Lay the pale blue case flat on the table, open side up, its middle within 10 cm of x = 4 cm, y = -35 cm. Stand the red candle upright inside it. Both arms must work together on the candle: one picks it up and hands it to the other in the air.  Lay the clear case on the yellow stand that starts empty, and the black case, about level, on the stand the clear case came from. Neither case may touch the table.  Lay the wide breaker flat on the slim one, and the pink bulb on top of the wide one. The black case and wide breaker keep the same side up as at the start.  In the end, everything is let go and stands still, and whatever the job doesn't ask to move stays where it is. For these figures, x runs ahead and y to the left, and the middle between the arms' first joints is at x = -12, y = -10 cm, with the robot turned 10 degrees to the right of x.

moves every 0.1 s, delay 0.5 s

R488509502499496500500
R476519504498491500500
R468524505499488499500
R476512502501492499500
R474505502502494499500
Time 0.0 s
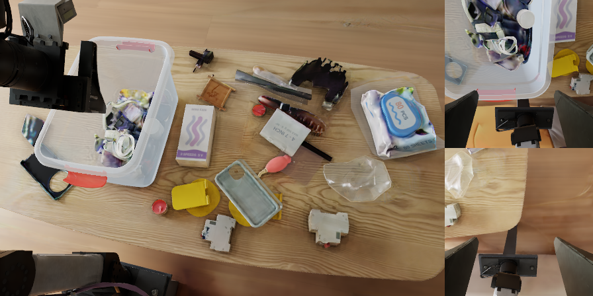C564 R599605284509588547598501479087 L428605324511588546598500478087

R469504505503495499500
R461507506502494499500
R471505503501497500500
R472504504502498500500
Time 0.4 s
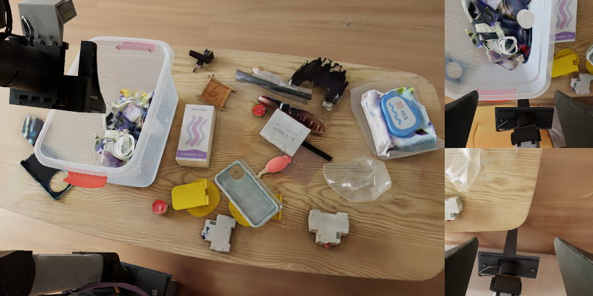C564 R594612286504590543599501488087 L428605324511588546598500478087

R469505506502498499500
R462507507501496500500
R472505505
R472507507501499500500
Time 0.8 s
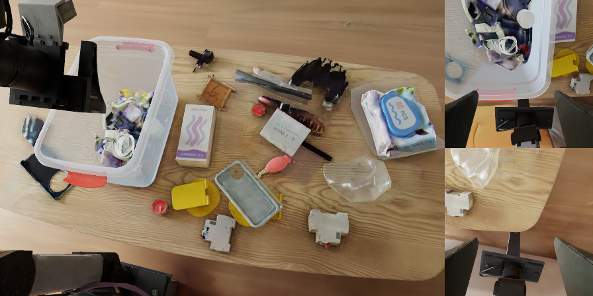C564 R581616288499591542600501500087 L428605324511588546598500478087

R468510509500499499500
R462512510499497500500
R472510508
R472510508500499500500
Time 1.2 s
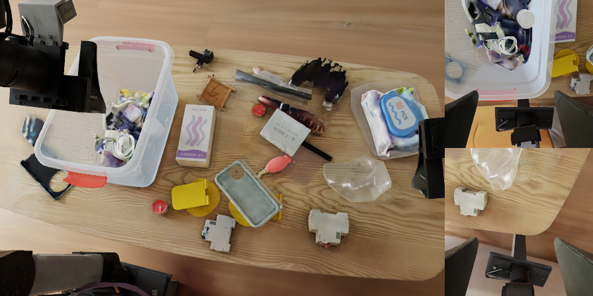C564 R571619289496591542600501506087 L428605324511588546598500478087

R467510509500498499500
R461512510499497499500
R470510509
R470505511502499501500
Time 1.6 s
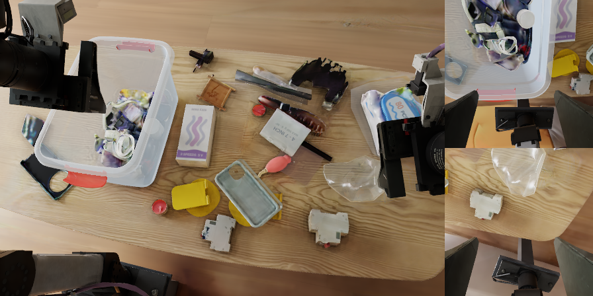C564 R559621292493591541599502513087 L428605324511588546598500478087

R466502512504498501500
R459503513503496501500
R467501513503498501500
R467500514503498502500
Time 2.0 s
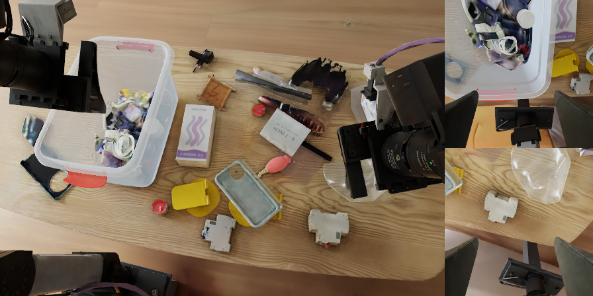C564 R548627293492592537598501518087 L428605324511588546598500478087

R464499515504497502500
R457501515504496502500
R466501512503497502500
R466502512503497502500
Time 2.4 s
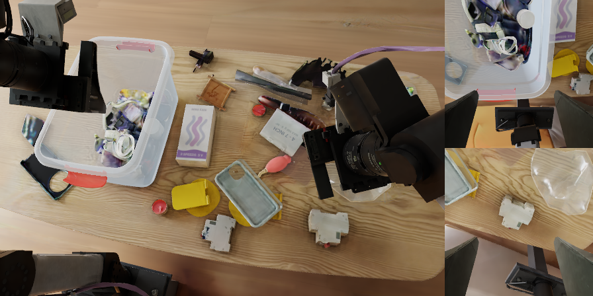C564 R537631295490593535597501523087 L428605324511588546598500478087

R463501514503496503500
R455503515503494503500
R464502512502495503500
R464504511502494503500
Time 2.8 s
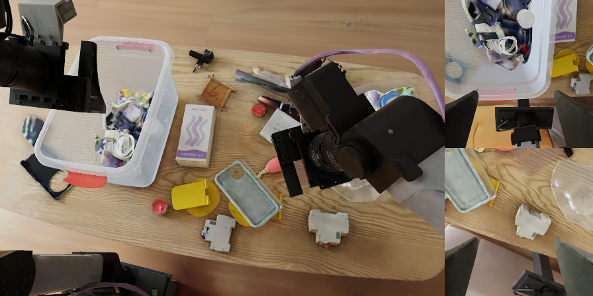C564 R526634298488593534596502529087 L428605324511588546598500478087

R460505511502493504500
R453508511501490504500
R462507507501491504500
R468512505500488504500
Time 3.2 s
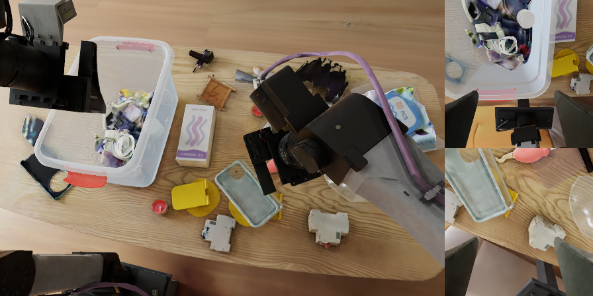C564 R516638301486594532594502534087 L428605324511588546598500478087

R472513505500486505500
R472515504500484505500
R477511502499486504500
R483510499499488504500
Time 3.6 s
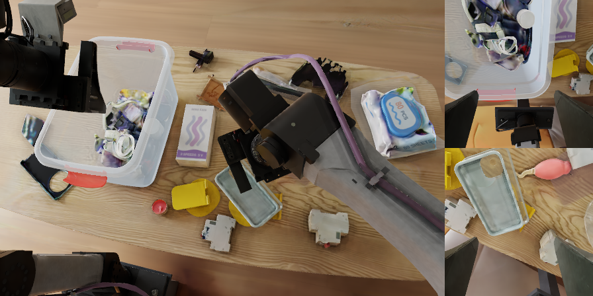C564 R505643304484594530592502540087 L428605324511588546598500478087

R488509500500489504500
R491510499500491504500
R496513496499492502500
R497511496499493502500
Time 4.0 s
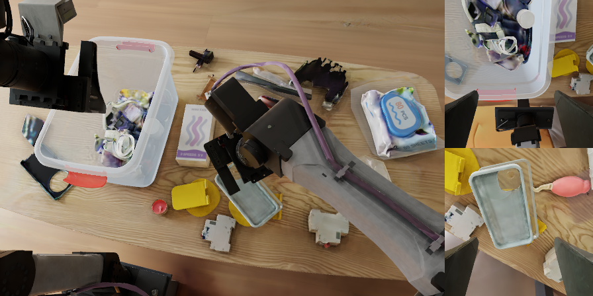C564 R499649305479594527587505550087 L428605324511588546598500478087

R497508498499494502500
R497506498499494502500
R497506499500494503500
R497506498500495503500
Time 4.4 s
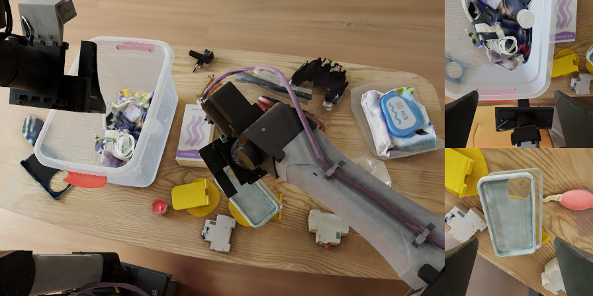C564 R497653306475593525582507557087 L428605324511588546598500478087

R498502498499496502500
R497497499500497502500
R497496501500498503500
R497496501
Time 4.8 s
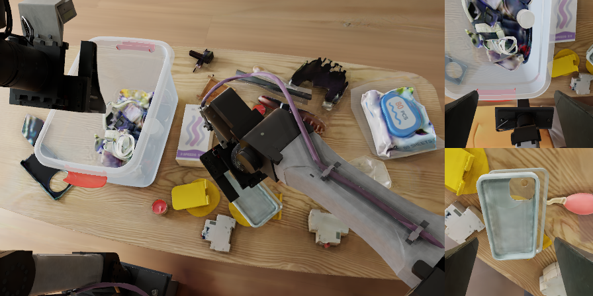C564 R496656305473594523579508561087 L428605324511588546598500478087

R497496501
R498496501
R499496502
R499496502
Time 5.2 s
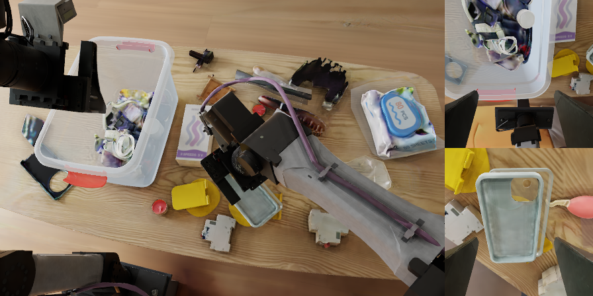C564 R496658305473594521577508563087 L428605324511588546598500478087

R500497502
R500497502
R500497501
R500497501
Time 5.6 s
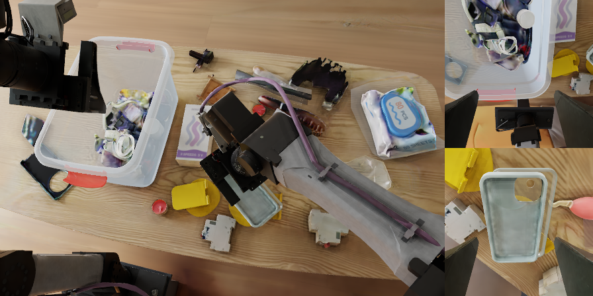C564 R496658304471594520576510564087 L428605324511588546598500478087

R500497500
R500497501
R500497501
R500497501
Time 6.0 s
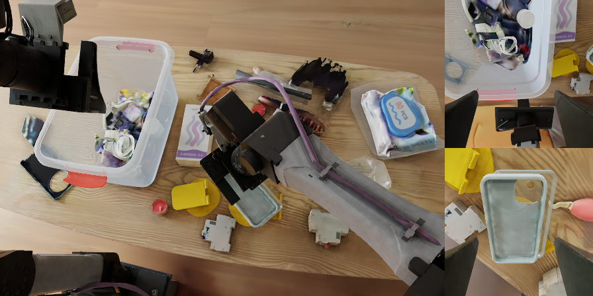C564 R496658304470593520576510564087 L428605324511588546598500478087

R500497500
R500497500
R500497500
R500498500
R500498500
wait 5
R498505498500500499500
R496509496499499498500
R497514494497499497500
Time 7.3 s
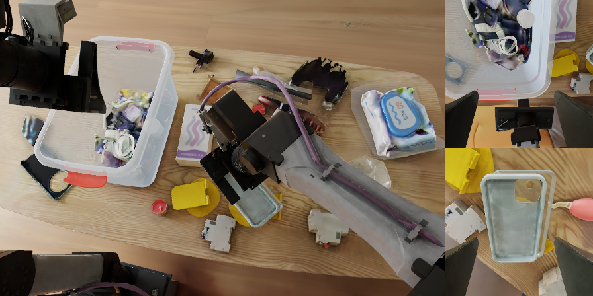C564 R496657305470593521576510564087 L428605324511588546598500478087

R498519494496499496500
R499522495496499495500
R499522495496499495500
R500525494495499495500
R500528494495499494500
R500531494494499494500
R500532493494499494500
R500531493494499494500
R500528493495499494500
R500526493495499495500
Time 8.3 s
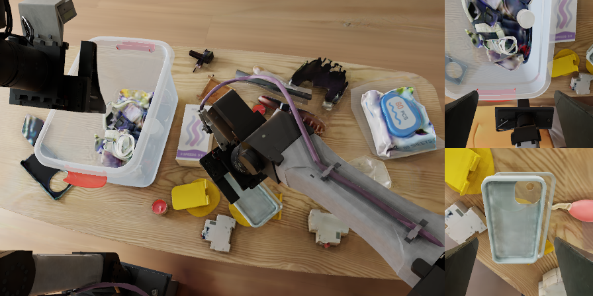C564 R495658305470593521576510564087 L428605324511588546598500478087

R500524493495499495500
R500524493495499495500
R500523494495499495500
R500523494495499495500
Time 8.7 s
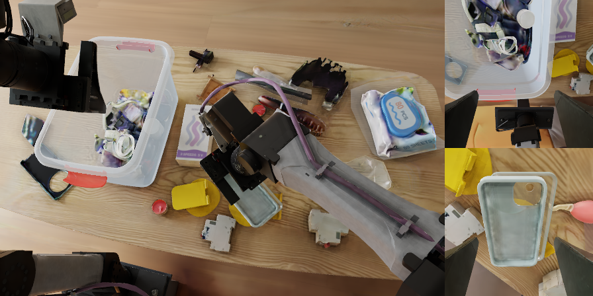C564 R495660305471594520576510564087 L428605324511588546598500478087

R499518494496499496500
R498508495
R498501498
hold
hold
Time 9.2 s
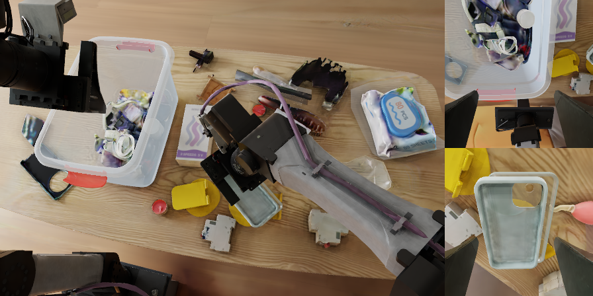C564 R496663304473595518576510564087 L428605324511588546598500478087

hold
R500499501501500500477
R500499501501500500477
R500499501501500500487
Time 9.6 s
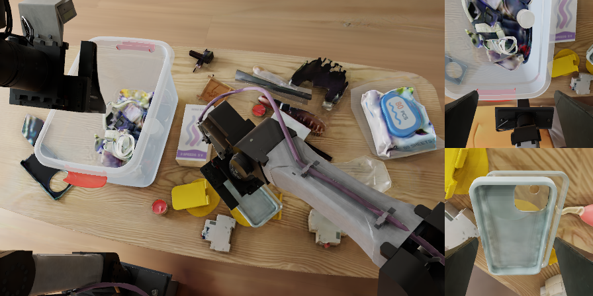C564 R495666303475596515576510564087 L428605324511588546598500478087

R499499501501500500491
R499499501501500500491
R500500501500500500491
R499492501502500501490
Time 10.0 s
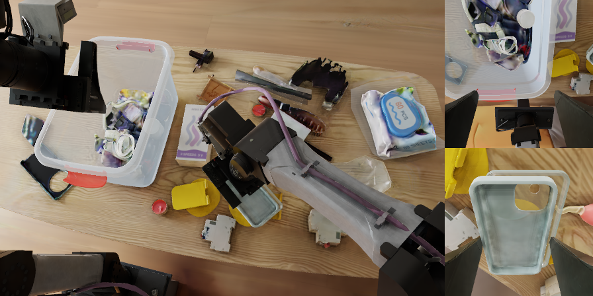C564 R495666303475596514576510564075 L428605324511588546598500478087

R498485502503500503490
R504478500504496501490 L509505489500502501462
R510470498505492500490 L519510479499504503462
R514463497506488499490 L526511471500505504479
R509464501507490502490 L517502480503502502500
R517466498508490502490 L513504481503501503500
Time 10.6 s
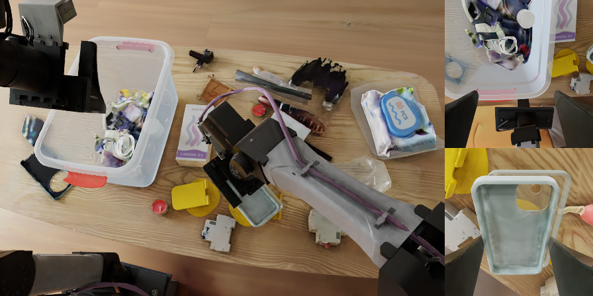C564 R495666303475596514576510564073 L428605324511588546598500478087

R528470493507489501490 L515509480502502504500
R540474486506487499490 L520514474500505505500
R535480490505490499490 L513508480502502503500
R537486490504491499490 L511510483502503504500
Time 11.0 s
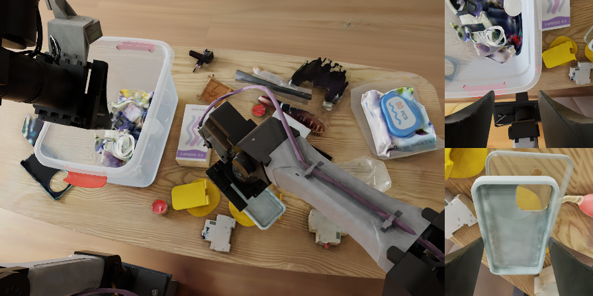C564 R498664301478597512571508570073 L435609317512590541595501470050

R540491487503491499490 L511513482502505505500
R545492484503490499490 L514518479500508506500
R536490489504492500490 L509513485501505504500
R535490488504492501490 L507513490502505504500
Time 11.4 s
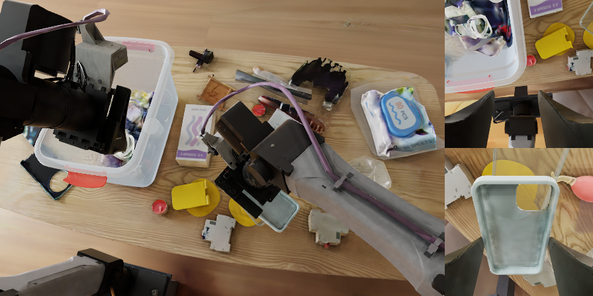C564 R505657297476596514562504578073 L441614309511592539593505463050

R537493485503491500490 L507514492502507505500
R543495481503491500490 L508517490500509506500
R533494486503492501490 L505513493501507504500
R533495485502491501490 L505514496501507504500
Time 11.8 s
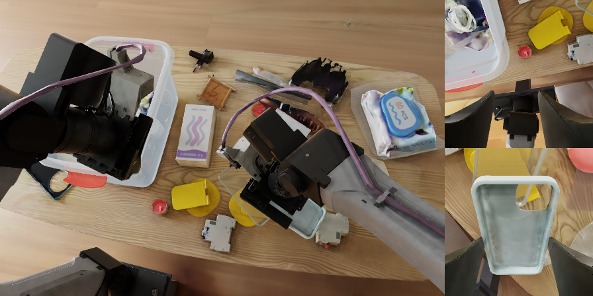C564 R517656293479597513555501583073 L446620301509593536588509454050

R535498483502490501490 L506516497501509504500
R541500478501490500490 L508519497500512505500
R531498482501491501490 L506514498500510504500
R530499482501490501490 L506515500500511504500
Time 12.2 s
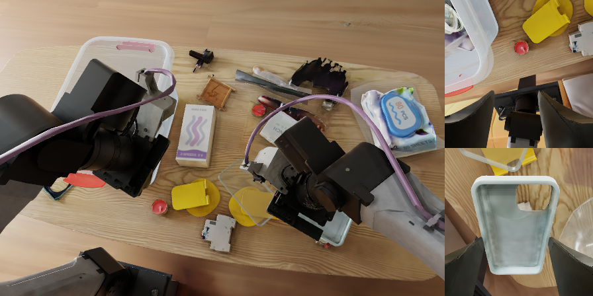C564 R528655288480597514548497588073 L449626298507594533582513445050

R534503479501489501490 L507519501500512505500
R540504476500488500490 L508524501498514506500
R530502481501489501490 L506519501498511505500
R528506483501486500490 L506521502498512505500
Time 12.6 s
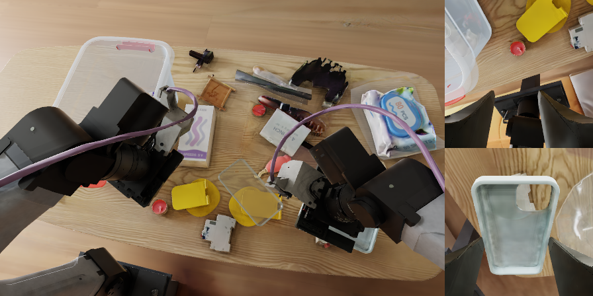C564 R539655284481597515541494591073 L451632296506595530576515437050

R532510481501484500490 L507524503499514504500
R537513478501482499490 L508530502497516505500
R531518484502478499490 L505535503496520506500
R523523489503476499490 L503537504495521505500
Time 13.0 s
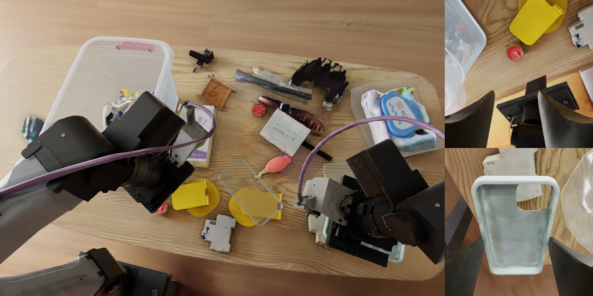C564 R551655279482597514533492594073 L453639295505596528568517429050

R514521493502479499490 L501530503496518504500
R506521496502481500490 L499524503496517503500
R500521500503483501490 L498519504497515502500
R499522498501486501490 L497518504497513502500
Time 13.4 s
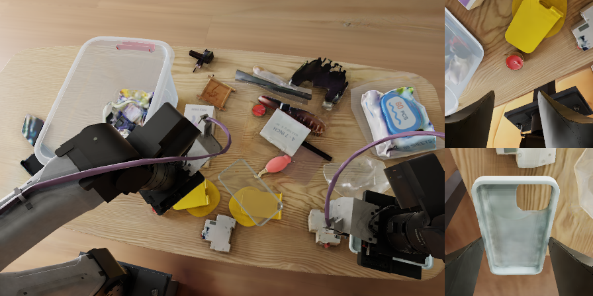C564 R562658274483598513520490597073 L455647297504596526558519421050

R500521496500489500490 L497516503497511501500
R500517495499492501490 L499512503497509500500
R500512493498495501490 L499510502497508500500
R500508493498497502490 L500510502497508500500
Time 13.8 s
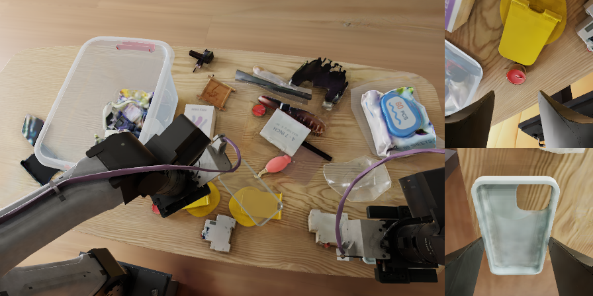C564 R567665274484598512499487599073 L455657298503597522542519411050

R499506494 L499510502497508500500
R499506494 L500510502498508500500
R499506494 L500510502498508500500
R499506494498501502490 L500509501498507500500
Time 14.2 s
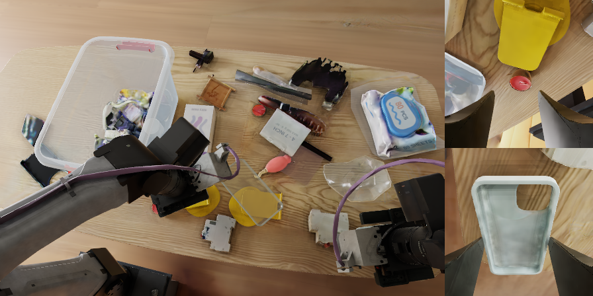C564 R566669275484598513488485598073 L453662299504598519532517407050

R500504495 L500506501498505499500
R500502497 L501504501498503499500
R499501498 L502502501
L502502501
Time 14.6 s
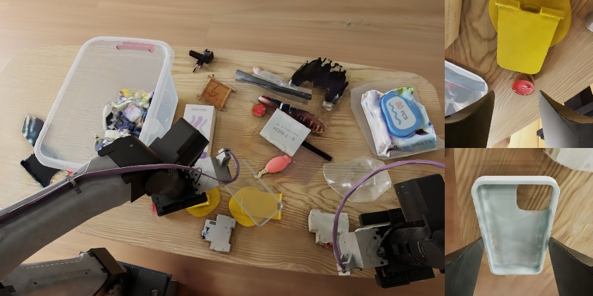C564 R566670274484598512485485598073 L453664300504598518525516405050

L502502501
L502501501
L502501500
hold
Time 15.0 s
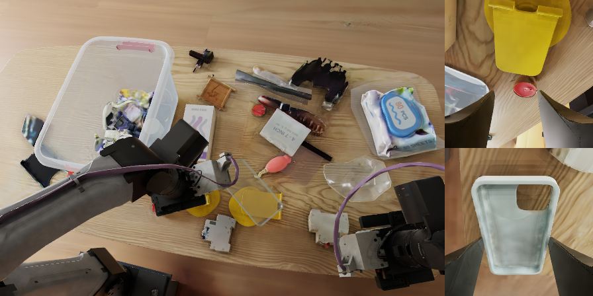C564 R566671273483598511486487598073 L452666300504599516521515403050

hold
hold
hold
hold
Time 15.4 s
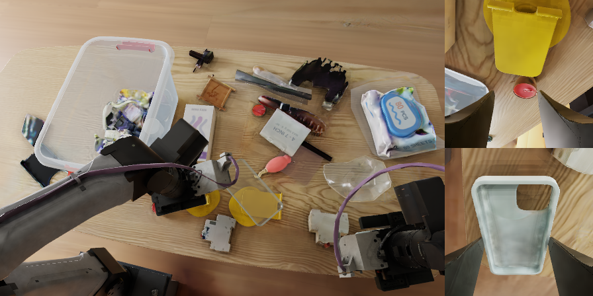C564 R566671273482598510486487598073 L452666300504599515520514403050

R500505500497500499490 L495508497497499503500
R499509500494500499490 L491515494494499505500
R499510500494500499490 L491514493494499505500
R499509501494500499490 L492513494494500505500
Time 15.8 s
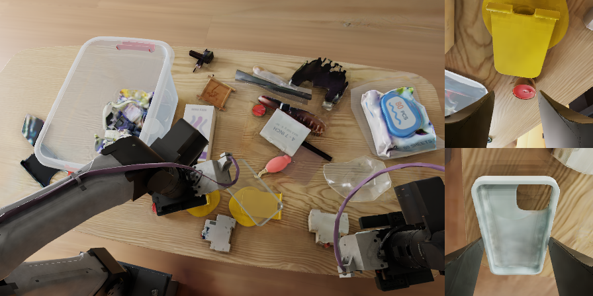C564 R566671273482598510486487598073 L453666300505599515520514403050

R498508503495500499490 L493511495495500505500
R498508503494500499490 L492512495494501505500
R498504505497500499490 L494508496496501503500
R498499507 L495507497497501503500
R498499507 L495506497497501503500
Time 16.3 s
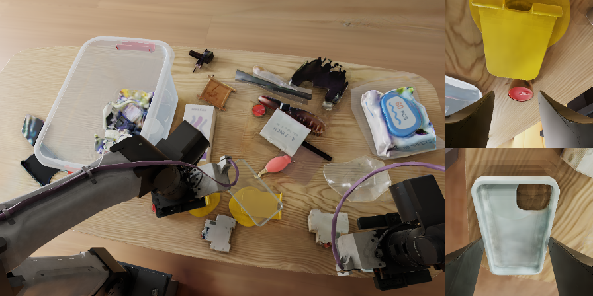C564 R566674272483598505486492599073 L450670298500600510521509403050

R498499507 L494508497496501504500
R498499507 L494508497496501504500
R498499507 L494508497496501504500
R498499506 L495505498497500502500
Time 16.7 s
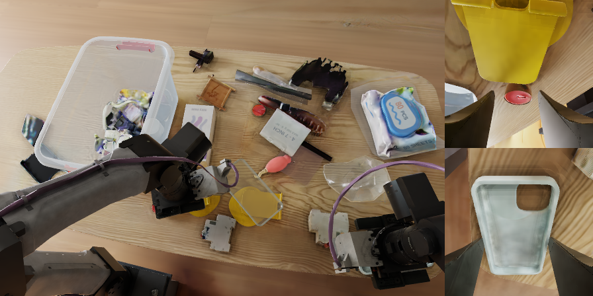C564 R567677271484599500487498599073 L449673297496600504520505402050

R498499506 L496503498
R498499506 L498501498
R498499506 L499501498
R498499506 L499501498
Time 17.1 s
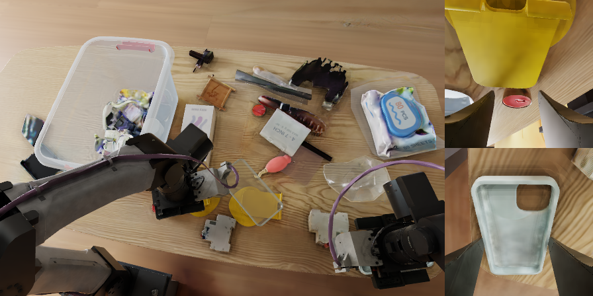C564 R566677271485599499487499599073 L447675297493600500519502402050

R498499506
R498499505
R499499505
R499499505
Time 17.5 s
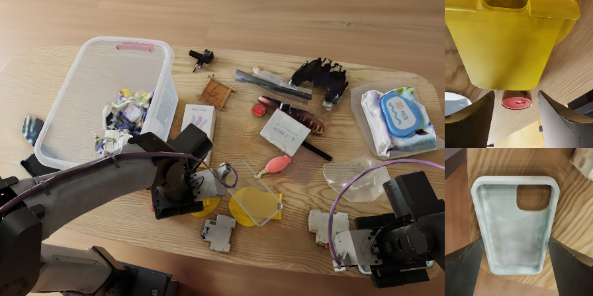C564 R566677271485599499488499599073 L447676297492600499519500402050

R498499505
R499499505
R499499505
R499499505
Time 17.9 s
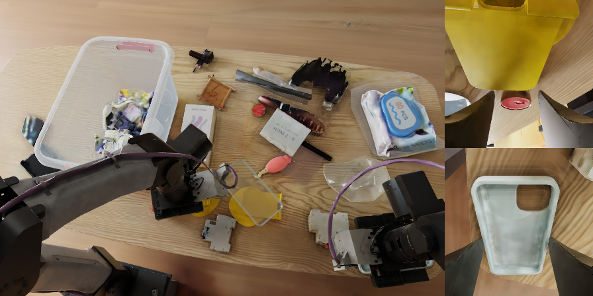C564 R566677271485599499488499599073 L446676296491600498519500402050

R499499505
R499499505501498500514 L500500500500501500471
R499499505501498500514 L500500500500500500471
R499499504501498500511 L500500500500500500484
R499497502 L500499500500500500488
R499498501 L500499500500500500488
L500500500500500500488
R500489503504502501500 L505492503504500497490
R499478507508505502500 L509485505508500494490
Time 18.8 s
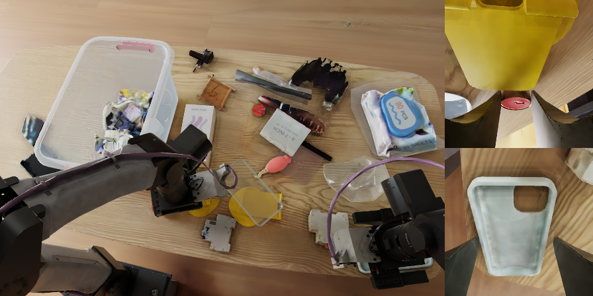C564 R566677272485599499488499599086 L446676296491600498519500402034

R498470510508511503500 L510480506509506498490
R497467509505516503500 L510478506508513503490
R496471506501519504500 L507478505507517509490
R495473504499521504500 L507474509508519511490
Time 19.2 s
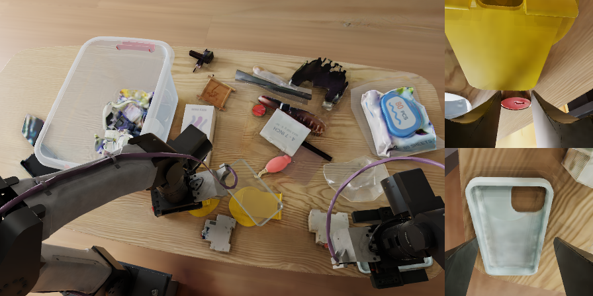C564 R566677273484599500487498599086 L446676296491600498519500402034

R493474503499520504500 L507472510509521511490
R491475502499520504500 L507471509508521512490
R490478501499518504500 L508471507507522512490
R490479501498517504500 L510470507507522511490
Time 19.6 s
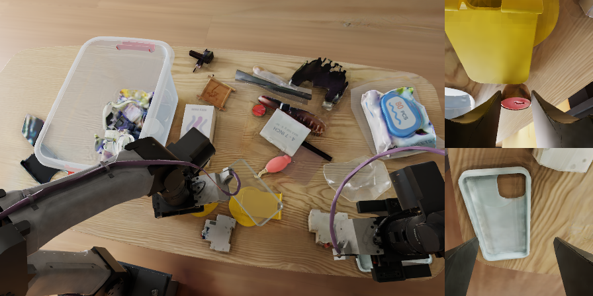C564 R565668276483598508494491599086 L448673295492600502511503401034

R490481501498516503500 L514472505507522511490
R489483502498515503500 L517473503507522511490
R489485501497515503500 L523476502506523511490
R490485501497515502500 L527477501505522510490
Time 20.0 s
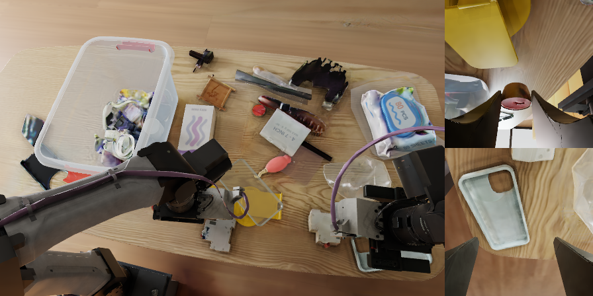C564 R564659278482598511511491599086 L449666294480598508488506401034

R488485502497515502472 L535480499505523509490
R488485503497515502472 L542483498504523508490
R493491501497512501484 L532487501504516505490
R494492501497511501500 L532490501504514503490
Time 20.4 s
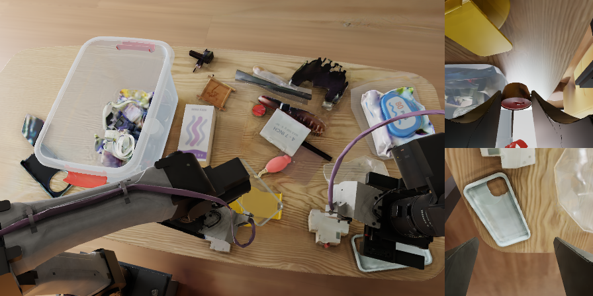C564 R560652280481597513524492597086 L452659292470594516463504407034

R494492500497511500500 L536490499503515503490
R493491502498510500500 L541491497503516503490
R493491502498510500500 L543493496503516503490
R493491503498511500500 L544493496503516502490
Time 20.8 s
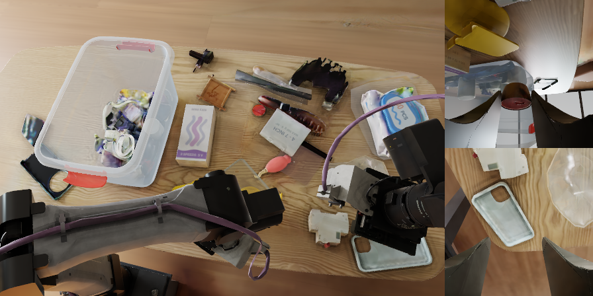C564 R556647281480597514535494594059 L462655289465591524442499419034

R493491503498511499500 L546493495502517502490
R492491503498512499500 L546493494502518501490
R491490504498512499500 L547493493502519501490
R491491504498512499500 L543493494502518501490
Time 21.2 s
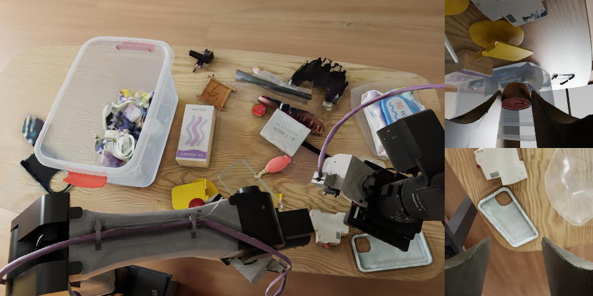C564 R554644282479597514541495591058 L471654288465589529431497427034

R488489505498514499500 L544494493503521500490
R484488506498516500500 L545494491503523499490
R488491505499514500500 L534493494503518499490
R484490506498517500500 L531495495504519498490
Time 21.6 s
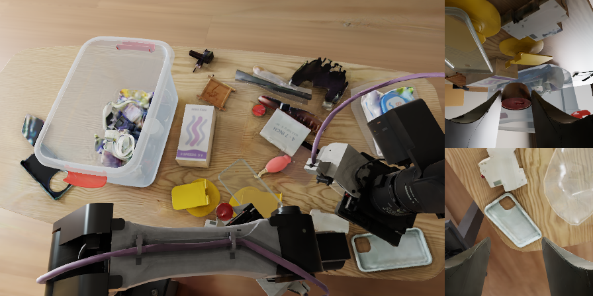C564 R550640283479597515548497588058 L487654284469589534419494442034

R478486508497519499500 L530497496505521497490
R468486511497523500500 L526500496506525497490
R465488511498526500500 L517502498506525499490
R476493507498523500500 L506499502506520501490
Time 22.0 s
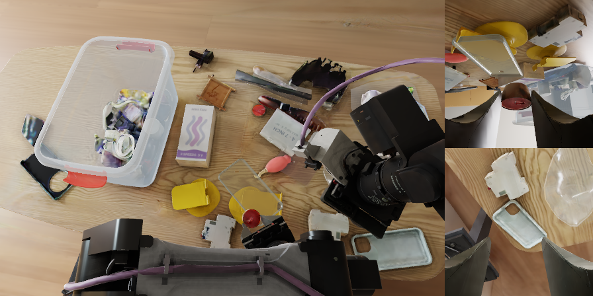C564 R544636285479596516556499583058 L499654280475589539409493459034

R475497506498524500500 L504489503505513499490
R471499506498526499500 L504483503504507497490
R474501505498522499500 L504484502504504497490
R474509503498525499500 L503486502503502497490
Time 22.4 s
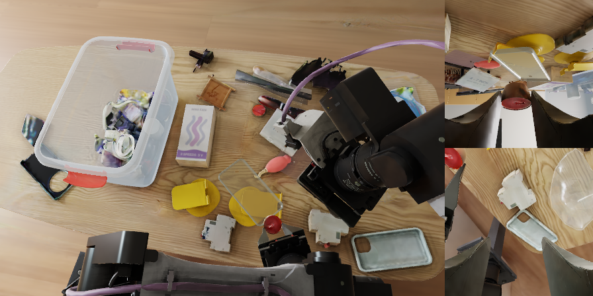C564 R535630288480596517567501574058 L507657278488589544402497479034

R474512502498528499500 L503487502503502497490
R481510502499523499500 L502489501502501497490
R484516502500523500500 L501492501502501498490
R488518503501523500500 L501496500
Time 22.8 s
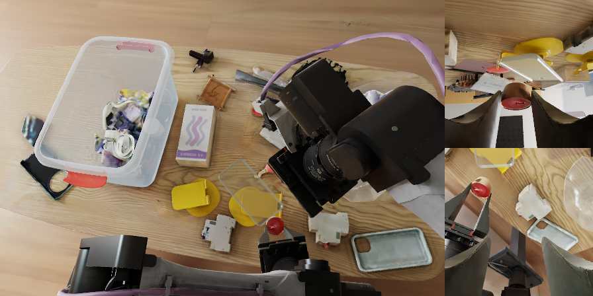C564 R524628289481596519580504560058 L508659278491588547401495491034

R490523499500522499500
R497521496498517497500
R502521498498515496500
R504521500499514496500
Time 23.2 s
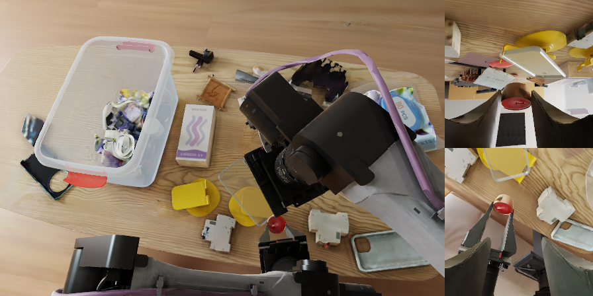C564 R515631288484597519590506544058 L509656278494587549400497492034

R505523499499513496500
R506521498499511496500
R506518499499510496500
R506516499500509497500
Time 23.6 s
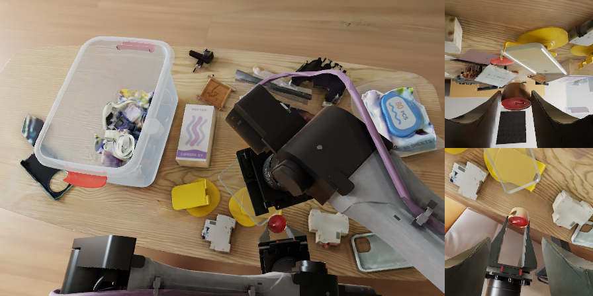C564 R510634288485596523595508529058 L509656278495586550400498493034

R506516499500509497500
R507516498500509496500
R507511499501507497500
R508508499501506497500
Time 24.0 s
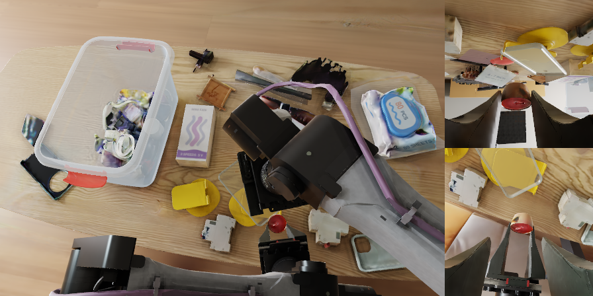C564 R509639287487596523598508520058 L509656278495586550400498493034

R508506499501504497500
R508505499501504497500
R508504499501503497500
R508504499501503497500
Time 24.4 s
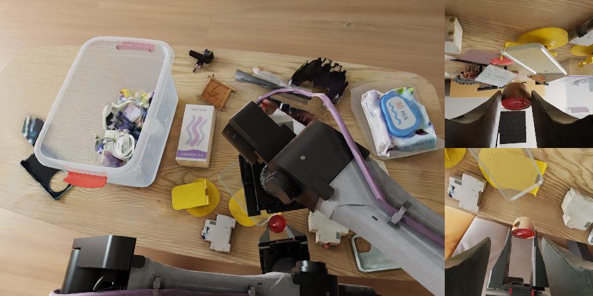C564 R508642287488597523599509514058 L509656278495586550400498493034

R506502500501503498500
R504499500
R503498500
R502497500
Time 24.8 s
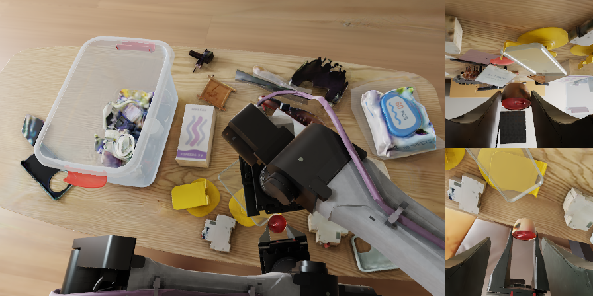C564 R508643287489597523599509513058 L509656278495586550400498493034

R501498500
hold
hold
hold
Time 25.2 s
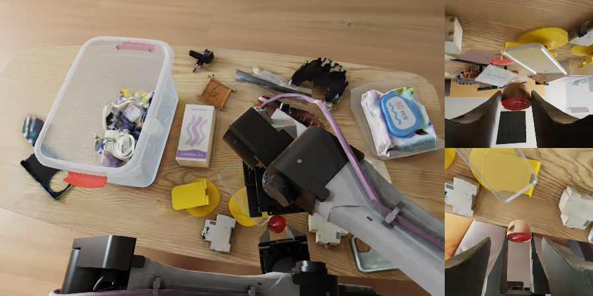C564 R510645287492597523599506510058 L509656278495586550400498493034

R500507497499500498500
R501513494498500497500
R501514493498500496500
R500514495498500497500
R499512498498500497500
R500513499497500497500
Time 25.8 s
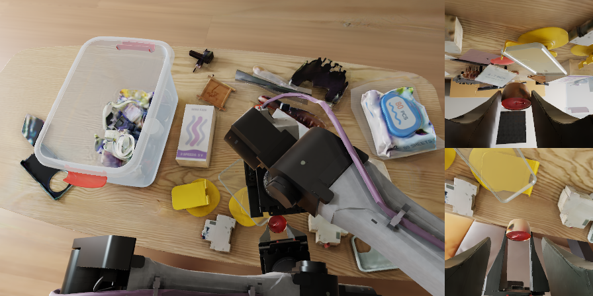C564 R510644287492597524599506510058 L509656278495586550400498493033

R499514500496500496500
R500517499496500496500
R499520499495500495500
R500519499495500495500
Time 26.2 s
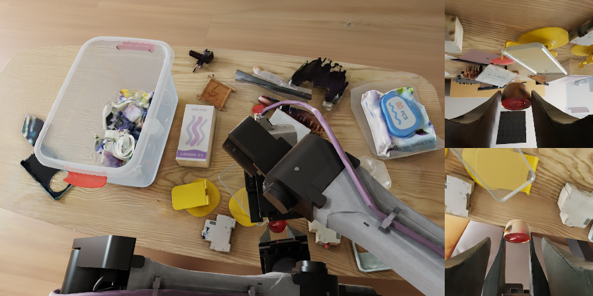C564 R511647285494597523599503510058 L509655278495586550400498493033

R499517499496500496500
R499514499497500497500
R500512499497500497500
R500512499497500497500
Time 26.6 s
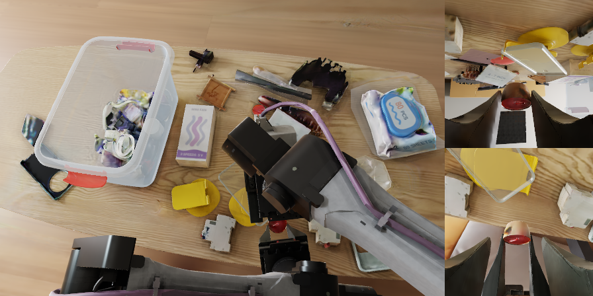C564 R511648285495597522600503509058 L509655278495586550400498493033

R499512499497499497500
R499510499497499497500
R499506499
hold
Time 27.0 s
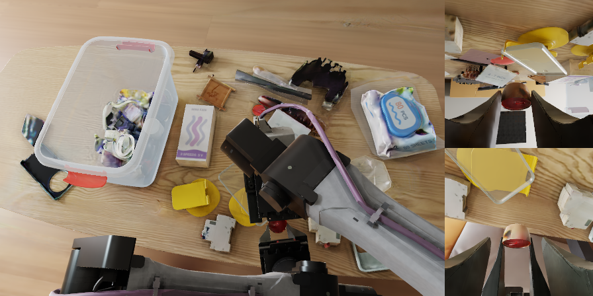C564 R511650285496598521600502509058 L509655278495586550400498493033

R500498500
R500498501
R499498501
R499498501
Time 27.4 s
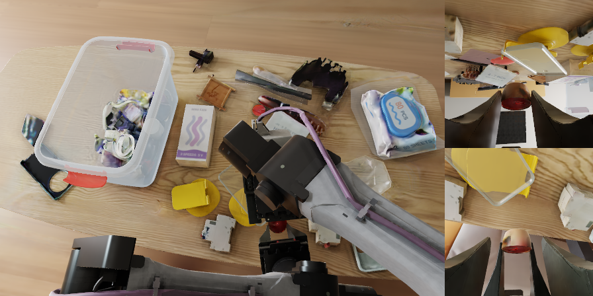C564 R511653285499598519600500509058 L509655278495587550400498493033

R499498501
R499498502
R499498502
R499498502
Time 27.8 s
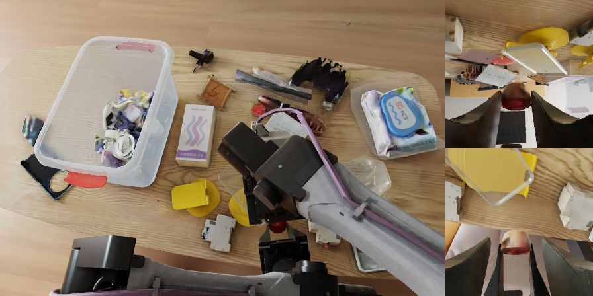C564 R511653284500598518600499509058 L509656278495587550400498493033

hold
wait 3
R500500500500501500462
R500500500500501500462
R500500500500501500480
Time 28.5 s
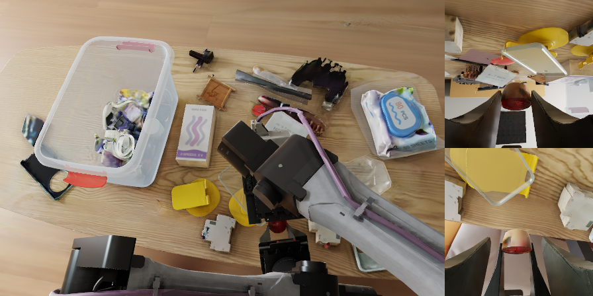C564 R510653285499598518600499510058 L509656278495587550400498493033

R499500500500500501489
R499500500500500501489
R500500500500500501489
hold
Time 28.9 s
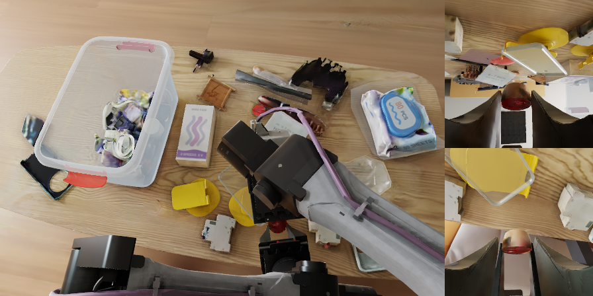C564 R511653285499598518600499510037 L509656278495587550400498493033

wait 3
L500500500500500500540
L500500501500500500540
R500500498 L500500500500500500540
R501500498 L500500500500500500515
R501500498 L500500500500500500508
R501500498
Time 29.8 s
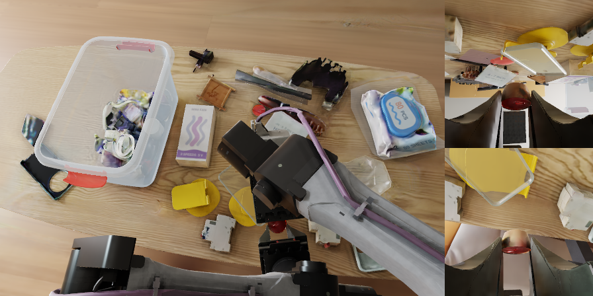C564 R510653285499598518600499510033 L509656278495587550400498493040

R501500498
hold
R501500509
R499500521
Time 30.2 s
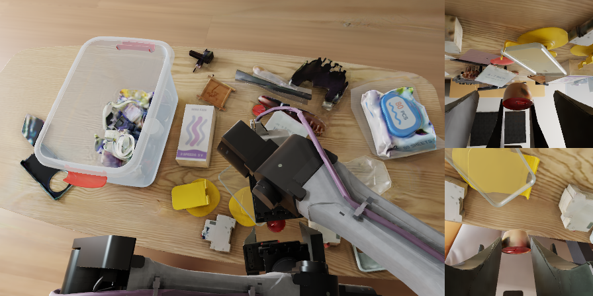C564 R510653285499598519600500510033 L509656278495587550400498493086

R503497530499507501490
R507496537498514502490
R521491528497518503490
R528487520497520505490
R527486512498518505490
R530483504499516505490
R535481496499515506490
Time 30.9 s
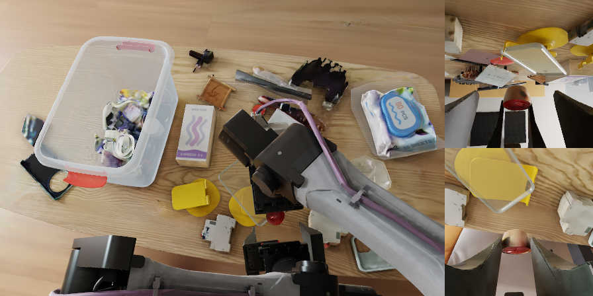C564 R511652290499598517600500507033 L509656278495587550400498493086

R540482492498515505490
R531486494499512504490
R530491491498511504490 L500500499498496499500
R533494487497511504490 L500499499495492497500
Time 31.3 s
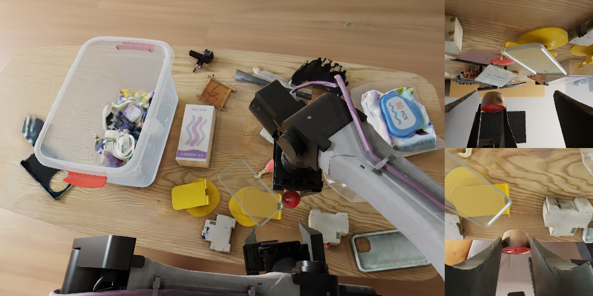C564 R519651296500599513599501490033 L509656278495587550400498493086

R540494486497513505490 L500499498493489496500
R531493490499510504490 L498500498494490497500
R529496488499510504490 L495501506493489497500
R531500485498510504490 L492501513493487498500
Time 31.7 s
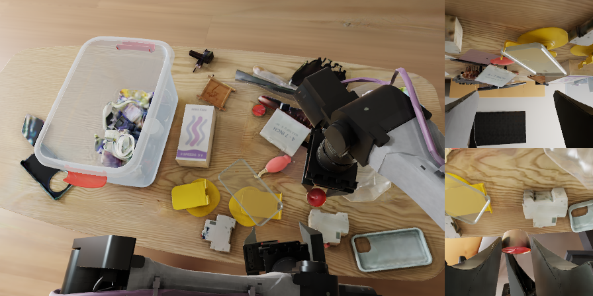C564 R531646294498599512596506474033 L509655278495587550400498493086

R538503483498512505490 L491499517492486497500
R528501489500509504490 L493498513494489497500
R526504487499509504490 L490498519494490497500
R526510485498510505490 L487497527493490496500
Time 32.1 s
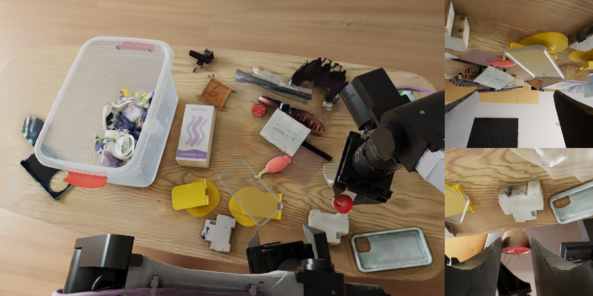C564 R543645290496599510592508462033 L510654277496589545401502486086

R533514481497513505490 L483495536493489496500
R523509487498509504490 L485494526495493496500
R519512487498509505490 L484492525494494496500
R519518486498512506490 L480493528492493496500
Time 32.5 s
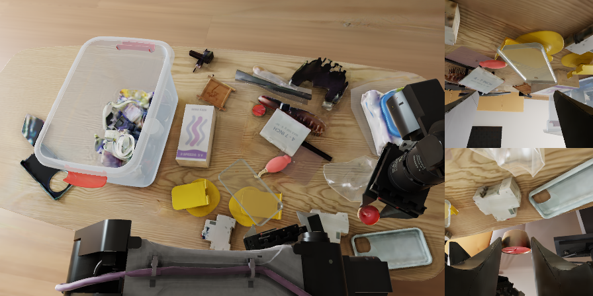C564 R554647284493599507586510450033 L508655282492592539403502475086

R520520484497513505490 L479495530492492496500
R515522487496514505490 L483497521491490496500
R510522491497514505490 L490500508491491496500
R508521491496514505490 L494501501491491495500
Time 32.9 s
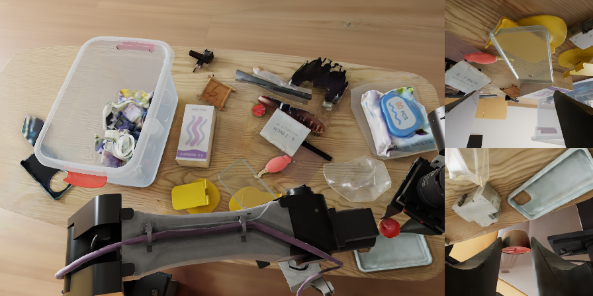C564 R563651279490599505578511438033 L505655292490594533407503464086

R504514494497511504490 L497500501493492495500
R502512497498510504490 L498503500494492496500
R501512499498510504490 L499505499495492496500
R501512498497510503490 L499508498495492497500
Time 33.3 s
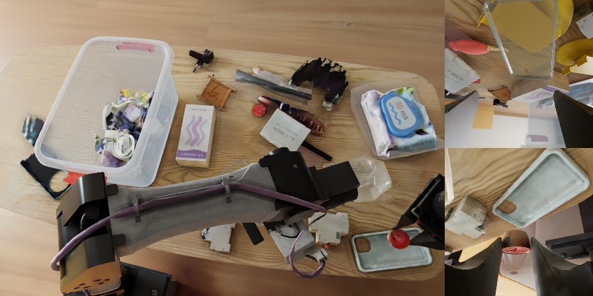C564 R569659274486599503568511427033 L500655301490596525411503454086

R500511499497508503490 L498509499496492498500
R500511499496508503490 L498510499496493498500
R500512498496508503490 L498511500496493498500
R500512498496508503490 L496512499496493499500
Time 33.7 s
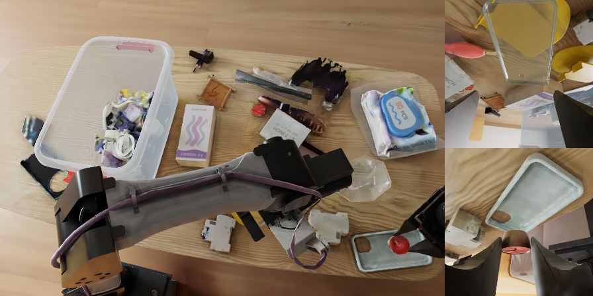C564 R571665272483599502559512420033 L499656301491598519414502449086

R501511498496507503490 L495514499496493500500
R501508499497506502490 L494512498496495501500
R500506499497504502490 L492511499496496502500
R500504499498503502490 L492509499497496502500
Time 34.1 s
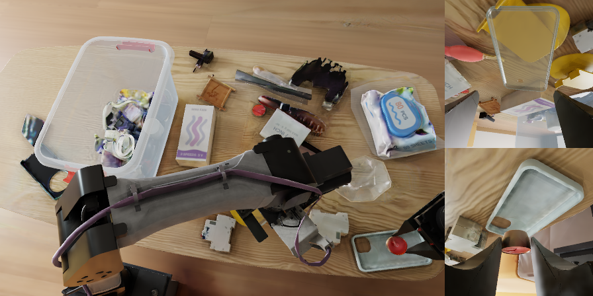C564 R571667272482598502554512416033 L500657301493599516417503445086

R500504499498502501490 L492509499497497502500
R500503499498502501490 L492508499498497502500
R500503499498502501490 L492508499498497502500
R500503500 L493507499498498502500
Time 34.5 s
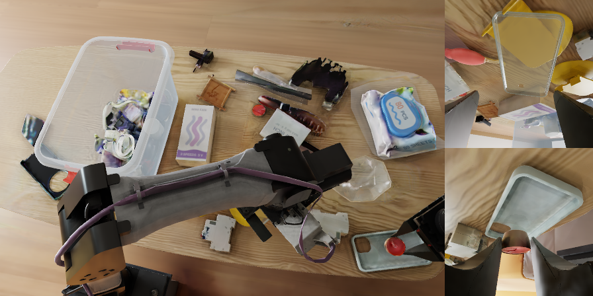C564 R571670271481598501549511414033 L501658300495599514419504442086

L496505499
L498503499
L499502500
hold
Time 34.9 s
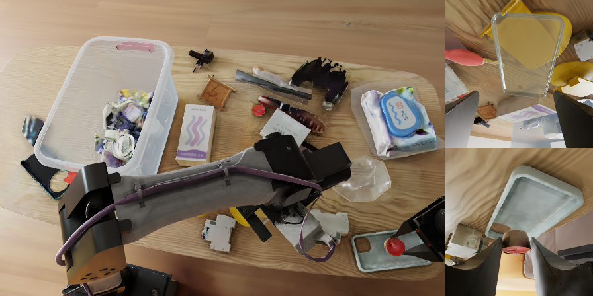C564 R571670271480598501549511413033 L501659300495599513420503441086

hold
hold
hold
R502506499496501501490 L499508501499499502500
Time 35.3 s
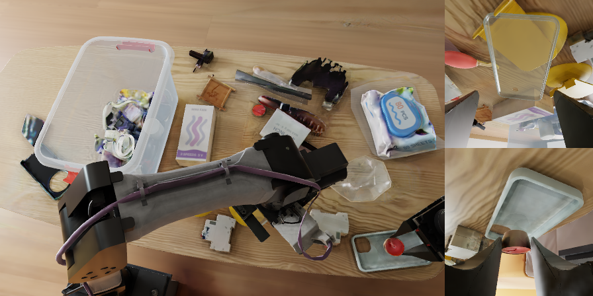C564 R571671271480598500548510413033 L499660300493599511420501439086

R503510499493501501490 L498515502498499504500
R503510500493500501490 L497515503498499505500
R504508503495500500490 L497513501499499504500
R505506505496500500490 L498509500499500503500
R506505507496500499490 L498508500499500503500
R506501509 L498506500
R505500509 L498506500499500502500
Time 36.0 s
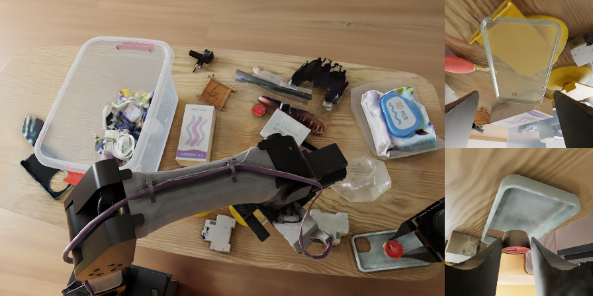C564 R571674270478597494546505412033 L499663301490599510421498439086

R505500509 L498506500499500502500
R505500509 L498508500499500503500
R505500509 L498509500499500503500
R505499509 L499506500
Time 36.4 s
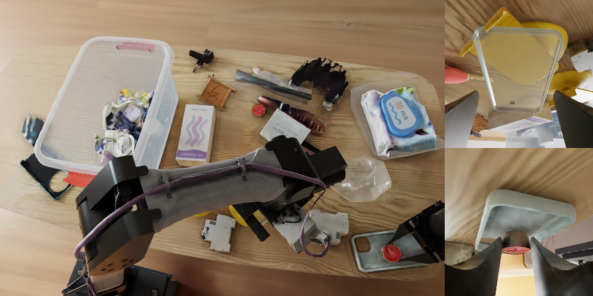C564 R571676269475596486545499411033 L498667301486599508422494438086

R505499509 L499502500
R505499509
R505499509502499498490
R505499508502499498490
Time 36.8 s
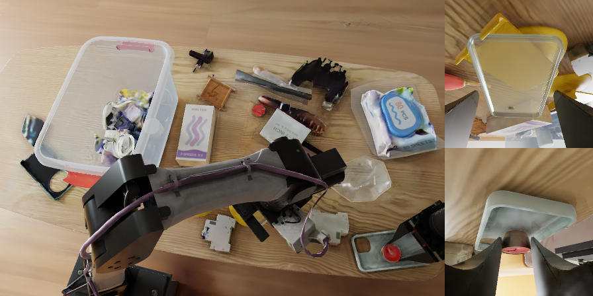C564 R571676269475596486545499411033 L497670301483598507422491438086

R504500507502499498490
R504499507503499498490
R504500505
R503500501
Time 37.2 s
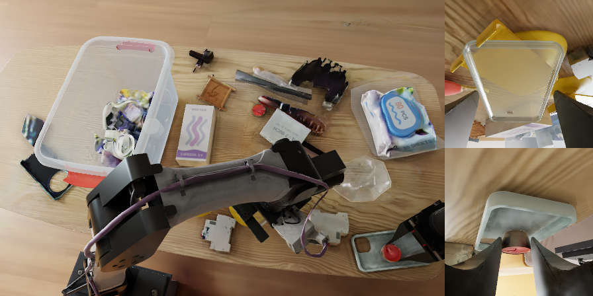C564 R571676269475596485545498411033 L497671301482598507422490438086

R502500499
R501500498
R501500498
R501500498
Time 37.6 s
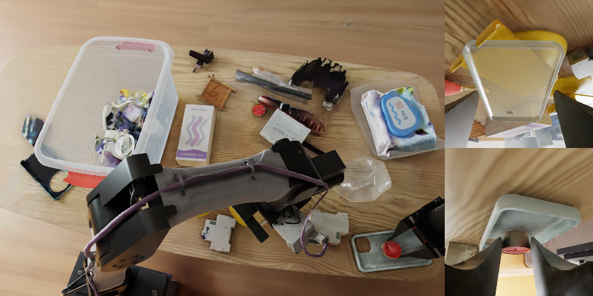C564 R571676271475596487546500411033 L497671301482598507422490438086

R501500498
R501500498
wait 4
R501500499499500499517 L500499500500500500480
R501500499499500499517 L500499500500500500480
R500499499499500500512 L500499500500500500488
R496498500 L501499500500500500491
R496498500 L500499500500500500491
R496498500 L501499500500500500491
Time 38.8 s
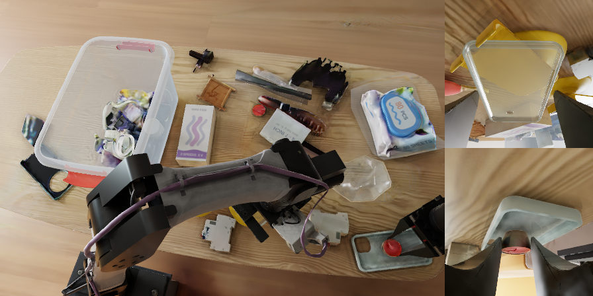C564 R572676271476596487546500411034 L497671301482598507422490438082

R496488506506498501500 L500493502501500498490
R496478511512494500500 L500486503502500496490
R498472513515488501539 L500476503502494493490
R500470511515482502539 L500467503502489491490
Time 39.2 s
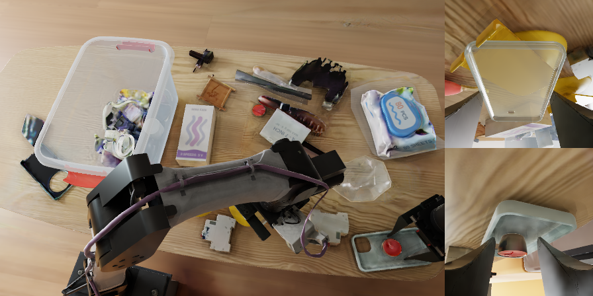C564 R573677271479597487547498412048 L497671301482598507422490438076

R501475506513477502521 L497468502502483489490
R501477502513474502500 L495472501501479487490
R500478501513473502500 L488478500501476487490
R499478501513473502500 L480485497500475488490
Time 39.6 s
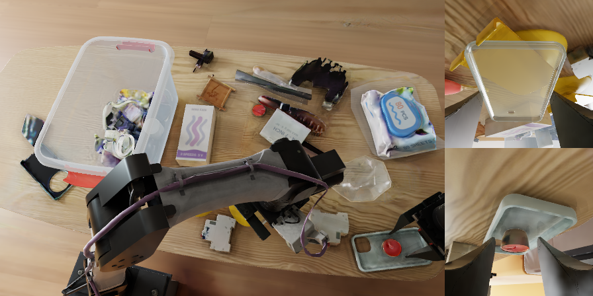C564 R573674273480598492548503412057 L497670301483598507422491438076

R496480500513473502500 L473492496499475489490
R493481500513472502500 L470495496499475489490
R489483500512472502500 L467495497498476489490
R486484501512472501500 L467495497498476489490
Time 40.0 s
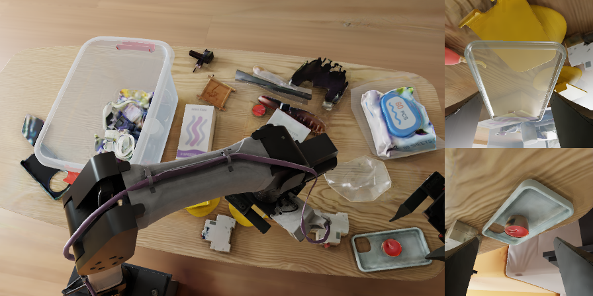C564 R575667274482598500562511423086 L495663302489599507431497428076

R481485502512471501500 L467497498498476489490
R478486502511472501500 L468498498498476489490
R475487502511472501500 L471501498498477489490
R473488503510472500500 L474504498498477489490
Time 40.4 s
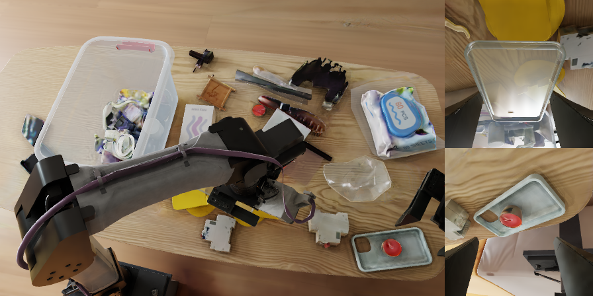C564 R577662274483598507581518444086 L484661302499600506455505411076

R471489504510473500500 L481512497498478489490
R470490505510473499500 L486518496498478489490
R470491507511474499500 L494513495498485492490
R470491507511474498500 L498505494497491496490
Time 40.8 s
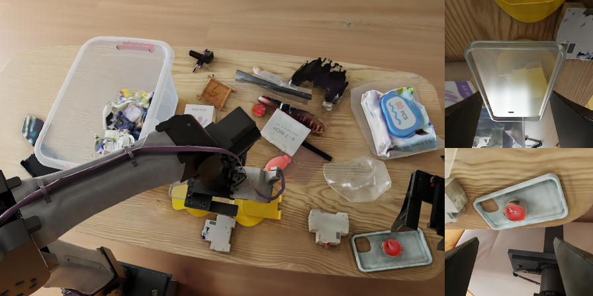C564 R574658274483598512593520470086 L472661303508599507481508402076

R470492507510474497500 L503499496499496497490
R470493508510474496500 L504498498500498497490
R471494508509475496500 L503498499
R472495508508475496500 L503498499
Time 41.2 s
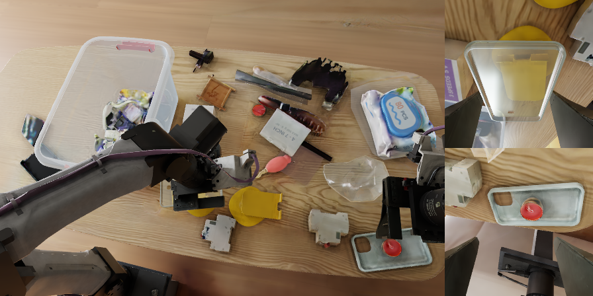C564 R566657275481597515598519499086 L464666303516598510505509401076

R473498508508475496500 L502498499
R473500508507474495500 L502499499
R475502507506474495500
R476502507506474495500
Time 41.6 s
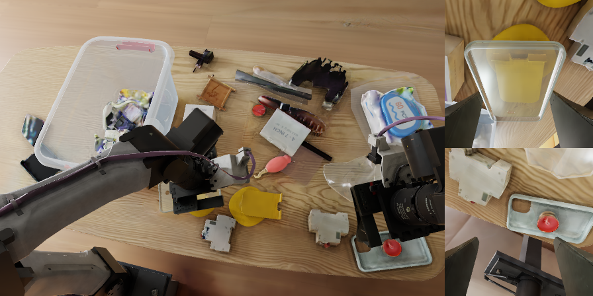C564 R556655278480596519595515527086 L464667303517598509511507401076

R479503507506474495500
R481504506506473495500
R484505506505472494500
R485506505505472494500
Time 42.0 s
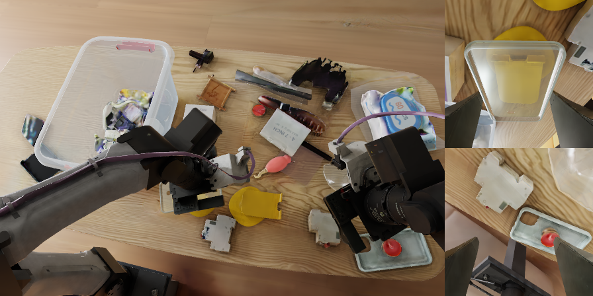C564 R548654280479595522586507551086 L465666302518598509511507401076

R488507505505472495500
R490508504505471495500
R493512502504471495500
R495516499502472495500
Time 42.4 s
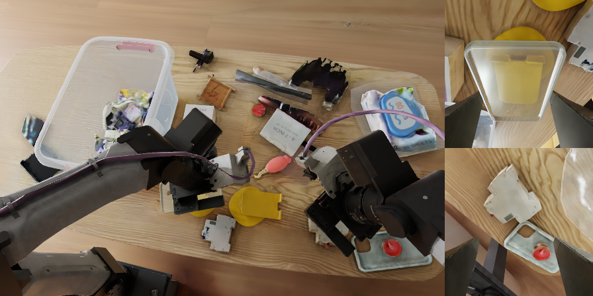C564 R542655283479595522570499571086 L465666302519598509512507401076

R497516496500478496500
R499519492498481496500
R498520491498483497500
R498521490497483497500
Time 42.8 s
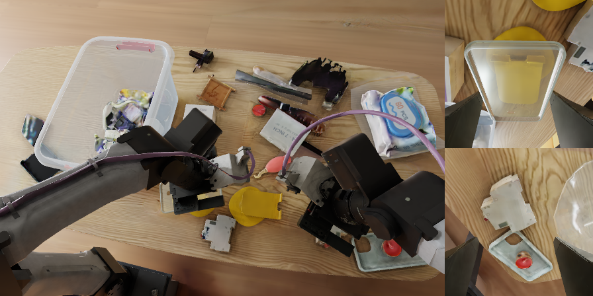C564 R540655285478595523549491586086 L465666302519598509512507401076

R497522489496484497500
R496520489496486498500
R496517489496490499500
R495514488495492500500
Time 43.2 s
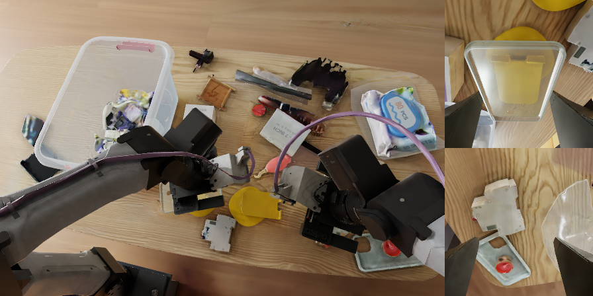C564 R539657288477594524531484594086 L465666302519598509512507401076

R495512488495494500500
R495512488495495501500
R495512488495496501500
R495510490495497501500
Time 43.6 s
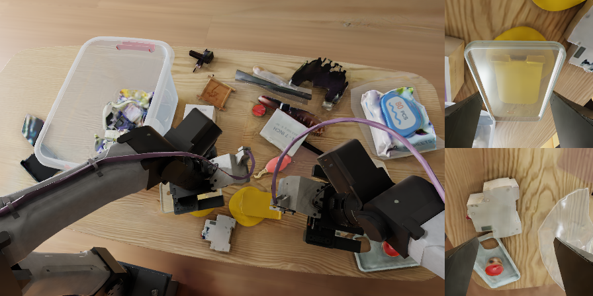C564 R540659288478595522520482596086 L465666302519598509512507401076

R496506494497498501500
R497503497
R499501498
hold
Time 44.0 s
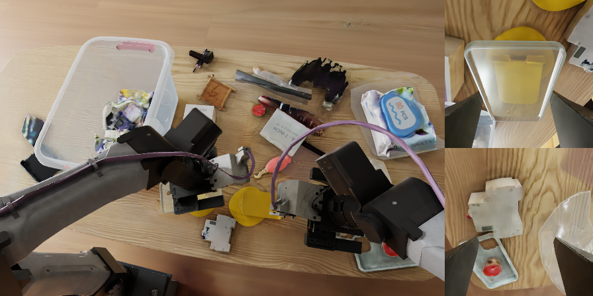C564 R540661287478595521516483597086 L465666302519598509512507401076

hold
hold
hold
R496503497498501500500 L499504500499500502490
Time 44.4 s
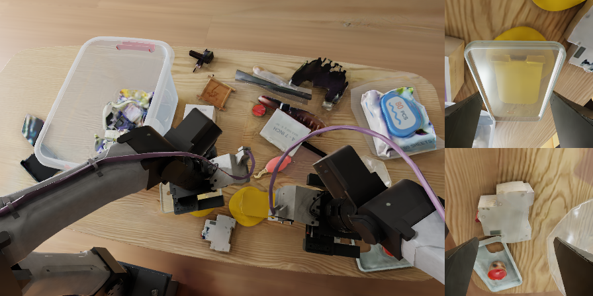C564 R539663285477596517514486598086 L465666302519598509512507401076

R492507493496502499500 L499508499497500504490
R493514493494502498500 L498512499496499506490
R497517496493502497500 L498515499495499507490
R500511499496503498500 L498511500497499506490
R500510501496502498500 L500506501498499504490
R500509501497502498500 L501503501499499503490
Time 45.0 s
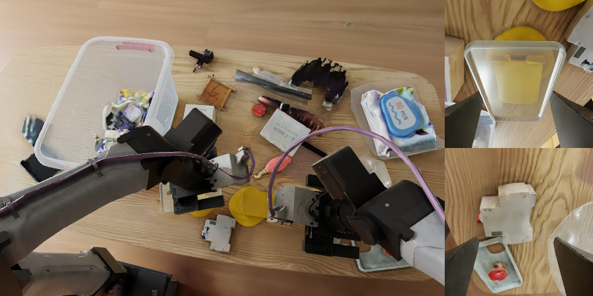C564 R538663285477596516513487598086 L465666302519598509512507401076

R500511501496502497500 L501503501
R499505502498502499500 L501502502
R499503504498502499500 L501502502
R498503504 L501500502
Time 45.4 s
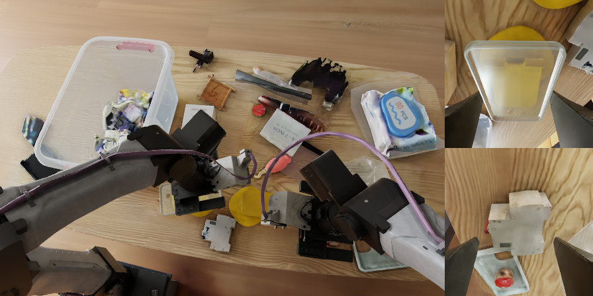C564 R537669283480597509513493599086 L464669302514599506512504401076

R498505504498502499500 L502498503
R498504505498502499500 L502498503
R498503505 L502499502
R497499507 L501499500
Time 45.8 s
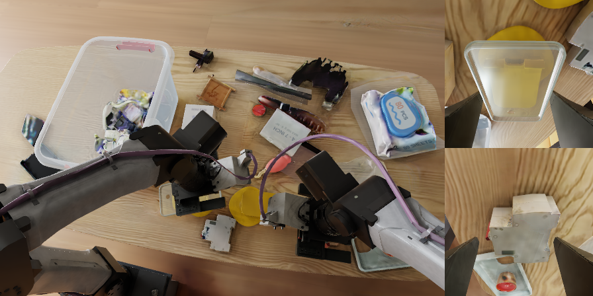C564 R537672282483598505513497599086 L463670301513599505513503401076

R496496508
R496495508
R496495508
R496495508
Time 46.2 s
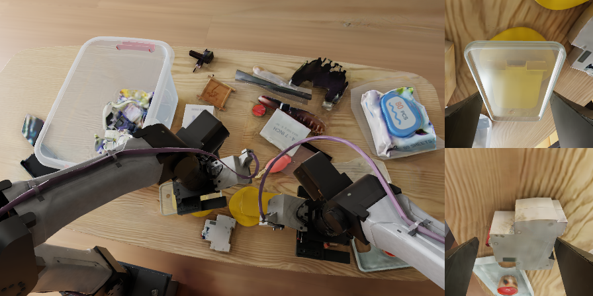C564 R538676281485599501513501599086 L464670302512599505513503401076

R496495508
R496495507
R498496505
R499498503
R500499502
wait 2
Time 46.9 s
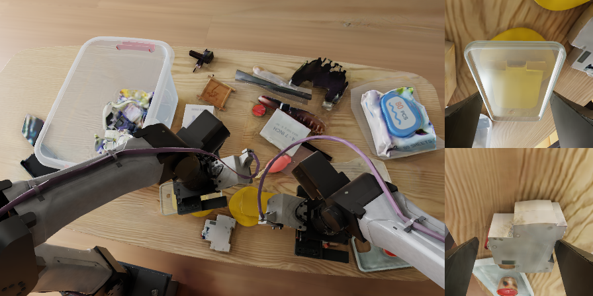C564 R537676282485599501514501599086 L464670302512599505513503401076

hold
R500500500500500499463 L500500500500501500514
R500500500500500499463 L500500500500501500512
R501500500500500500480 L500500500500500500509
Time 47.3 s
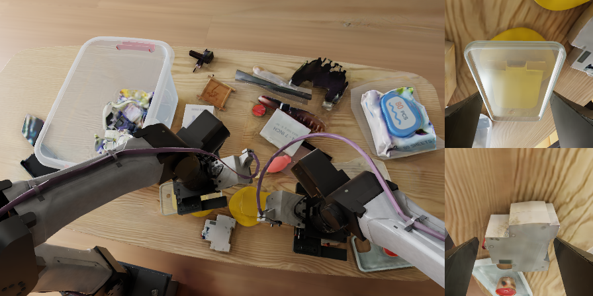C564 R537675283484599502514500599086 L464670302512599505513503401076

R501500500500500500490
R501500499500500500490
R500500499500499499490
L502487503504498498500
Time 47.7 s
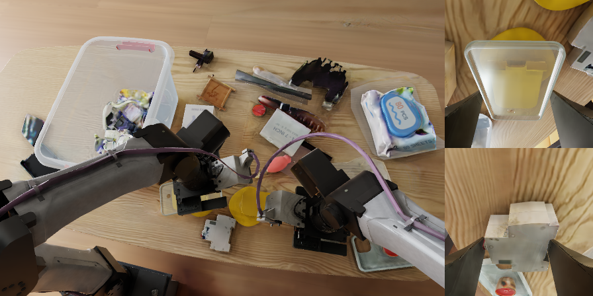C564 R537675283484599502514500599065 L464670302512599505513503401082

L505475506507497496500
L509462508509490496500
L512455509510485498500
L510463507508484499500
L506464506508481500500
L503461504507478501500
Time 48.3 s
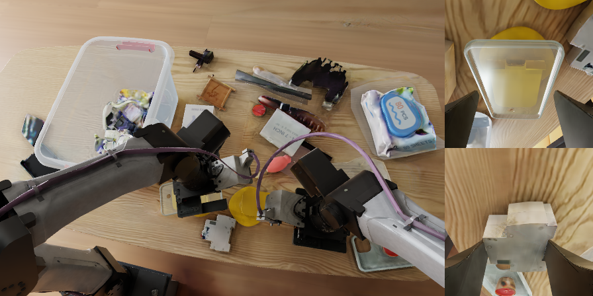C564 R537675283484599502515500599061 L464669302512599505513504401086

L504467505507481500500
L500467507508478499500
L493466505506476500500
R500493501502500501490 L486463507507473499500
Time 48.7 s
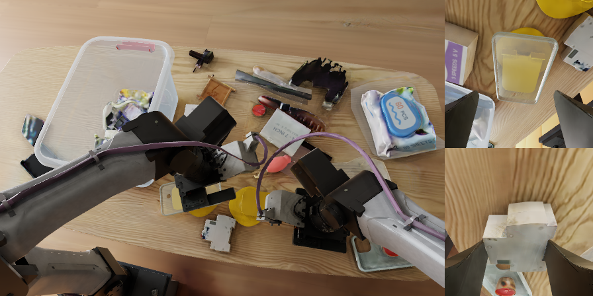C564 R537675283484599502515500599061 L468656303512598513523510403086

R499487501504500503490 L481463509507472498500
R499487502505500503490 L483476507506479498500
R495473502505501503490 L474476511506478497500
R491461501504501503490 L464474511506477497500
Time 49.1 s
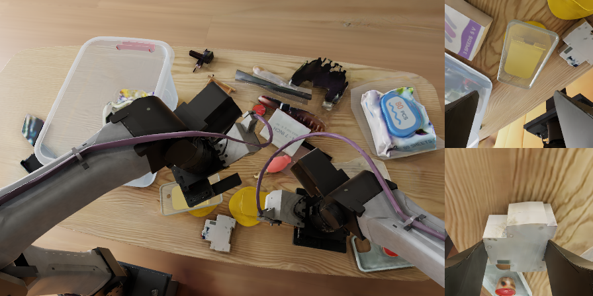C564 R537675283484599502515500599061 L469645303507598520540516410086

R477457504504501504490 L457474513506476496500
R464458507506502505490 L458476513506479496500
R460463504505503504490 L458480511505481497500
R459475501502504503490 L458485510504483497500
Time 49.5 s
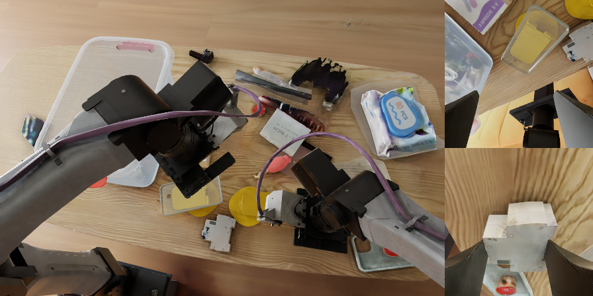C564 R537674282485599502515500599061 L465635304502597525559519422086

R458486500501504501490 L457487510503485497500
R458491499500504500490 L456487509503486496500
R470493499500504500490 L470491506502492497500
R469493500501505502490 L471492505502493497500
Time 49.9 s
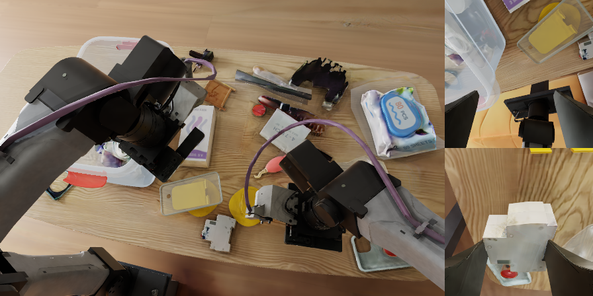C564 R530662282483599503513499599061 L452628308499596528576519439086

R466493500501504502490 L467493505501493496500
R457493499501503501490 L459493507501490496500
R468495499501503501490 L471494505502494497500
R468496500501504501490 L472496505501495497500
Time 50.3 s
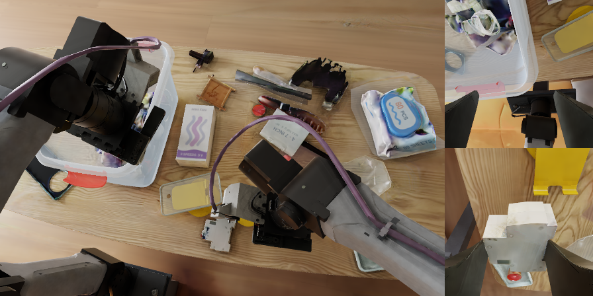C564 R518658282483599503513499599061 L439625312495595530587519455086

R466496500501504501490 L468497506501494497500
R456496501502503502490 L460497509501491496500
R468497498501502502490 L472500508500495497500
R469501499501503502490 L472503509499495497500
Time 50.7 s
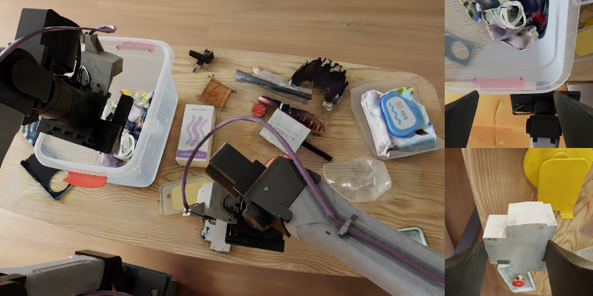C564 R506657282483599503514500599061 L428623314494595530593517467086

R467503500501503502490 L468504510499494496500
R458506500502503502490 L460503512500491496500
R470505498 L472503509500494497500
R481510499501503501490 L472504509500494496500
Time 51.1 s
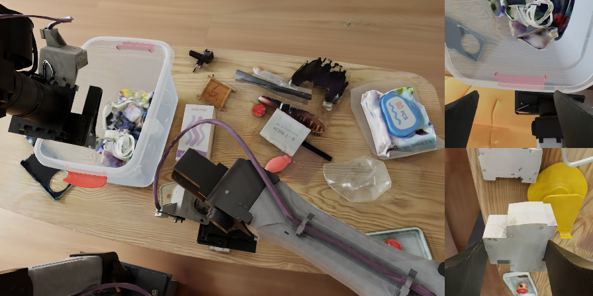C564 R493657282483599503515500599061 L415621316492595531597515479086

R490514502502503502490 L467505511501493496500
R490519504502503503490 L459507512500490495500
R495518500 L471506510500494496500
R502515496 L471507510500493496500
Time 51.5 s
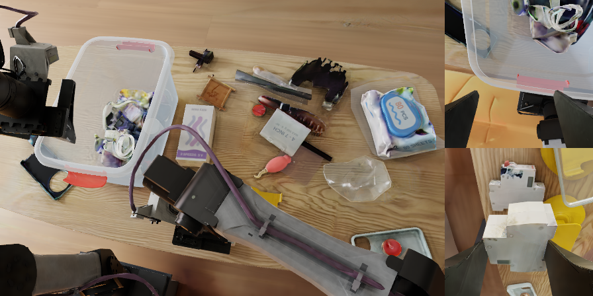C564 R482659281482598503516499599061 L404622318492596528599511489086

R503510496 L467508511500491496500
R502506496 L459511511500488496500
R502506496 L470511507499491496500
R502506497 L471512507499490496500
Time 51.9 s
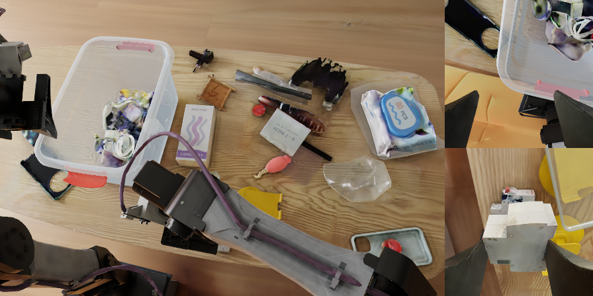C564 R477663283479598506517498598061 L393623321492596526600508500086

R502503497 L468513509500488495500
L464517509499485494500
L464524507497483493500
R500498500 L466527507497481493500
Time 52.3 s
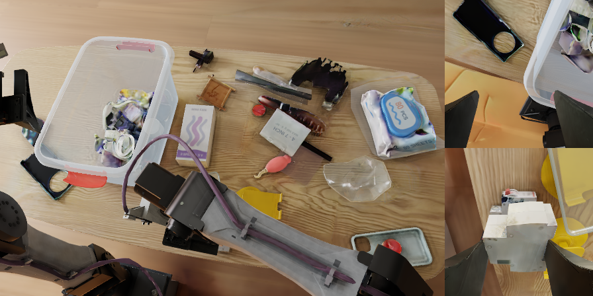C564 R477665282480598505518499598061 L382625324492597524599505511086

R499497500 L473523505498484494500
R499497500 L476528504497482494500
R499497500 L477532504497480494500
R500497501 L481528503497483495500
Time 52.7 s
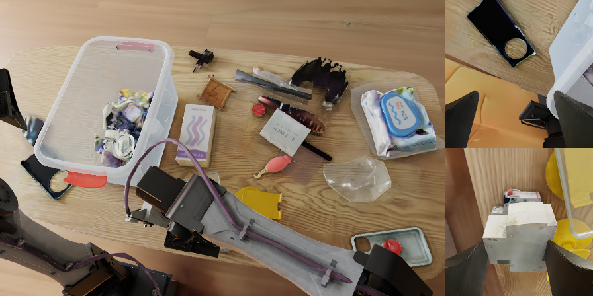C564 R478667281481598505518499598061 L372629327493597522597502523086

R500497501 L486534500496482495500
R500497501 L488537500495481496500
R500497501 L492537497494482496500
R500497501 L498546492491483494500
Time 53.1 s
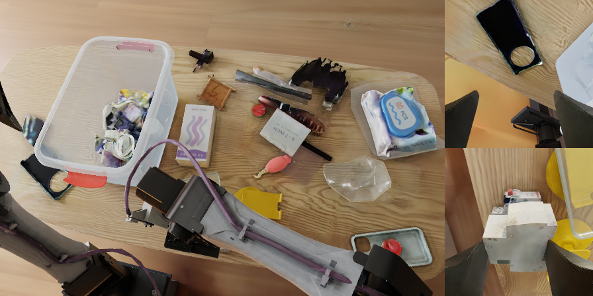C564 R478667281481598505519499598061 L363637329495599517592498539086

R500497501 L500547491491484494500
R500497501 L501544490492485495500
R500497501 L501539490492487496500
R500497501 L501529490493490496500
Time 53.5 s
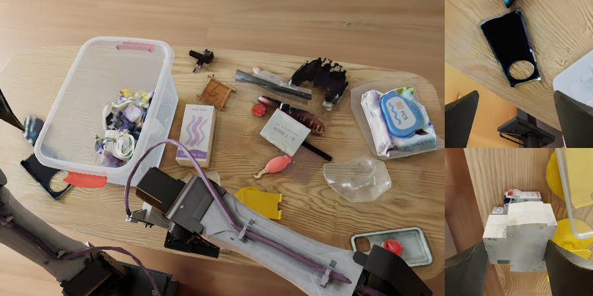C564 R478667281481598505519499598061 L359645331496599515585496553086

R499497501 L501526490494492497500
R499497501 L501525491495493497500
R499497501 L502525490495494497500
R500498501 L502524490494494497500
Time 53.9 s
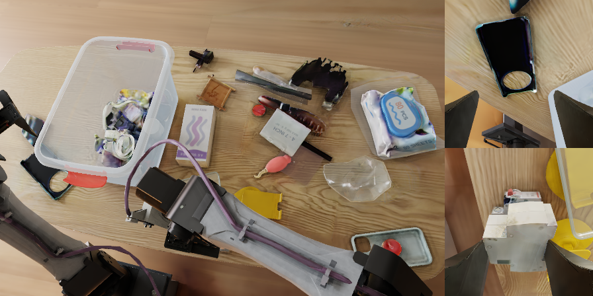C564 R478667281481598505519499598061 L359656331498600509577495564086

R499498501 L502524490494495497500
R499498500 L501524491495495497500
R499498501 L502524491495495497500
R499498500 L502522491495496498500
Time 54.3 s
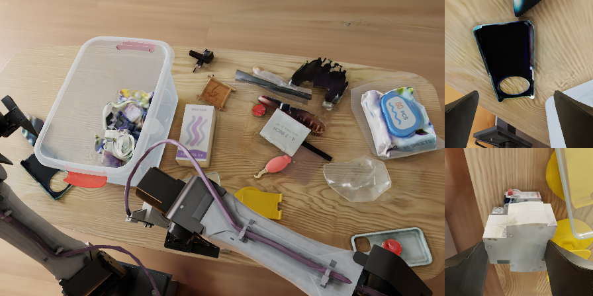C564 R478667281481598505519499598061 L360660331499600507573496569086

R499498500 L502519490495496498500
R499498500 L502516490495497498500
R500498500 L502515491496498498500
R499498501 L502515491496498498500
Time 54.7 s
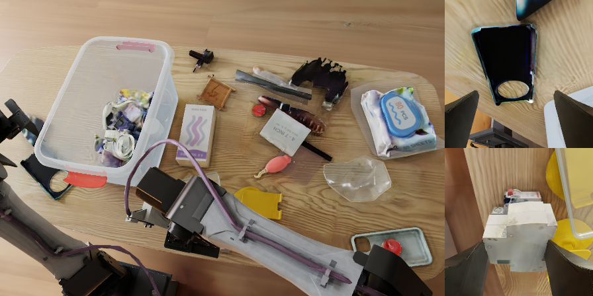C564 R478667281481598505519499598061 L360664331500600505570496571086

R500498500 L502514491496498498500
L501511493497498498500
L499506495
L498503497
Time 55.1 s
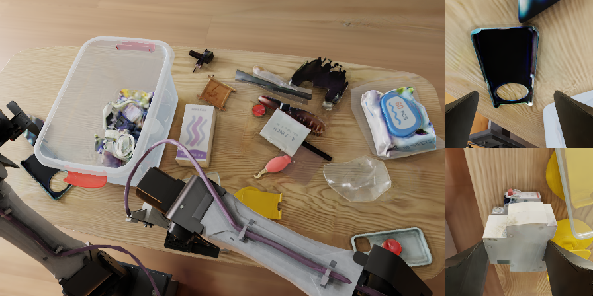C564 R478667281481598505519499598061 L360665331500600504569497573086

L498501498
hold
hold
hold
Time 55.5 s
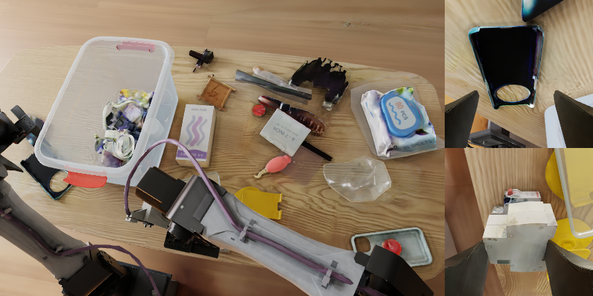C564 R478666281481598505519499598061 L361668330502600502568498573086

R500505500500500498490
R501508500499500498490
R501509501499499497490
R501512500498499497490
R501515501497499496490
R501517501497499496490
R500518501498499496490
R501520500497499496490
R501520500497499496490
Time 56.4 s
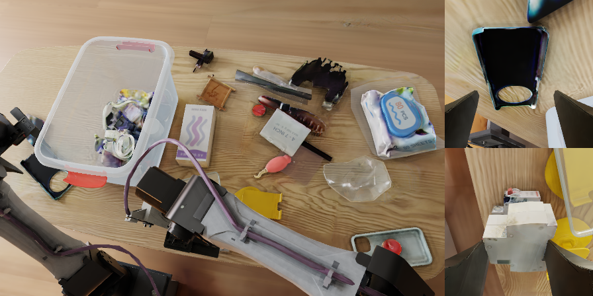C564 R478666281481598505519499598061 L360668329502600501567498574086

R501520500497499496490
R501520500498499496490
R501520500497499496490
R501517500498500496490
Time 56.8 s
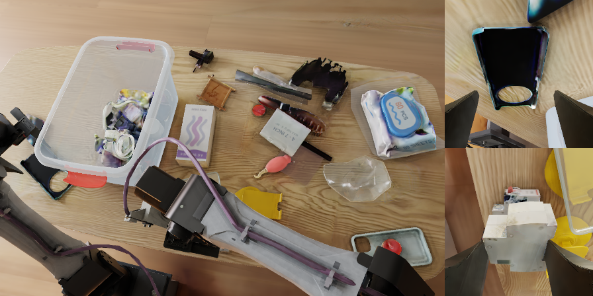C564 R478665281481598505518498598061 L360669329502600501567498574086

R500510500
R499502500
R499498501
hold
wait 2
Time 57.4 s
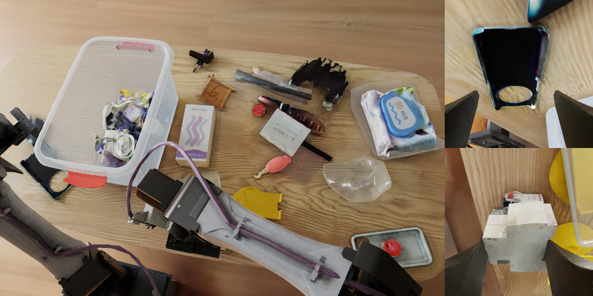C564 R478670281485599503517500598061 L360669329502600501567498574086

hold
R500500499500500500518
R500500499500500500518
R501501499500500500513
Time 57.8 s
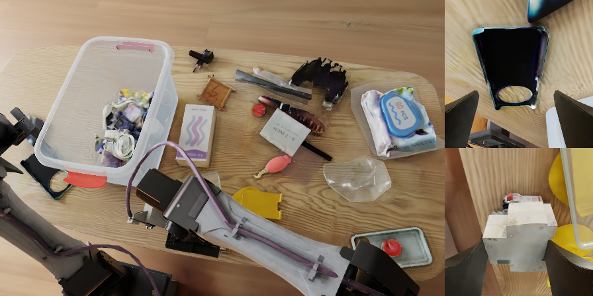C564 R478670281484599503517500598061 L360669329502600501567498574086

R501501500
hold
hold
R499490500501500502500
R498478501503500505500
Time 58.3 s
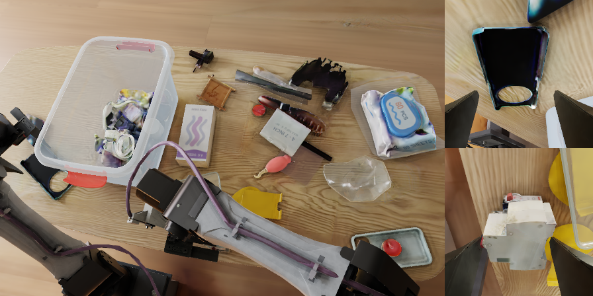C564 R478670281484599503517500598077 L360669329502600501567498574086

R501468504503493505500
R505459506503486505500
R512462518504483505500
R518469529504483507500
R526477535503484506500
R529483534501485504500
R530489530500485502500
R528493529499485502500
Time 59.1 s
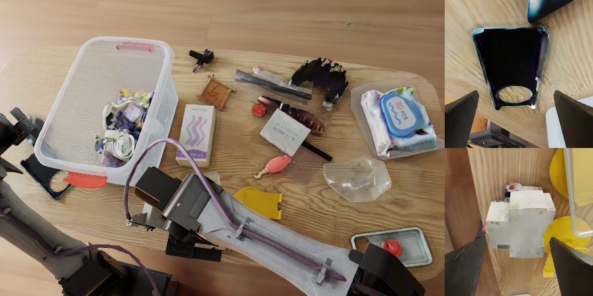C564 R479665282485599503511499599077 L360669329502600501567498574086

R517493520500488503500
R516493522500489504471
R517494525500490504471
R521494531500489504484
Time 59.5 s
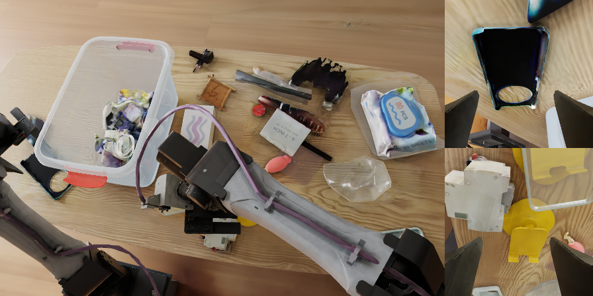C564 R487660294481598504498496600077 L360669329502600501567498574086

R516497525500492503500
R515502524499491502500
R516508525498489501500
R521510531498488501500
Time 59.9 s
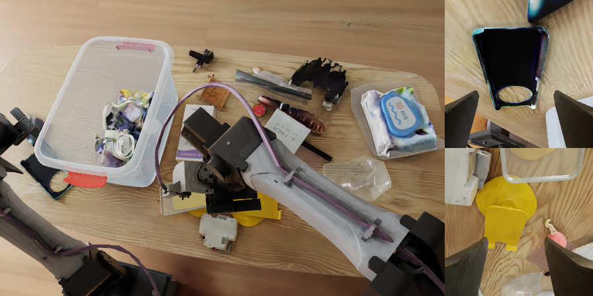C564 R495660302482598502489496599057 L360669329502600501567498574086

R517508525498491502500
R514509522498489502500
R510509518498486502500
R509511518498486502500
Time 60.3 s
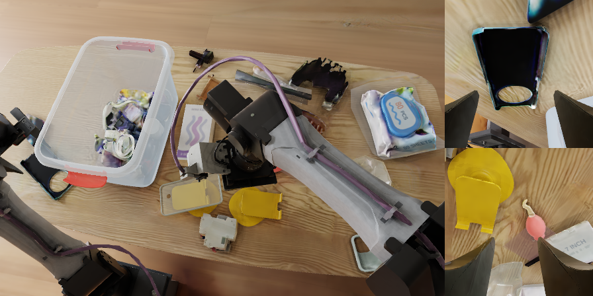C564 R502657311480598503482494598049 L360669329502600501567498574086

R510511517499487501500
R507509511499490502500
R501511503498491502500
R498513498498491501500
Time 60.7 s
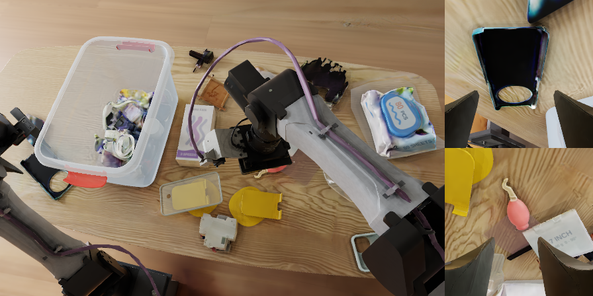C564 R508658320480598501474494596049 L360669329502600501567498574086

R497516496498491501500
R498519494497492500500
R498518491496492500500
R498515492497492500500
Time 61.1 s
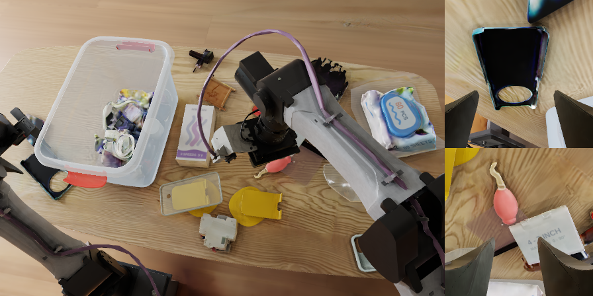C564 R511660325481598500464493593049 L360669329502600501567498574086

R498515492497493500500
R498511493497495501500
R498508493497496501500
R498506493498497501500
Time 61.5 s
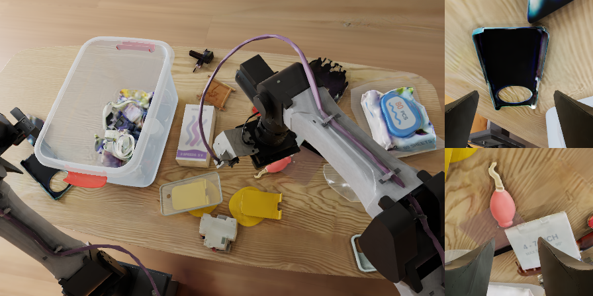C564 R511663326481598499457492590049 L360669329502600501567498574086

R498506493497498501500
R498504493497498501500
R498503494498498501500
R498503494
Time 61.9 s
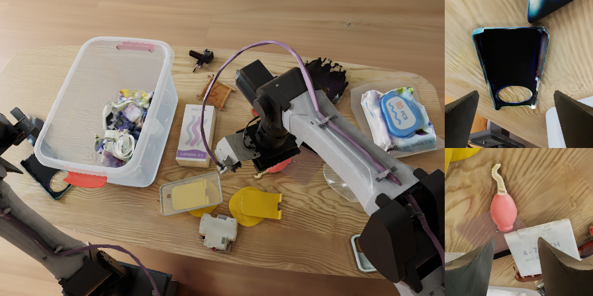C564 R511665326482598498453493588049 L360669329502600501567498574086

R498502494
R497498497
R497497499
R498496500
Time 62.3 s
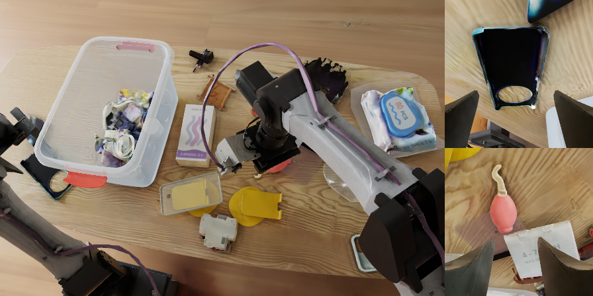C564 R511666326482598497451493587049 L360669329502600501567498574086

R498496501
R499496501
R500496501
R500496501
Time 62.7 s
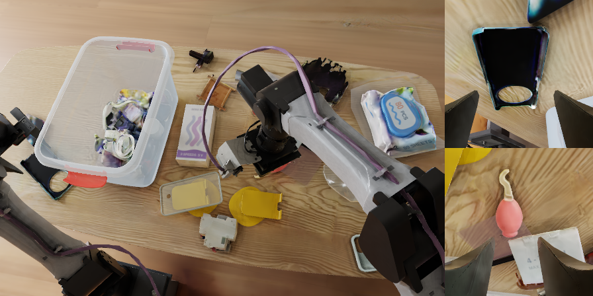C564 R511668324482598495451496587049 L360669329502600501567498574086

R500496501
R500497501
hold
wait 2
R500508498498500499500
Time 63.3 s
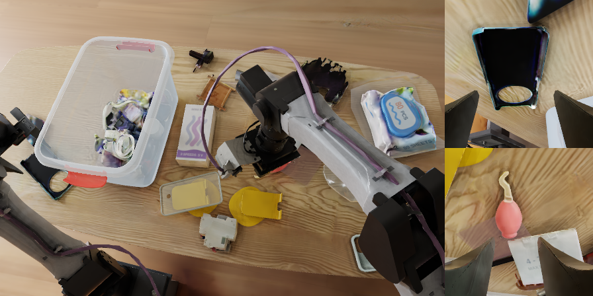C564 R511668324481598495450495587049 L360669329502600501567498574086

R500515495496500498500
R500516495496500498500
R501521495495500497500
R502525494494500497500
R503528494494500496500
R503528494494500496500
R503530494493500496500
R503532494493500496500
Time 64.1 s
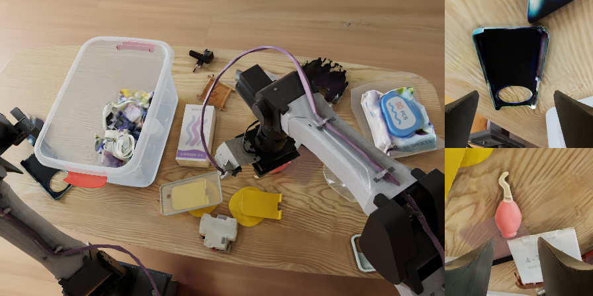C564 R510667324481598495450495587049 L360669329502600501567498574086

R504535493492500495500
R504535493492500495500
R504533493493500496500
R503529494493500496500
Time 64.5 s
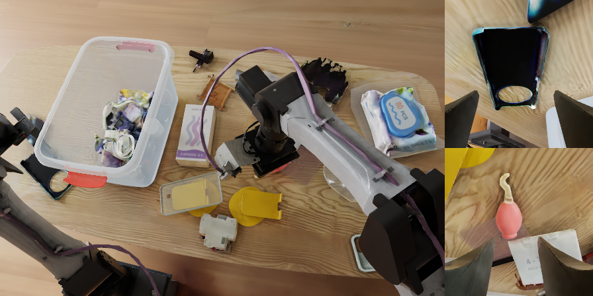C564 R510668323481598495450495586049 L360669329502600501567498574086

R503525494494500496500
R503524495494500497500
R502522495495500497500
R503522495495500497500
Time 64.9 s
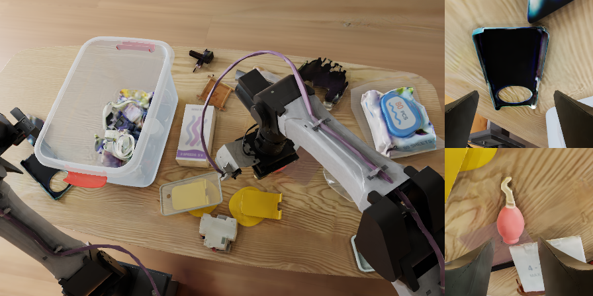C564 R511671323483598493450498587049 L360669329502600501567498574086

R503519496495500497500
R502512497497500498500
R500504500
R499498501
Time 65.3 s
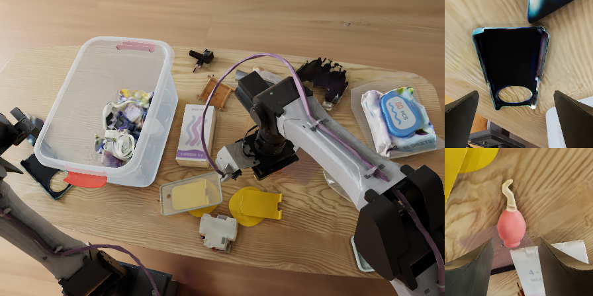C564 R511672323483598492450499587049 L360669329502600501567498574086

R499497501
R499497501
R499497501
R499497501
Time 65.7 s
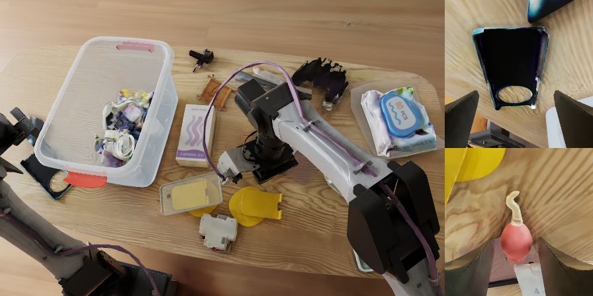C564 R511678322486598487450504586049 L360669329502600501567498574086

R499497501
R499497501
R500497501
R500497501
R499497501501501501476
R500497501501501500476
R500498500500500500487
R500498500500500500494
R499498501501500501494
R499498501501500501494
R498495500501500501504
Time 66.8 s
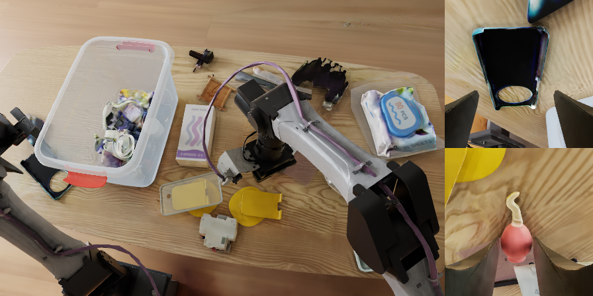C564 R511678321486598487450504586035 L360669329502600501567498574086

R497492500
R494489496502500501500
R490485494503500502500
R487478490503505502500
R486474488503509502500
R489471489502518502500
R493469490501524501500
R490469485501528501500
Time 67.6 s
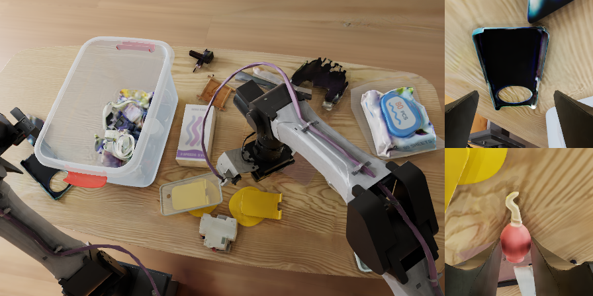C564 R510678321486598487449504586032 L360669329502600501567498574086

R483467480502530502500
R477469473502527502500
R476475469502525501500
R478484468500523499500
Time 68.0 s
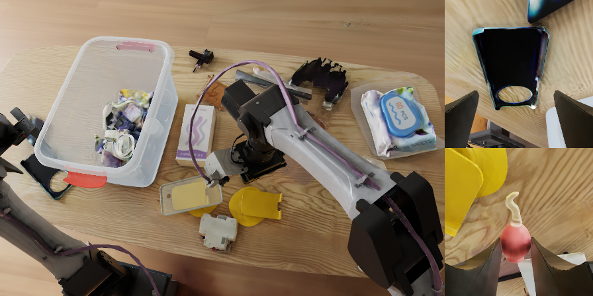C564 R505671318483598492456500590032 L360669329502600501567498574086

R489493476499519497500
R489495478500518497500
R487493477501518498500
R482490472502519499500
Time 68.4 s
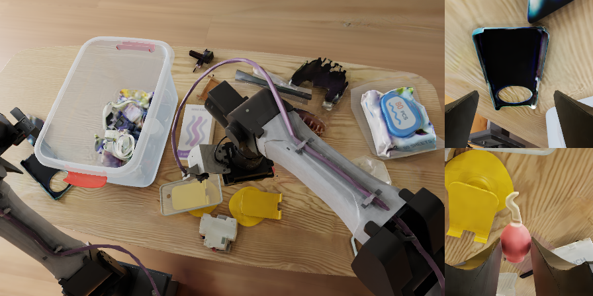C564 R498661311479598497479498598032 L360669329502600501567498574086

R485491476502516499500
R485491477502517499500
R486492479502519499500
R484491479502520499500
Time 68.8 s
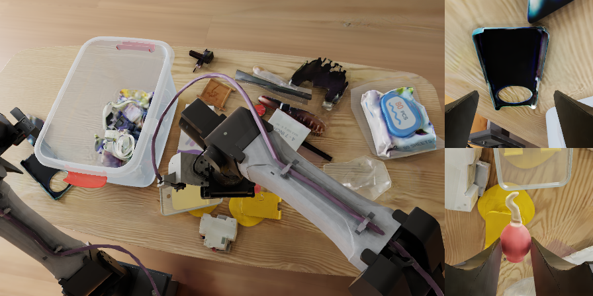C564 R491659301479598499495500600032 L360669329502600501567498574086

R486491484503517500500
R487491489503520501500
R490494494503523501500
R491494497504522502500
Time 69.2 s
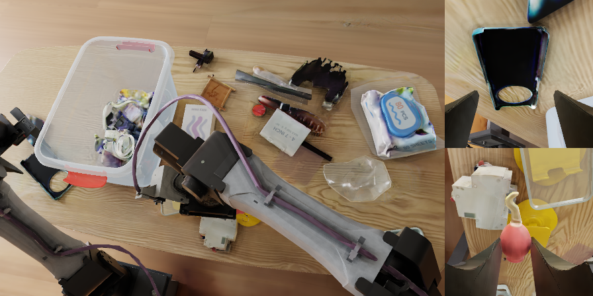C564 R484657291479598501508500600032 L360669329502600501567498574086

R494498502504519502500
R499502505504516501500
R504506506503513499500
R507507505502512498500
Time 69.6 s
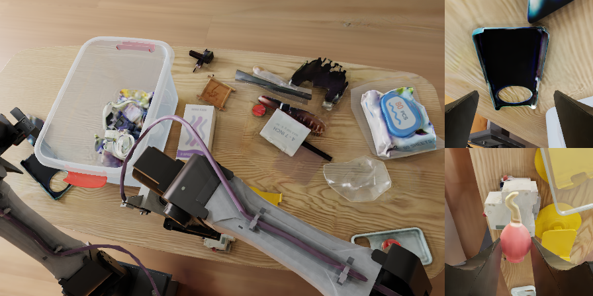C564 R479656283480598503523502597032 L360669329502600501567498574086

R507507505503511499500
R507508506503511499500
R508505505503509499500
R507501506503507499500
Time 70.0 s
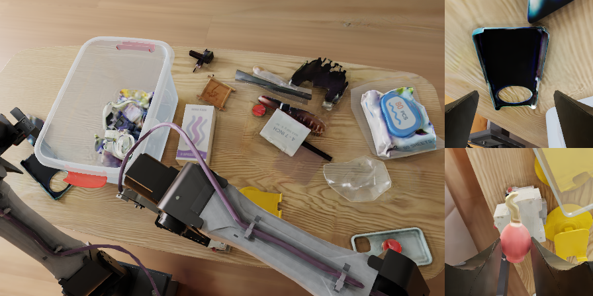C564 R475657282478597508538501592032 L360669329502600501567498574086

R507497506503505499500
R507496506503504499500
R507496506503503499500
R507496506503503499500
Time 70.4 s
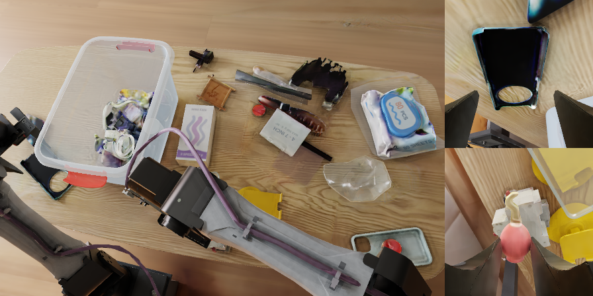C564 R476660282479597509546501589032 L360669329502600501567498574086

R505497506503502499500
R503499504
R502501502
R502501501
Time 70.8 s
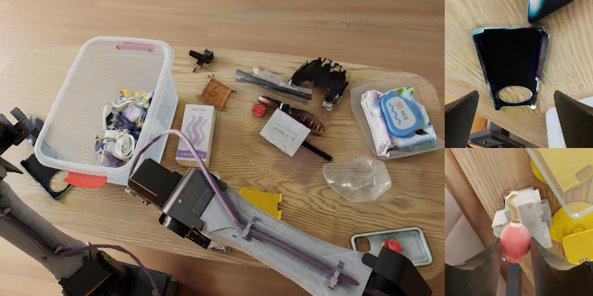C564 R476661281480597509548502588032 L360669329502600501567498574086

hold
hold
hold
hold
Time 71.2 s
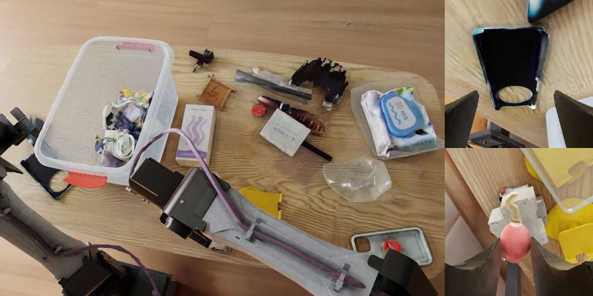C564 R477660282481597512550499587032 L360669329502600501567498574086

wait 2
R500505501 L498504499499500500500
R501510502499500500500 L496507499498500499500
R503513502 L498513498497500498500
R504513503498500499500 L499516498496500497500
R504511503 L499513498497500498500
R502508502 L498507500
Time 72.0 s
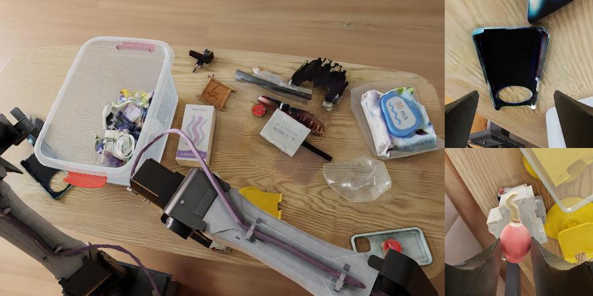C564 R477660282481597513550498587032 L360669329502600501567498574086

R502506501 L498505500499500499500
R501505500 L498505500
R501505500 L499507499498500499500
R501505500 L499508500
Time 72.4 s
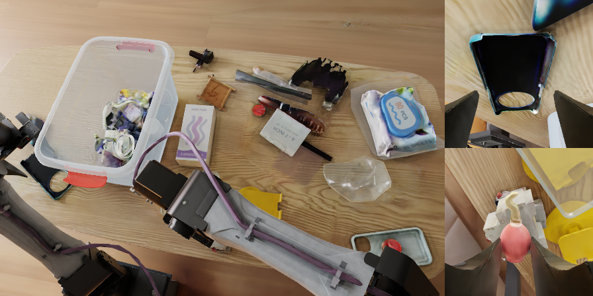C564 R478663283481597513550498586032 L361673328505600497567498574086

R501504500 L499509500498500499500
R501504501 L500507500
R500504500 L499504500
R500504499 L498501501
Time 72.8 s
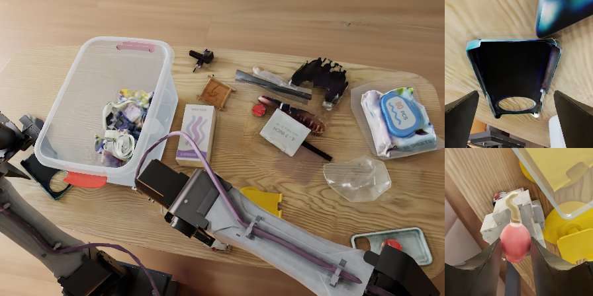C564 R478664283481597513551498586032 L361676327507600495567499574086

R499503498 L498501501
R499503498
R500503499
R500503499
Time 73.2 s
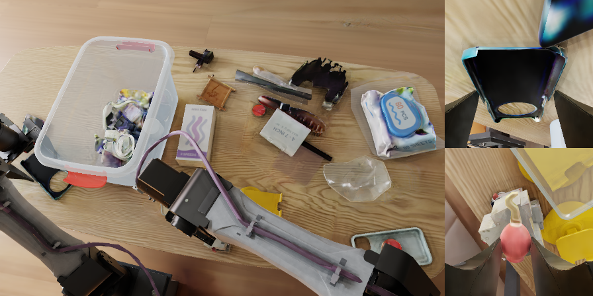C564 R478664284481597513551498586032 L362678327509599493567499574086

R500503499
R500503500
R500503500
R500503500
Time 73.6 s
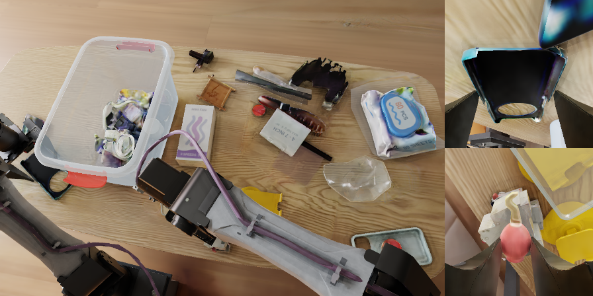C564 R478664284481597513550499586032 L361678327509599494567499574086

R500503500
R500503500
R500503500
hold
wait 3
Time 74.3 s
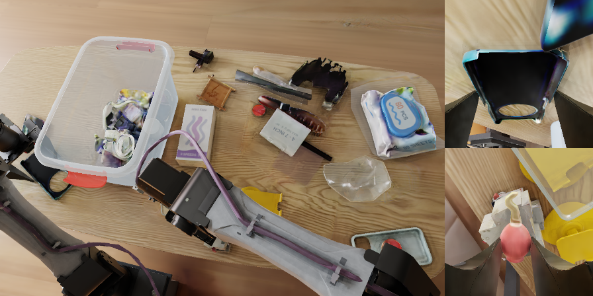C564 R478664284481597512550499587032 L361679327509599493567499574086

R500499500499500501522 L500499501500500500481
R500499500499500501522 L500499501500500500481
R500499500500500500514 L500499500500500500490
L501500500500500499492
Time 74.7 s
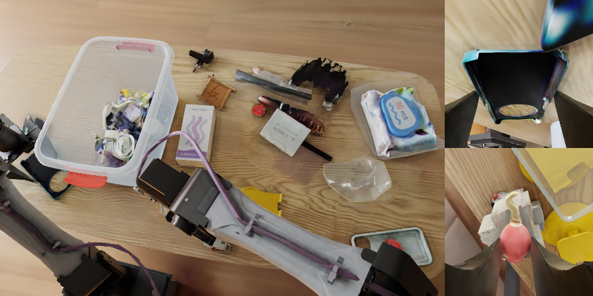C564 R478665283481598512550499587032 L361679327508599493567500574086

L501500500500500499492
L501500500500500499492
R499487501502501502500 L501493500501500501490
R498476502504502504500 L502487500503500502490
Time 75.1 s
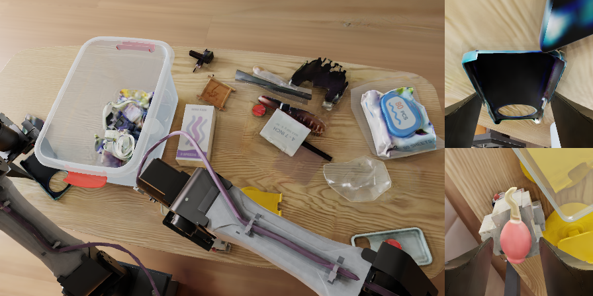C564 R478665283481598511550500587052 L361678327508599493567499574077

R500458501507506505534 L497470503506503503490
R503440501511511507534 L493453506510507504490
R512435500513512509519 L489439507514510506490
R521437501513512510500 L487433507516511507490
R532451496510511507500 L489434503516511506490
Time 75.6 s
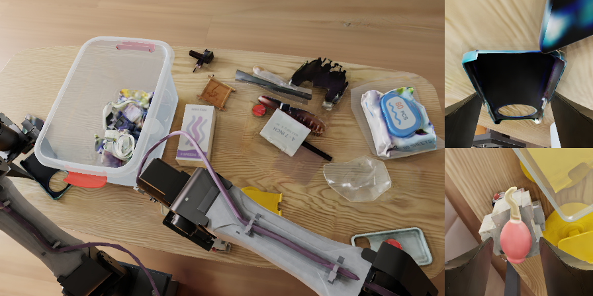C564 R478665283481598511550500587052 L361678327508599494567499574077

R526471495507508503500 L494451502512509504490
R530482497505508502500 L499454498512510504490
R536485498505508502500 L502451494512511504490
R543481497505509502500 L503442492513512504490
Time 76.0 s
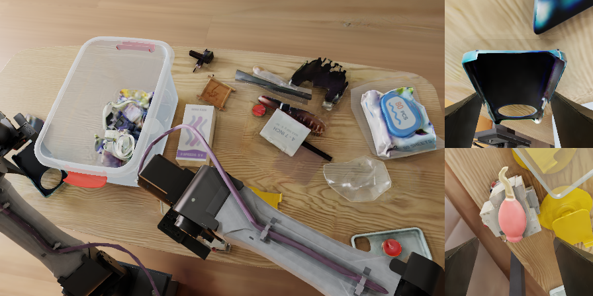C564 R482654283479596517556497583086 L359670328506600498571497571077

R532479500506507503500 L501449495512510504490
R531481499506506503500 L506451494513510505490
R536486497505506502500 L514454490512511505490
R544487496504507502500 L520449485512512505490
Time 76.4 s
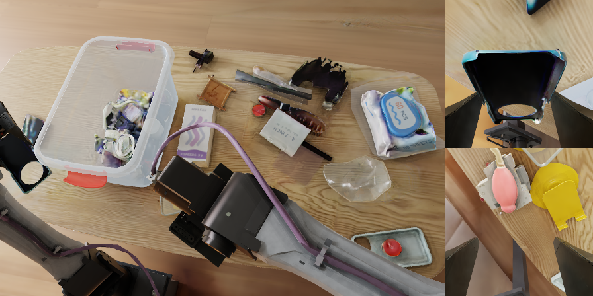C564 R490647280477595523561496579086 L356658328503600507577494564077

R533485499505505503500 L519460486510510503490
R532485499505504503500 L525468485508510502490
R535489496504504502500 L532475483506510501490
R542490495503504501500 L539473481506511501490
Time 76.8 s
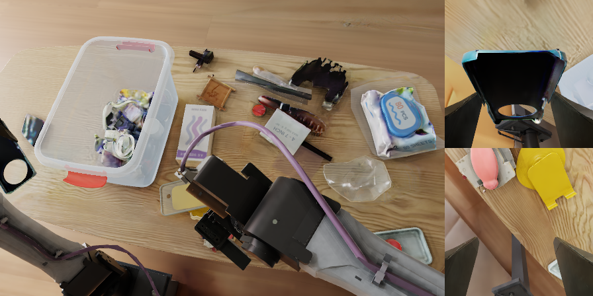C564 R501643278478594526566495575086 L356645325500599515582491556077

R532490496503503502500 L532475486507509501490
R532490494503502502500 L537478488507509502490
R537493492502502501500 L544484488505509501490
R542493491501503501500 L550484487505510501490
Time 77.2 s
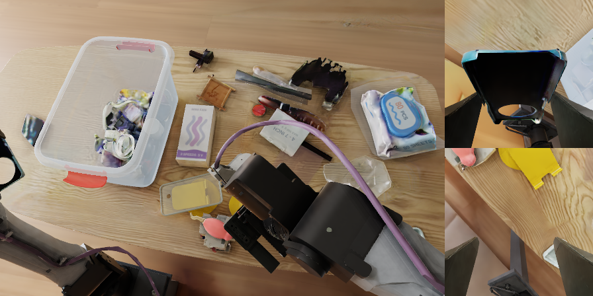C564 R512641277478593528570495571086 L360633322497597524588491547077

R531493492 L538486490505507501490
R530494492501502502500 L539489490504506501490
R534496491500502502500 L544493489503506500490
R541495490500503502500 L550493488503507500490
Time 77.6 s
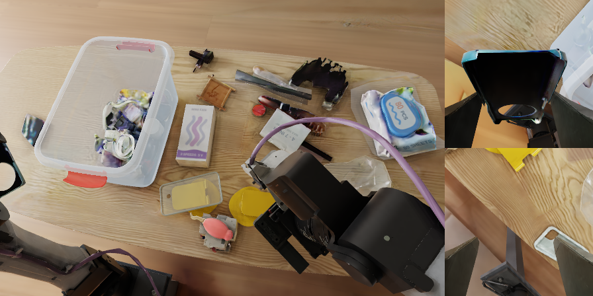C564 R524639277479592532574494567086 L369627316496596528591491541077

R529494491 L537493489503504500490
R526496491500502502500 L537495488502503501490
R527499491498505502500 L541500487500502500490
R532499491497507501500 L548500486500503500490
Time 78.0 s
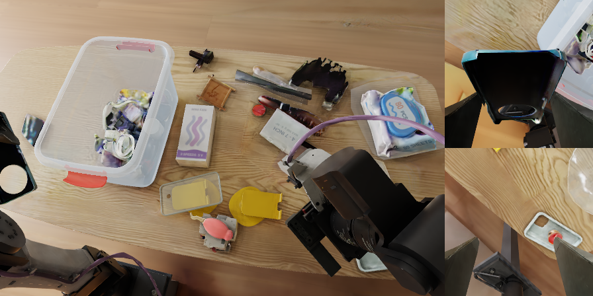C564 R535637275480592533577494563086 L380623314496595532594493533077

R523498492498505502500 L536499487
R509505494498505502500 L536501486501500501490
R499511495496507501500 L539504486499500501490
R495516495494510501500 L545504486500501501490
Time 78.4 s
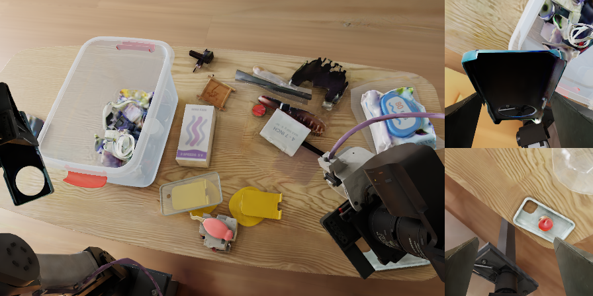C564 R546636274481592533581496559086 L392620312497594535596494526077

R495513498496509501500 L532503488
R497510497497506501500 L531505488500497500490
R498505497499504500500 L535507488499498501490
R498503498 L541507488499499501490
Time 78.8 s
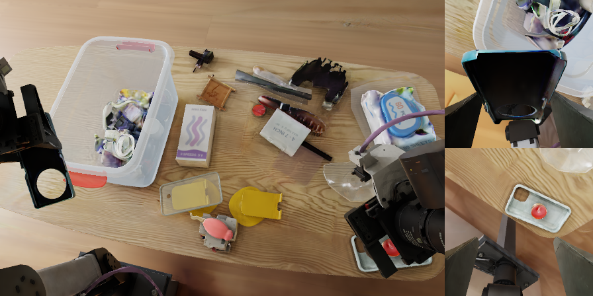C564 R553636273483593532585498552086 L404620310497593536598495520077

R498503498 L529505489500497501490
R498502498 L527506489500496501490
R499502498 L531509489499497502490
R499502498 L538510488
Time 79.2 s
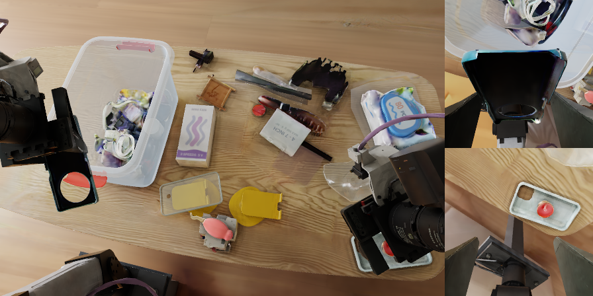C564 R553639272485595528589501546086 L417620308498593536599496516077

L526509490499496501490
L525510492499495501490
R502499500 L529513493498496502490
L537515492497498503490
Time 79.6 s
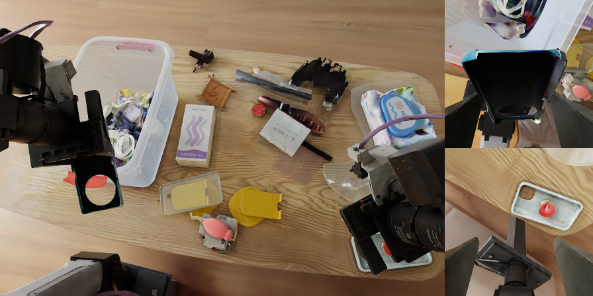C564 R552640272484595528589502545086 L430621307499593536599497511077

L526513494498496502490
L525511496499496502490
L529510496500497502490
L537512496499499502490
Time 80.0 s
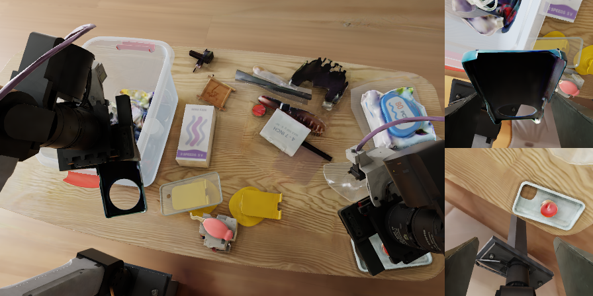C564 R552640272485595527590501544086 L441622305499593536600498508077

L528507499
L528505500502497499490
L532505500502498499490
L539508499500500499490
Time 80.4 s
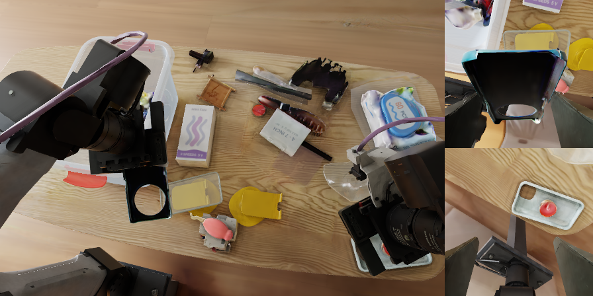C564 R552640272485595528590501544086 L452626303497595532600501506077

L529506500
L529507500500499499490
L533507499500500498490
L540511498499502499490
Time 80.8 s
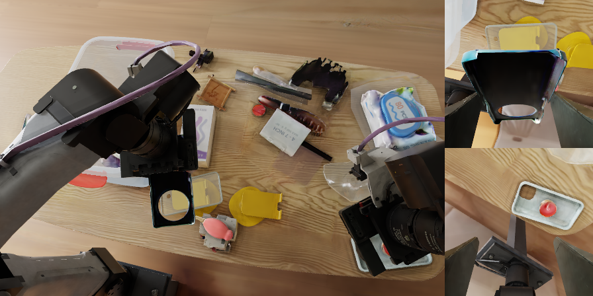C564 R552640272485595528590501544086 L463630302495596529600504504077

L529509497
L530511497498501498490
L533512497497501497490
L540516496495502498490
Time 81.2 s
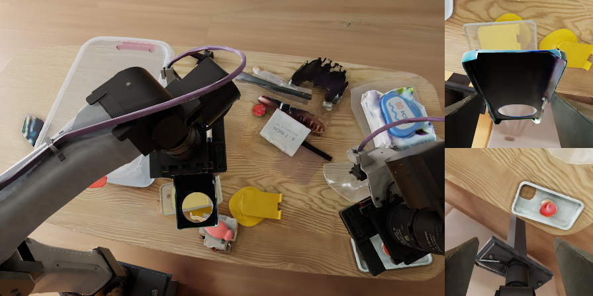C564 R552640272485595528590501544086 L474634302495596527600505502077

L530513494495502499490
L528515494494502498490
L530517495494503496490
L535523494492504496490
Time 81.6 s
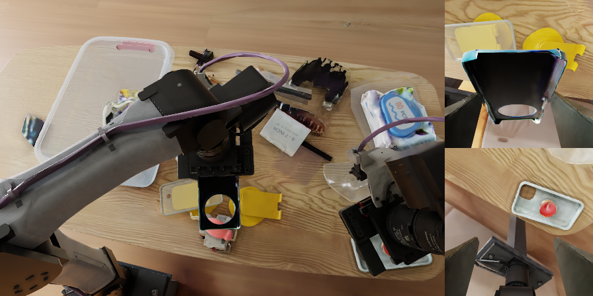C564 R552640272485595528590501544086 L484638302494597524600506499077

L526518492493504498490
L522521491491504498490
L520522493490505496490
L519525493489505496490
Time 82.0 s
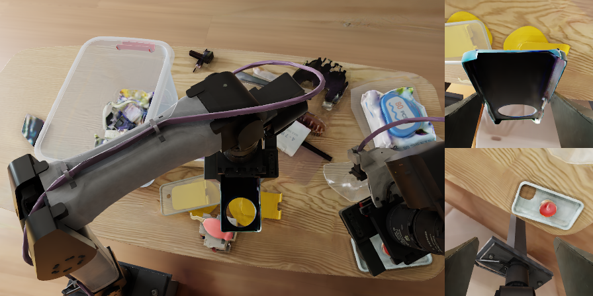C564 R552640272485595528590501544086 L493644301494598520600507497077

L515523492489505497490
L510513493492504498490
L507510495494504497490
L506508497495503496490
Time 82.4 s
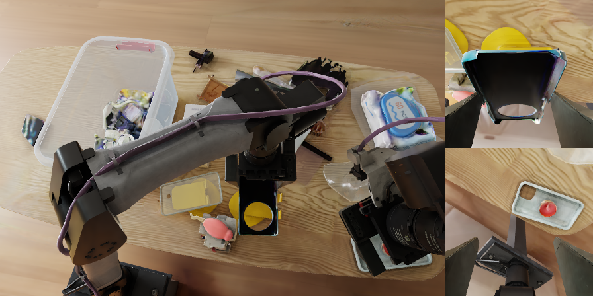C564 R552640272485595528590501544086 L502653301496599512600505493077

L504509497495503497490
L500511496494502499490
L499512496494502499490
L498512496494502499490
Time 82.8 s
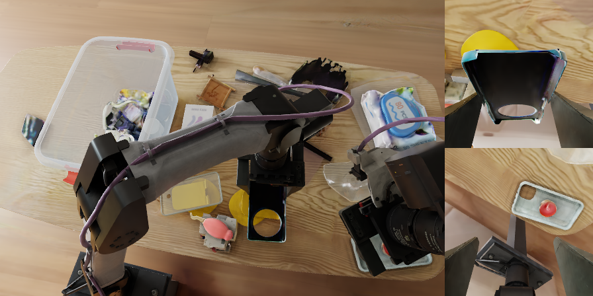C564 R552640272485595528590501544086 L507661299497600502599504489077

L497512495494502500490
L496513494494502500490
L496511494495501501490
L494508494496501501490
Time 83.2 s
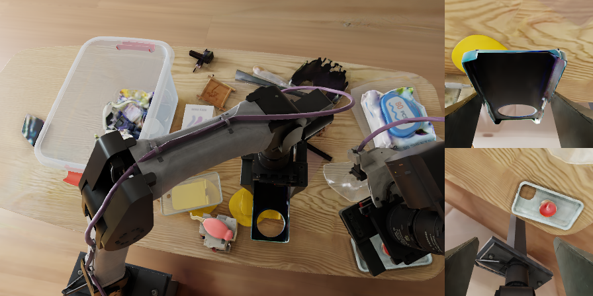C564 R552640272485595528590501544086 L509663300500600500599500487077

L493507495496501501490
L493506495497501501490
L493506495497500501490
L493506495497500502490
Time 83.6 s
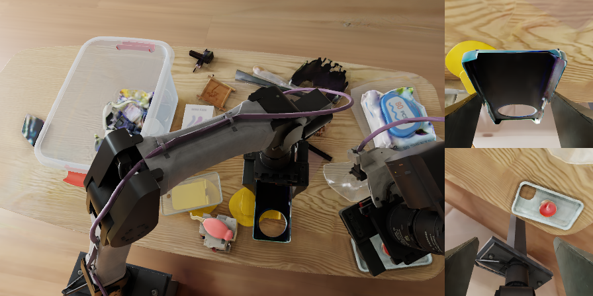C564 R552640272485595528590501544086 L510665300501600497599498486077

L495503496
L498501498
L498501498
hold
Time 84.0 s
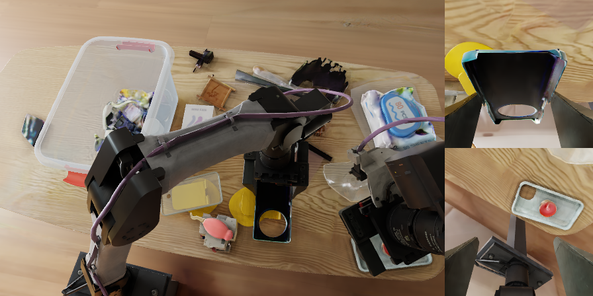C564 R552640272485595528590501544086 L510666300502600496599498485077

hold
hold
hold
L499503499499500500490
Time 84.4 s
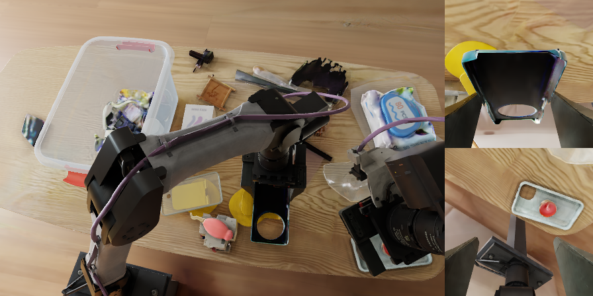C564 R552640272485595528590501544086 L509667299501600494599498486077

L499506499498500501490
L499508499
L500509499498500501490
L500510499497500502490
L501511500
L502508500
L502503501
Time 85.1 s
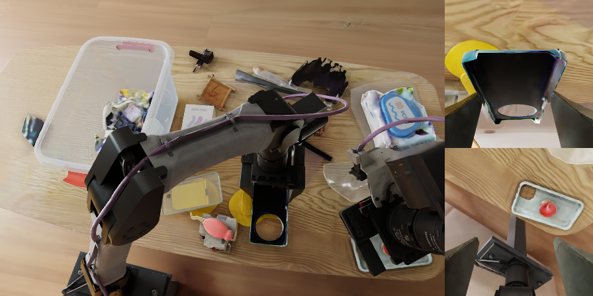C564 R552640272485595528590501544086 L508668298500600492599499486077

L503500501
L503501501
L503501501
L503500501
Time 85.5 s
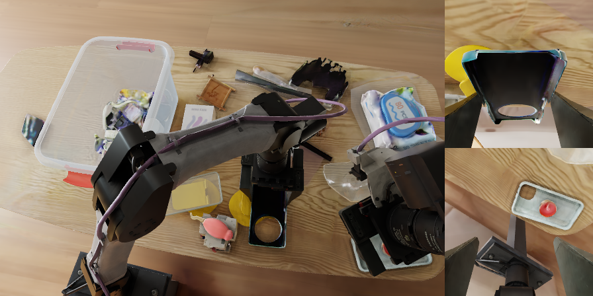C564 R552640272485595528590501544086 L507671298497599489599501486077

L503500501
L502500501
L502500501
L502500501
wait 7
L501500501500500500514
L501500501500500500511
L500500500500500500508
hold
hold
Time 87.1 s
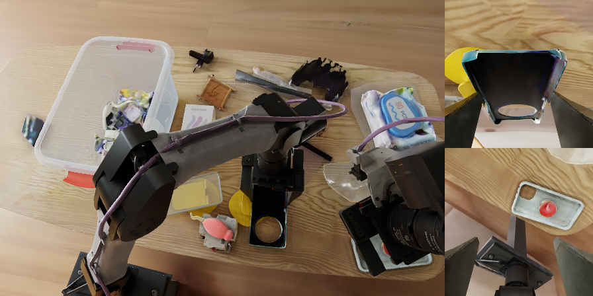C564 R552640272485595528590501544086 L508671298498599489599501486077

hold
L500489501502500498500
L503479502504500496500
L506464504507501496500
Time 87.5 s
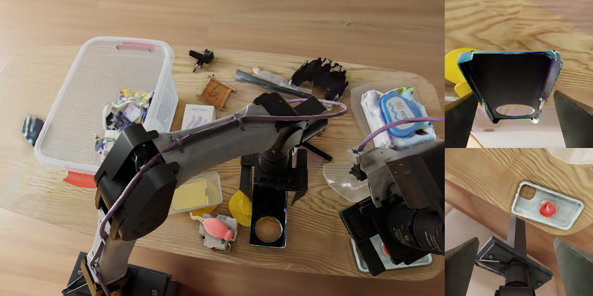C564 R552640272485595528590501544086 L508671298499599488599500486086

L510448506511501495500
L498437505516501494500
L483434498519502493500
L469442493517501495500
L461457490514500498500
L460472490511500501500
L471485491507500502500
L468479490509501502500
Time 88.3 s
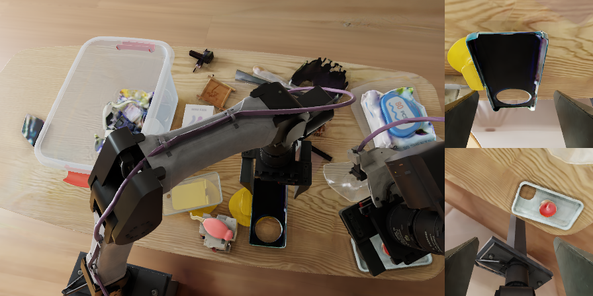C564 R552640272485595528590501544086 L509661299501600497599498484086

L461471487511501501500
L468476490515501500500
L482486495517501500500
L490498498514500502500
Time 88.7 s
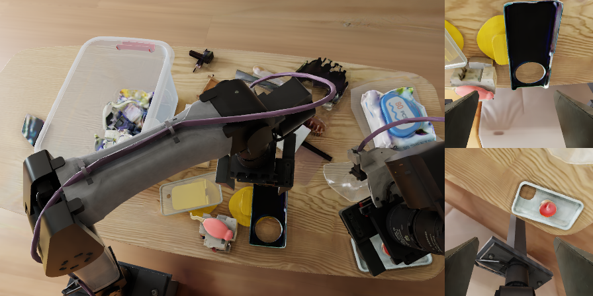C564 R552640272485595528590501544086 L500648298506599509599496483086

L492503499509499503500
L492499500506498501500
L494496500504498499500
L494495499503499499500
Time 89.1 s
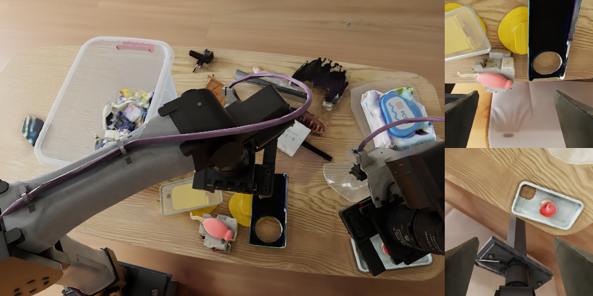C564 R552640272485595528590501544086 L491641294506598521598498482086

L494495498503499499500
L496495498
L498497498
hold
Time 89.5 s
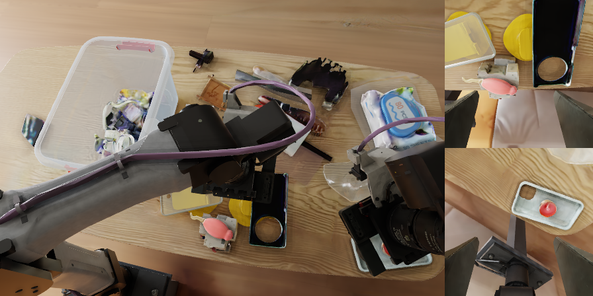C564 R552640272485595528590501544086 L490643294503596528598502480086

hold
hold
hold
hold
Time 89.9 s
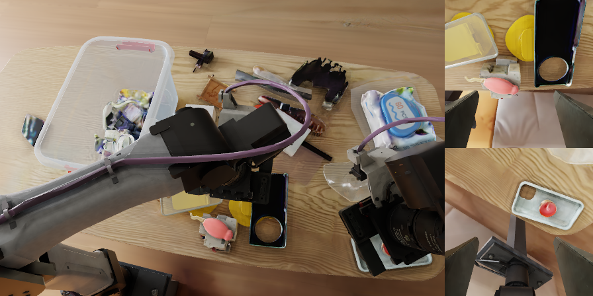C564 R552640272485595528590501544086 L489641294504595530598502481086

hold
hold
hold
hold
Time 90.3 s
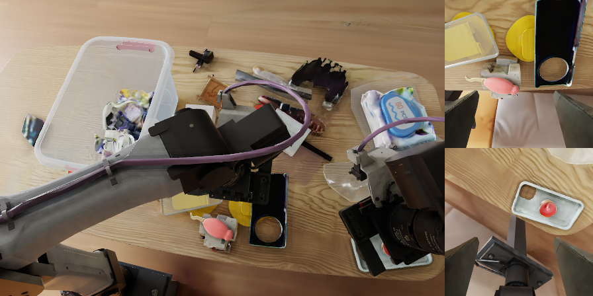C564 R552640272485595528590501544086 L489642294504595531598502482086

hold
hold
hold
hold
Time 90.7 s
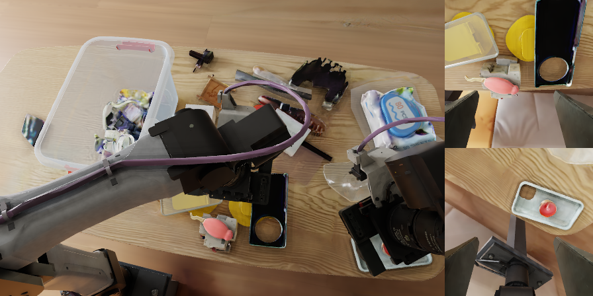C564 R552640272485595528590501544086 L489642294504595531598502482086

hold
hold
hold
hold
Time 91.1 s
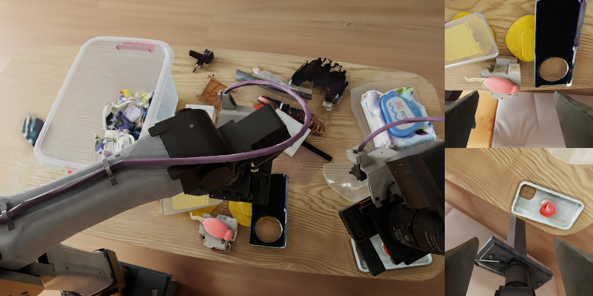C564 R552640272485595528590501544086 L489642294504595531598502482086

done
